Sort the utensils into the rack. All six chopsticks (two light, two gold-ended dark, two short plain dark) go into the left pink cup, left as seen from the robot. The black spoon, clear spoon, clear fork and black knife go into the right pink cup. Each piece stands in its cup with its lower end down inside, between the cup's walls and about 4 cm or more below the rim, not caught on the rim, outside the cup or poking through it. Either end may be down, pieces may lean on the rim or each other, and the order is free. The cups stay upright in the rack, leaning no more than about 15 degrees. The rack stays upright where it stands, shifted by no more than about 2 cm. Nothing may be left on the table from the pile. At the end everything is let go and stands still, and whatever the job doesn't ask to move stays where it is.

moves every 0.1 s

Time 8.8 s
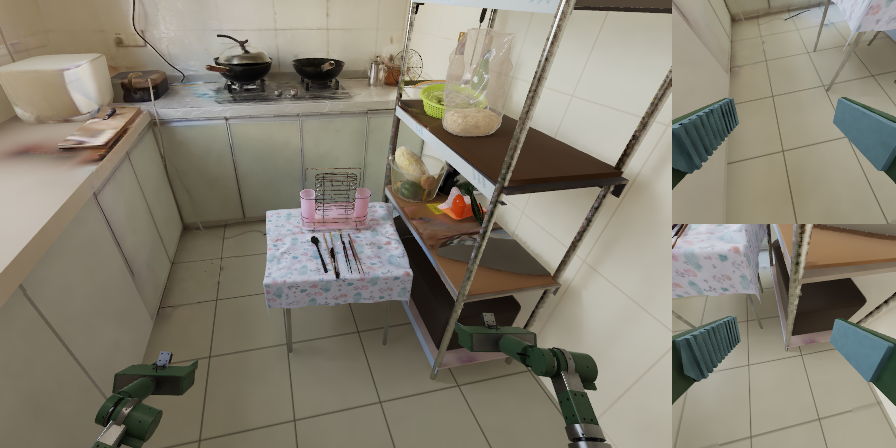C535 R600687390500565576600500500086e604657253 L397709374497568573600504501086e395659237 E500536

R497499499e499500500 B500500501
R484496494498498500500e494501501 L498500499
R472491490496497500500e489501502
R462486485494496500500e485501504
R456481480493496500500e481501504
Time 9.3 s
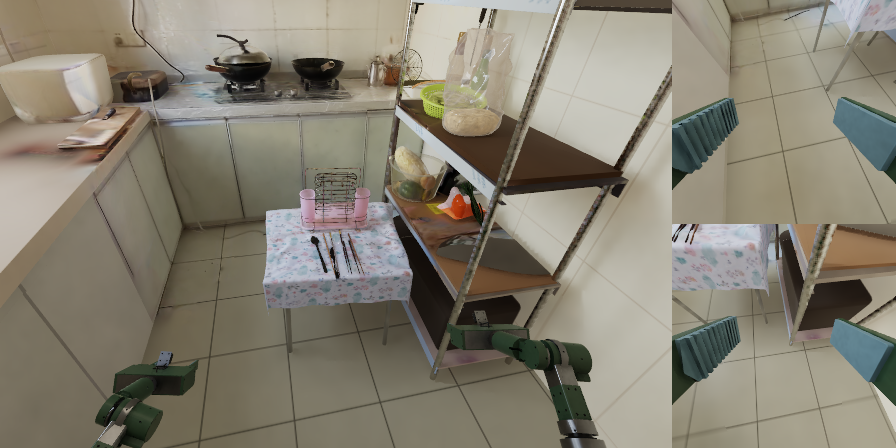C535 R591682385498570571600499504086e600657255 L397709374497568573600505500086e395659237 E500536

R454476475493497499500e478500504
R454472470493497499500e475500504
R456469465493498499500e474499504
R460467461493500499500e474498504
R465467459493501500500e474498504
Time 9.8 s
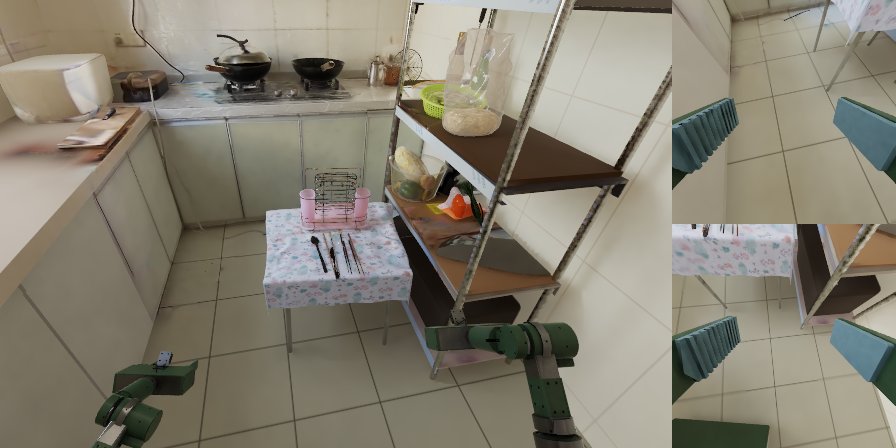C535 R569666368498579561600497506086e588657258 L397709374496568573600505501086e395659237 E500536

R470468458494501500500e475497504
R474471459495502501500e478497502
R479475462495503501500e480497502
R484480467496502501500e483497502
R488486475498502501500e488498500
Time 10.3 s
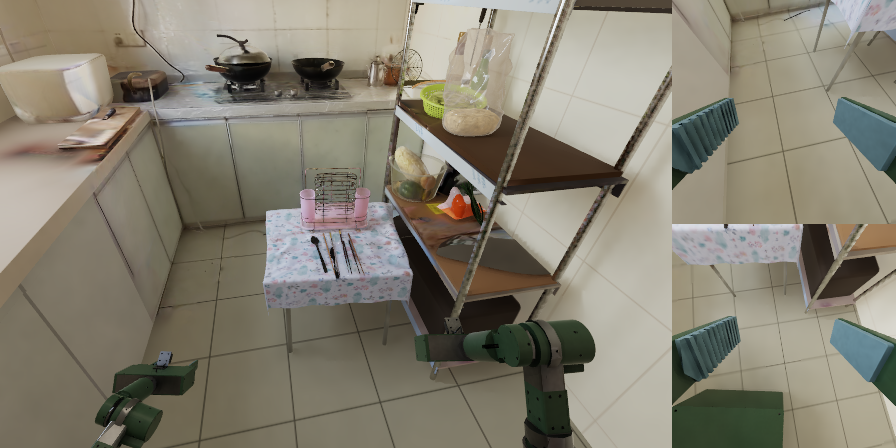C535 R559652349500584554600499502086e577655260 L397709374496568573600505501086e395659237 E500536

R492492485e493499499
R495497494e496499500
R497500498
R497501498
R498501498
R498500498
R498500499
hold
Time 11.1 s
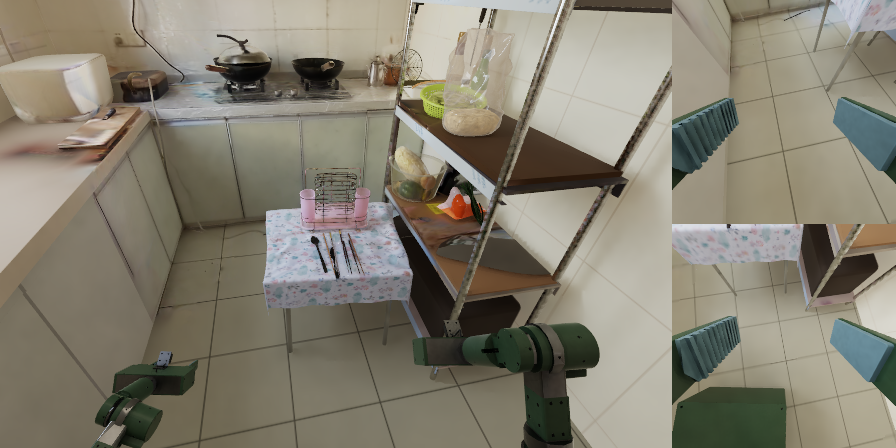C535 R558651346500584554600499501086e576655260 L397709374496568573600505501086e395659237 E500536

hold
B505502501
B510503501
B514505501
B517506501
B518506501
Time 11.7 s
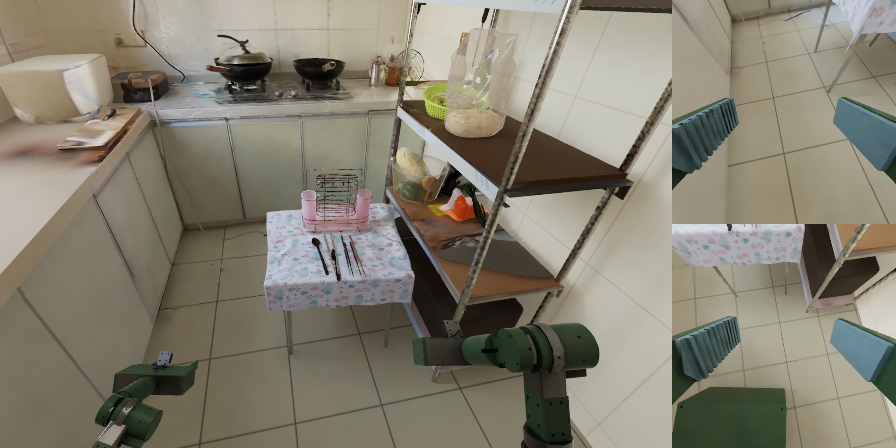C536 R557654347500584554600499501086e575658261 L397713375496568573600505501086e394663238 E500536

B518506501
B518506502
B518506502
B518506502
B518506501
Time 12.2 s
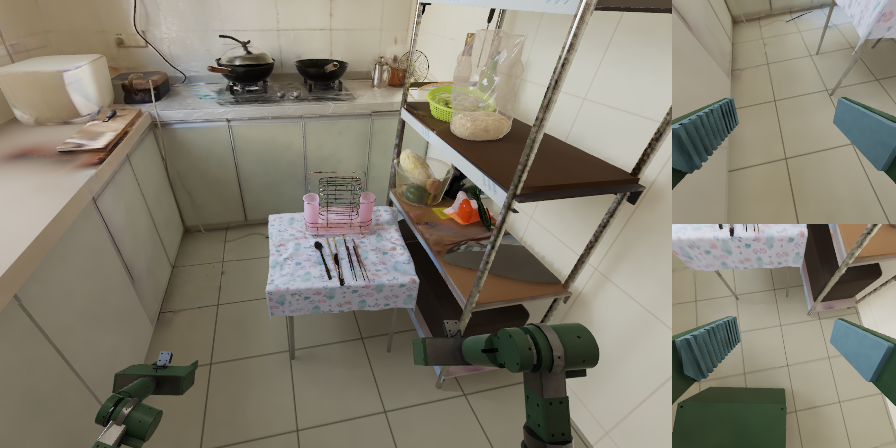C535 R554650348500584554600499501086e572654261 L394709376497568573600505500086e391659239 E500536

B518506501
B518506502
B517506502
B517506502
B517506501
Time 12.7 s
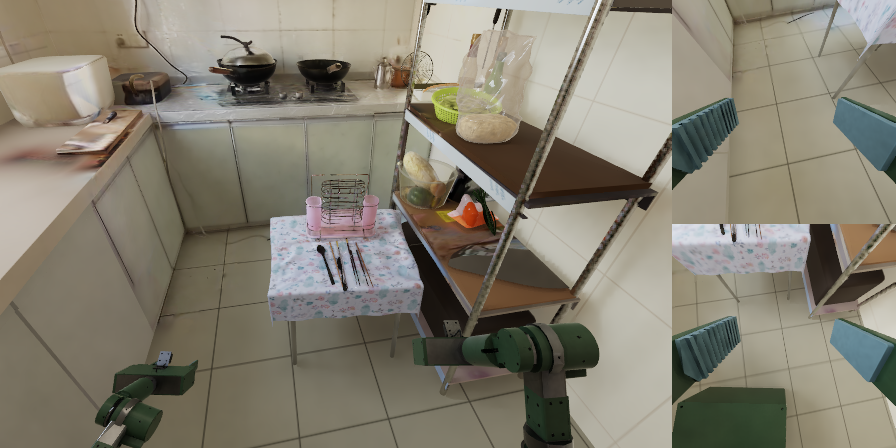C535 R556650346500584554600499502086e575654260 L396709373496568573600505501086e394658236 E500536

B518506501
B518506501
B518506502
B518506502
B518506502
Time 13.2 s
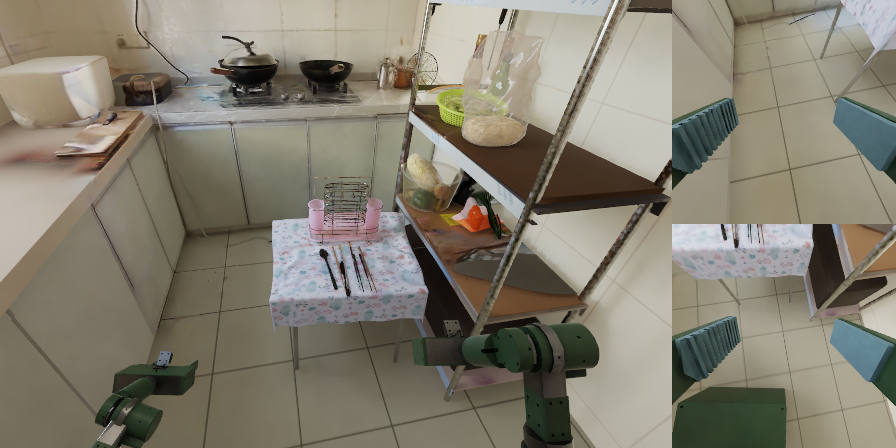C536 R555647351500584554600499501086e573652264 L395706378496568573600505501086e392656242 E500536

B518506501
B518506501
B518506501
B518506502
B518506502
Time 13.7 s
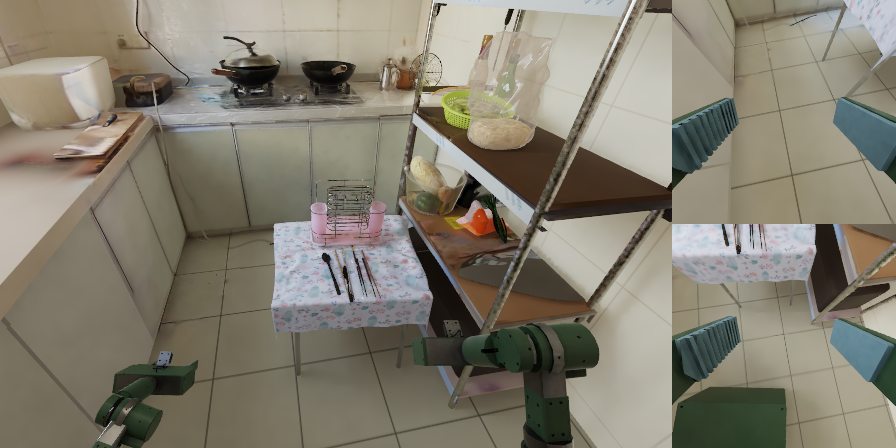C535 R558648348500584554600499501086e576652262 L397707375496568573600505501086e395656239 E500536

B518506502
B518506501
B517506501
B517506501
B517506502
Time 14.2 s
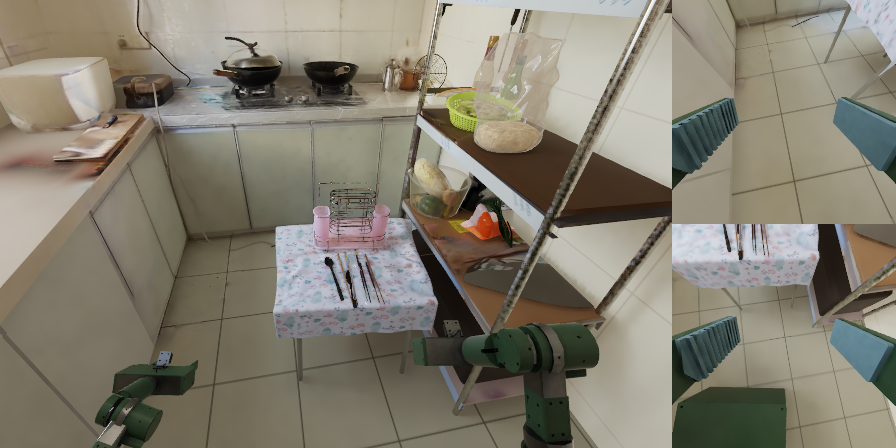C535 R556649349500584554600499501086e575653262 L396707376496568573600505501086e394657240 E500536

B518506502
B518506502
B518506501
B518506501
B518506501
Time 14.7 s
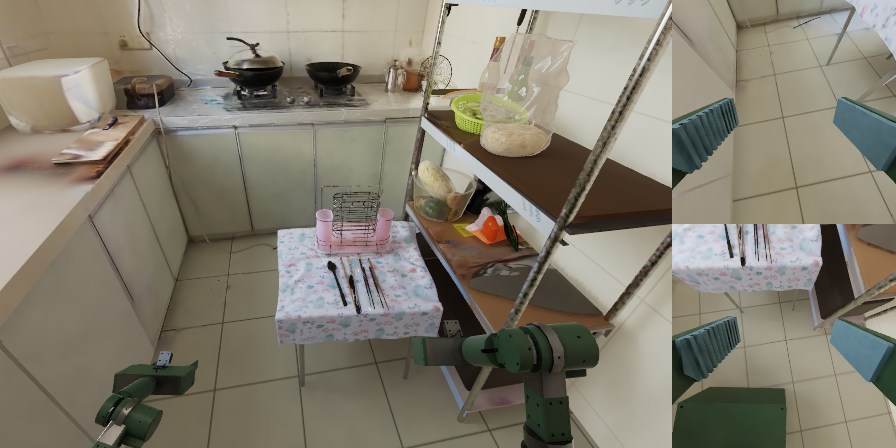C535 R556649349500584554600499502086e576653263 L396708374495568573600505502086e395657238 E500536

B518506502
B518506502
B518506502
B518506501
B518506501
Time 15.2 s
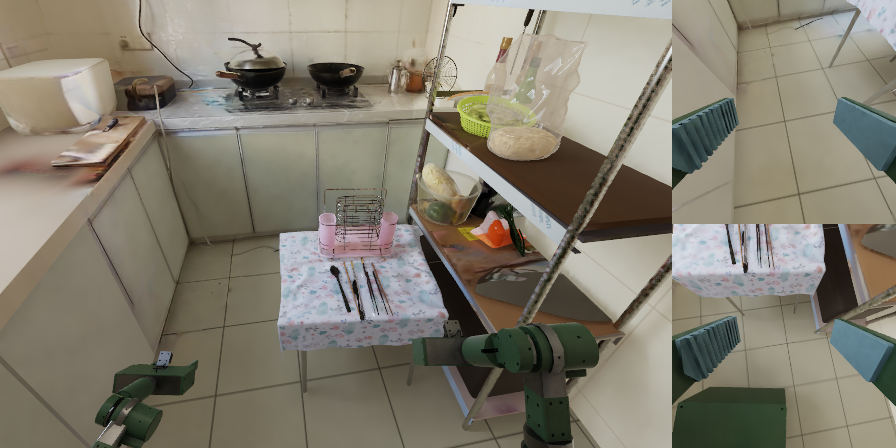C535 R558647348500584554600499501086e577651261 L398706375496568573600505501086e396656238 E500536

B518506501
B518506502
B517506502
B517506502
B517506501
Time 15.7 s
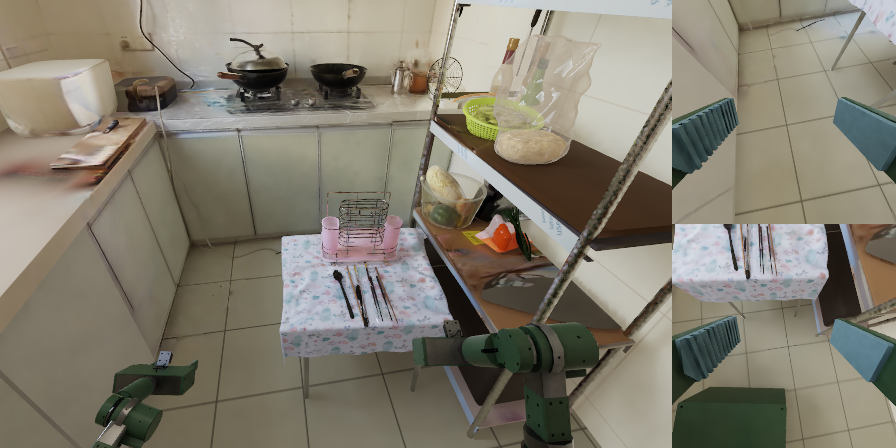C535 R555647349501584554600499500086e573651263 L395706378497568573600505500086e391656241 E500536

B518506501
B518506501
B518506502
B518506502
B518506502
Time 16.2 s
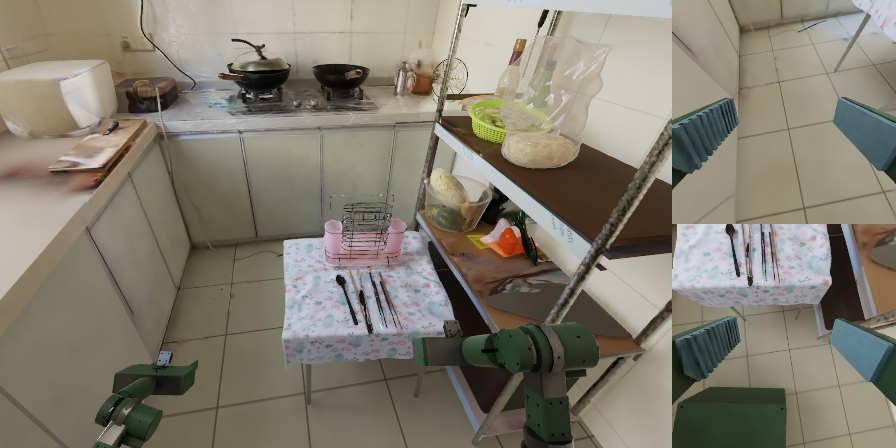C535 R560649348500584554600499501086e579653262 L400708375496568573600505501086e398657239 E500536

B518506501
B518506501
B518506501
B518506502
B518506502
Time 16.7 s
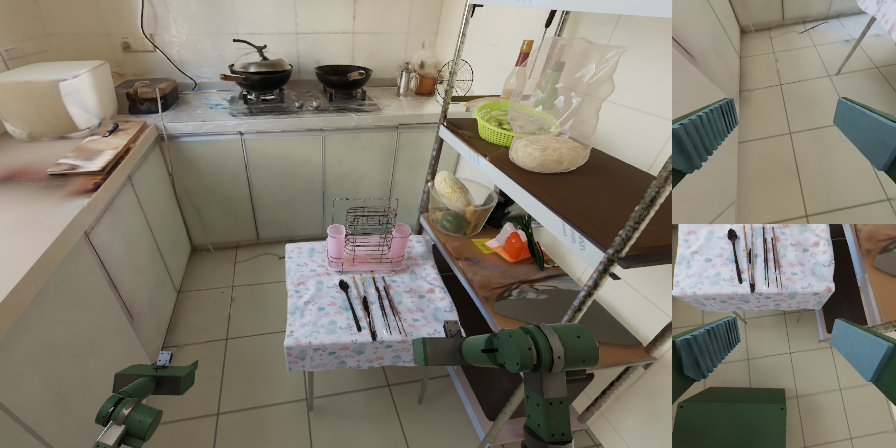C535 R557648350500584554600499501086e576652263 L397707376496568573600505501086e395657240 E500536

B518506502
B518506501
B518506501
B517506501
B517506502
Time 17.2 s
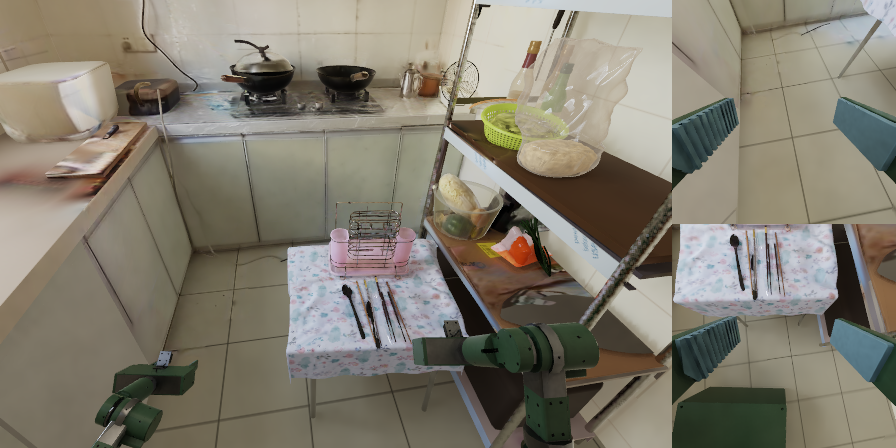C536 R553649349500584554600499501086e571653263 L392708377496568573600505501086e390657240 E500536

B517506502
B518506502
B518506501
B518506501
B518506501
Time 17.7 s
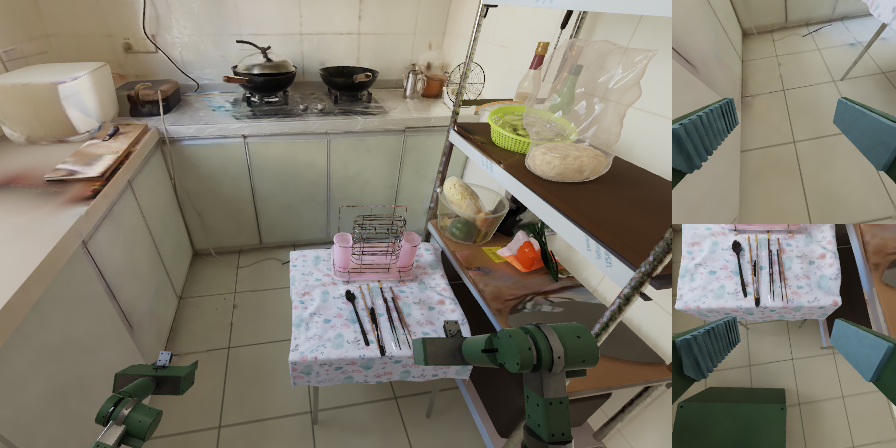C535 R556652348500584554600499501086e575656261 L396711375496568573600505501086e394660238 E500536

B518506502
B518506502
B518506502
B518506501
B518506501
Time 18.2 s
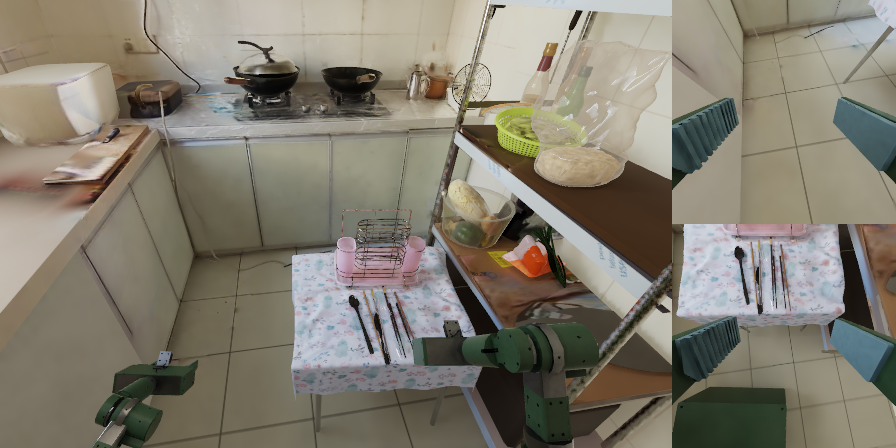C535 R555648348500584554600499501086e573652261 L395707375496568573600505501086e393657239 E500536

B518506501
B518506502
B518506502
B518506502
B517506501
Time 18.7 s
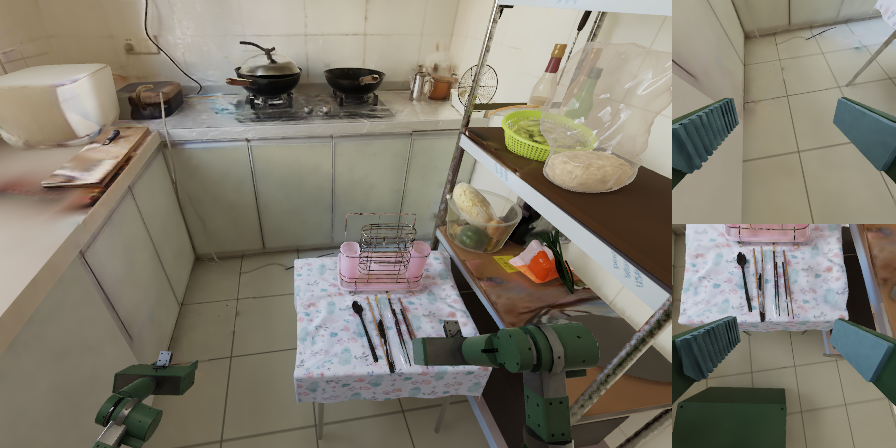C535 R554653346500584554600499501086e573657260 L394712374496568573600505501086e392662237 E500536

B517506501
B517506501
B518506502
B518506502
B518506502
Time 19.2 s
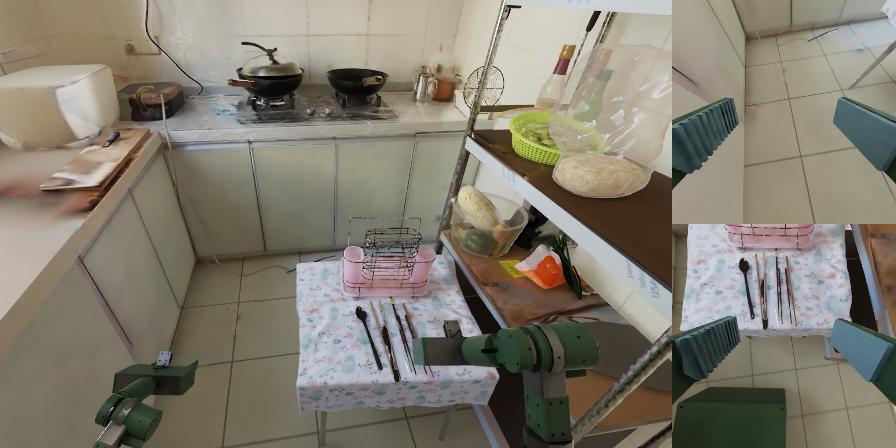C535 R559649348500584554600499502086e578653262 L398707374496568573600505502086e397657238 E500536

B518506501
B518506501
B518506501
B518506502
B518506502
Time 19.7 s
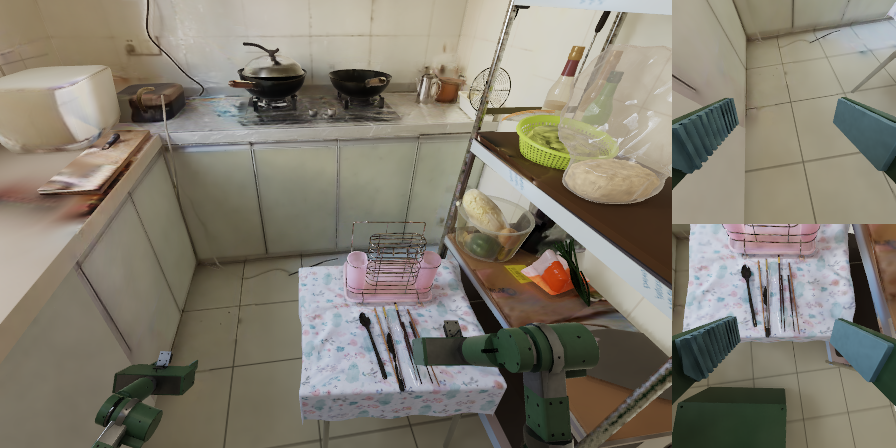C535 R555651347501584554600499501086e573655260 L395710375497568573600505500086e392660238 E500536

B518506502
B518506501
B518506501
B518506501
B518506502
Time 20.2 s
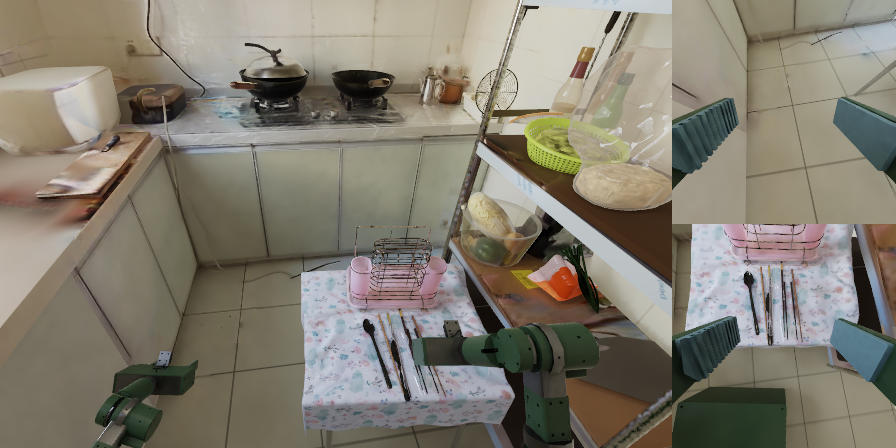C536 R559649346500584554600499501086e578653259 L399708374496568573600505501086e397658237 E500536

B518506502
B517506502
B517506501
B517506501
B518506501
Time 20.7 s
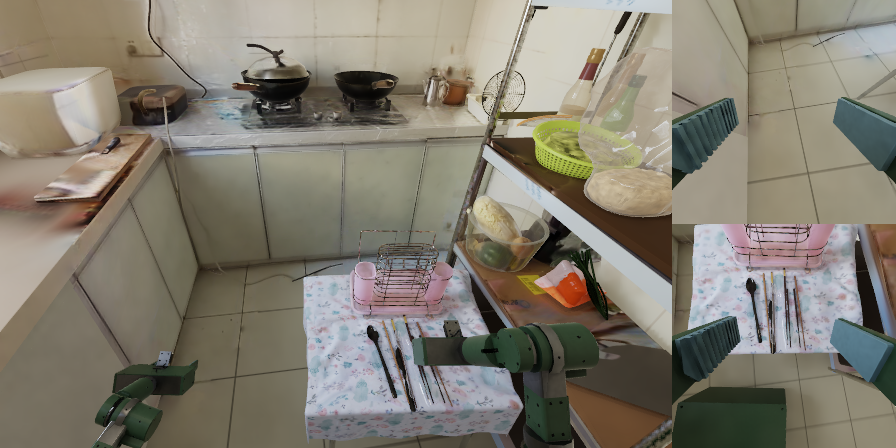C535 R560649347501584554600499500086e578653260 L400708375497568573600505500086e397657238 E500536

B518506502
B518506502
B518506502
B518506501
B518506501
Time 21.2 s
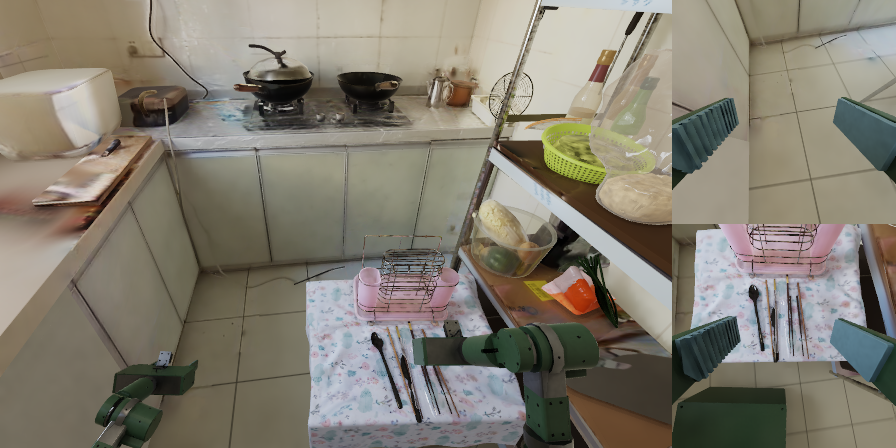C535 R557648349500584554600499501086e576652262 L397707377497568573600505500086e395656240 E500536

B513504501
B508503501
hold
hold
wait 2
R500502502499500500500e499499503
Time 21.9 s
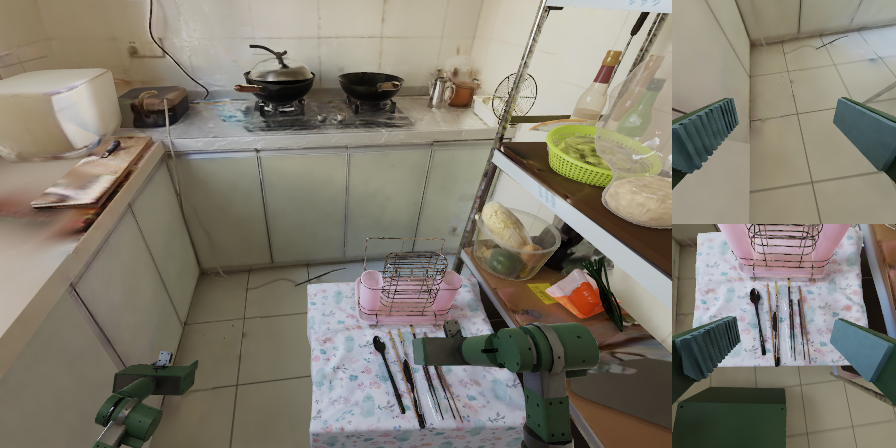C534 R557646349500585553600499501086e575650263 L397705376496568573600505501086e395654239 E500536

R500507509497500500500e496497507
R500514517494501500500e492495512
R499520523492501499500e490492517
R496525528491500498500e488490521
R494529529489499499500e485488523
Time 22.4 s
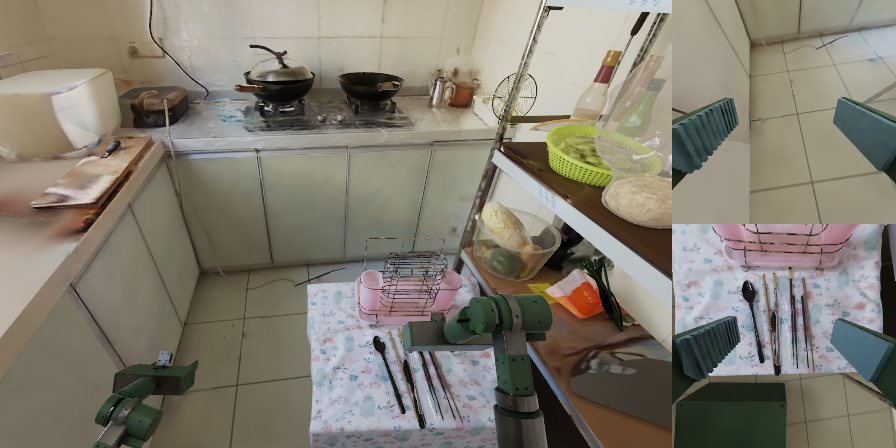C534 R556657360502591541600498501086e571646271 L397705376496568573600505501086e395654239 E500536

R491532527487498499500e483485525
R487533525487497499500e483483526
R483533521487496499500e483482525
R479532515487494499500e483481524
R477529510487493500500e484481522
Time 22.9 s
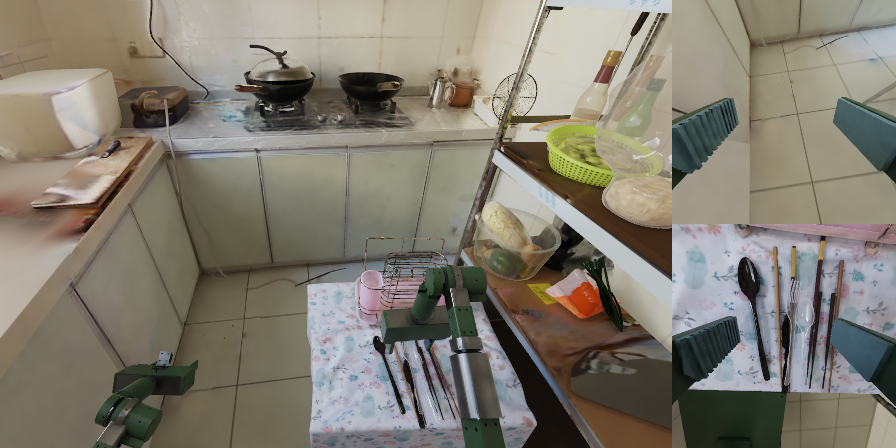C534 R548675370501599516599497510086e562637284 L397705376496568573600505501086e395654239 E500536

R476525506488493500500e486481520
R477521502490493500500e488483517
R480516499492494500500e490486512
R484511498494495500500e492490509
R490506499497497500500e495494505
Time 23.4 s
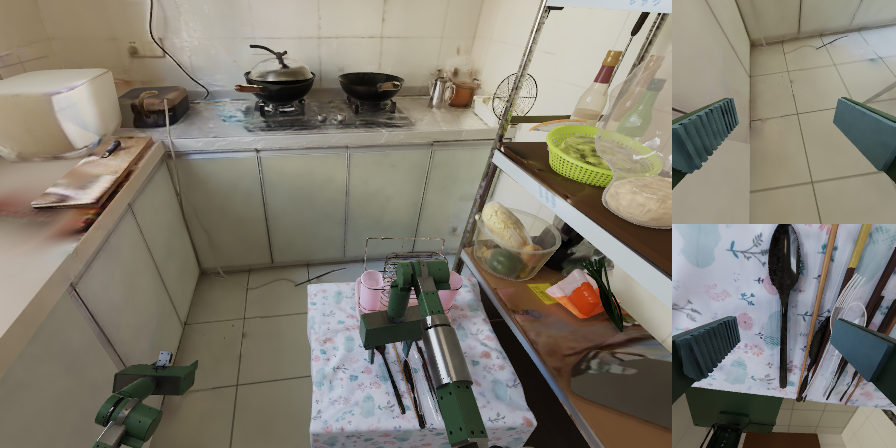C534 R537685371500600500598499521086e556629291 L397705376496568573600505501086e395654239 E500536

R497502500e498498501
hold
hold
hold
hold
R500502500500500500460
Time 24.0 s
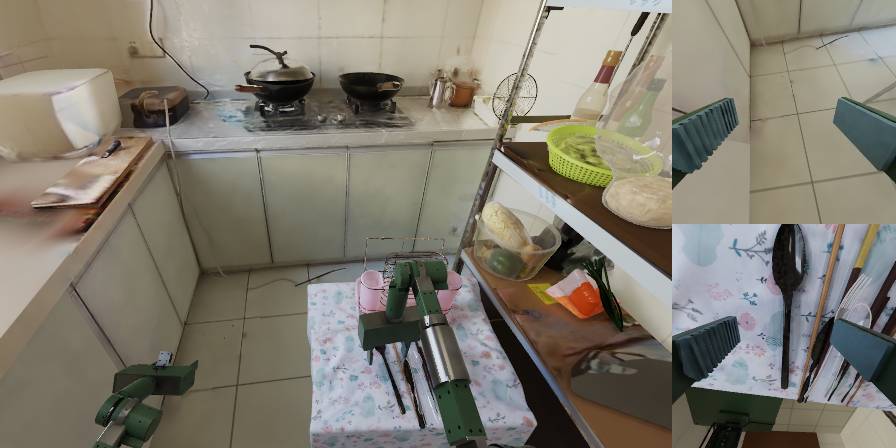C534 R537685371500600500598500521078e556629292 L397705376496568573600505501086e395654239 E500536

R500504500500500500460
R501504500500500500460
R501504501500500500470e510503503
R501504501500500500484e512503504
R502504500500500500494
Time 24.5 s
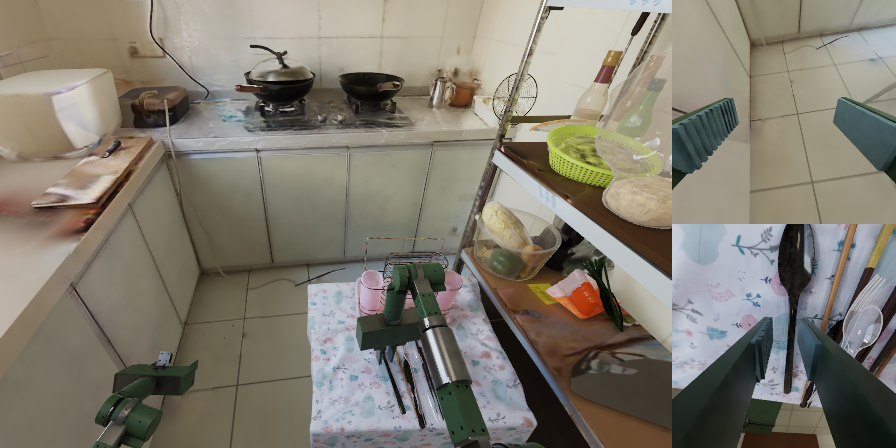C534 R536687371500600500598500522023e558630292 L397705376496568573600505501086e395654239 E500536

R501504500
R500505500
R500504501
R501504501e509502503
R501504500e510503503
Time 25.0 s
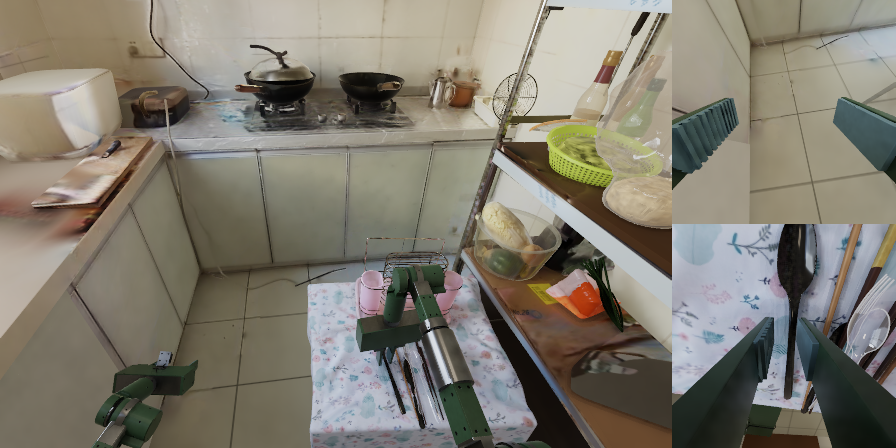C534 R536689371499600500598501522022e560630292 L397705376496568573600505501086e395654239 E500536

R502504500
R500504500
R500504500
R500504500
R500504500
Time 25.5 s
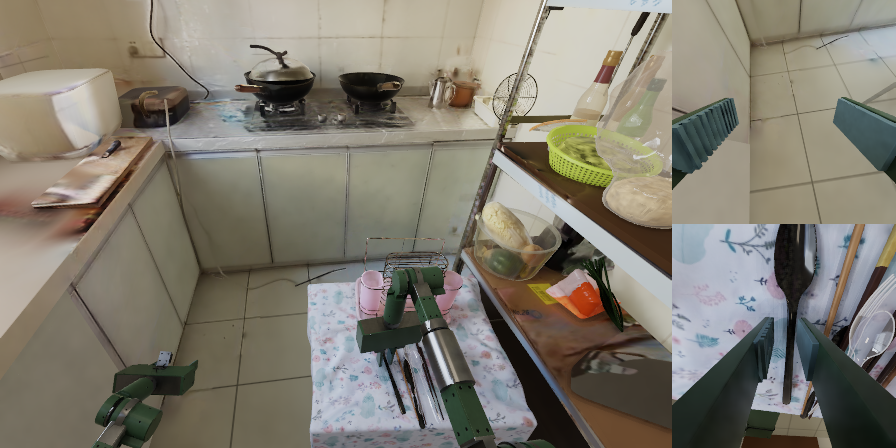C534 R536691371500600500598500522022e561631293 L397705376496568573600505501086e395654239 E500536

R501505500e508502503
R501504500e509502503
R501502500
R500502500
R500502500
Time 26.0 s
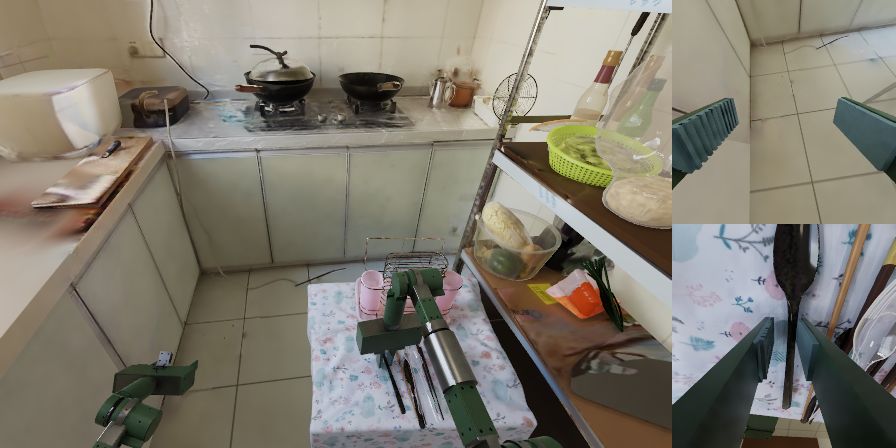C534 R536693371500600500598500522022e563631293 L397705376496568573600505501086e395654239 E500536

R500503500
R500503500
R500502500
R500502500e507501503
R500503500e508501503
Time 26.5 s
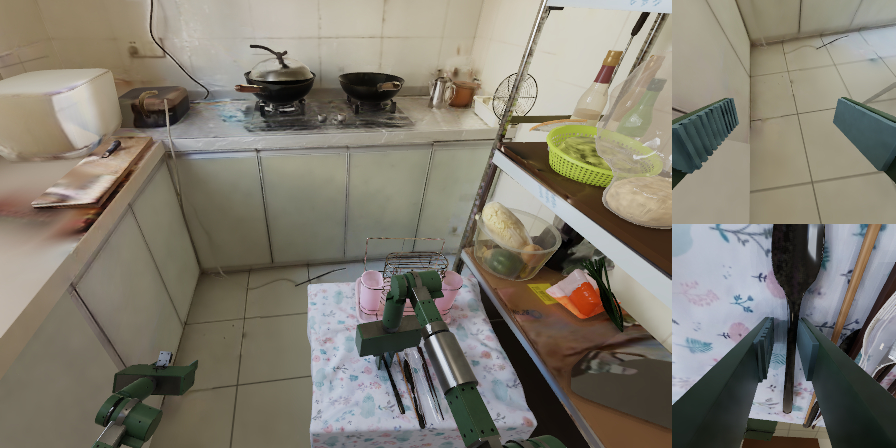C534 R536694371499600500598501522022e564632293 L397705376496568573600505501086e395654239 E500536

R502503500
R501502500
R500500500
R500500500
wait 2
R500500501
R500499502
R500499502500500500479
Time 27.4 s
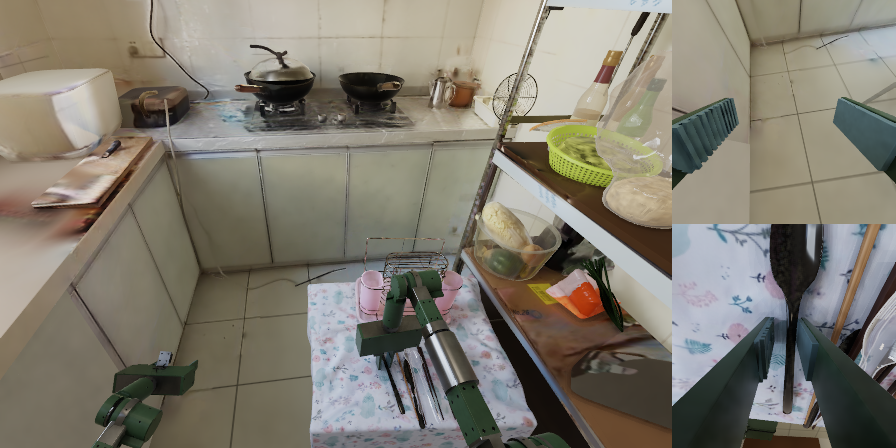C534 R536694371499600500598501521014e565632294 L397705376496568573600505501086e395654239 E500536

R500500501500500500479
R500500500500500500493
R500500500500500500493
R500500500500500500493
R501487497502500501493
R502475494505499501493
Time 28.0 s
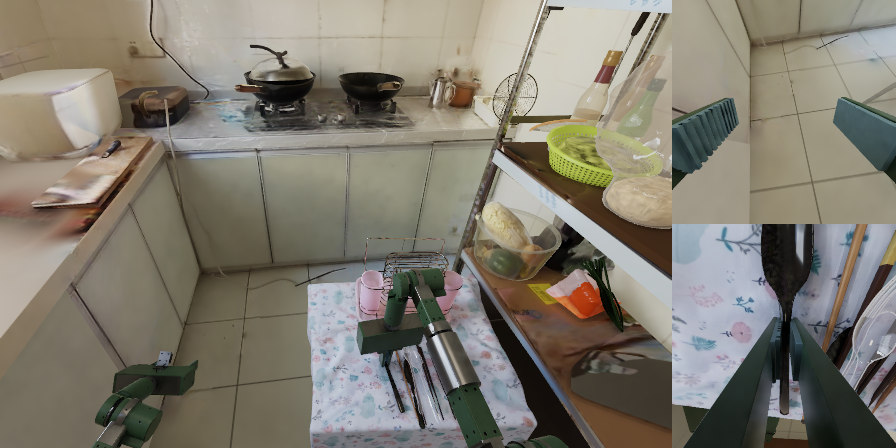C534 R536691371499600503598501522008e566633292 L397705376496568573600505501086e395654239 E500536

R504476494509499502493
R506479495511500503493
R504490496506500501493
R501499498
Re505500502
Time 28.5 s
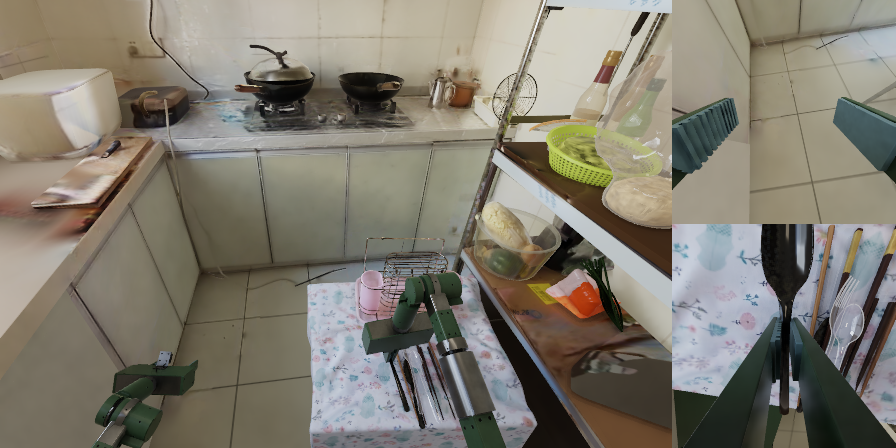C534 R538684369496599514597500522008e567638285 L397705376496568573600505501086e395654239 E500536

Re505500502
hold
hold
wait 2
R504490499505500502493
R508481498510500503493
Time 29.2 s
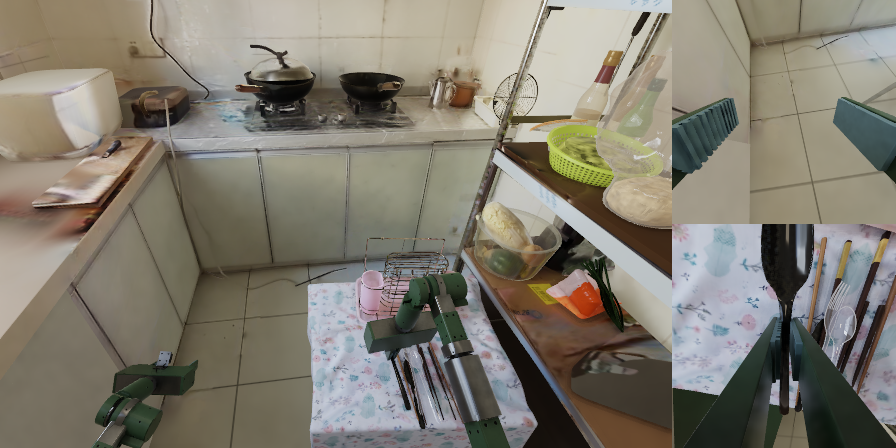C534 R539680370495598520598501522008e570640283 L397705376496568573600505501086e395654239 E500536

R513476497514500503493
R516471498517500504493
R519471500517500504493
R521472501517500504493
R523472504517500504493
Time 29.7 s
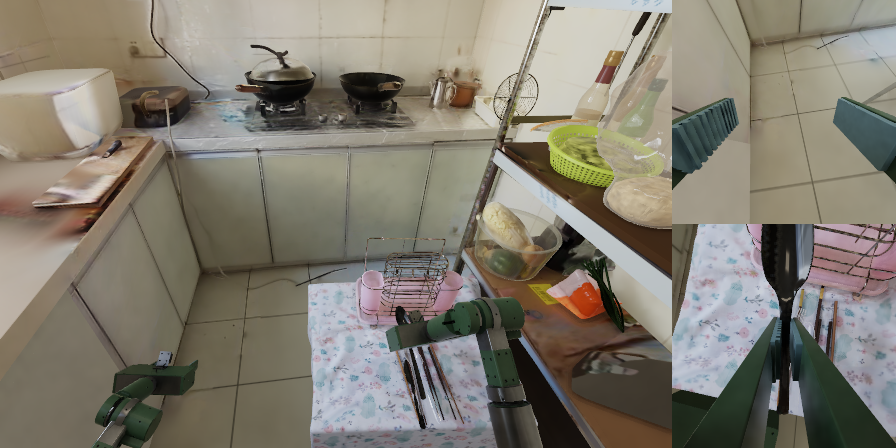C534 R548664370488586549597501523008e579648269 L397705376496568573600505501086e395654239 E500536

R524472506517500504493
R525471508517500504493
R525472509517499504493
R526472512517499504493
R526472514517500504493
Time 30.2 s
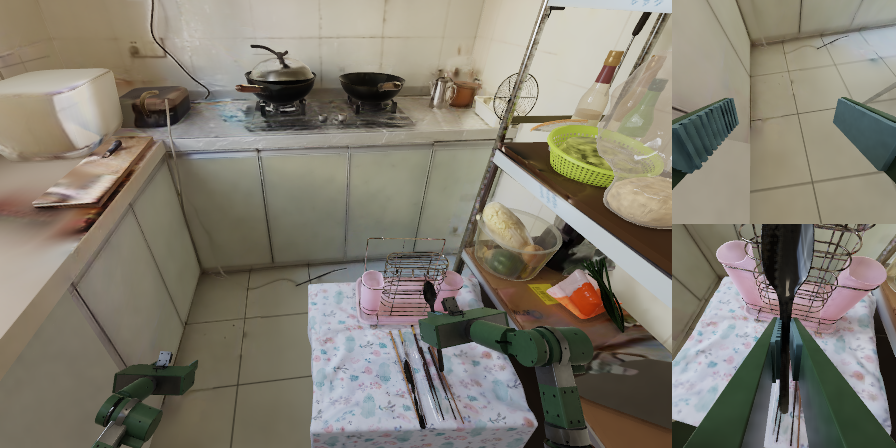C534 R562648376481564575597501524008e591652258 L397705376496568573600505501086e395654239 E500536

R526471517517500504493
R525471519517500504493
R524471522517500504493
R523471524517499504493
R522470527517500504493
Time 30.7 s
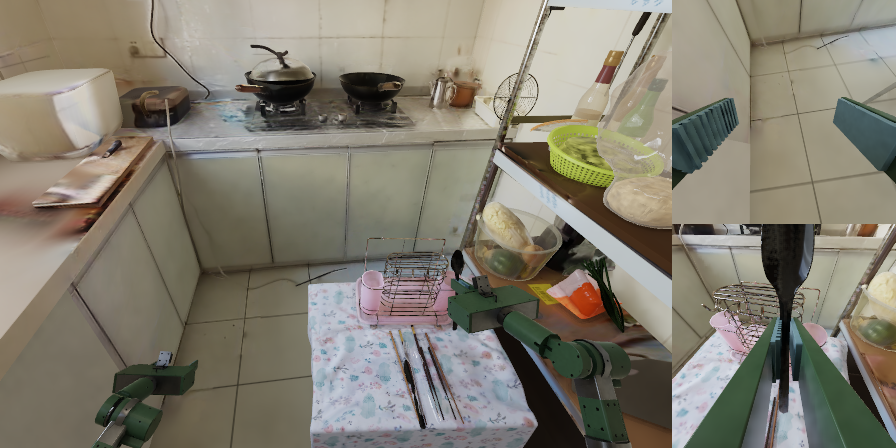C534 R575631388477534591597500524007e604653253 L397705376496568573600505501086e395654239 E500536

R521469530517500505493e517497506
R518468533517499505493
R516467536517500504493
R512471533515500503493
R508476529512500503493
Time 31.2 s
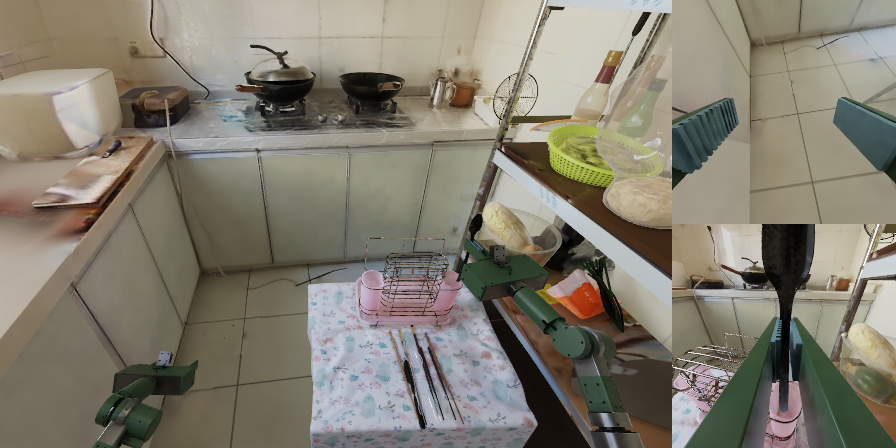C534 R584615405476503597597500524007e613650260 L397705376496568573600505501086e395654239 E500536

R504493516506500502493
R501508503
R500514499
R499514500
R499514500
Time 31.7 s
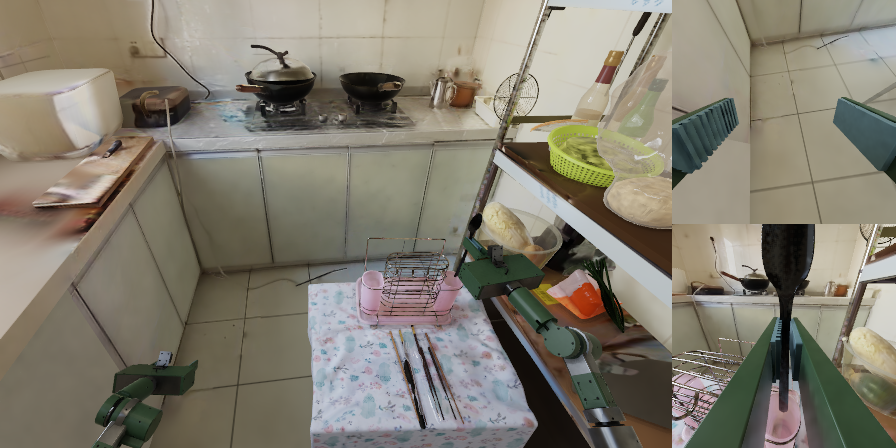C534 R585618408476499597597500524007e618649261 L397705376496568573600505501086e395654239 E500536

R500514500
R500514500
R499514500
R500514501498500500493
R500514501
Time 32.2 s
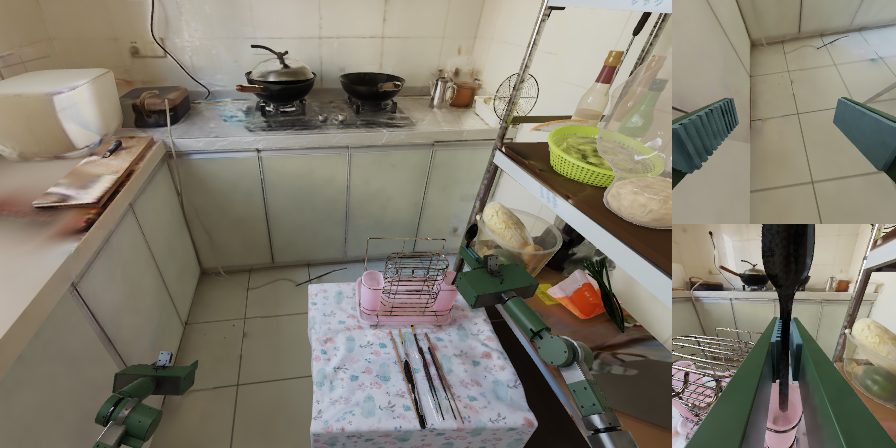C534 R585626408476501597597500524007e621648259 L397705376496568573600505501086e395654239 E500536

R499513501
R499513501
R500513502498500500493
R500513502497499500493
R499514502497499500493
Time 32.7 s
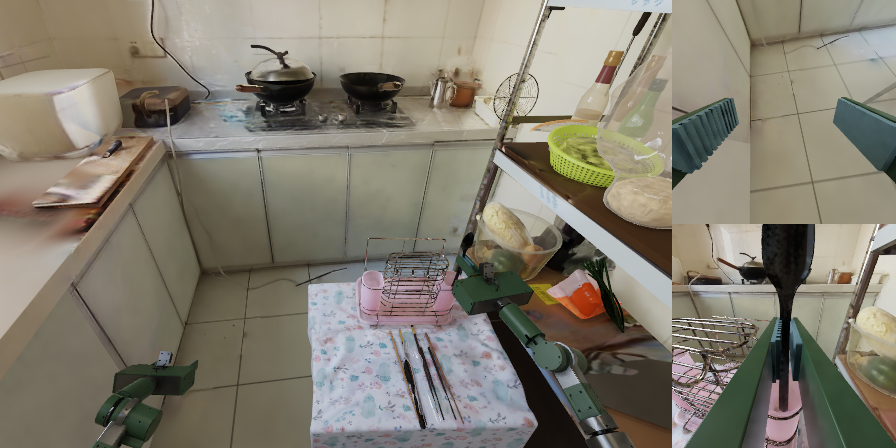C534 R584633409476504597597501524007e623648259 L397705376496568573600505501086e395654239 E500536

R499514503497500500493
R499513503497500500493
R499513503497500500493
R499511503
R499511502497500500493
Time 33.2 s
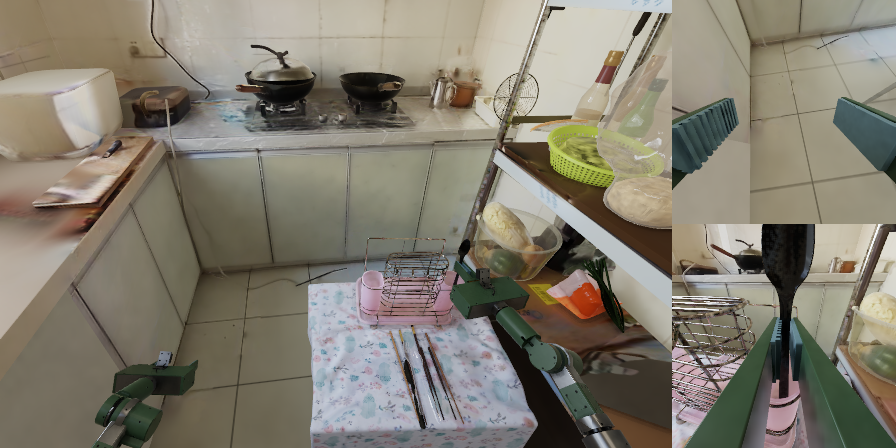C534 R585641411476509597597501524007e623648260 L397705376496568573600505501086e395654239 E500536

R500512503496500500493
R499513503
R499513503497500500493
R500514503496499500493
R500512503e504498504
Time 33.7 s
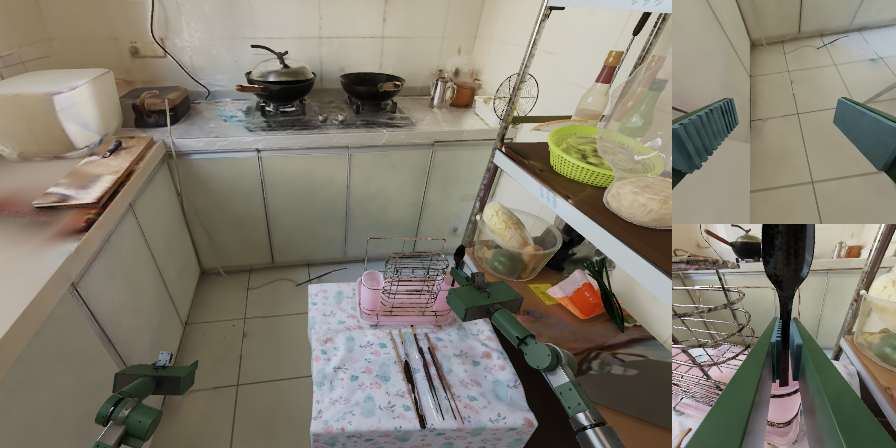C534 R584648412475515596597503525007e621648262 L397705376496568573600505501086e395654239 E500536

R500505501499500500527
R500501500499500500527
R499500500500500500515
hold
hold
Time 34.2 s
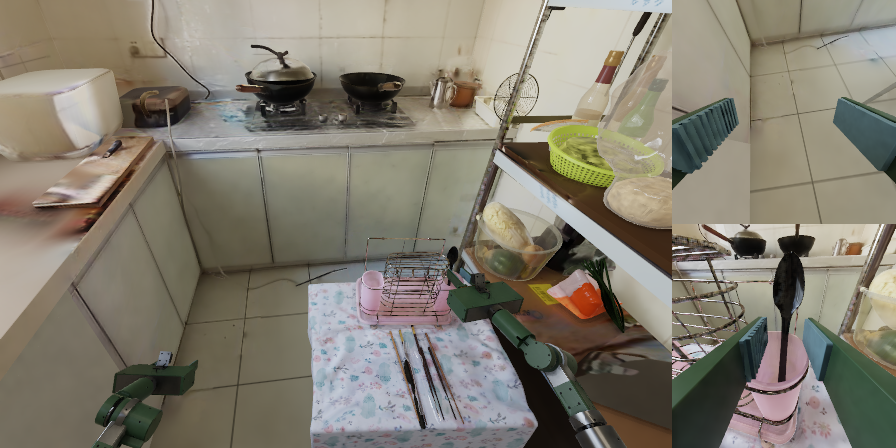C534 R585649413476516596597503524034e621648262 L397705376496568573600505501086e395654239 E500536

hold
R500487499
R500473498498500500500
R504469484490500498500
R508469471484500495500e486501504
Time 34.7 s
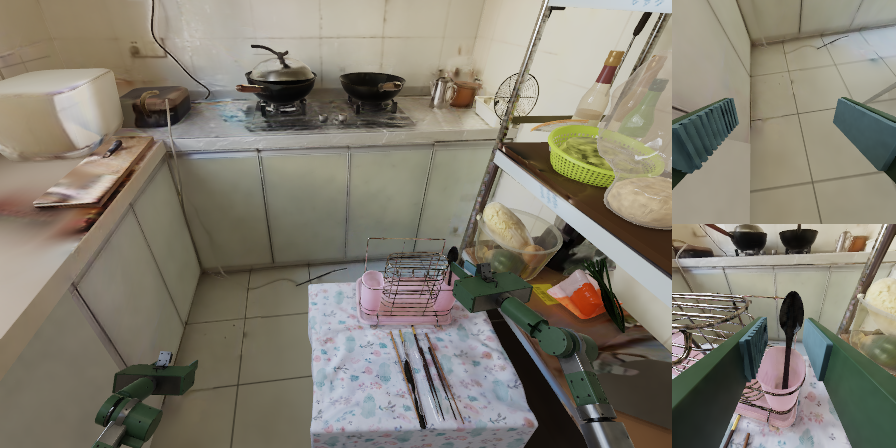C534 R585638408475526593597504525034e613649263 L397705376496568573600505501086e395654239 E500536

R508470461485506496500e484502502
R507471456487512497500
R501470455488513498500
R494471455487513498500
R495482475493507499500
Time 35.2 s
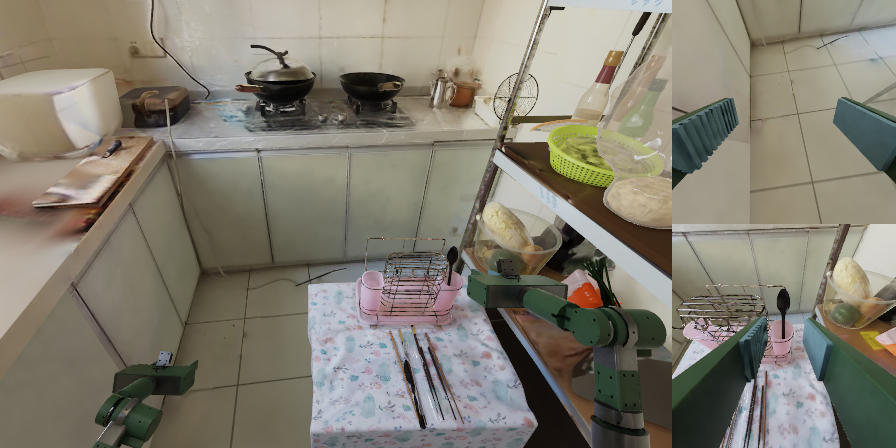C534 R586623385495549587600503504034e601650267 L397705376496568573600505501086e395654239 E500536

R498494496
hold
hold
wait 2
R500506502498501500500e497500501
R502522507493502501500e490498506
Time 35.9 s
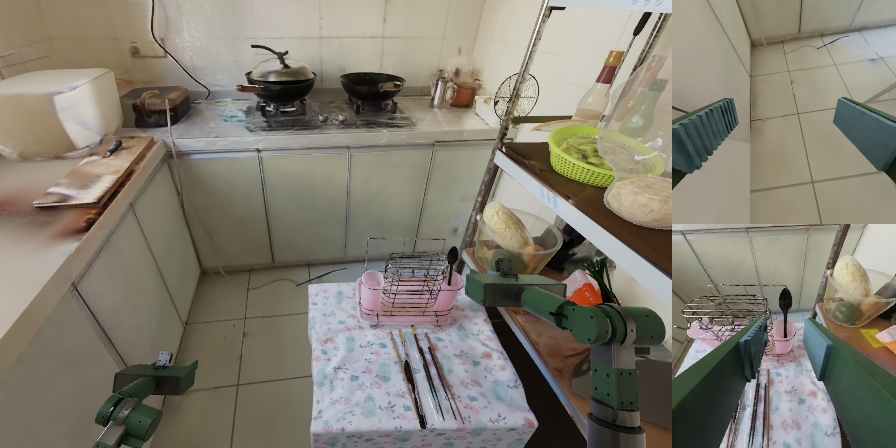C534 R586626385496553585600503503034e598649269 L397705376496568573600505501086e395654239 E500536

R501542510486504501500e481497511
R496558510480505502500e473494517
R488569506475504502500e467491521
R477574498471502501500e462488523
R466572487469500501500e460485523
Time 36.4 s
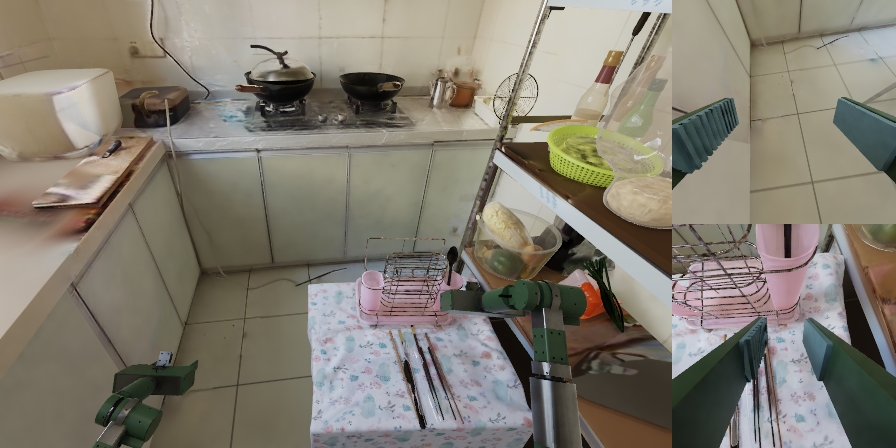C534 R580661387500585553600504494034e583645278 L397705376496568573600505501086e395654239 E500536

R457565477469498500500e460483521
R453554470471496499500e462482518
R453541466473494499500e465482515
R459529468478494498500e471483513
R468518474484495498500e478487508
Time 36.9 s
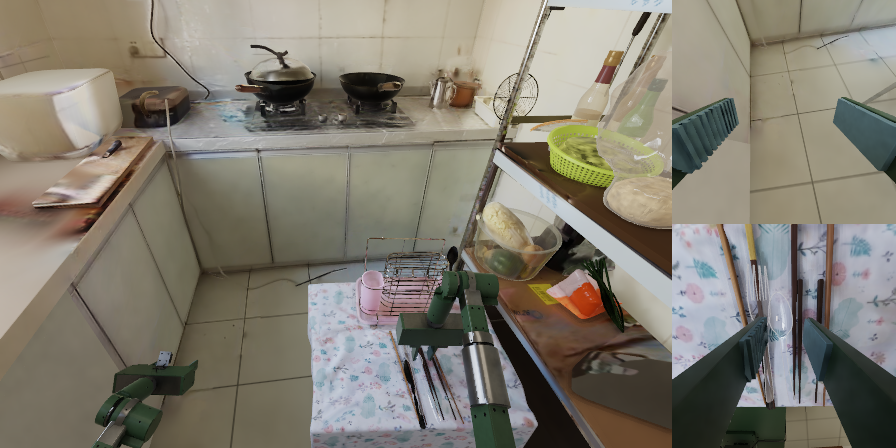C534 R558686371500600506600500501034e566637286 L397705376496568573600505501086e395654239 E500536

R481508484490497499500e487492505
R493502494497499500500e495497502
hold
hold
hold
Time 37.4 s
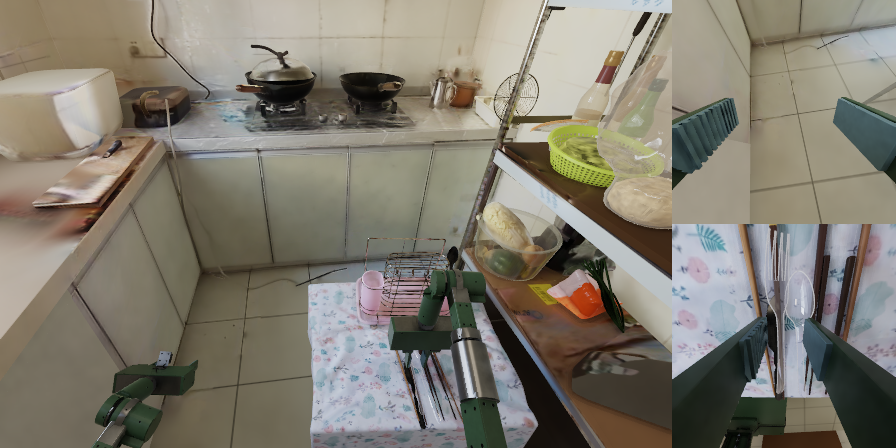C534 R555687368500600501600500503034e563635287 L397705376496568573600505501086e395654239 E500536

hold
R497504500500499500488
R495508499500499500488
R497510499500500500495
R499511499
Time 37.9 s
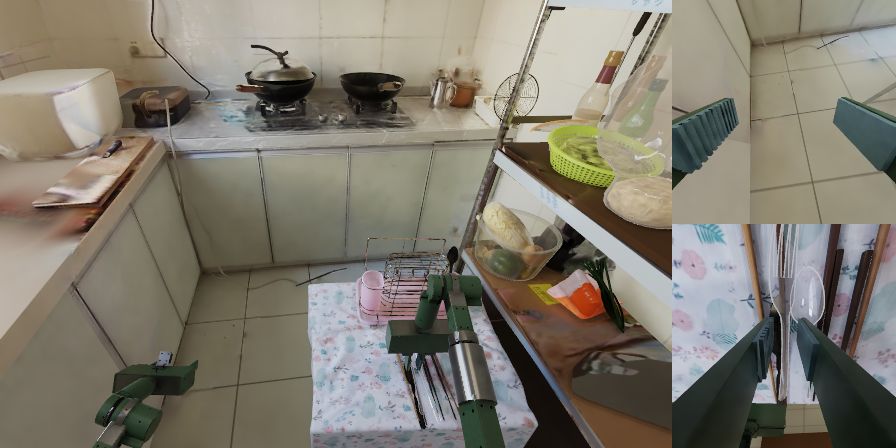C534 R554691368500600501600500504022e562635286 L397705376496568573600505501086e395654239 E500536

R500508500e509503501
R500504500e510503502
R501502500500500500478
R501500500500500500478
R500500500500500500492
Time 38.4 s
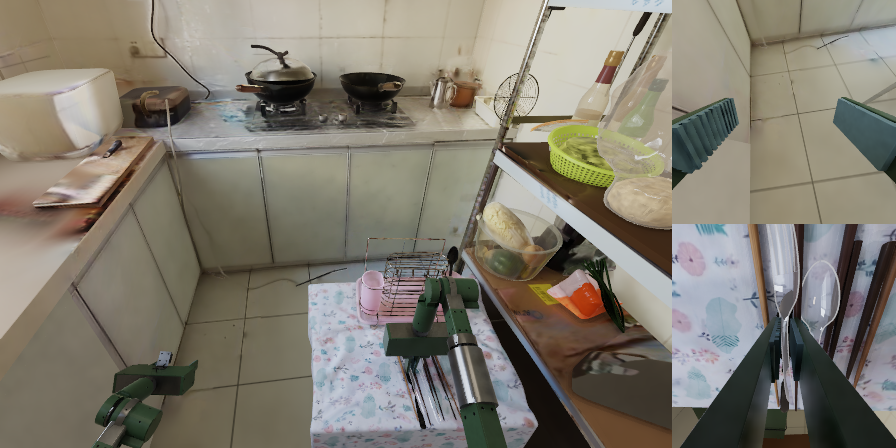C534 R552692367499600500600501504008e564636286 L397705376496568573600505501086e395654239 E500536

R500500500500500500492
R500500500500500500492
R501487497503500500492
R502475494506499501492
R503475495509499502492
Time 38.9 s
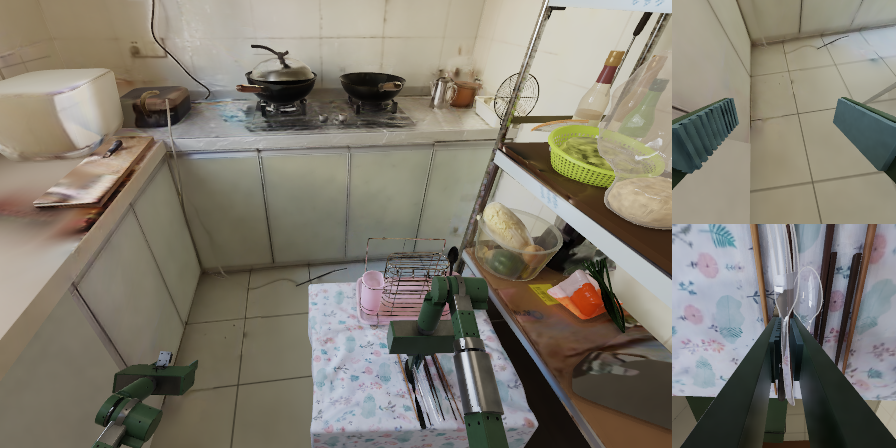C534 R554685366499600507600501504008e564638283 L397705376496568573600505501086e395654239 E500536

R504478495511499502492
R502489497507499501492e507509487
Re507504497
hold
hold
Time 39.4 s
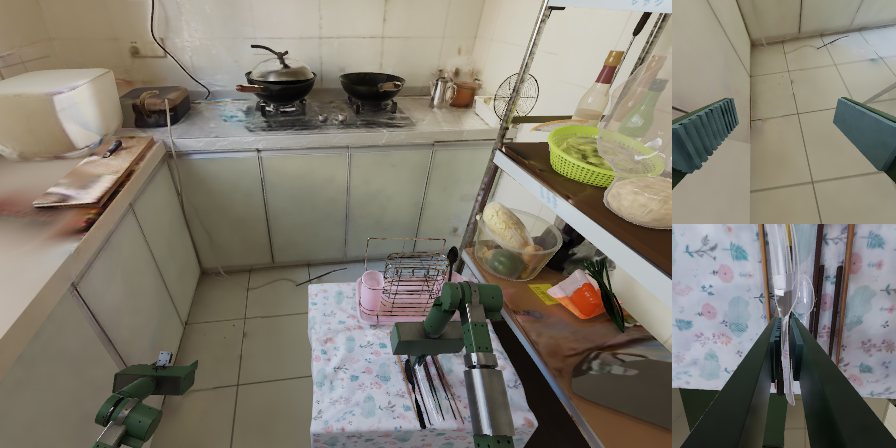C534 R554681365497599515600502506008e566642277 L397705376496568573600505501086e395654239 E500536

hold
R503491499505500500492
R506482498511499501492
R509477499514498502492
R511474500516498503492
R513474501517498503492
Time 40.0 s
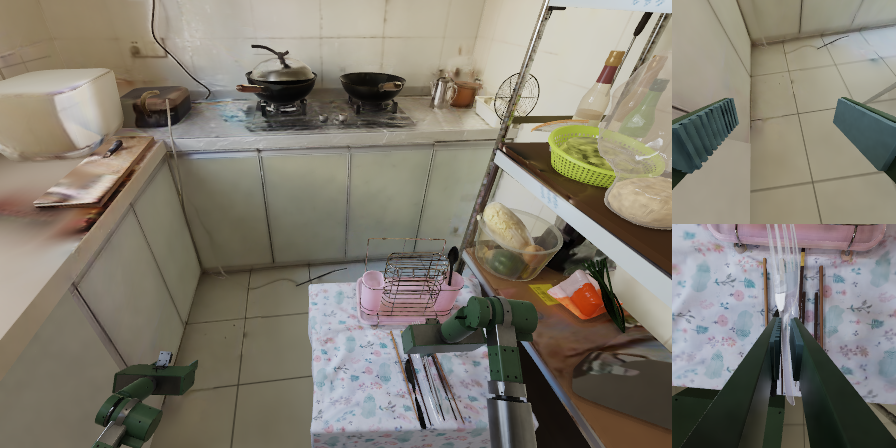C534 R558669365493592538600504509008e569646267 L397705376496568573600505501086e395654239 E500536

R515474503517498502492e518512475
R516474506517499502492e520511477
R517475507518498502492
R517476509518498503492
R518476511517498503492
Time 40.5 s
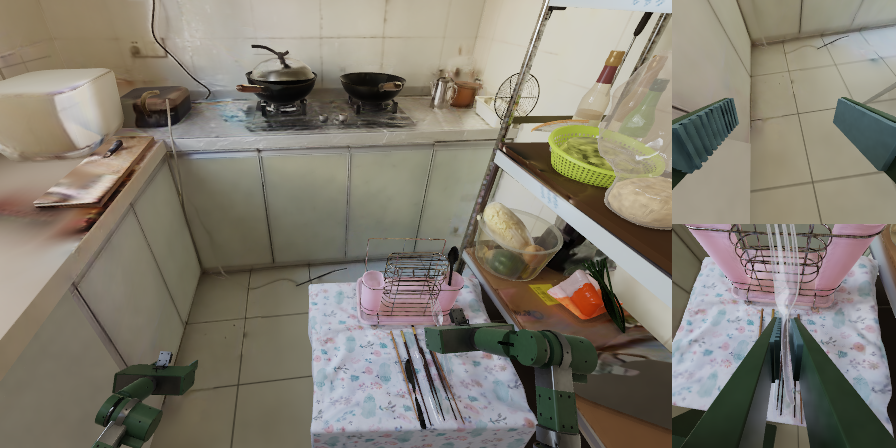C534 R566655370487573567599505514008e578652255 L397705376496568573600505501086e395654239 E500536

R518475514517498502492
R518475516517499502492
R517475519517498503492
R517475521517498503493
R517474523517499502493
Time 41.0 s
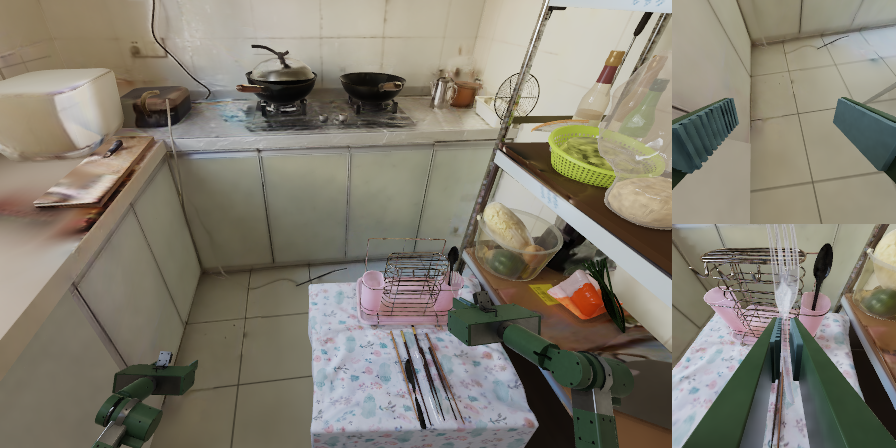C534 R576640380481546587598504519008e589654249 L397705376496568573600505501086e395654239 E500536

R516473525517498502493
R515472528517498503493
R514471531517498503493
R512470534518498502493
R511469536518499502493
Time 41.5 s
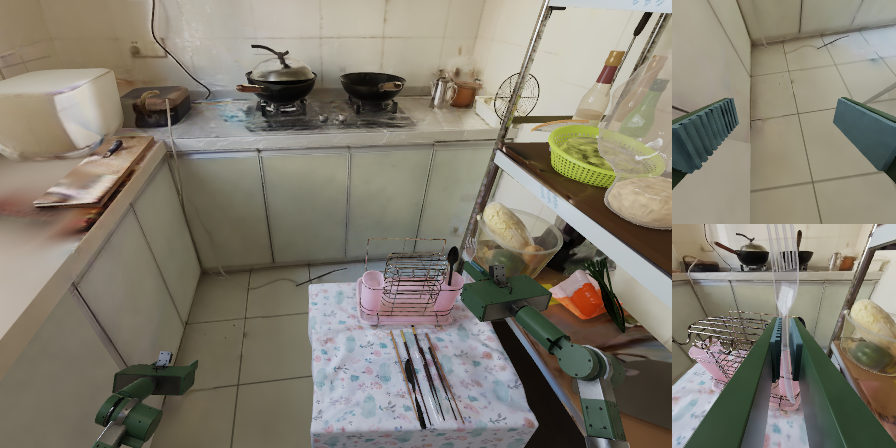C534 R584624397477514596597501523008e602653252 L397705376496568573600505501086e395654239 E500536

R508472533515499502493
R506476529512498502493
R503493516506499501493
R501509504
R500514500
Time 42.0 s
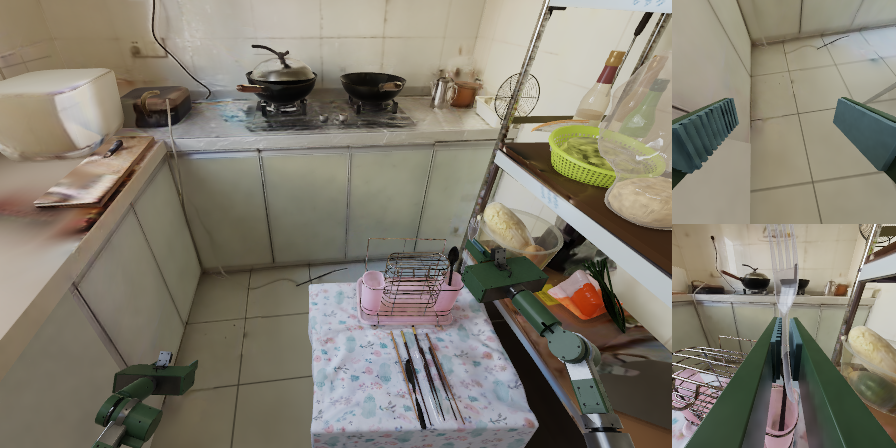C534 R586619407476500597597500524007e612650259 L397705376496568573600505501086e395654239 E500536

R500514499
R500514500
R500510500
R500510500
R500513501
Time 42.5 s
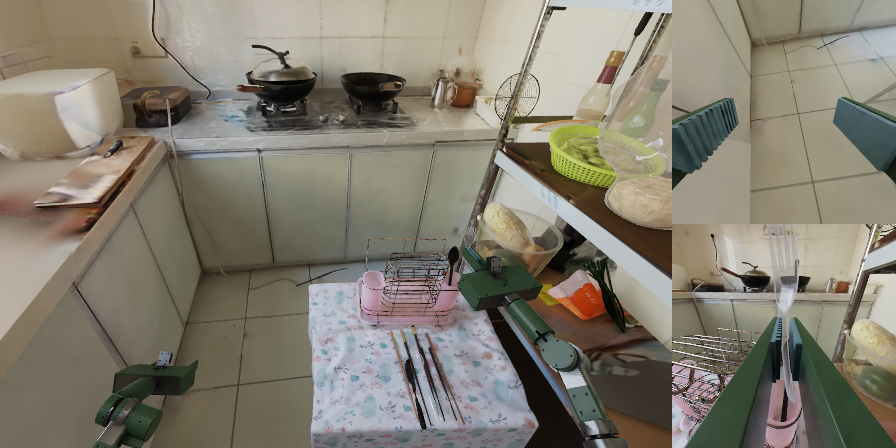C534 R585626407476500597597500524007e616650257 L397705376496568573600505501086e395654239 E500536

R500515501498500500493
R500514501e500500499
R499513501498500500493
R499509501
R499510502498500500493e502499502
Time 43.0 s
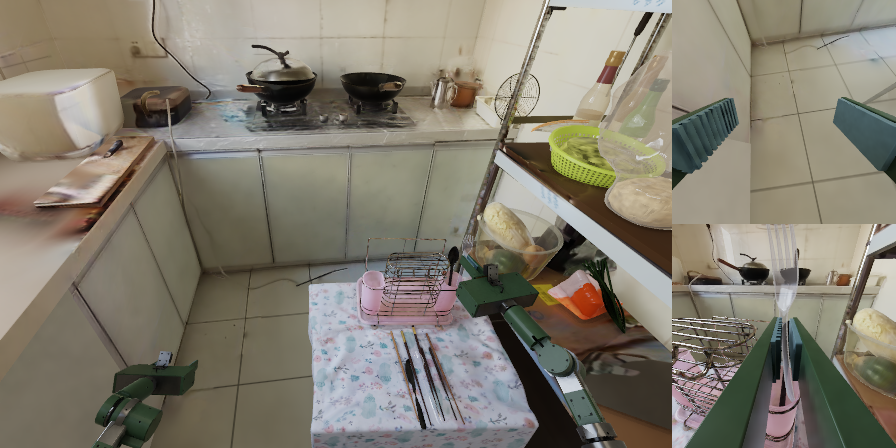C534 R586633407476503597597501524007e617650256 L397705376496568573600505501086e395654239 E500536

R500513503497500499493
R499514504496500499493
R499513504496500500493
R499513504496500500493
R500513504496500500493
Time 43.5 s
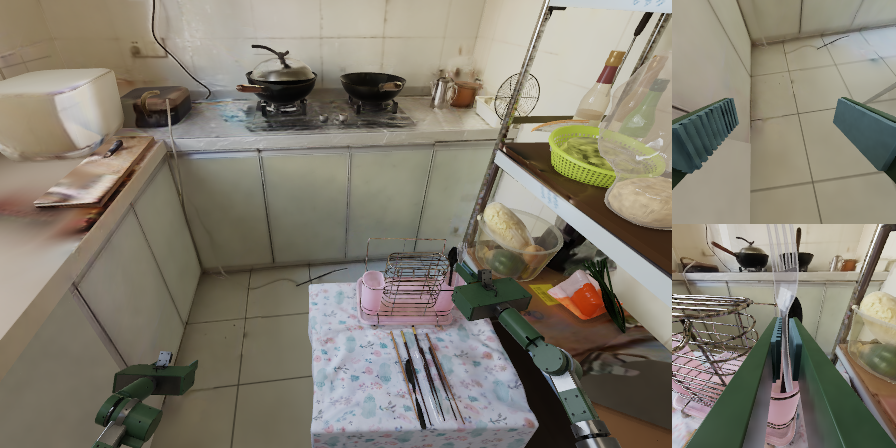C534 R585640409476511596597501524007e615650258 L397705376496568573600505501086e395654239 E500536

R500513504496500499493
R499513504496500499493
R499513504496500500493
R499513503496500500494
R499513503496499500494
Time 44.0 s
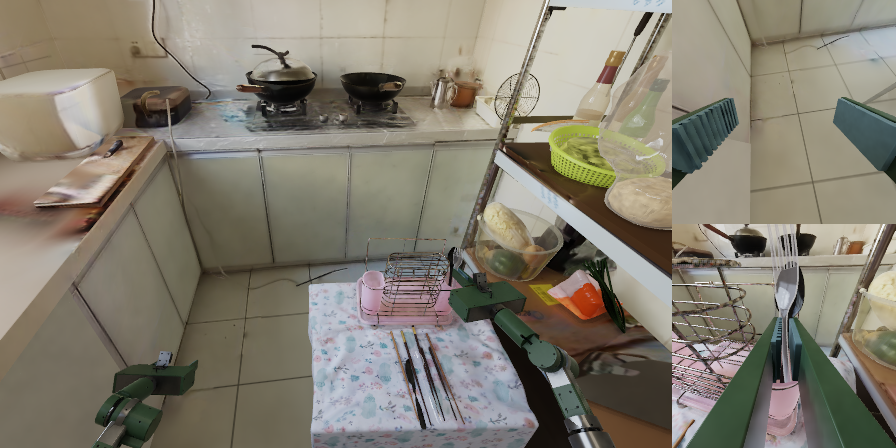C534 R585648411476518595597503524007e612650260 L397705376496568573600505501086e395654239 E500536

R499509503
R500503501499500500528
R500500500500500499528
R499500500500500500515
hold
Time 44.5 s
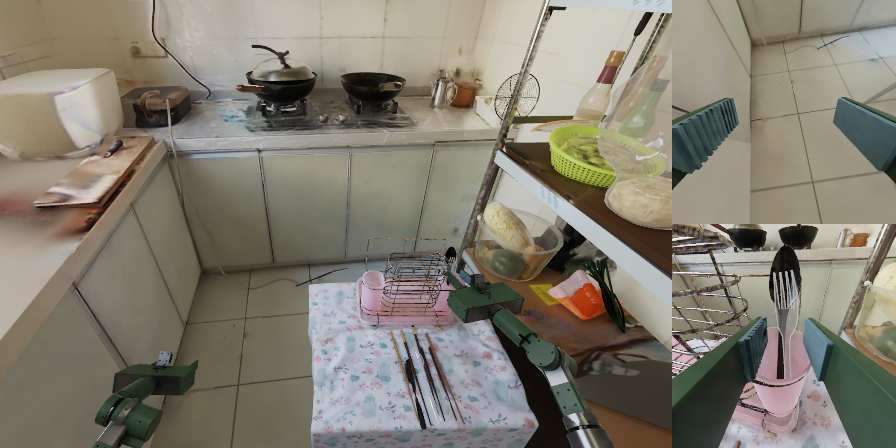C534 R585650412475520595597503525034e612650261 L397705376496568573600505501086e395654239 E500536

hold
hold
R500486499499500499500
R501473498
R504469484491500498500
R508470471483500496500
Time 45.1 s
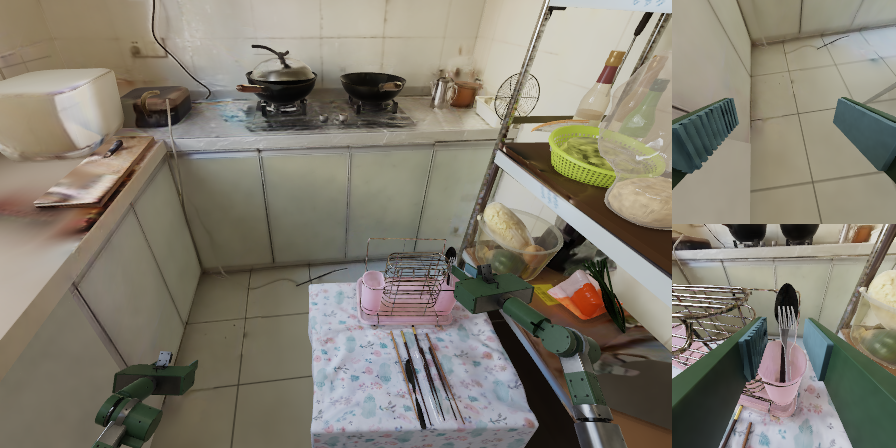C534 R586639406475531592597503525034e607650263 L397705376496568573600505501086e395654239 E500536

R508469462485506496500
R506469456487512497500
R498472454487513498500
R494472455487512498500
R496483475493507499500
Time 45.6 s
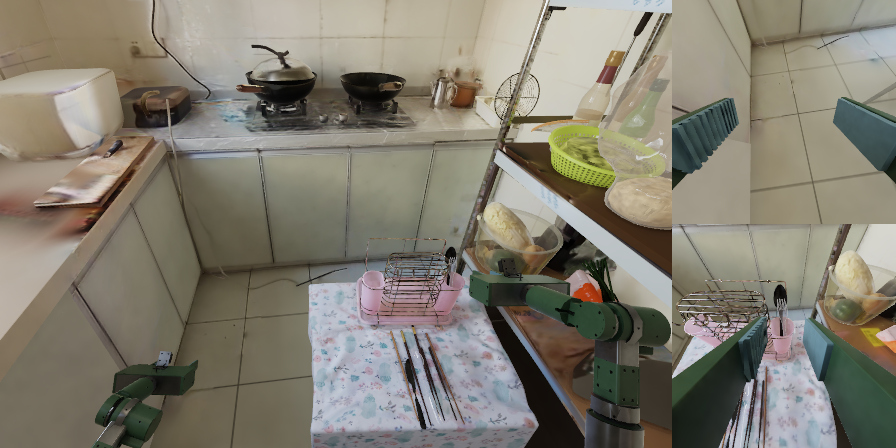C534 R587624384494553585600503505034e596649269 L397705376496568573600505501086e395654239 E500536

R498495496
hold
hold
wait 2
R500506501498500500500e499500500
R499525504492501500500e492499504
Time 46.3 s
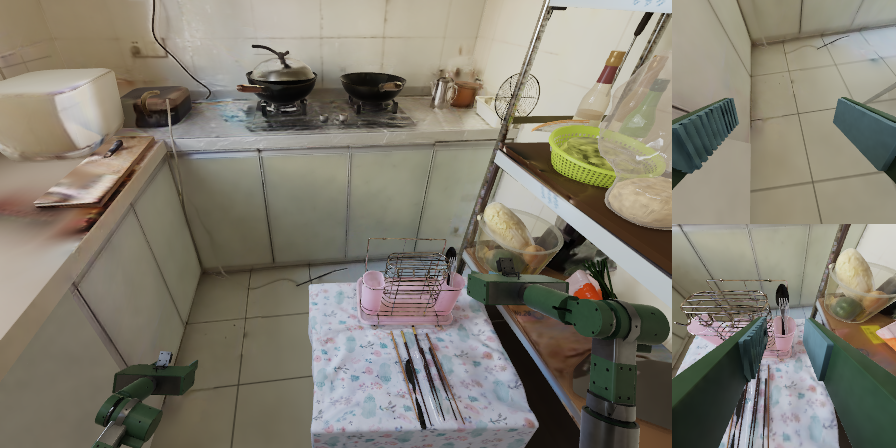C534 R587626384496556582600503503034e593649271 L397705376496568573600505501086e395654239 E500536

R497547506484501500500e484496509
R490565503477500499500e477494513
R482575496473499498500e472492515
R474577487470498498500e469490516
R467574477468496498500e468488517
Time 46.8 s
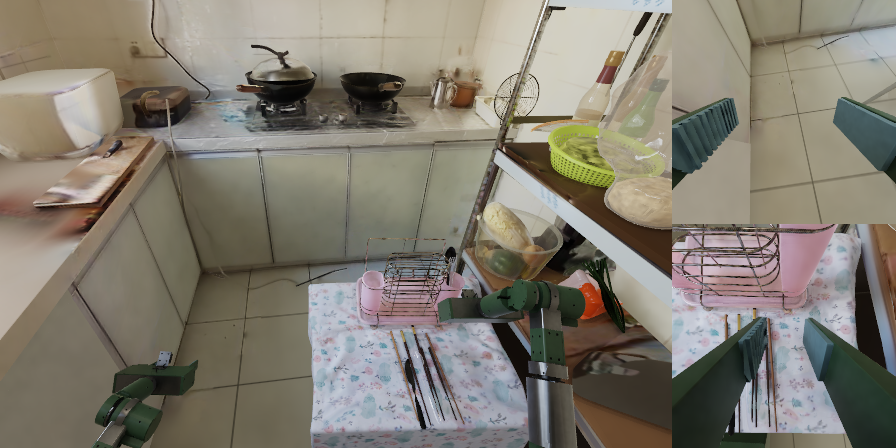C534 R578665381497589546600501503034e581645277 L397705376496568573600505501086e395654239 E500536

R463564469469493497500e469487516
R463551464471492496500e471487514
R467537465476493497500e475488511
R474523472482494498500e481491507
R485513482489496498500e489494505
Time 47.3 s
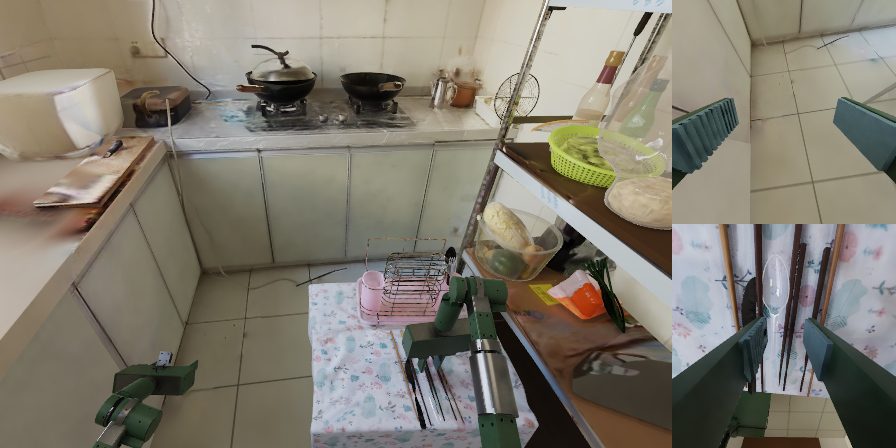C534 R562687364500600502599500515034e568639284 L397705376496568573600505501086e395654239 E500536

R495503494497499499500e496498501
hold
hold
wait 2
R497505501500500500482
R495511503500501500482
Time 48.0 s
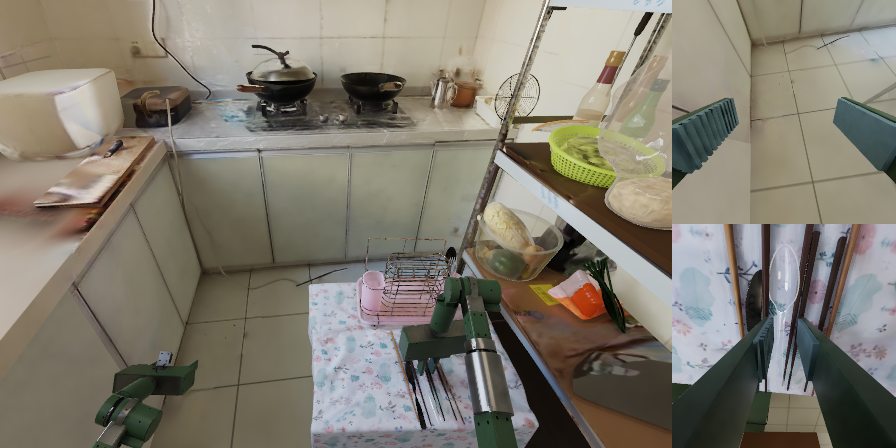C534 R561689364500600500599500516020e567638284 L397705376496568573600505501086e395654239 E500536

R497513502500501500494
R499513500
R500508500
R500504500
R500503500e507502501
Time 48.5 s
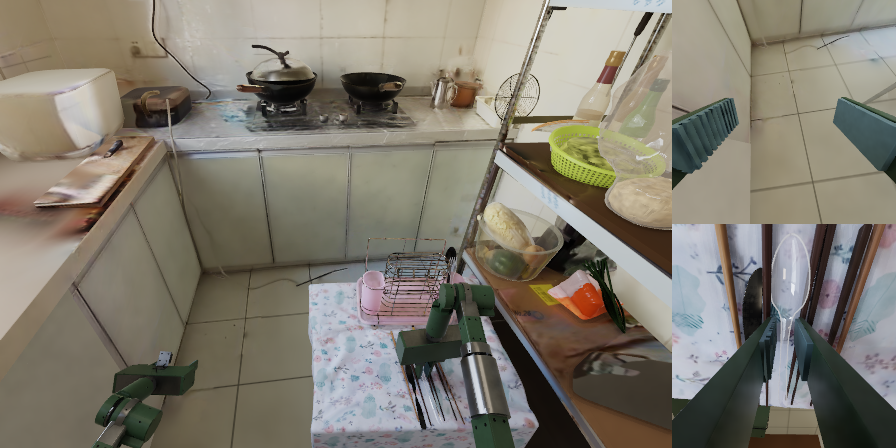C534 R559693364500600501599500515017e567639283 L397705376496568573600505501086e395654239 E500536

R500502500500500500483e507502501
R501500500500500500483
R501500500500500500493
R500500500500500500493
R500500500500500500493
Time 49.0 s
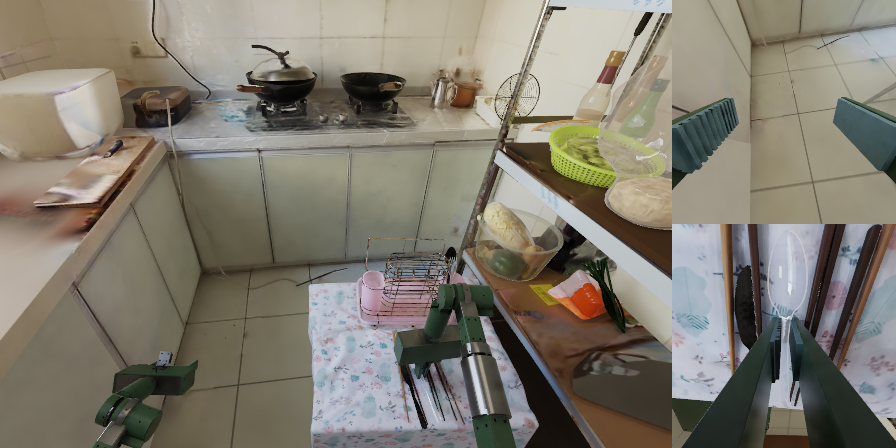C534 R559693364499600501599500516008e568639283 L397705376496568573600505501086e395654239 E500536

R501487497503500501493
R502474494506500501493
R502475494509500502493
R503478496511499503493
R502489497506499501493
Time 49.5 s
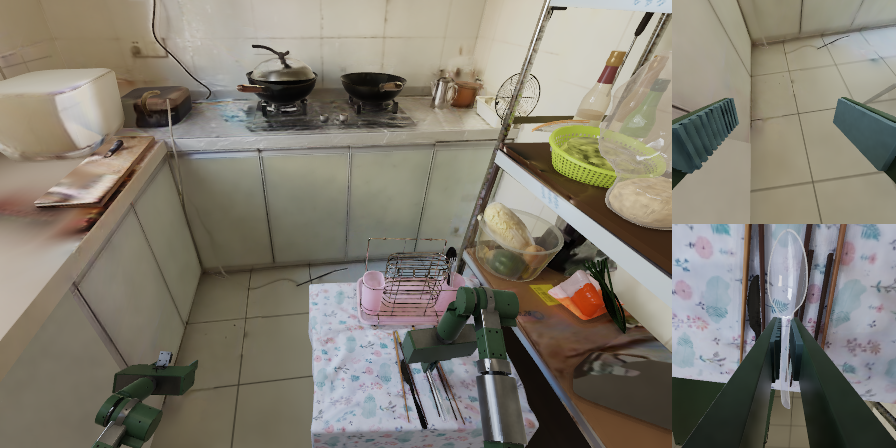C534 R560683362497599514599501515008e568643276 L397705376496568573600505501086e395654239 E500536

hold
hold
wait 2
R502491500506500501493
R504482500511500502493
R507477499514499503493
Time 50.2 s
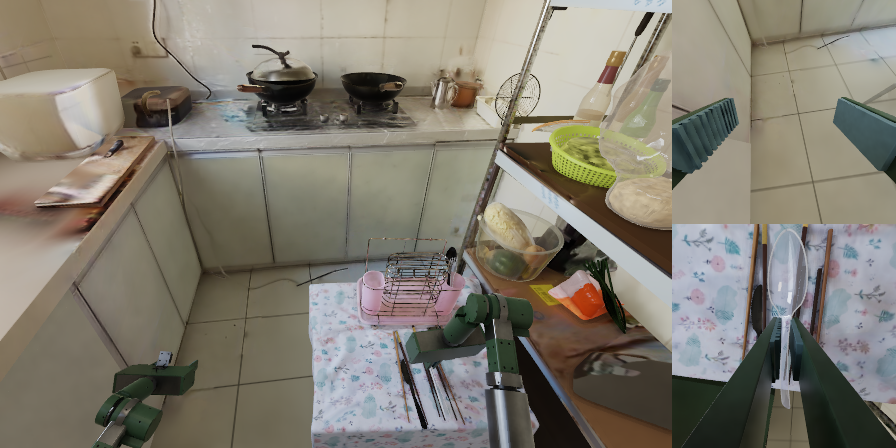C534 R561677362495596526599501516008e568645270 L397705376496568573600505501086e395654239 E500536

R510473501516499504493
R511473503517499504493
R512473504517499503493
R513474506517499503493
R514474509517499504493
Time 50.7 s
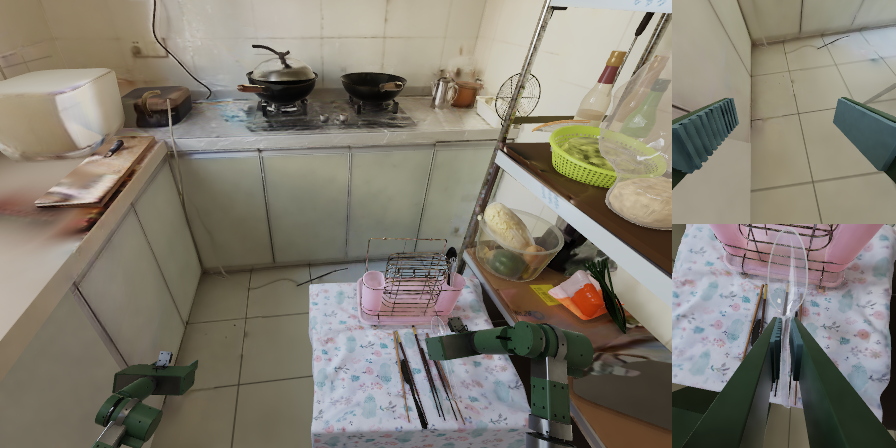C534 R567661365487582556598502519008e573650257 L397705376496568573600505501086e395654239 E500536

R514474511517499504493
R514474513517500503493
R515474515517500503493
R515474517517499504493e518505487
R515474520517499504493
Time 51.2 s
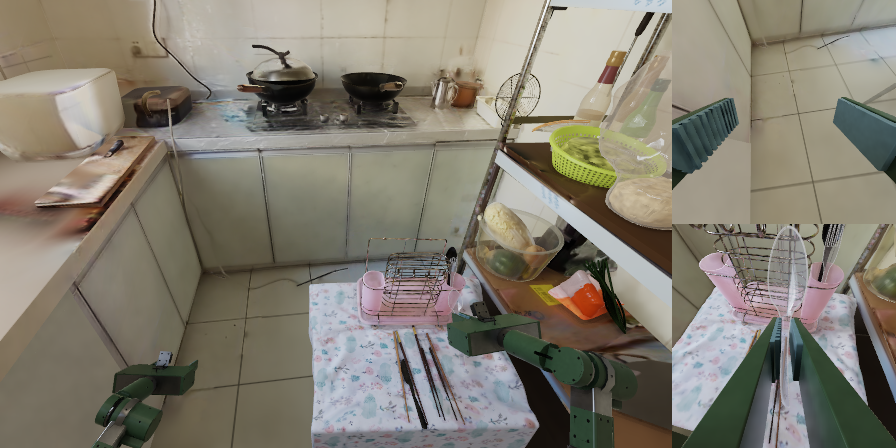C534 R575646374481558579598502521008e580653249 L397705376496568573600505501086e395654239 E500536

R515473522517499503493
R513473524517499503493
R513473527517499504493
R512472530517499504493
R511470531517500504493
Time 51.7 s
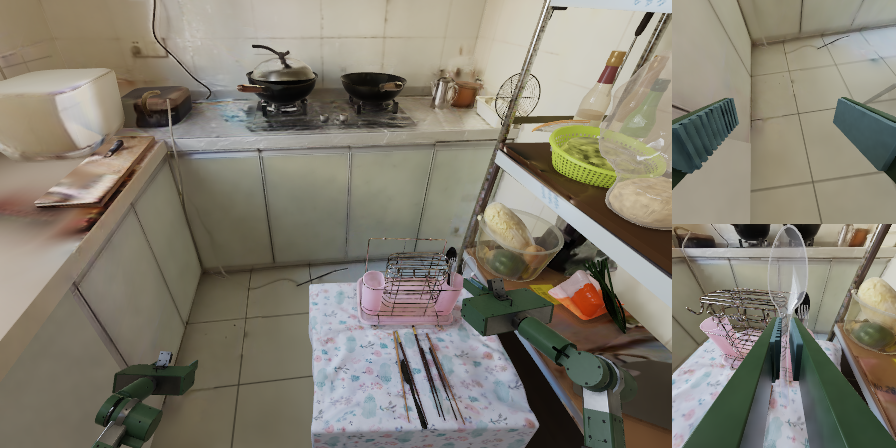C534 R582631389477528593597501523008e589653250 L397705376496568573600505501086e395654239 E500536

R509469534517500504493
R508469537517499503493
R506472533515499503493
R505475529512499503493
R502492516506500502493
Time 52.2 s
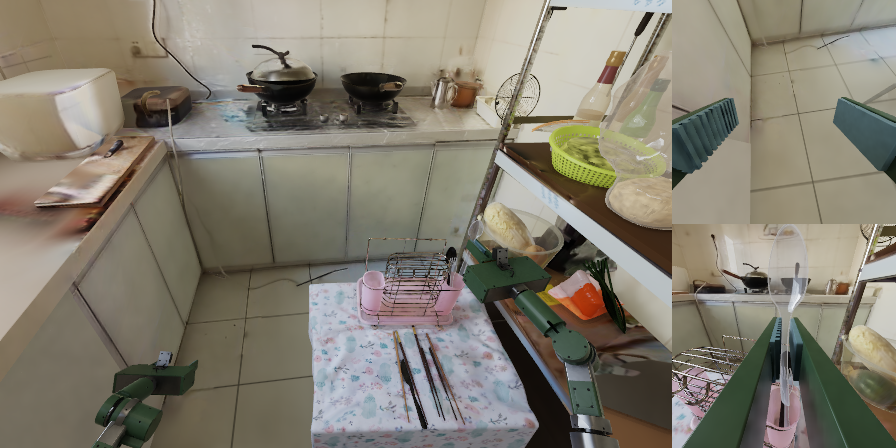C534 R586617405476500597597500524008e598652259 L397705376496568573600505501086e395654239 E500536

R501508504
R500514500
R500514499
R500514499
R500511500
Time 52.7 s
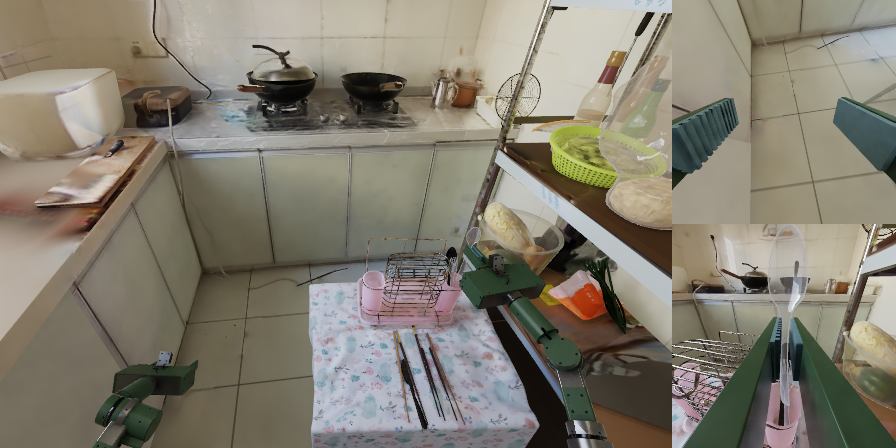C534 R586623406476500597597501524008e601652257 L397705376496568573600505501086e395654239 E500536

R500511501
R500513501499500499493
R500514501
R500514501499500500493
R500514501498500500493
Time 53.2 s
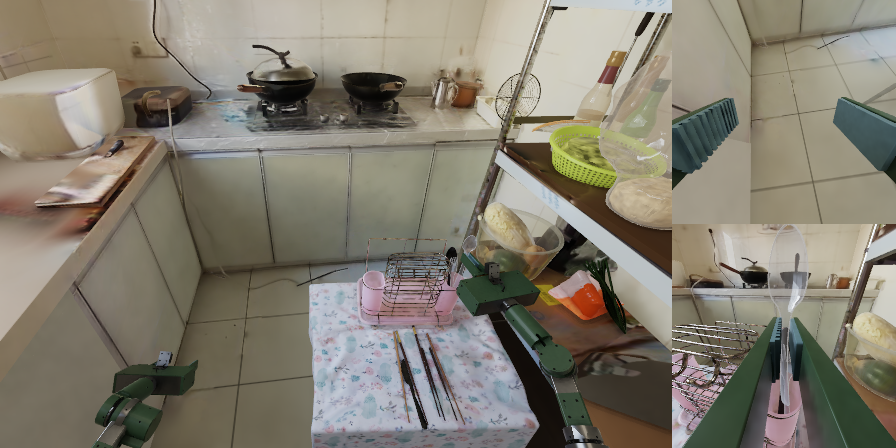C534 R586630406476502597597500524008e603652256 L397705376496568573600505501086e395654239 E500536

R500510501
R499510502498500500493
R499513503496500500493
R500513504496500500493
R499513504496499500493
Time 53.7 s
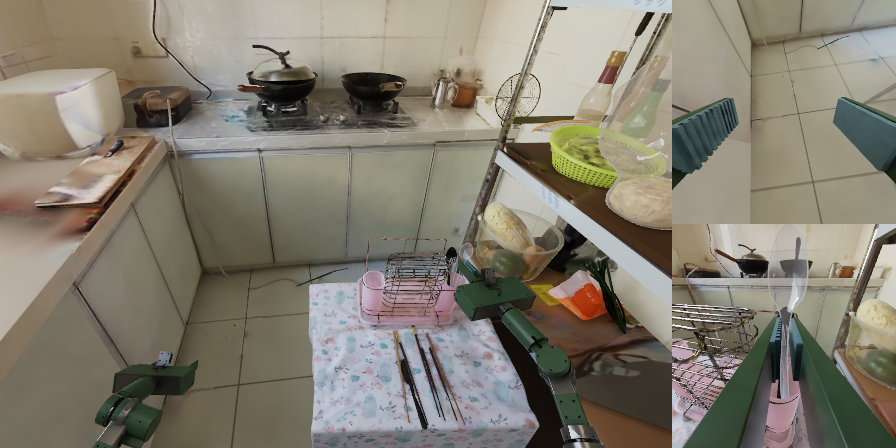C534 R586637408476508597597501524008e603652256 L397705376496568573600505501086e395654239 E500536

R499513504496499500493
R500513504496500499493
R500508502
R500508502498500500493
R499512503497500500493
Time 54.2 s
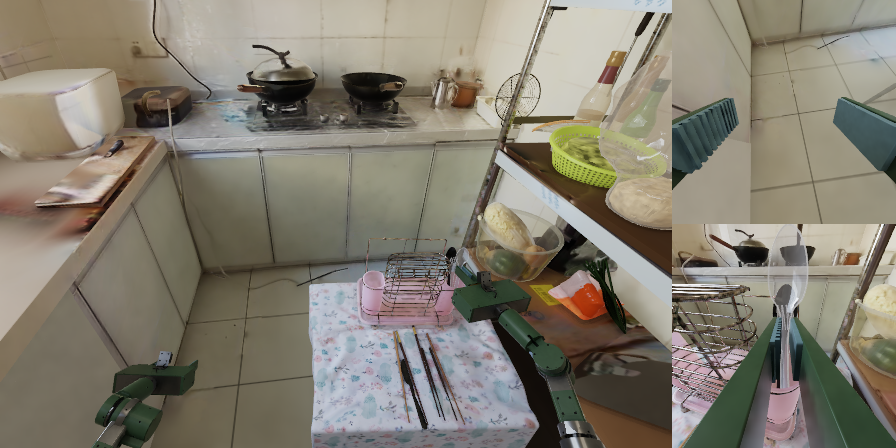C534 R586643409475514596597501525008e602652258 L397705376496568573600505501086e395654239 E500536

R499513504496500500493
R499513504496500500493
R500513504496500499493
R500508503
R500502501499500500527
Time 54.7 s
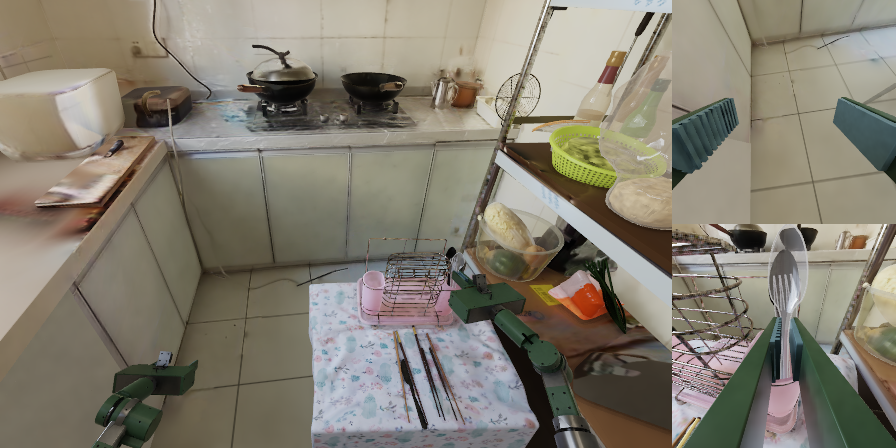C534 R586649411475520595597502525013e601652260 L397705376496568573600505501086e395654239 E500536

R500500500500500500527
R500500500500500500515
hold
hold
hold
R500487499
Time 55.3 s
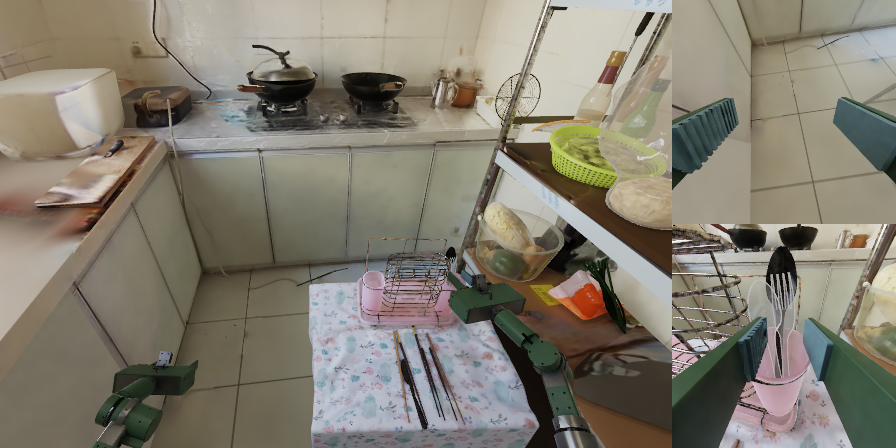C534 R586649411475520595597503525034e600652260 L397705376496568573600505501086e395654239 E500536

R500473498498500500500
R504468485490500498500
R508469471484499495500
R509470461485506495500
R507471456487512497500
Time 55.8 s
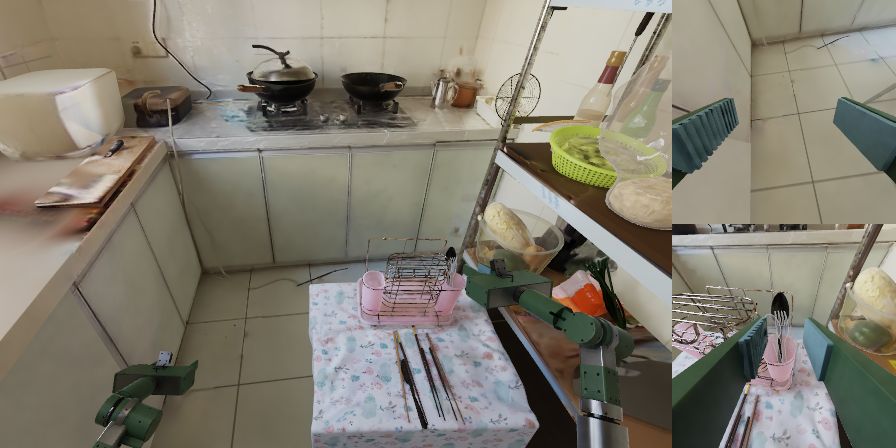C534 R589632397482541589598503518034e594650265 L397705376496568573600505501086e395654239 E500536

R499471454487513498500
R494470455487513498500
R496482476494507499500
R498495496
hold
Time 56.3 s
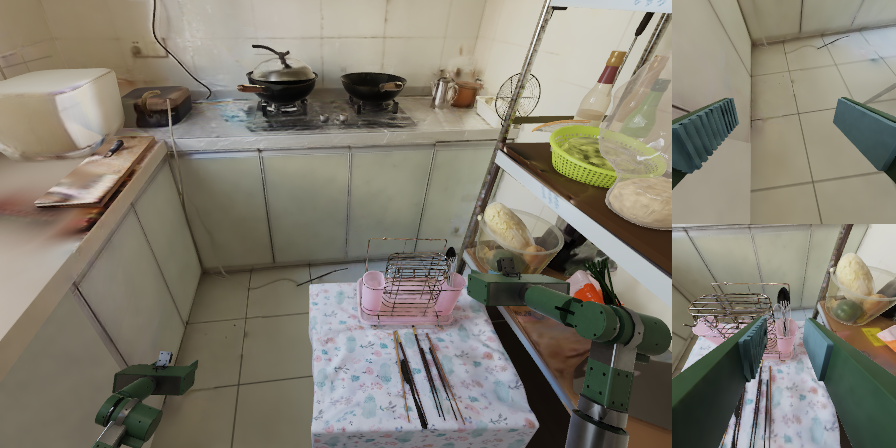C534 R585623383494553585600504505034e583649269 L397705376496568573600505501086e395654239 E500536

hold
hold
R498504501498500500500e500499502
R493516504494499501500e500498506
R486530508490497501500e501497510
R480543510485496501500e501495514
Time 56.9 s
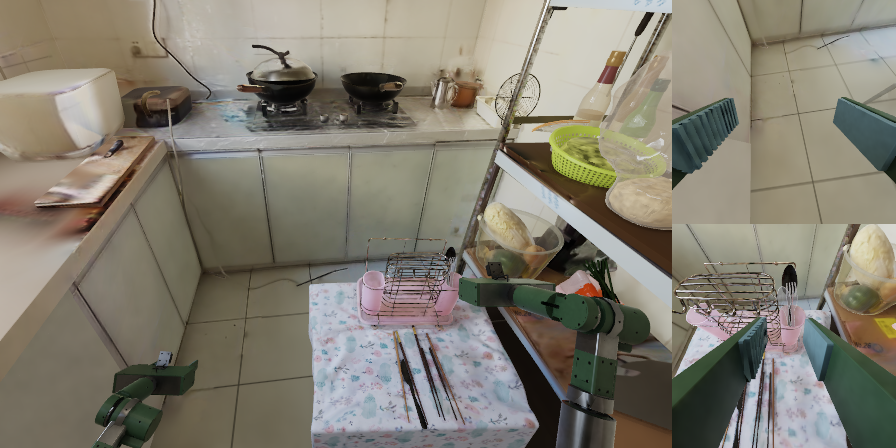C534 R582633385491563577600505507034e583647272 L397705376496568573600505501086e395654239 E500536

R476552508481496501500e501493519
R475557504478496500500e501491521
R476560499476496499500e501490523
R479560493475496498500e502489523
R484556487475497496500e502488523
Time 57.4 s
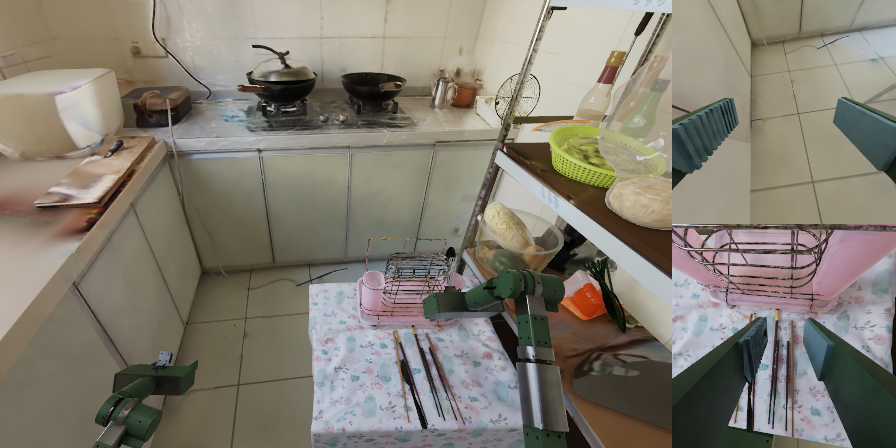C534 R569666385488590541599508511034e584643283 L397705376496568573600505501086e395654239 E500536

R490550482475498495500e502488522
R495543479477499494500e502488521
R499534479480500493500e501489517
R502525482484500494500e501491515
R503517486488500496500e501493510
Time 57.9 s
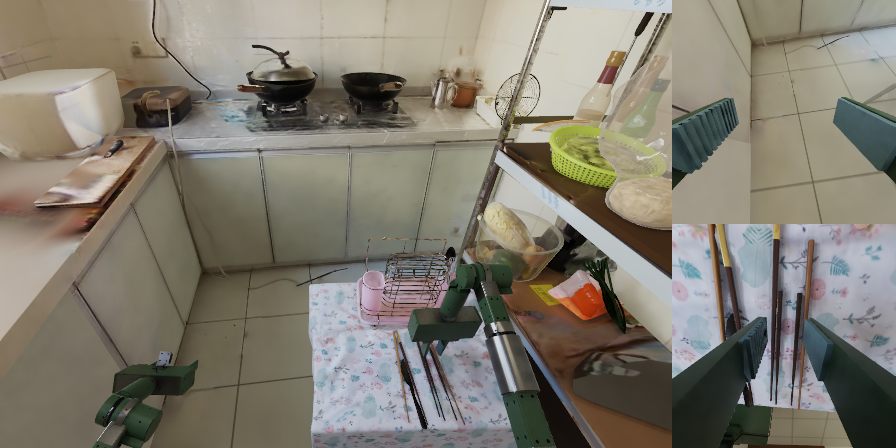C534 R567686374497600504599502511034e584637292 L397705376496568573600505501086e395654239 E500536

R503509492493500497500e501496506
R502503497e501499502
R501500499
R500500500
hold
hold
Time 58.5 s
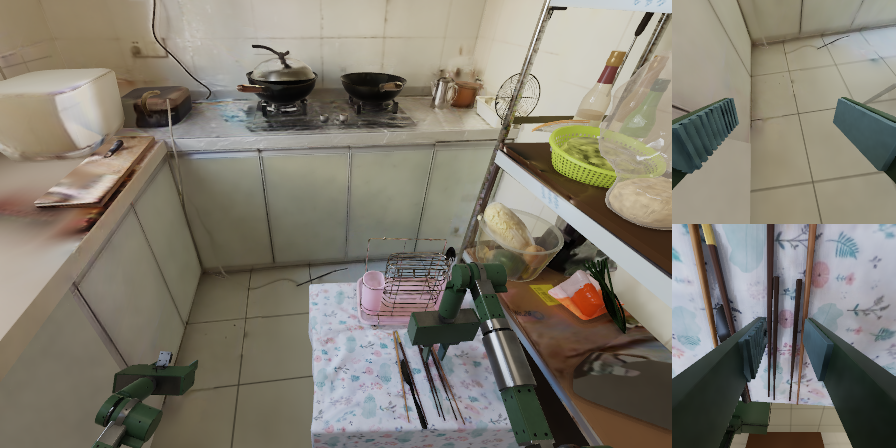C534 R567687372499600500599500511034e585636294 L397705376496568573600505501086e395654239 E500536

R501504501500501500527
R502509503500501500527
R501511502500501500510
R500511501
R500511501
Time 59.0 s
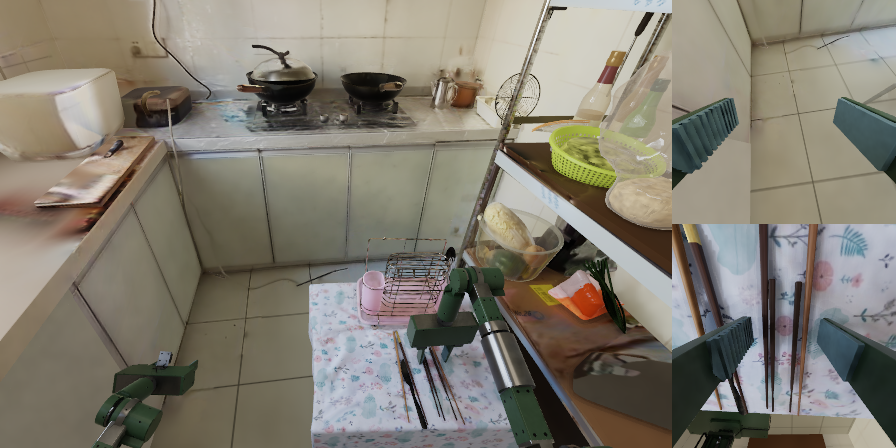C534 R568692374500600500600500509061e585636294 L397705376496568573600505501086e395654239 E500536

R500511500
R500508500
R500505500
R500502500500500500460
R500500500500500500460
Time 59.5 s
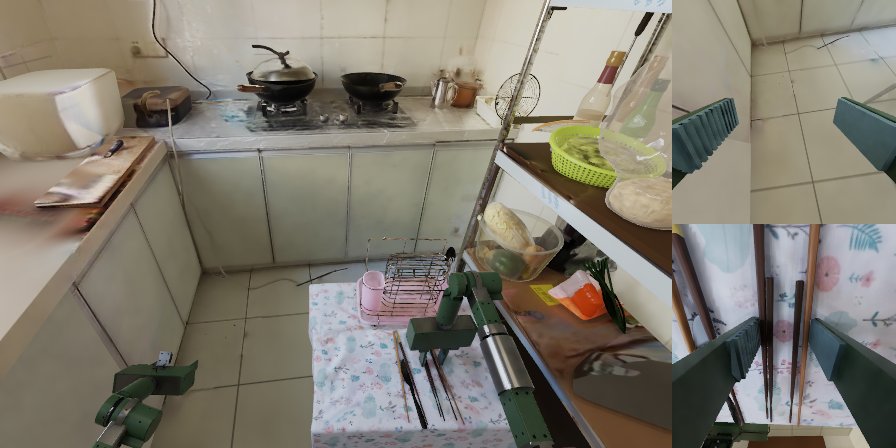C534 R568694374500600500600500509035e585637293 L397705376496568573600505501086e395654239 E500536

R500500500500500500460
R500501500500500500473
R500500500500500500480
R500500500500500500480
R500500500500500500480
R501499494
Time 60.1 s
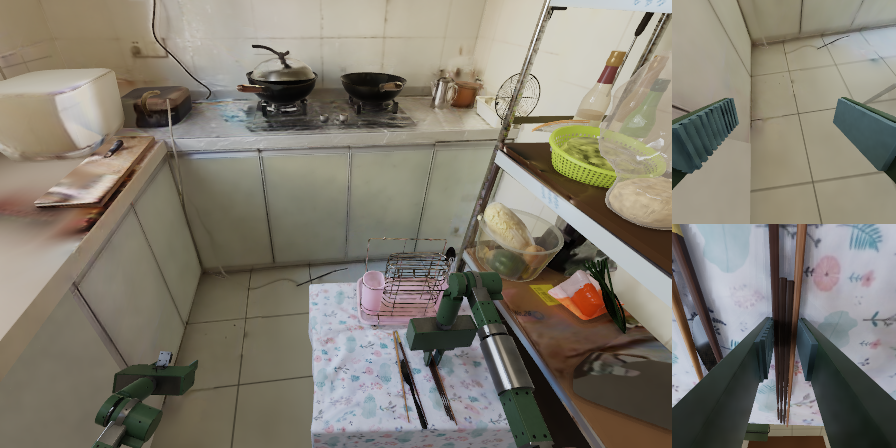C534 R568694373500600500600500509021e585637293 L397705376496568573600505501086e395654239 E500536

R501498489
R501498490
R500488490502500500490
R500478488504501500490
R499478490507501500490
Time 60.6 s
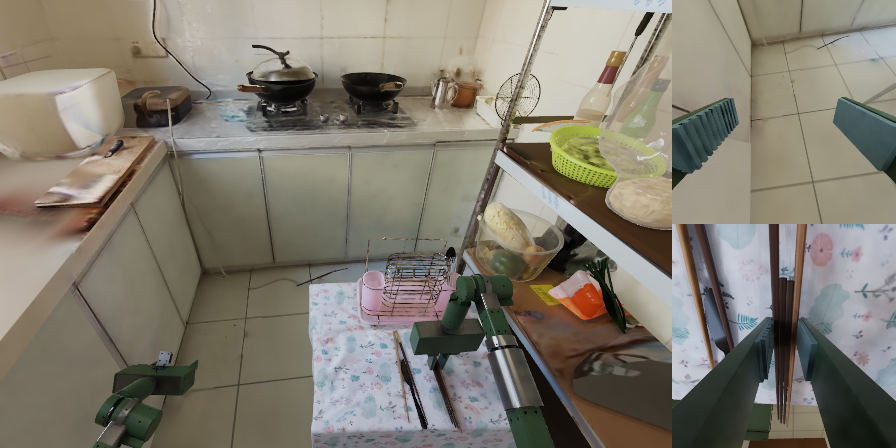C534 R568688368500600505600500508020e585641287 L397705376496568573600505501086e395654239 E500536

R497480492510501500490
R498490495506501500490
R500499498
hold
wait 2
R498489498506501500490
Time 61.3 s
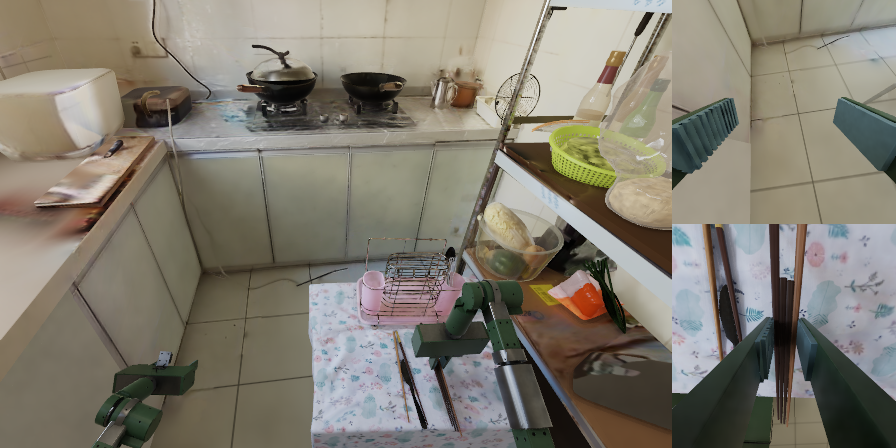C534 R568683366500599514600499507020e586644281 L397705376496568573600505501086e395654239 E500536

R495478496511501499490
R491472495515501499490
R488468496518502500490
R486468498518503500490
R485467500517502499490
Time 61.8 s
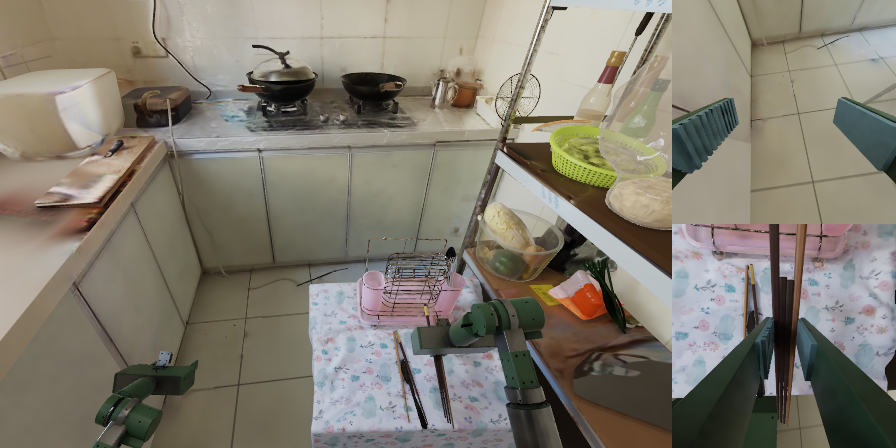C534 R564667365503590543600496502020e584649270 L397705376496568573600505501086e395654239 E500536

R483467504518502499490
R481467507518502499490
R480467509518502499490
R479466511518502500490
R479466514518502499490
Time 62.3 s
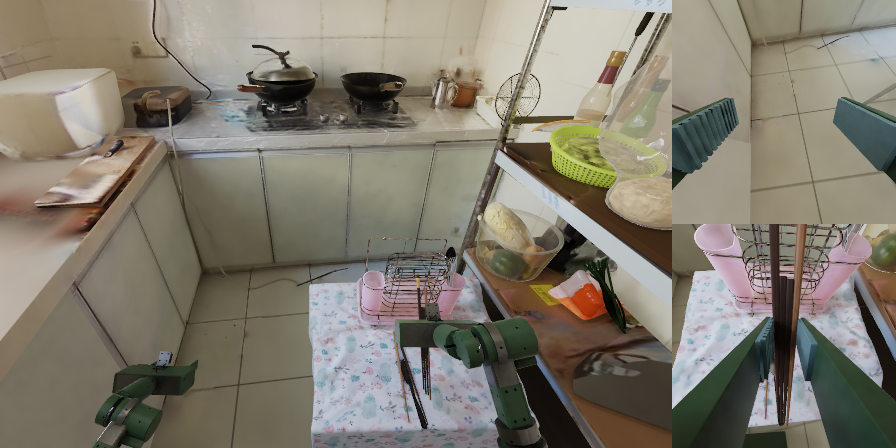C534 R553648370507570571600494495020e580651263 L397705376496568573600505501086e395654239 E500536

R479466517518502499490
R478466520518502499490
R478466522518502499490
R478466525518502499490
R479465527518502499490
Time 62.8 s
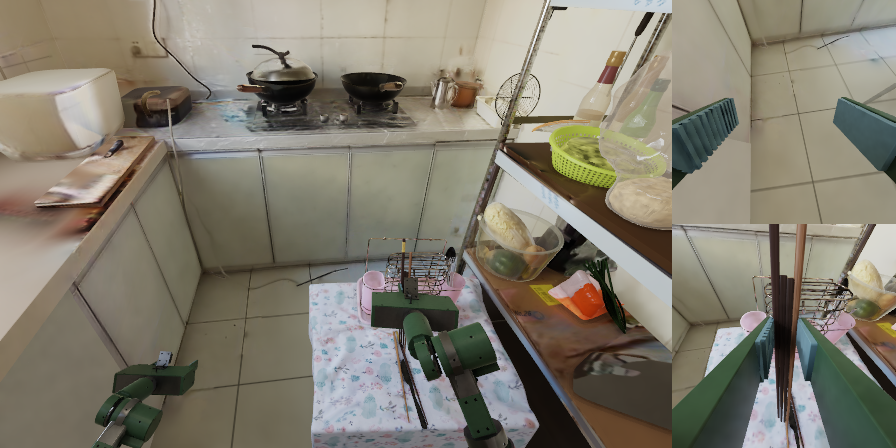C534 R542630382512541590599495489020e576649265 L397705376496568573600505501086e395654239 E500536

R479465530518502499490
R480465532518502499490
R482464535518502499490
R483464537518502499490
R487469533516502499490
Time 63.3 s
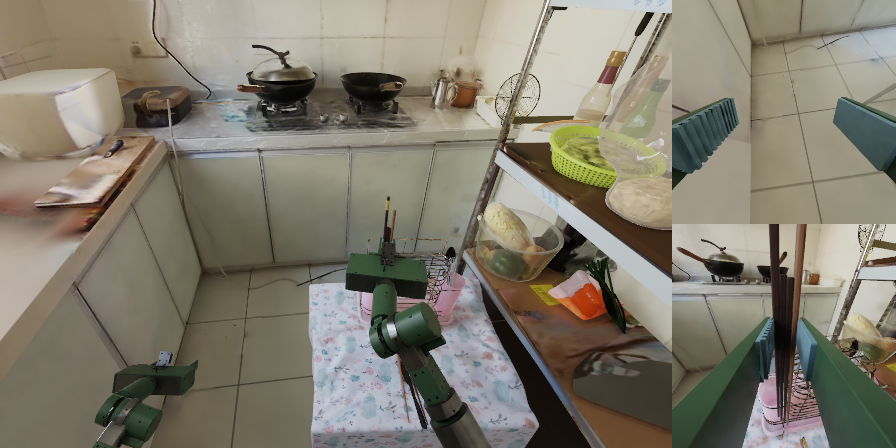C534 R532612400516509598599499484020e571645275 L397705376496568573600505501086e395654239 E500536

R490474529513501499490
R495491516507500499490
R498507503
R499514500
R500514500
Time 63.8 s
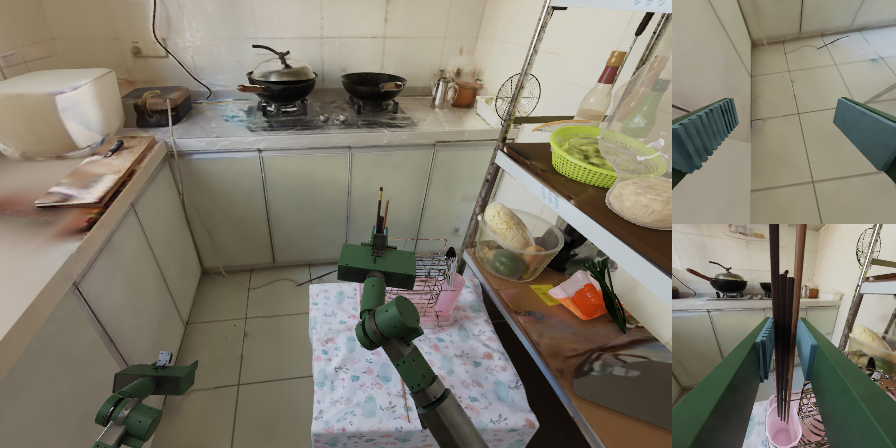C534 R529610406516500599599500484020e571643279 L397705376496568573600505501086e395654239 E500536

R501513500
R501514500
R500509500
R500509501e504500503
R500512501499500500490e505500503
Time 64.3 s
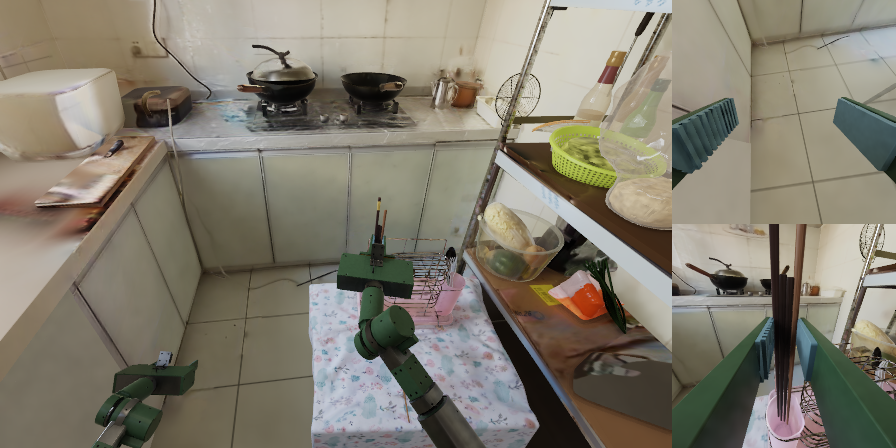C534 R529617406516500599599500484020e572644278 L397705376496568573600505501086e395654239 E500536

R500513501
R500514501
R500514501
R500514501499500500490
R500508501
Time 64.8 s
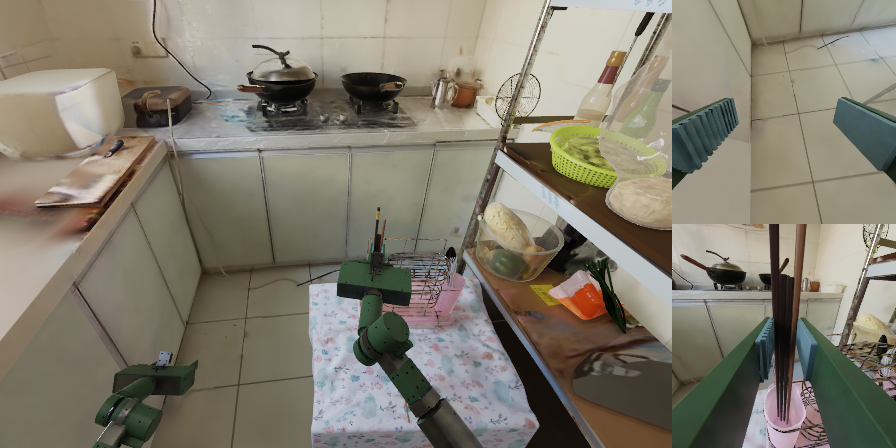C534 R529624407517502599599500483020e574644277 L397705376496568573600505501086e395654239 E500536

R500508502499500499490
R500512503498500499490
R500514503
R500513503498500500490
R500513503497500500490
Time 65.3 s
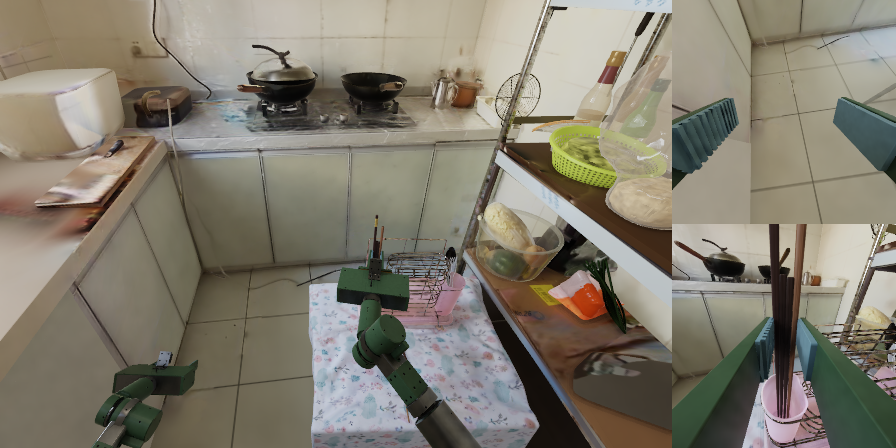C534 R529631408516505599599499484020e574644277 L397705376496568573600505501086e395654239 E500536

R499513503
R499512502498500499490
R500512503
R500513503498500500490
R500513503
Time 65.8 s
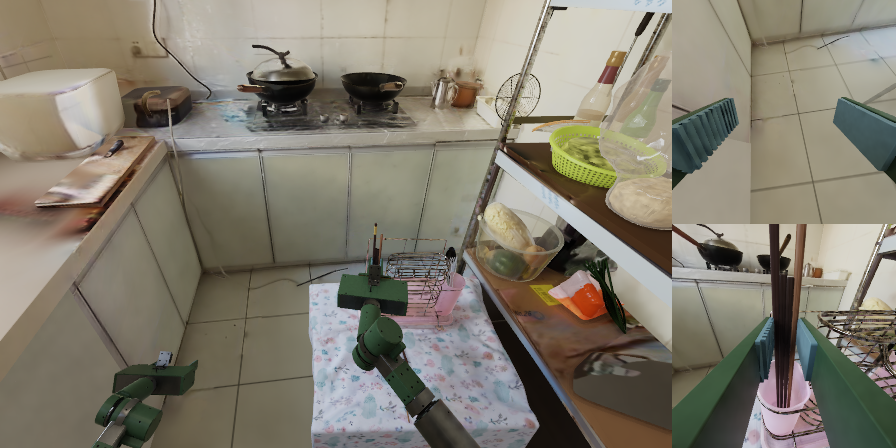C534 R530638410517508598599497483020e574644278 L397705376496568573600505501086e395654239 E500536

R499513503498500500490
R499514503497500499490
R500512503
R500506502499500500516
R500501500500500500516
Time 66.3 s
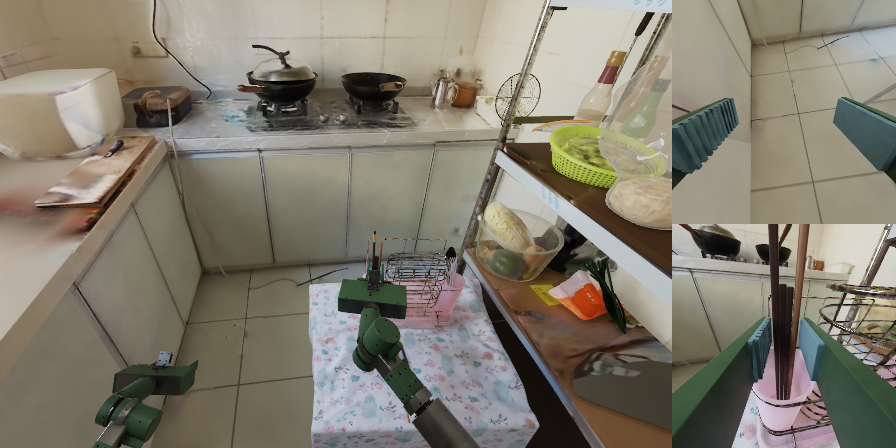C534 R531644411517511598598496483031e573644278 L397705376496568573600505501086e395654239 E500536

R499500500500500500509
hold
hold
hold
R498492487499500500500
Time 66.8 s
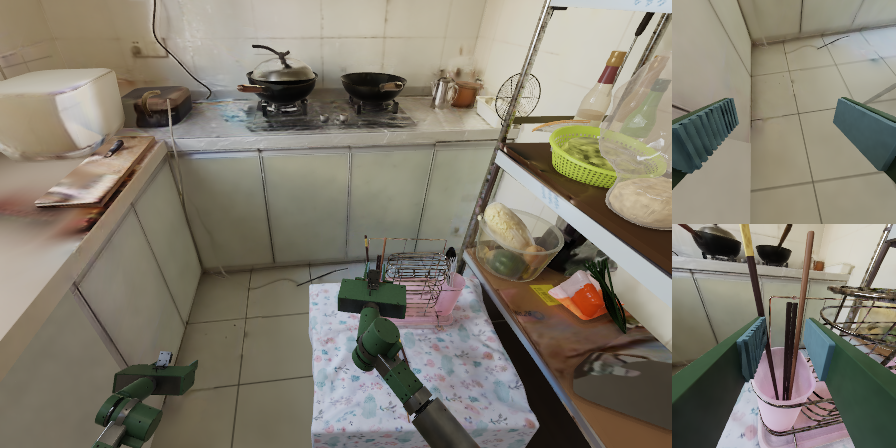C534 R530643410517511598598495483036e573644278 L397705376496568573600505501086e395654239 E500536

R496484475498500501500
R494480467490501503500
R493479461483501503500
R495475457482501504500e481497492
R499472455482501504500e481494499
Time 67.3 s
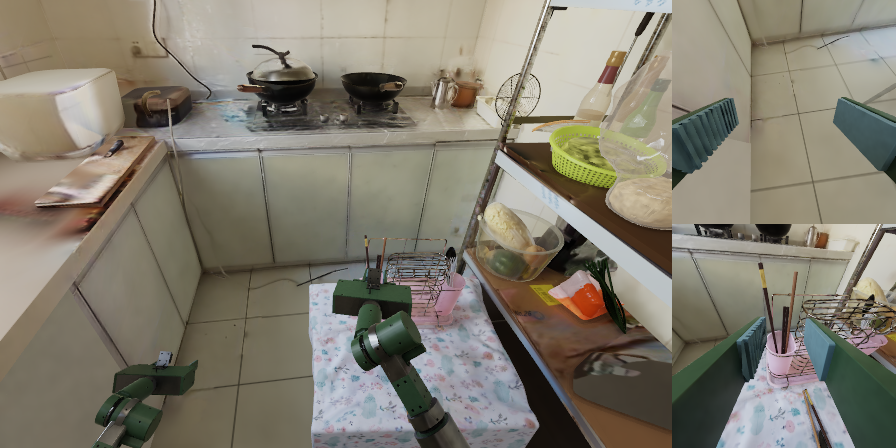C534 R527631390518536592598495483036e566645271 L397705376496568573600505501086e395654239 E500536

R504472456481500504500
R508473457481500505500
R504485477490501503500
R499496496e503498508
Re508500507
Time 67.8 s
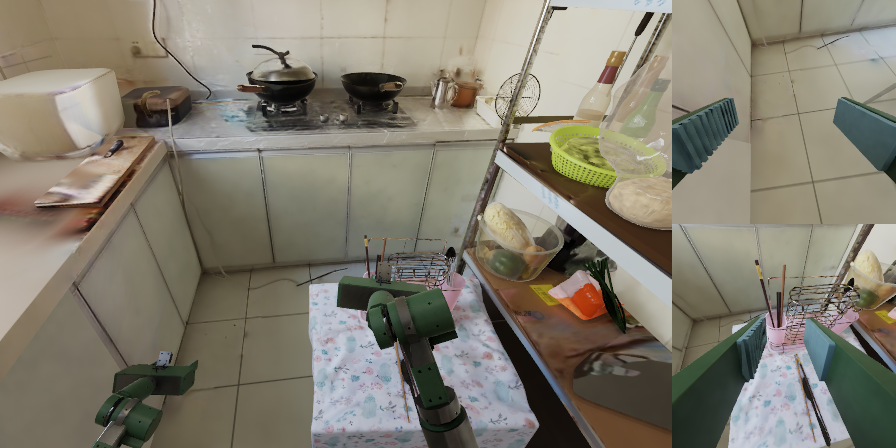C534 R529622377516554582598497483036e557641273 L397705376496568573600505501086e395654239 E500536

hold
hold
hold
R501506502498499499500e503500502
R506523508493498497500e505499506
R512544514485498495500e509498513
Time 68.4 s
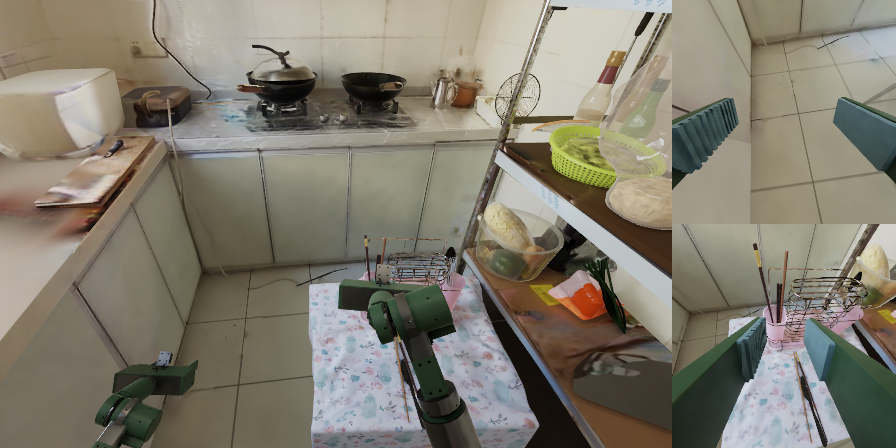C534 R530630379516560578599492486036e560641275 L397705376496568573600505501086e395654239 E500536

R519560516479497494500e512495519
R525570515475496494500e515494522
R530575509471496496500e517492526
R531572502469495499500e518490527
R530565495470495502500e518489527
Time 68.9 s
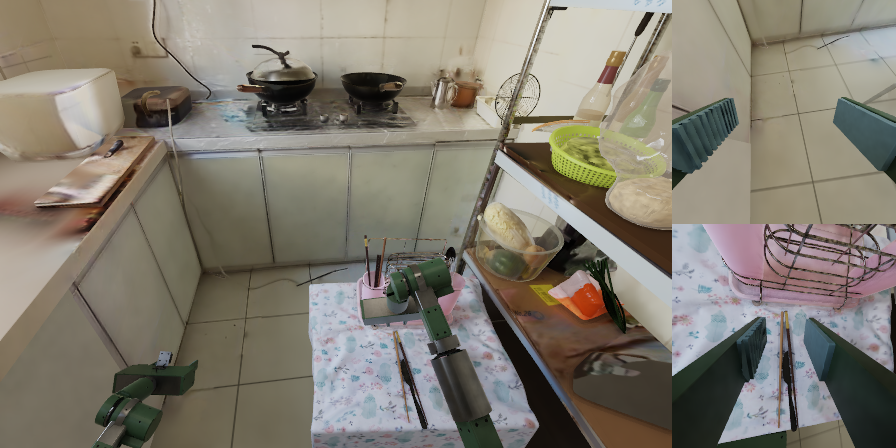C534 R544668383515591539598482503036e568637287 L397705376496568573600505501086e395654239 E500536

R526555490472495506500e518489525
R520543487475495508500e517488523
R514530486479497508500e514489520
R508518488485498507500e510491515
R504509493492498505500e506495508
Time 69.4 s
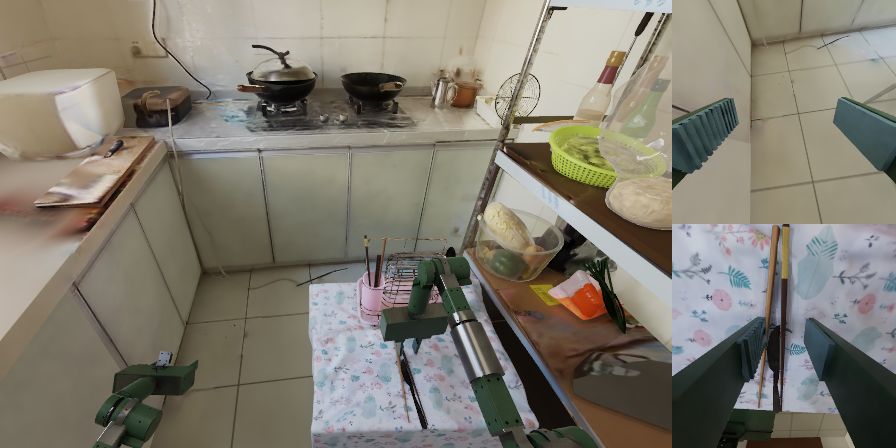C534 R552687376501600502599499515036e575632297 L397705376496568573600505501086e395654239 E500536

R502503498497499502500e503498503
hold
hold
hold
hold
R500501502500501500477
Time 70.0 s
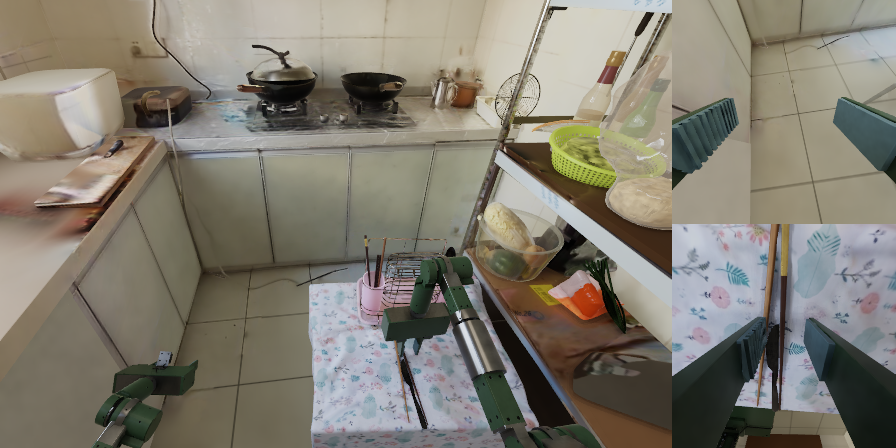C534 R552687376500600500599500515028e575632298 L397705376496568573600505501086e395654239 E500536

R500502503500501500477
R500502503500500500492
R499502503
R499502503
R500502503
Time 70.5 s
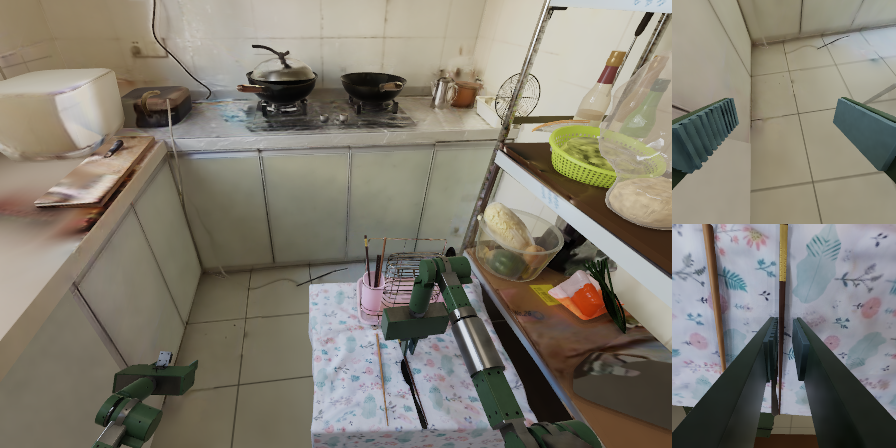C534 R552689378500600500599500515014e575631299 L397705376496568573600505501086e395654239 E500536

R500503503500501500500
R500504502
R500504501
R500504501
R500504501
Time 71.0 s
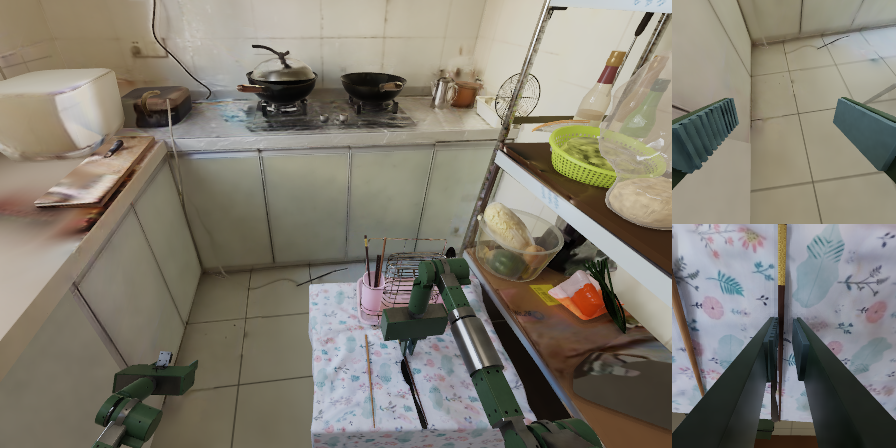C534 R552691378500600500599500514013e575630299 L397705376496568573600505501086e395654239 E500536

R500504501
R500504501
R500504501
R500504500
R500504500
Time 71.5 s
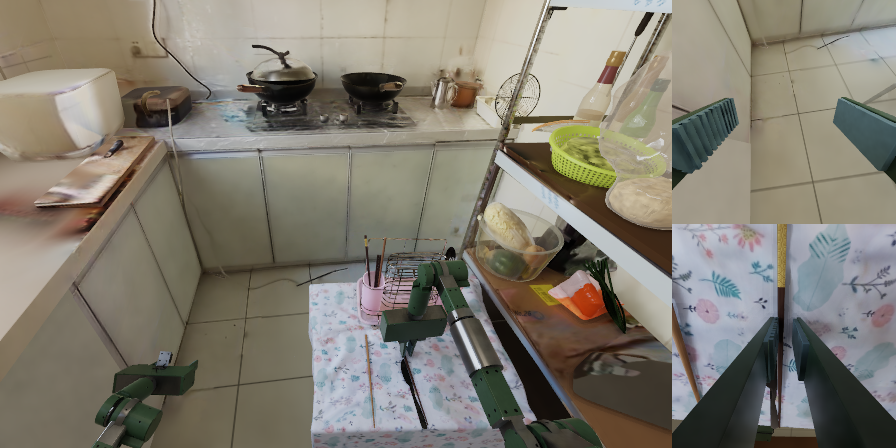C534 R552693379500600500599500514013e575630299 L397705376496568573600505501086e395654239 E500536

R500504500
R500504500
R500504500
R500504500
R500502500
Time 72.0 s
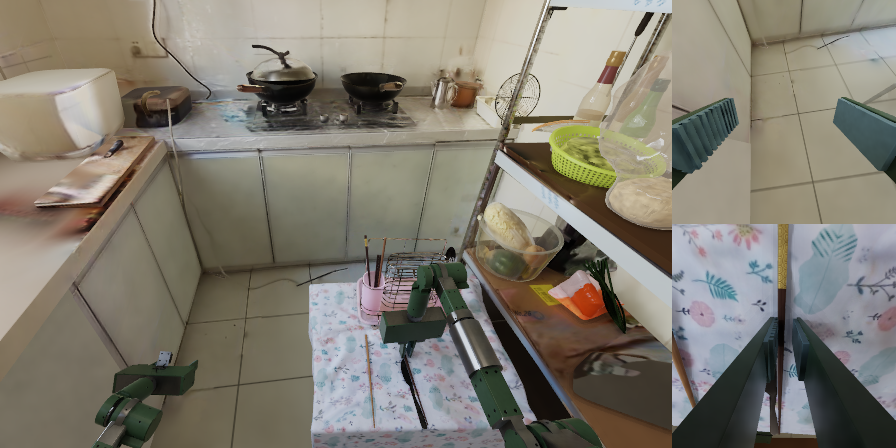C534 R552694379500600500599500514013e575630299 L397705376496568573600505501086e395654239 E500536

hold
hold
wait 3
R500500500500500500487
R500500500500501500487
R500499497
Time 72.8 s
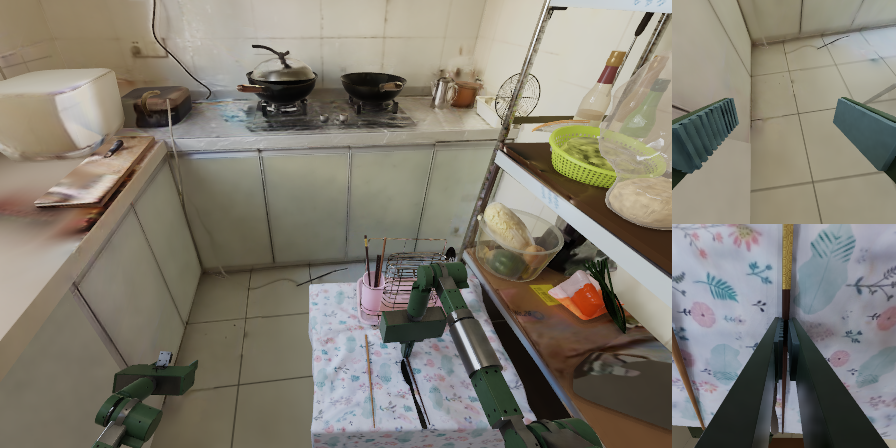C534 R552694379500600500599500513005e575631299 L397705376496568573600505501086e395654239 E500536

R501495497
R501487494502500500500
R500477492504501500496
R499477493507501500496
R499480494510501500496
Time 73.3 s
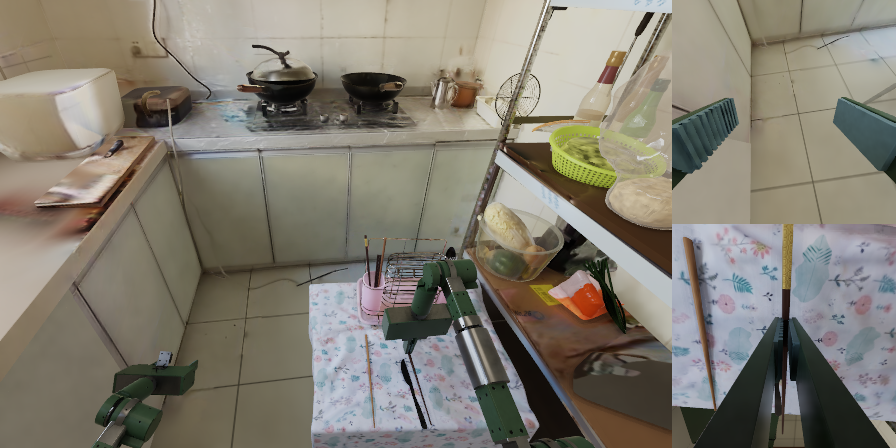C534 R551684376499600509599500512005e575635294 L397705376496568573600505501086e395654239 E500536

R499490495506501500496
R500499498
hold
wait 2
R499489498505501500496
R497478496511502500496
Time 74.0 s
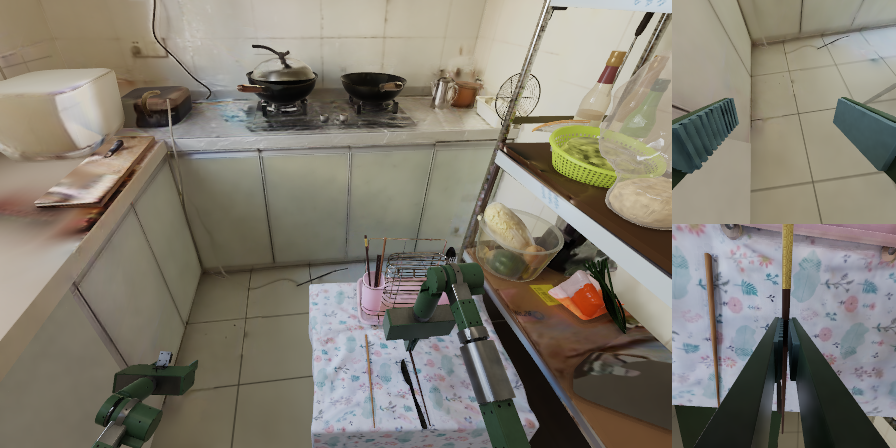C534 R551679375500598518599499510005e576638288 L397705376496568573600505501086e395654239 E500536

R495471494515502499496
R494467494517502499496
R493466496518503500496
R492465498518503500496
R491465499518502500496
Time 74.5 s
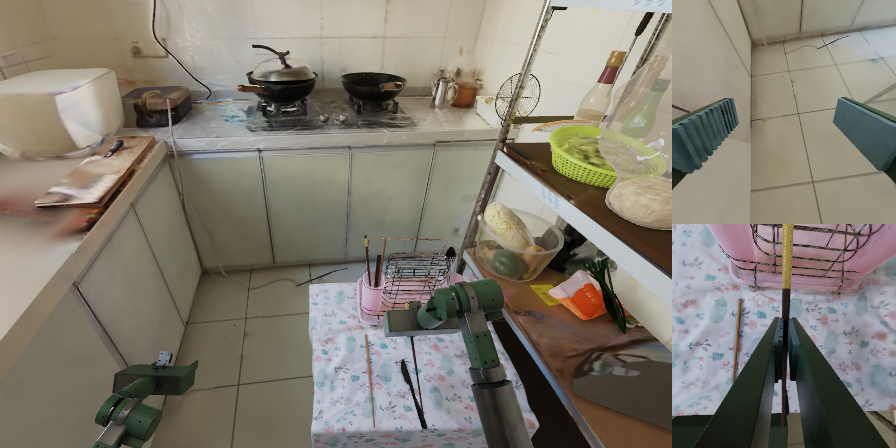C534 R549661374503587549600495503005e575645276 L397705376496568573600505501086e395654239 E500536

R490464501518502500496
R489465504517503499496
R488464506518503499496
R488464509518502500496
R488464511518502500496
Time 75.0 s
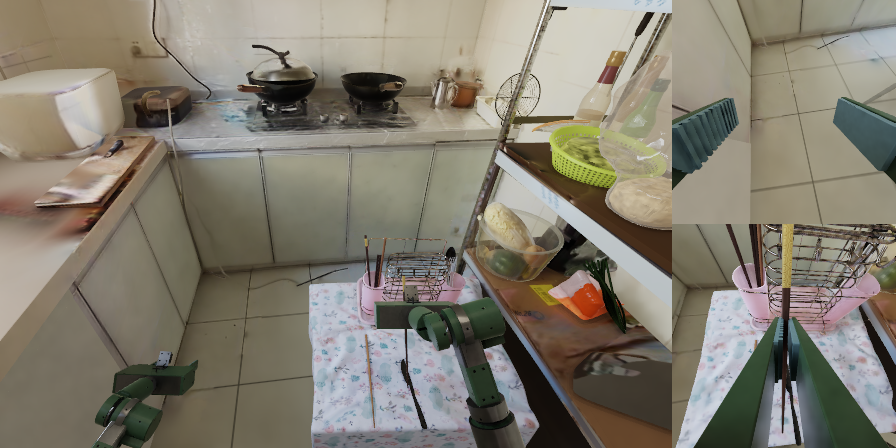C534 R543641377507565576600494496005e574647270 L397705376496568573600505501086e395654239 E500536

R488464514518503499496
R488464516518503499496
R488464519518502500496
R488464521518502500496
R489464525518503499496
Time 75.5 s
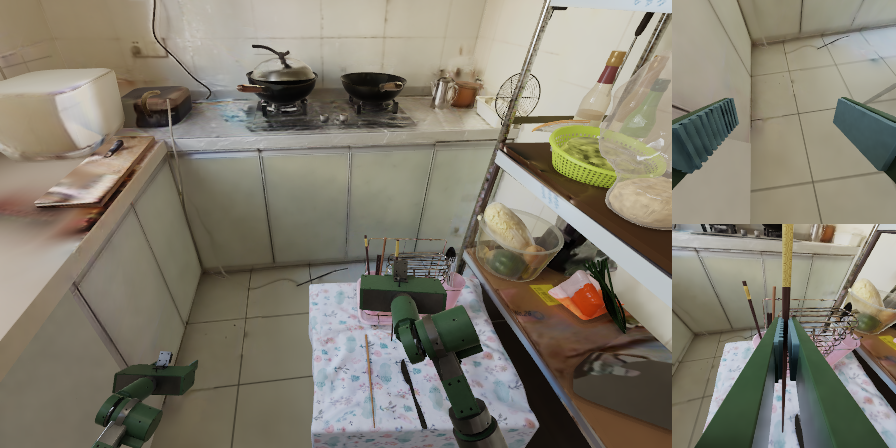C534 R537621388512535593599496489005e573646272 L397705376496568573600505501086e395654239 E500536

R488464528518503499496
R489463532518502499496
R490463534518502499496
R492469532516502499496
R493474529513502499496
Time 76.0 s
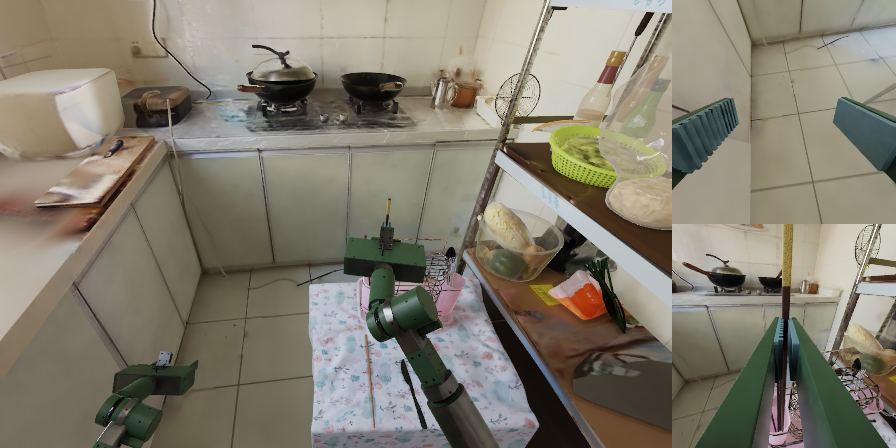C534 R532603405517504599599499483005e571642281 L397705376496568573600505501086e395654239 E500536

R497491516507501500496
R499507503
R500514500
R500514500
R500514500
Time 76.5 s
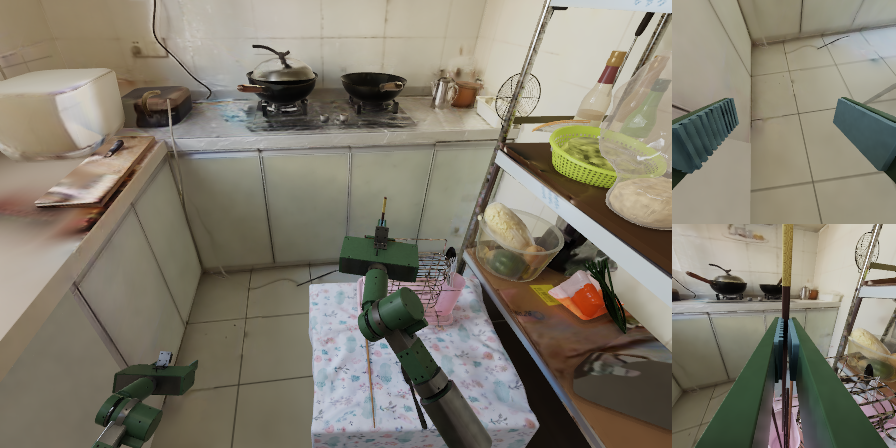C534 R530606407517500599599501483005e571642282 L397705376496568573600505501086e395654239 E500536

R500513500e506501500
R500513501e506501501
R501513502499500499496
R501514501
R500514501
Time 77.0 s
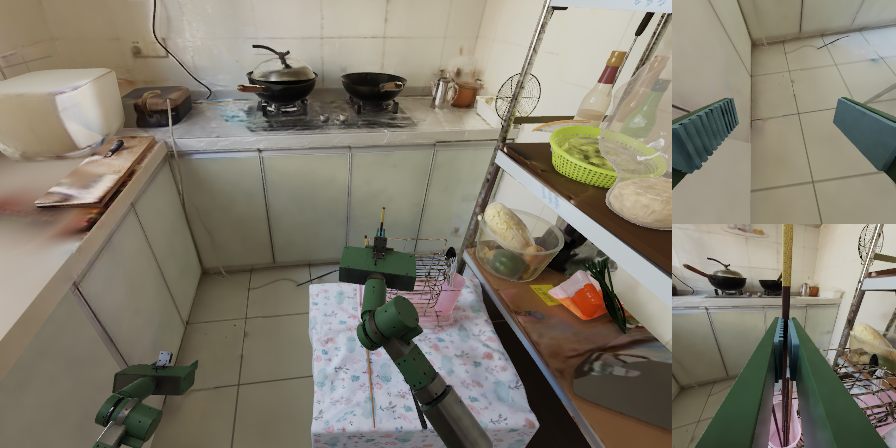C534 R530613408517501599599500483005e574643281 L397705376496568573600505501086e395654239 E500536

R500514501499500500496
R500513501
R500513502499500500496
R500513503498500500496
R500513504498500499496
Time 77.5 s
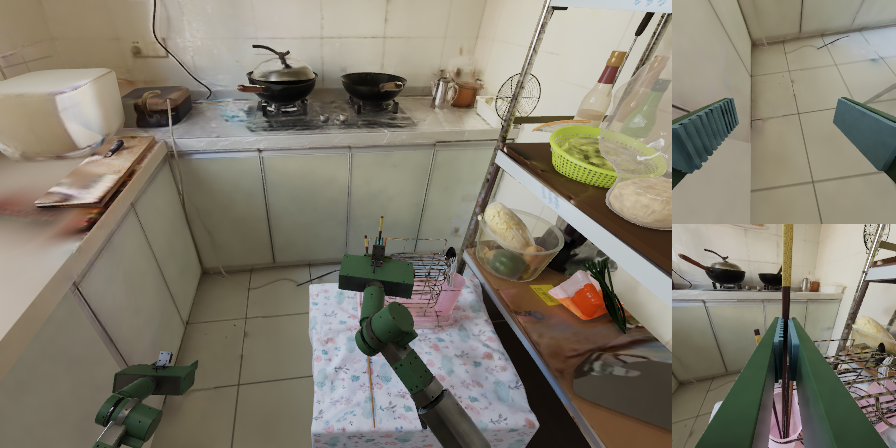C534 R530621409517503599599499483005e574643280 L397705376496568573600505501086e395654239 E500536

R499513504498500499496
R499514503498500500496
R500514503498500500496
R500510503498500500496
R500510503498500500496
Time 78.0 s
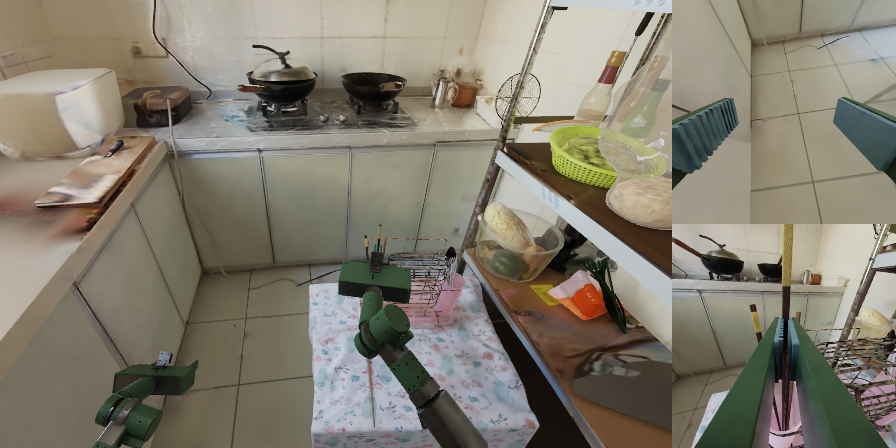C534 R530628410517507598599498483005e574643280 L397705376496568573600505501086e395654239 E500536

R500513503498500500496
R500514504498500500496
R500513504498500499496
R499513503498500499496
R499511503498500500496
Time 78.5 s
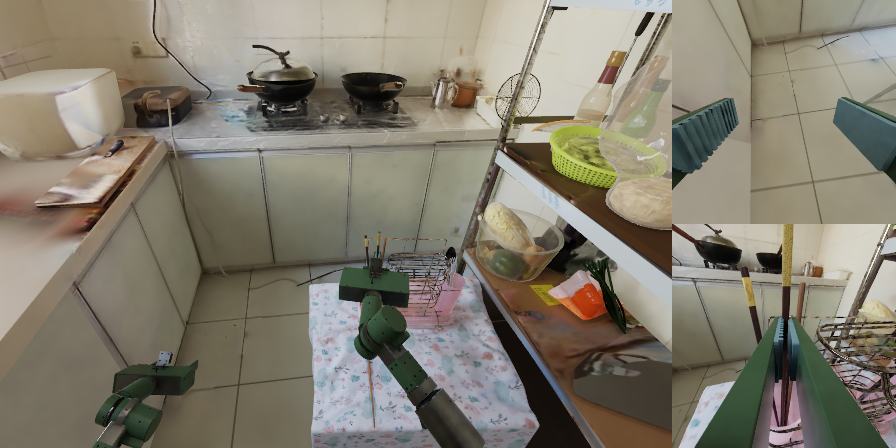C534 R531635412517511598598496483005e574643281 L397705376496568573600505501086e395654239 E500536

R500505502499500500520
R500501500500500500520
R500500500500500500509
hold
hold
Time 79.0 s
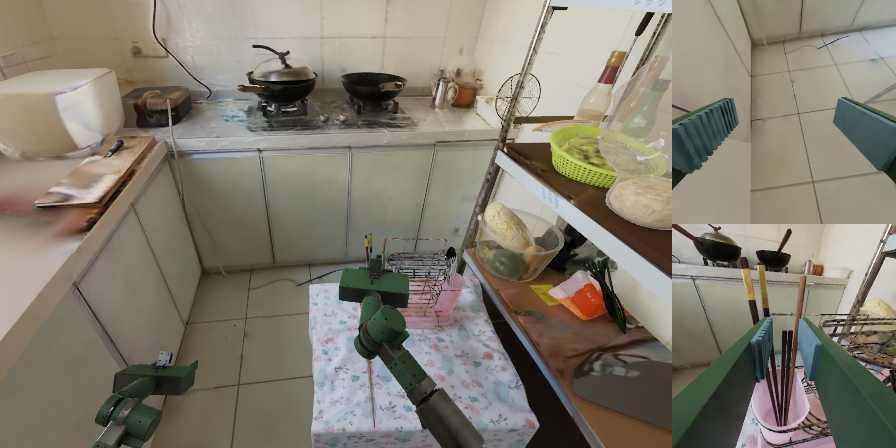C534 R531636413517511598598496483024e574643281 L397705376496568573600505501086e395654239 E500536

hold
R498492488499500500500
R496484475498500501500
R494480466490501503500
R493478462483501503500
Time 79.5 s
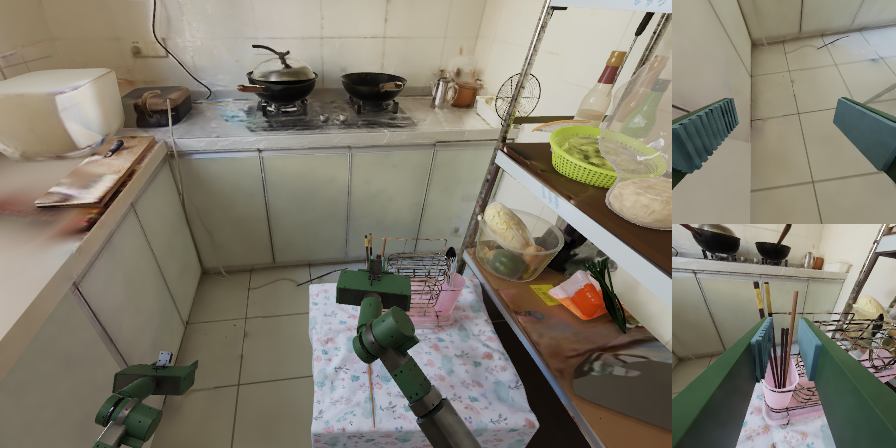C534 R529629401518522596598495483024e570644277 L397705376496568573600505501086e395654239 E500536

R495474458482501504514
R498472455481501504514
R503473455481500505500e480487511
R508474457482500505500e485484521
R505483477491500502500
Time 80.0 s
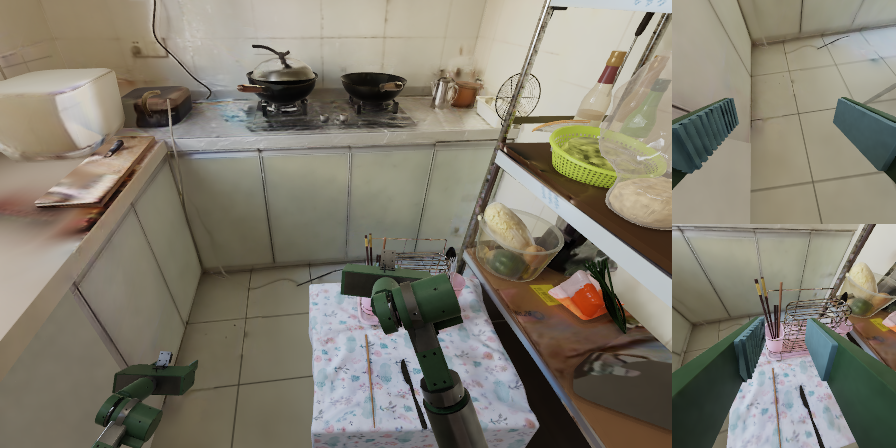C534 R531615379517553583598496483038e559639279 L397705376496568573600505501086e395654239 E500536

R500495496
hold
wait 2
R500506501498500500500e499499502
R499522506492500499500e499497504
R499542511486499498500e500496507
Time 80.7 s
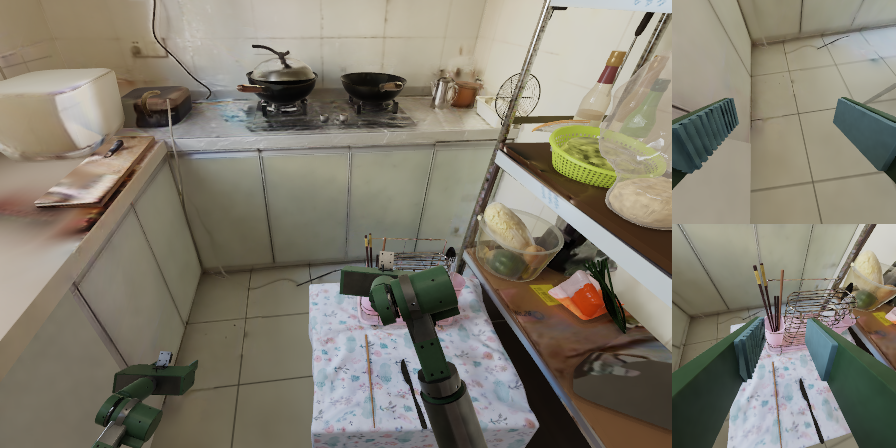C534 R530622380516560578599494484038e558637281 L397705376496568573600505501086e395654239 E500536

R500558512481498498500e502495509
R501571508476497499500e502494511
R501578501472497500500e502493513
R500579492470497502500e502492514
R499575484471497504500e502492513
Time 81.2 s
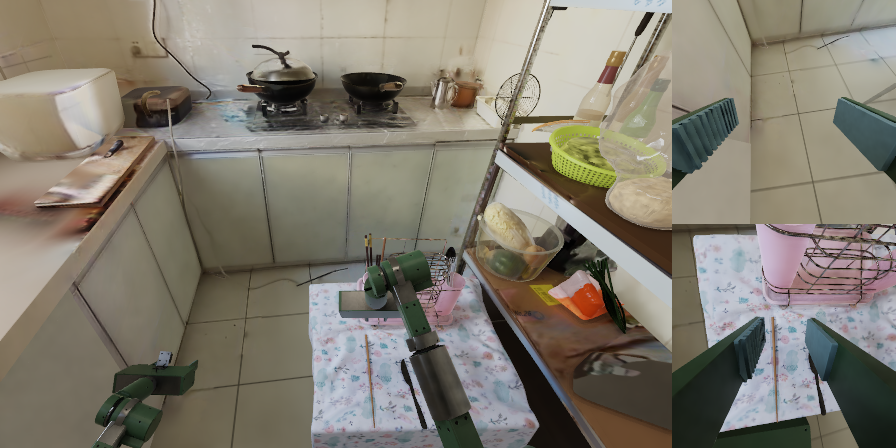C534 R528662380511591541599490495038e558634287 L397705376496568573600505501086e395654239 E500536

R497567477472497506500e503493512
R495556473474498506500e502492512
R494542474478498506500e502493511
R494528479484498506500e502495507
R497515487491500503500e501497504
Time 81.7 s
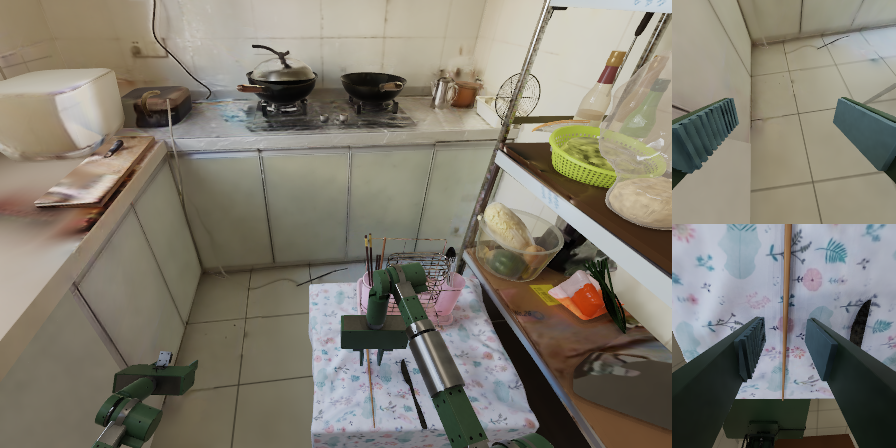C534 R526687368500600502600500501038e559631292 L397705376496568573600505501086e395654239 E500536

R499505495497500501500e500499501
hold
hold
hold
hold
R501505502500500500480
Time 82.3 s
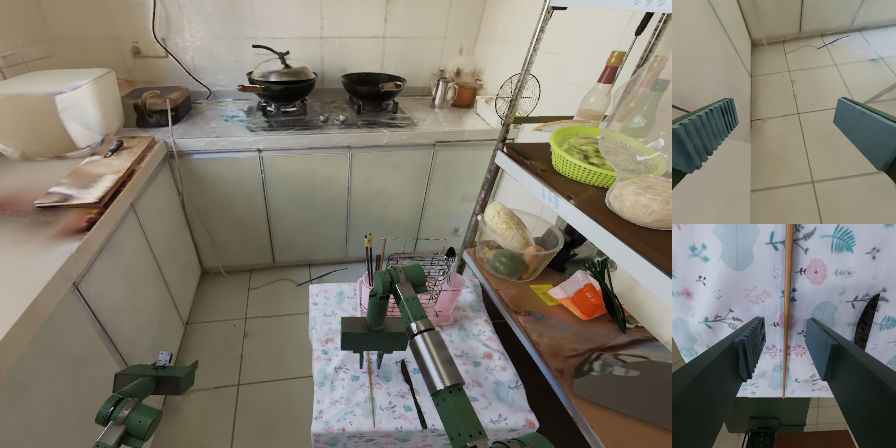C534 R526687367500600500600500501031e559630292 L397705376496568573600505501086e395654239 E500536

R501509503500500500480
R501511502500500500493
R500511501
R501511500
R501511500e508502503
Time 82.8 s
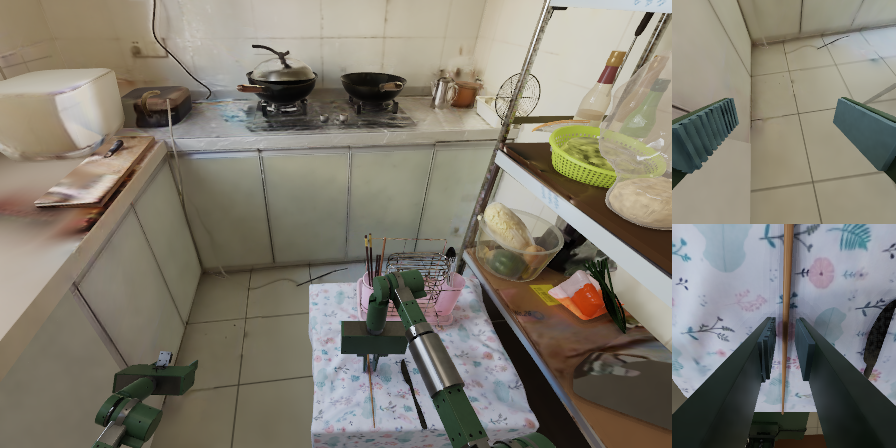C534 R526693368499600500600501501018e560631292 L397705376496568573600505501086e395654239 E500536

R500508500e509501504
R501505500
R501502500500501500482
R500500500500501500482
R500501500500500500495
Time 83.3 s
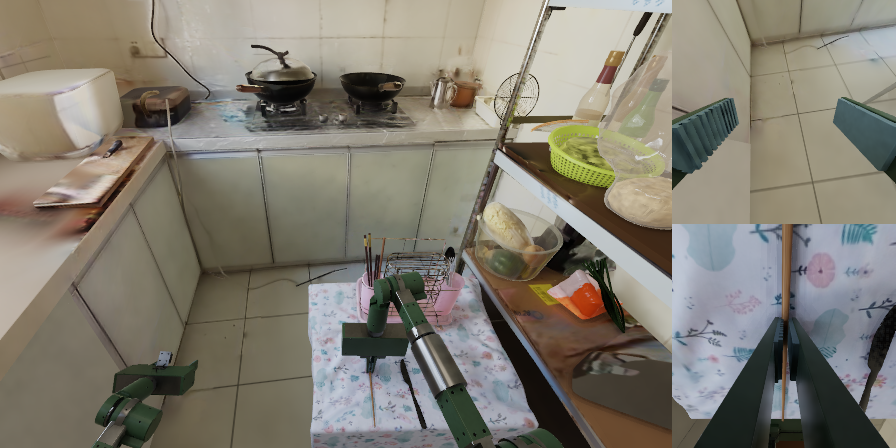C534 R526694368499600500600501500005e562631293 L397705376496568573600505501086e395654239 E500536

hold
hold
R500488497503500500496
R500475494505500499496
R501476494508501499496
R501478496511501499496
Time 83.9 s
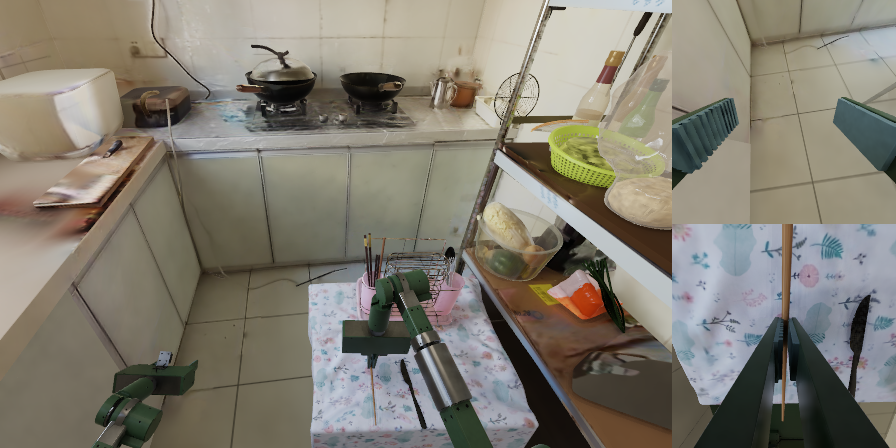C534 R526685367500599511600500500005e563635288 L397705376496568573600505501086e395654239 E500536

R501489496506501500496
R500499498e506503499
Re506501503
hold
hold
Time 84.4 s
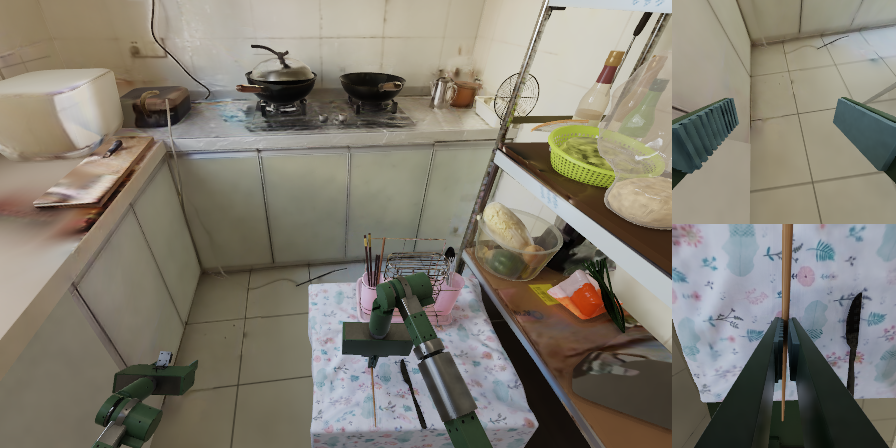C534 R527684366500599514600500499005e564637285 L397705376496568573600505501086e395654239 E500536

hold
R500489499506500499496
R501479499512501499496
R502474499515501499496
R502471499517501498496
R502470501517502498496
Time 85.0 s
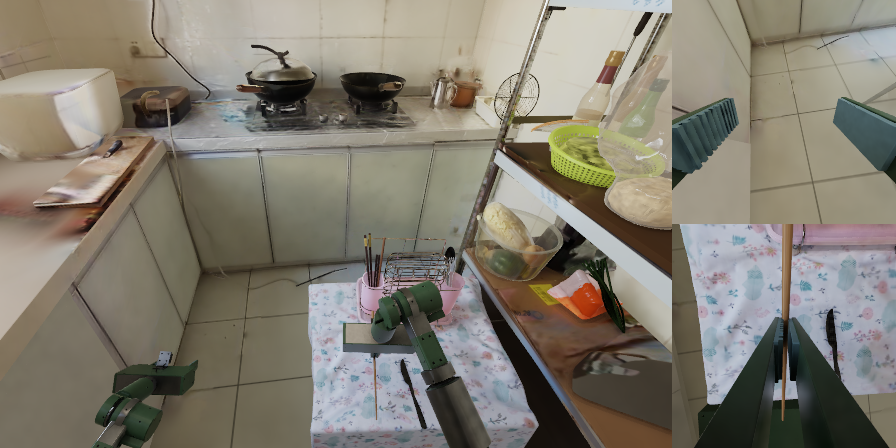C534 R527671366503592538600498496005e567642278 L397705376496568573600505501086e395654239 E500536

R503469503517502499496e514509490
R503469505518501499496e515508493
R503470508518501498496
R502470510517501498496
R502469511517501498496
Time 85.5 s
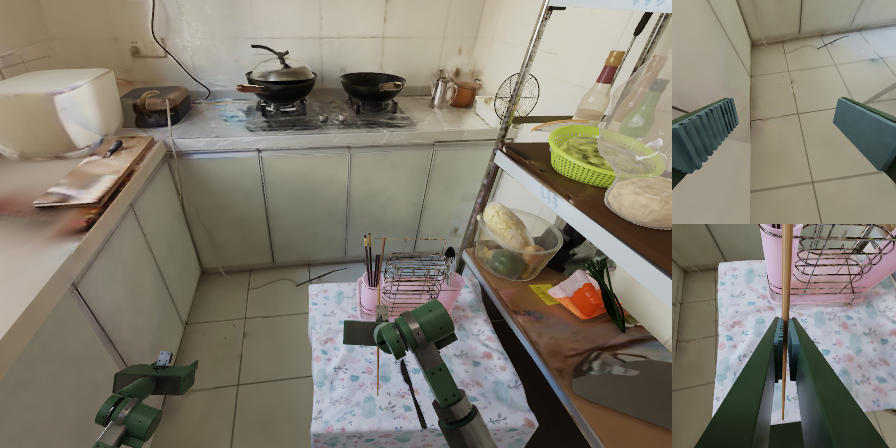C534 R529653370507574566600497493005e572646273 L397705376496568573600505501086e395654239 E500536

R502469514518502498496
R502469516518502499496
R502469518518501499496
R502469520518501498496
R501469523517501498496
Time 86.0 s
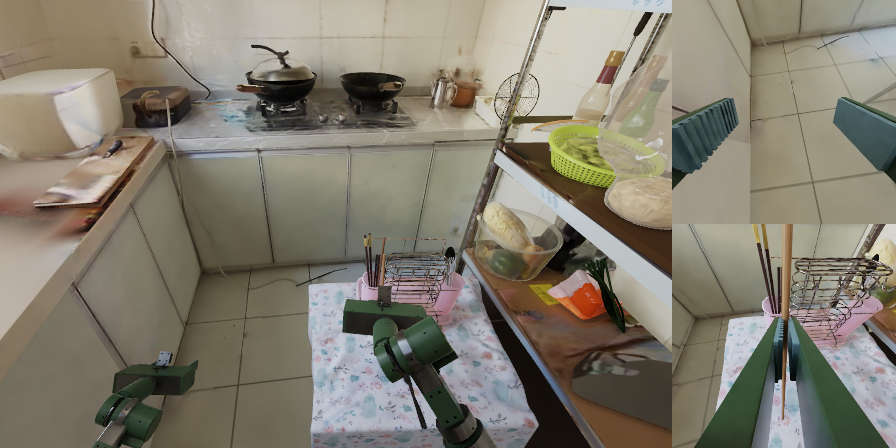C534 R530636380511547587599497488005e577647274 L397705376496568573600505501086e395654239 E500536

R501468526517501498496
R501468529518502498496
R500467531518502498496
R499467533518501498496
R499466536518501499496
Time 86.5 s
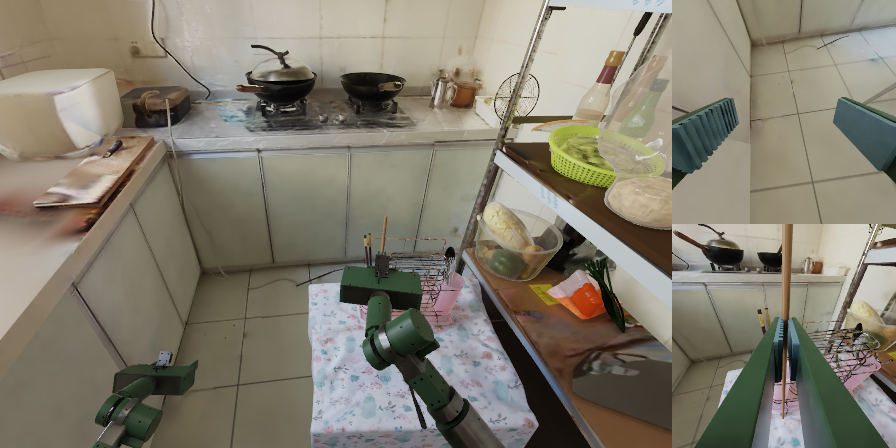C534 R530618397515515598599500485005e580644281 L397705376496568573600505501086e395654239 E500536

R499471533515501499496
R499475529513501498496
R500492516507501499496
R500508504
R500514500
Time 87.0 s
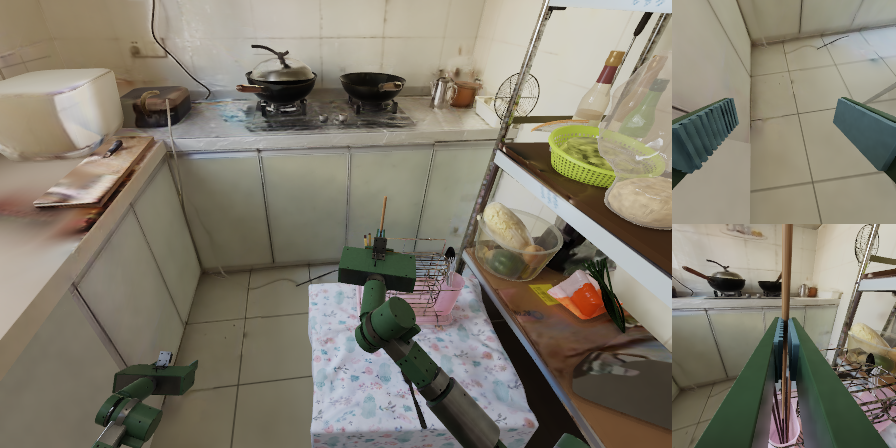C534 R530613406517500599599501483005e580641287 L397705376496568573600505501086e395654239 E500536

R500514500
R500514500
R500513500
R500513501
R500514501
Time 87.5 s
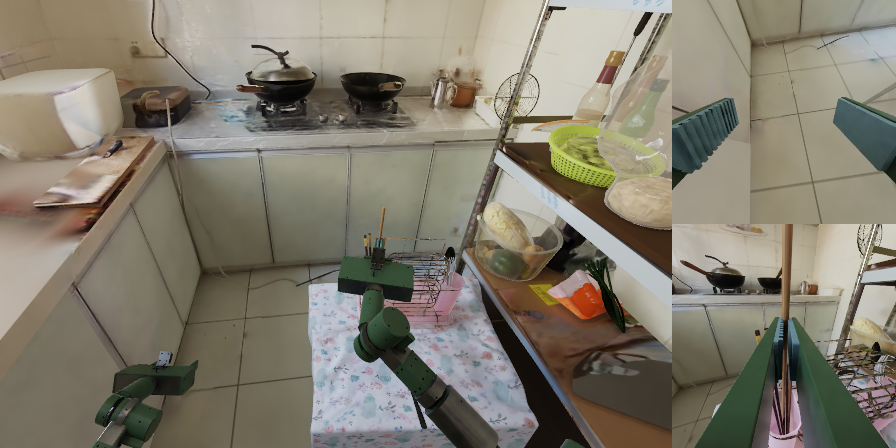C534 R530620406517500599599501483005e581642286 L397705376496568573600505501086e395654239 E500536

R500514501499500499496
R500514501
R500514501
R500513501499500500496
R500513502498500500496
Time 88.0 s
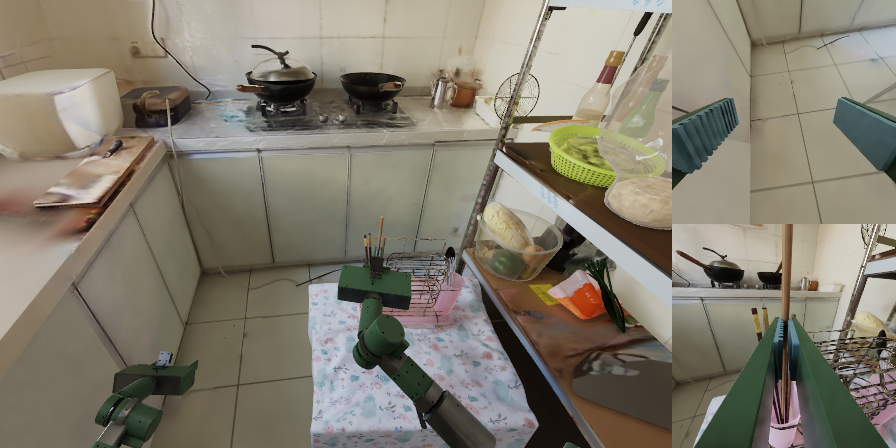C534 R530627407517501598598499483005e581642285 L397705376496568573600505501086e395654239 E500536

R500514503498499500496
R500514503498499500496
R500514503498500500496
R499514503497500500496
R499514502
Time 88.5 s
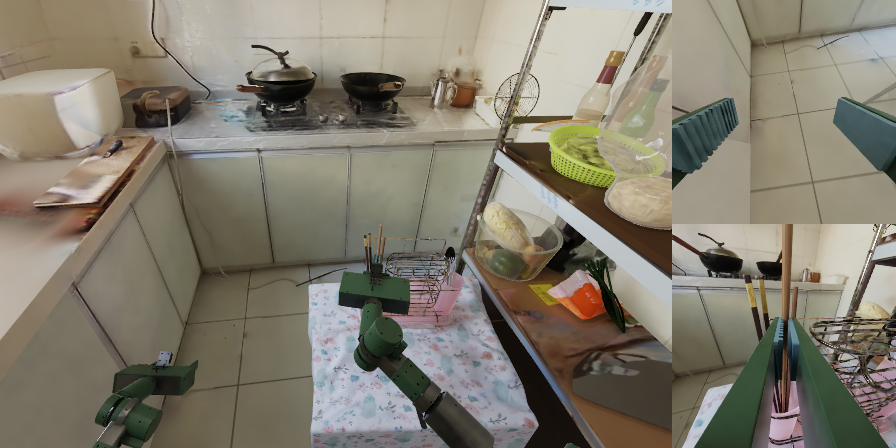C534 R531635409517506598599498483005e582642284 L397705376496568573600505501086e395654239 E500536

R500510502499500500496
R500510502498500499496
R499513503
R500514503498500500496
R500513503497500500496
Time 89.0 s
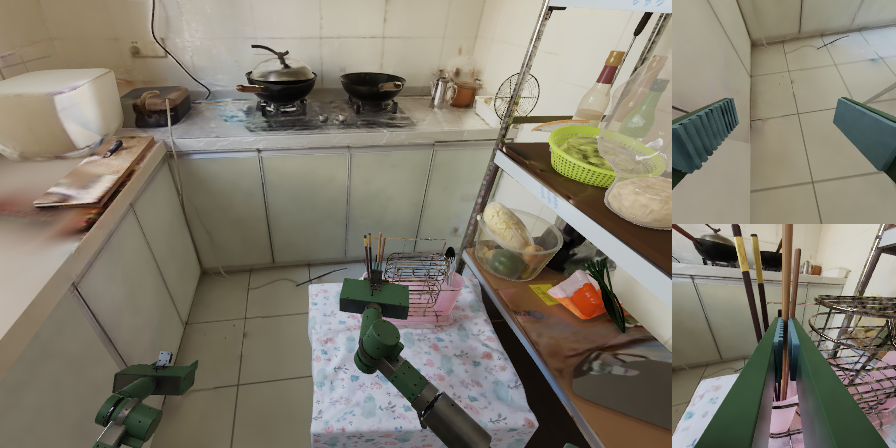C534 R531642410517509598598497483005e581642284 L397705376496568573600505501086e395654239 E500536

R499513503
R499511502498500500496
R500505501499500500520
R500501500500500500520
R500500500500500500509
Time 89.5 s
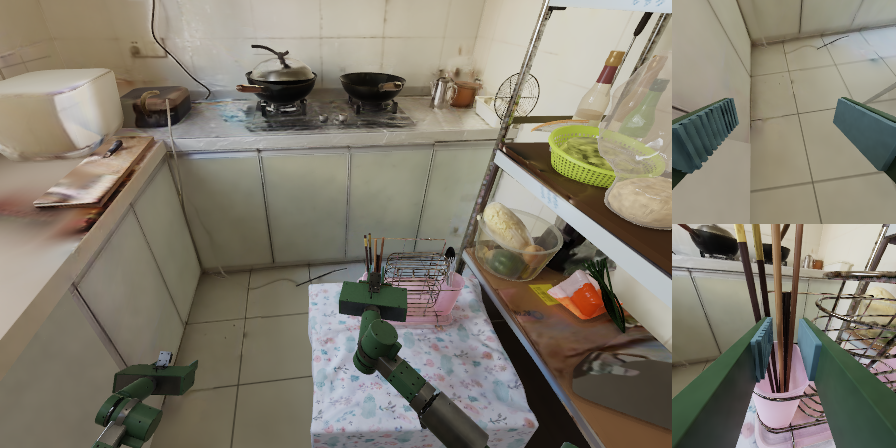C534 R531646411518511598598496483024e581642285 L397705376496568573600505501086e395654239 E500536

hold
hold
hold
R498493488499500500500
R496485475498500500500
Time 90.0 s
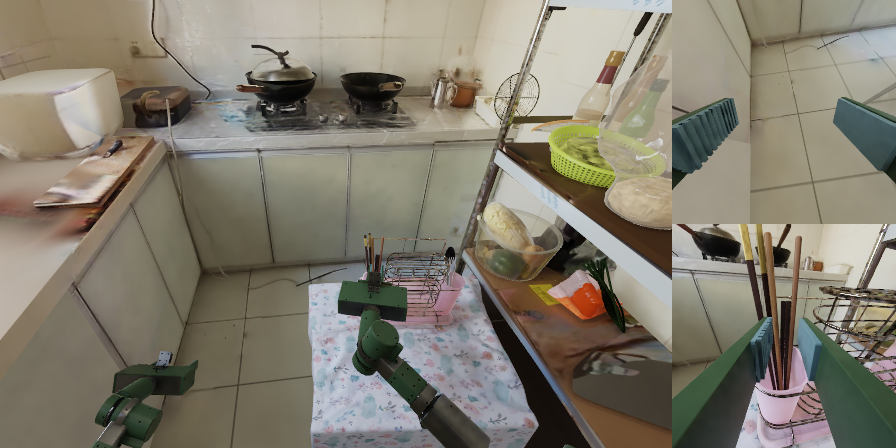C534 R530643407517512598599496483024e580643283 L397705376496568573600505501086e395654239 E500536

R494480466490500502500
R494478462483501503500
R496475458482501504515
R499472455482501504515
R504473455481501505500
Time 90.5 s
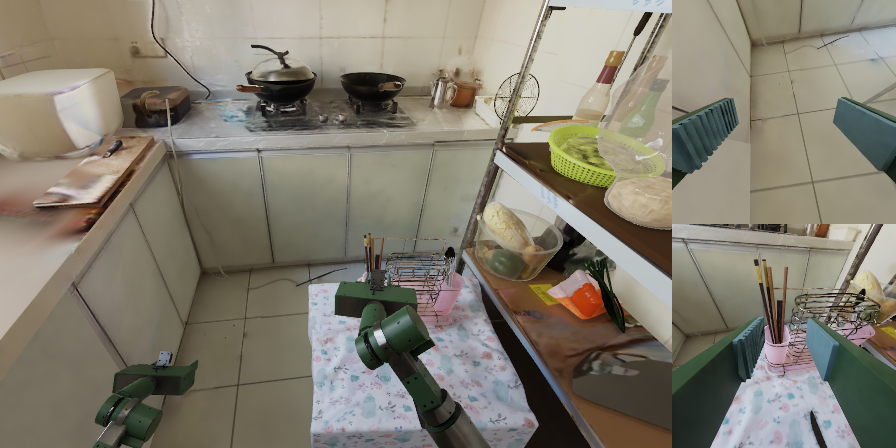C534 R529630385518542589598495483039e573644278 L397705376496568573600505501086e395654239 E500536

R507473457481500505500
R504485477490500503500
R499496496
hold
hold
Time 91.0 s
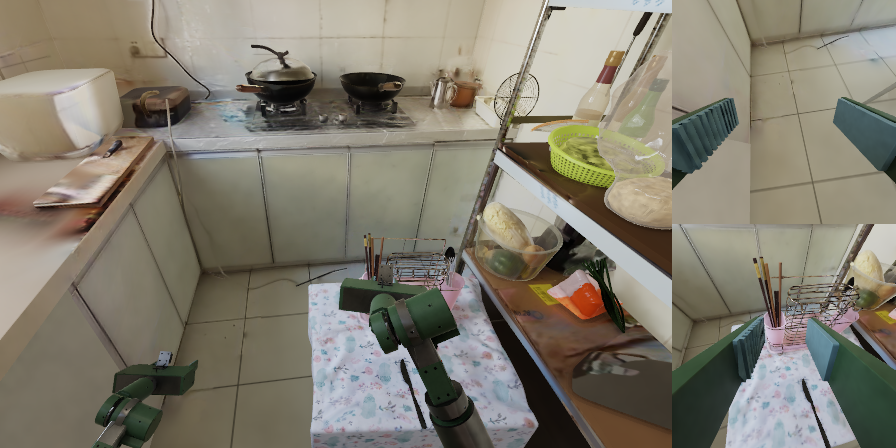C534 R529624377516554583599497483039e566641279 L397705376496568573600505501086e395654239 E500536

hold
R505507503497501499500e499499501
R519528510488502496500e497498503
R534553514477501494500e495496504
R542573509468500495500e493494506
R540585497463498498500e493492508
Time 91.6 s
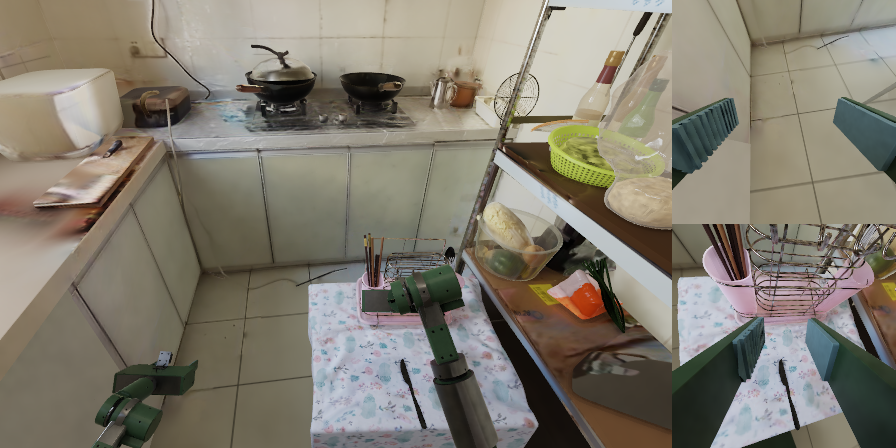C534 R546651381522580556598482487039e564640281 L397705376496568573600505501086e395654239 E500536

R531588483461494503500e493492508
R517581471462491508500e493492508
R504566466467490512500e494492508
R495547469475491512500e496494506
R494526480486494508500e498497503
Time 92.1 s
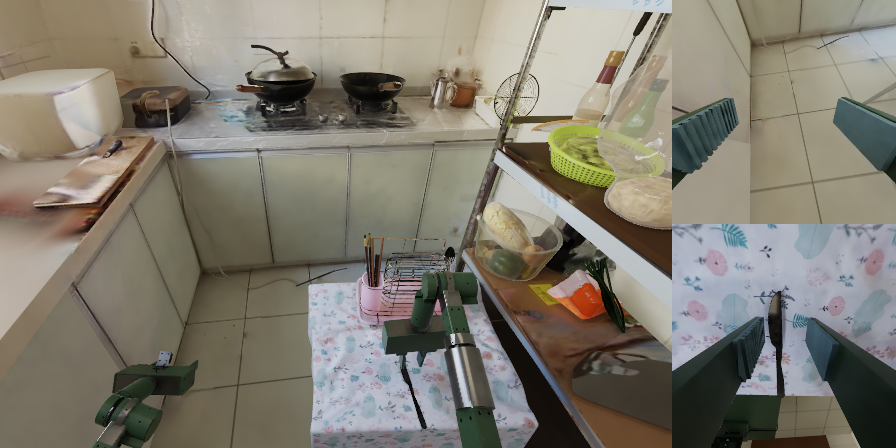C534 R551687366502600502599497511039e561636285 L397705376496568573600505501086e395654239 E500536

R497508492495498504500e499499500
hold
hold
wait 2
R499505500500500500494
R497509500500499500494
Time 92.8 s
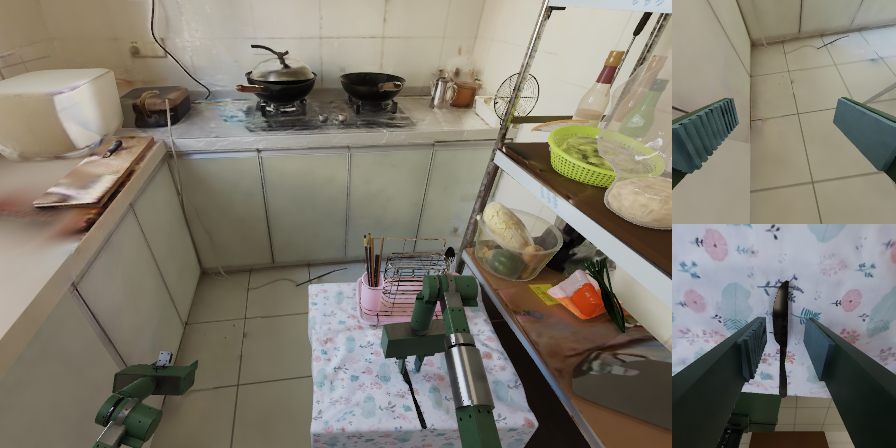C534 R550689365500600500599500513035e561636285 L397705376496568573600505501086e395654239 E500536

R498511499
R499512499
R500512500e510505499
R500511500e512505500
R501508500
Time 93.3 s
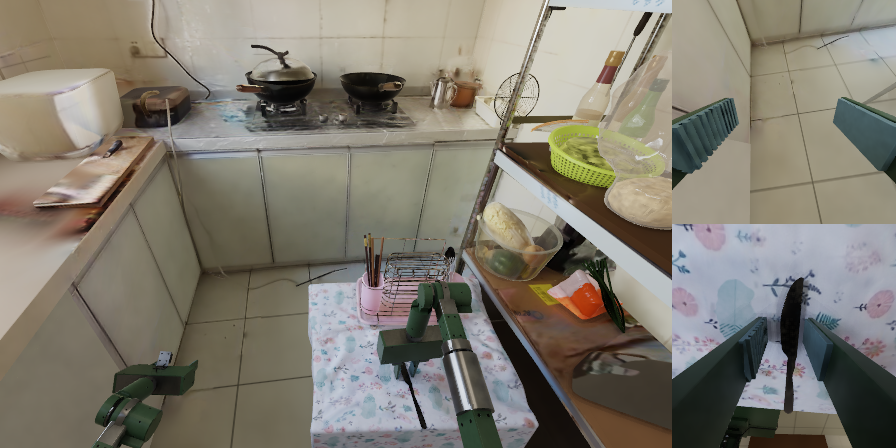C534 R548694365499600500599501514034e563637284 L397705376496568573600505501086e395654239 E500536

R501505500
R500502500500500500466
R500501500501500500466
R498503497500500500483
R500500499500500500486
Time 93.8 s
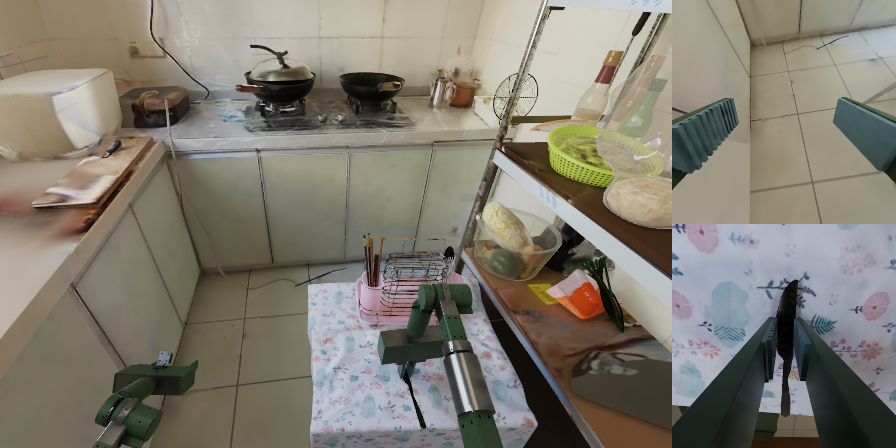C534 R549694365500600501599500514015e564637284 L397705376496568573600505501086e395654239 E500536

R500501499499500500486
R500501499499500500486
R501488496503500500490
R503476494506500501490
R504476494508500502490e509512483
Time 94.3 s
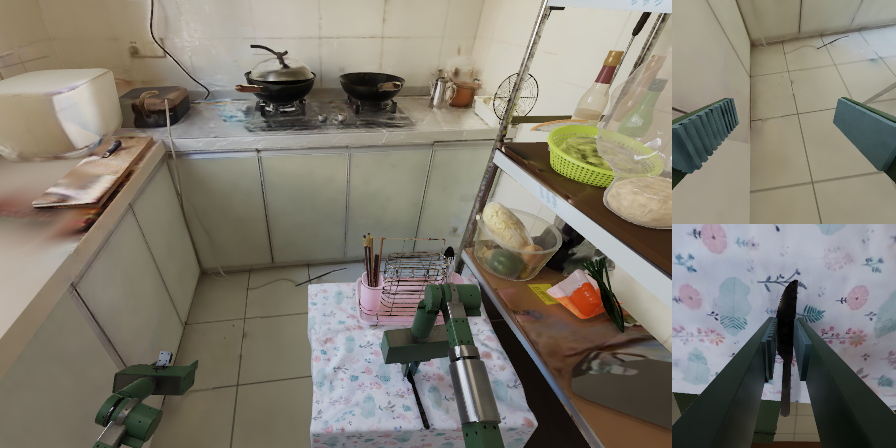C534 R549688363498600507599501514015e564639281 L397705376496568573600505501086e395654239 E500536

R504478497511500502490e512513481
R503489498506500501490
R501499498
hold
hold
R503490500506499501490
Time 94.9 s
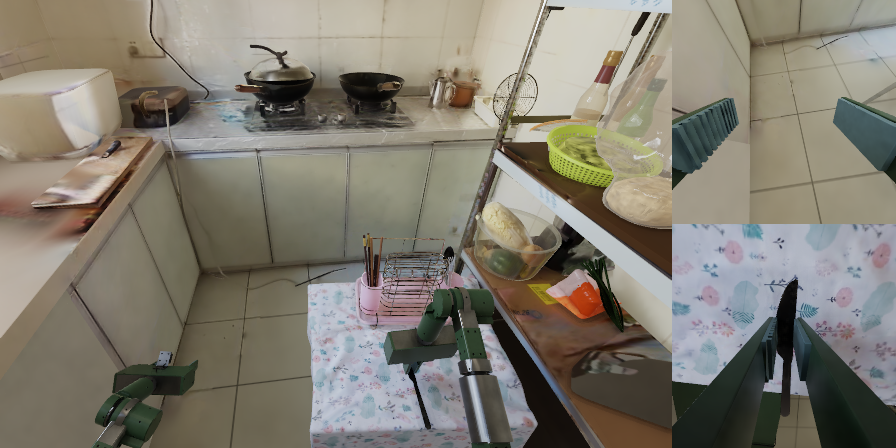C534 R550683363496599516599501515015e566643275 L397705376496568573600505501086e395654239 E500536

R506480499511499502490
R510474499514499503490
R512471501517499503490
R515471502517500503490
R516470504517499504490
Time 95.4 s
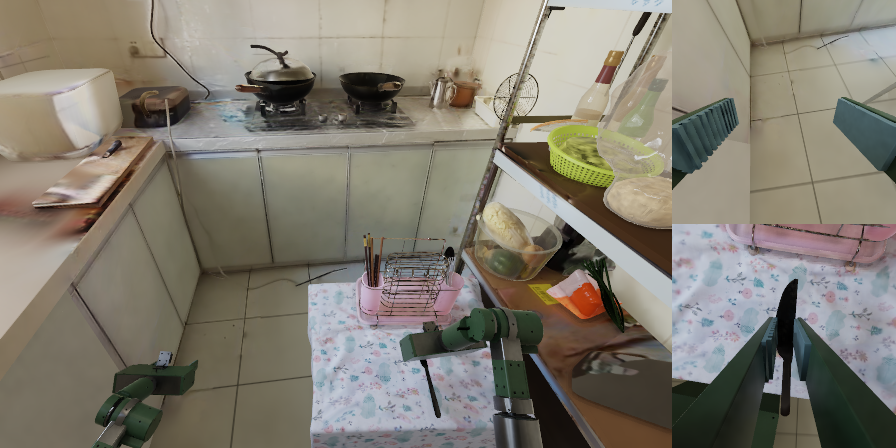C534 R556668364491590544599502517015e571648263 L397705376496568573600505501086e395654239 E500536

R517470507517499504490
R518471508517499503490
R519471511517499503490
R520471513517499503490
R520471515517499503490
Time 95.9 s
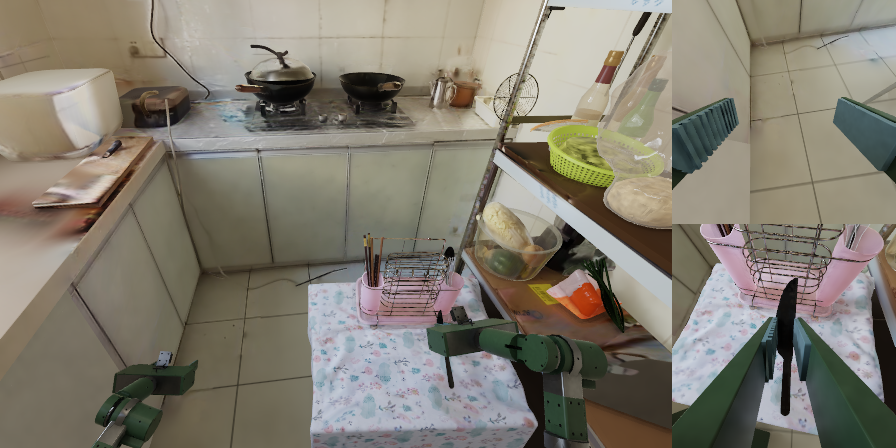C534 R566651370484569570598502520015e580652254 L397705376496568573600505501086e395654239 E500536

R520471517517500504490
R520470520518500504490
R519470522518499503490e524503494
R518470525517499503490e524502499
R518470527517499503490
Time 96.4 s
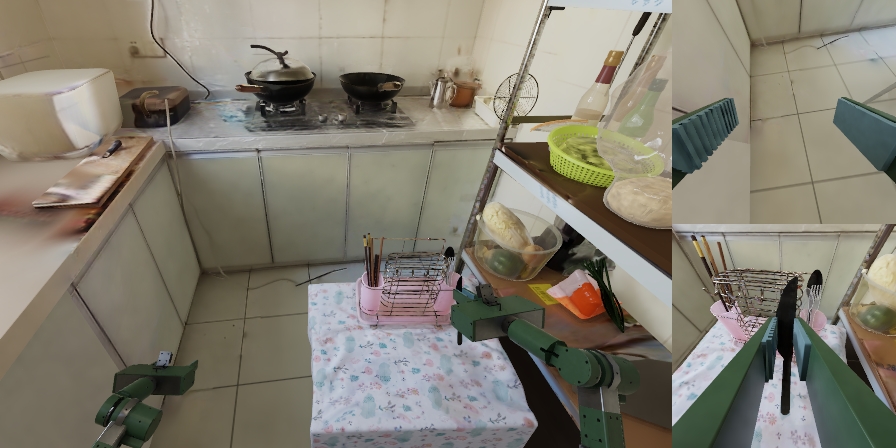C534 R576634382479541589597502522015e591654250 L397705376496568573600505501086e395654239 E500536

R517469529517499504490
R516468532517499504490
R514467535517499503490
R512467537517499503490
R509471533515499503490
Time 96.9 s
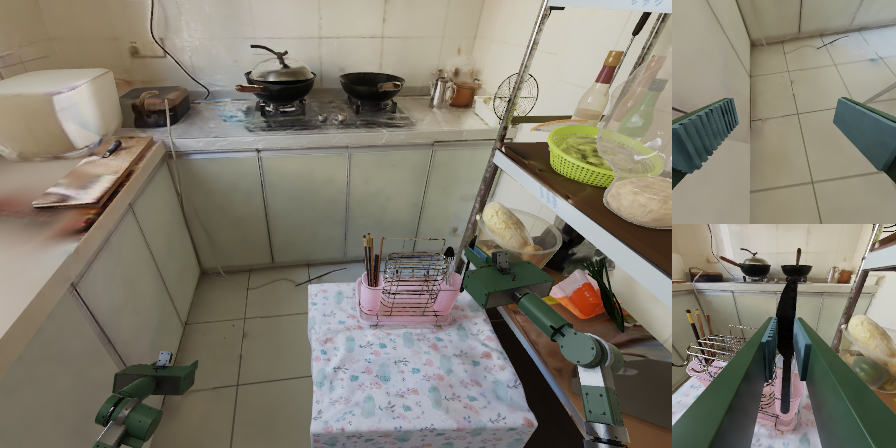C534 R584616400476509597597500524015e602652257 L397705376496568573600505501086e395654239 E500536

R506476529513500503490
R503493516507500502490
R501508503
R500514500
R500515500
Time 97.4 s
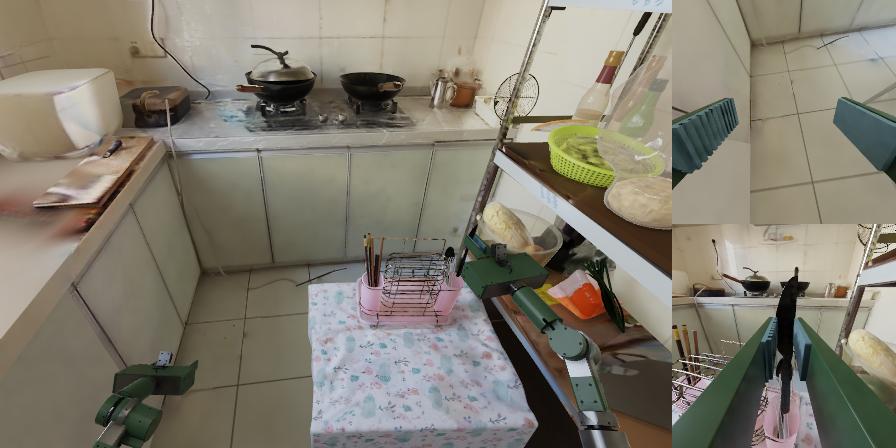C534 R585616406476499597597500524015e608651260 L397705376496568573600505501086e395654239 E500536

R500514499
R500513499
R500514500
R500514501499500500490
R500514501
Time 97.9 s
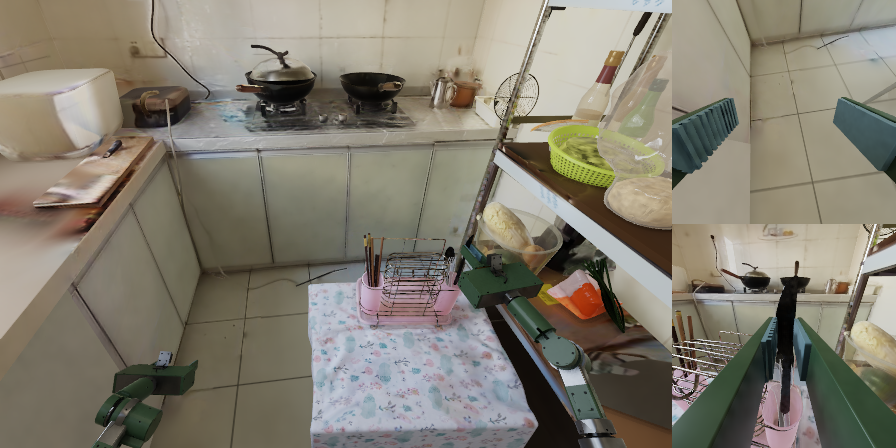C534 R585623406476500597597501524015e611651257 L397705376496568573600505501086e395654239 E500536

R500514501498500500490
R500514501
R499513501
R500513502498500499490
R500513503497500499490
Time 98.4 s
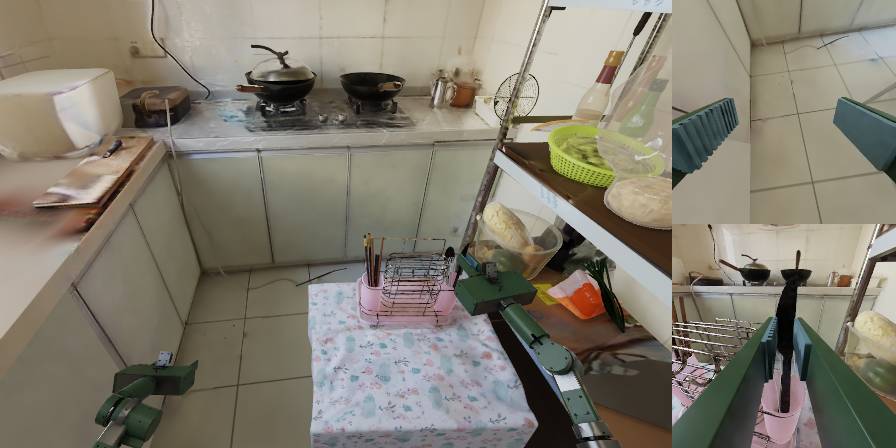C534 R585631407475503597597500525015e613651257 L397705376496568573600505501086e395654239 E500536

R499513503497500500490
R500514503497500500490
R499514503497500500490
R499513503497500500490
R500510502
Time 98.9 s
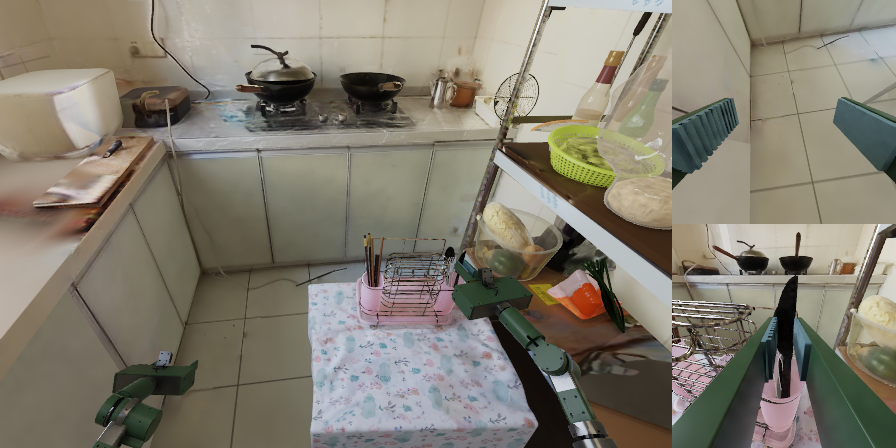C534 R585638409476509597597501524015e613651257 L397705376496568573600505501086e395654239 E500536

R500510502498500500490
R500513503497500500490
R500514504497500500490
R499513503497500500490
R499513503497500500490
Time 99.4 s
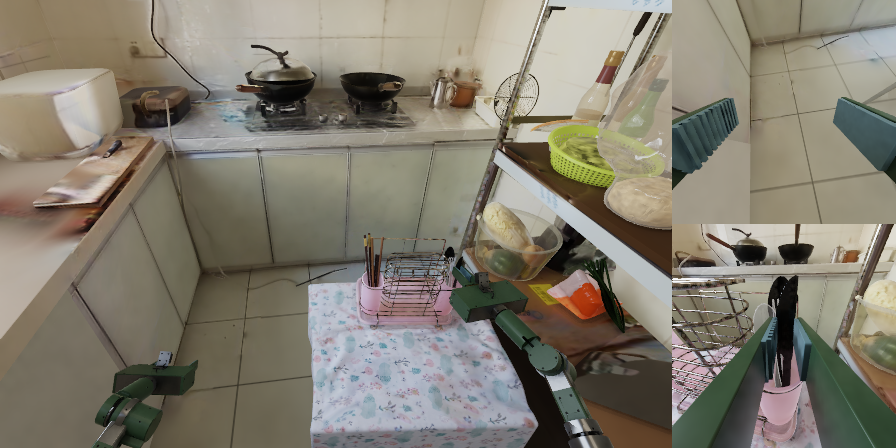C534 R585645410476514596597503524015e612651258 L397705376496568573600505501086e395654239 E500536

R500512503
R500505501499500500515
R500501500499500500515
R500500500500500500508
hold
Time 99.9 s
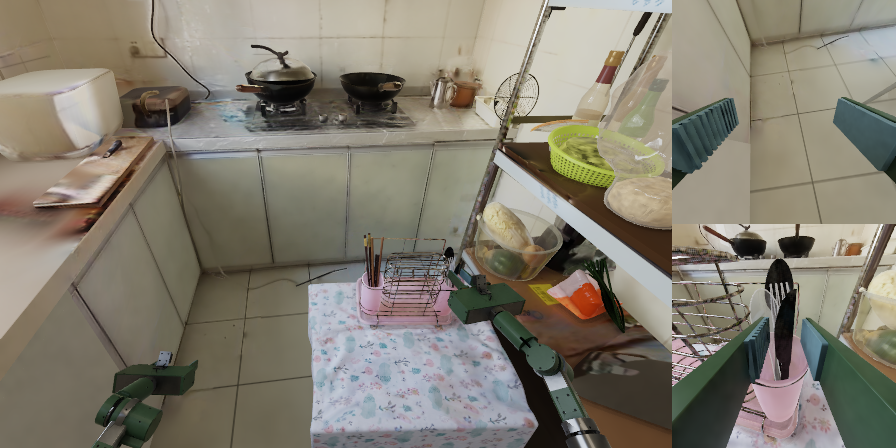C534 R585648411476516596597503524030e611651259 L397705376496568573600505501086e395654239 E500536

hold
hold
R500486499499500500500
R500473498498500499500
R504469484491499497500
R508470471484499496500
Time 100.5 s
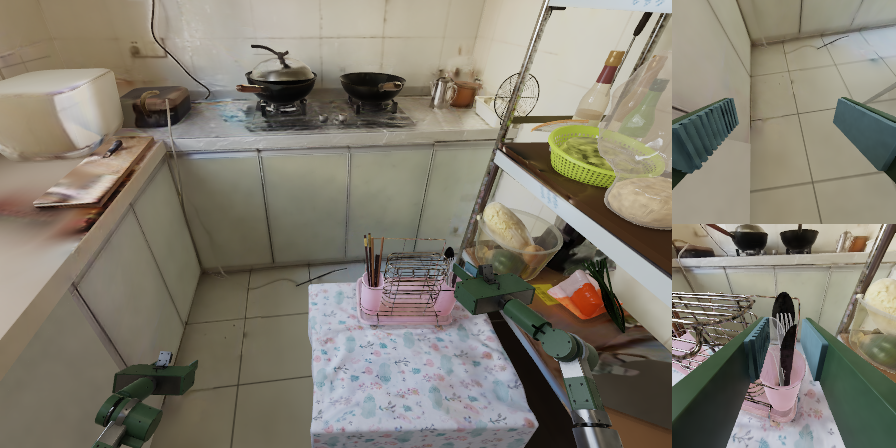C534 R586637406475526593597503525030e605651261 L397705376496568573600505501086e395654239 E500536

R508470462485506496500
R506470456487512496500
R499470454487513498530
R495471455487513499530
R496483475494507499514
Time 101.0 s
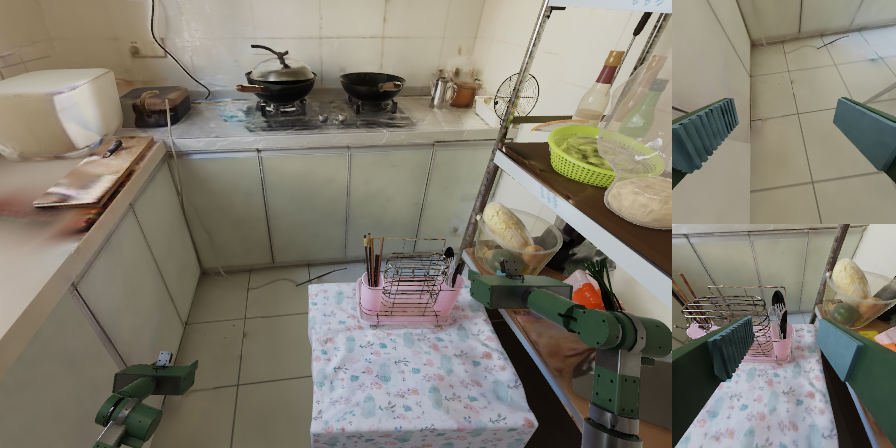C534 R586622384494549587600504504060e591650266 L397705376496568573600505501086e395654239 E500536

R498495496
hold
hold
hold
hold
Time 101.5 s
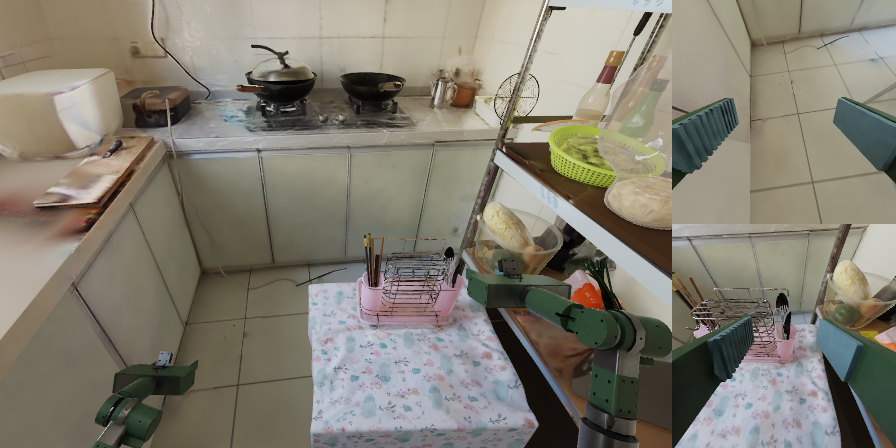C534 R585621383494549587600504504060e589650266 L397705376496568573600505501086e395654239 E500536

hold
hold
hold
hold
hold
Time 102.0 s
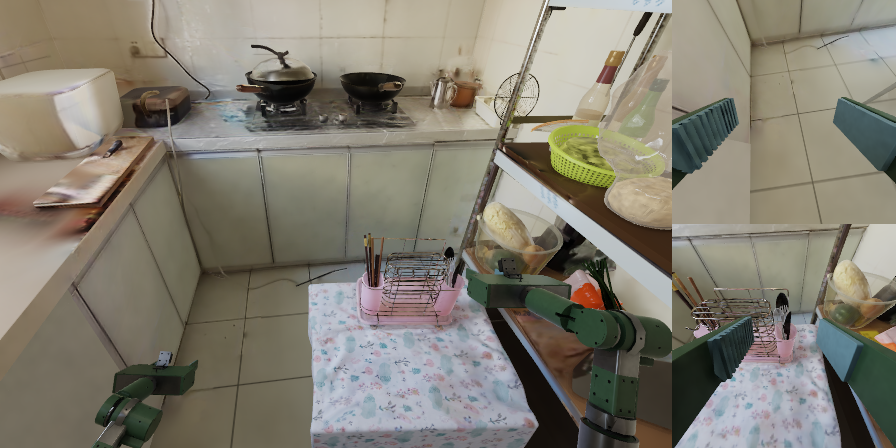C534 R585622383494549587600504504060e589650266 L397705376496568573600505501086e395654239 E500536

hold
hold
hold
hold
hold
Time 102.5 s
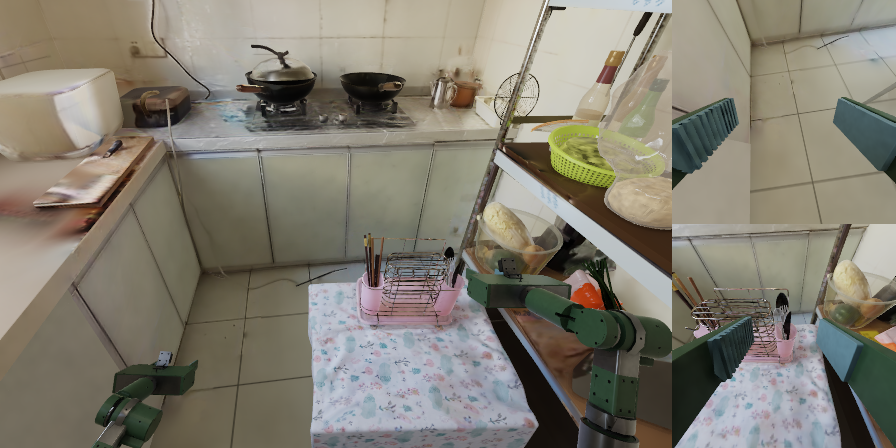C534 R585622383494549587600504504060e589650266 L397705376496568573600505501086e395654239 E500536

done
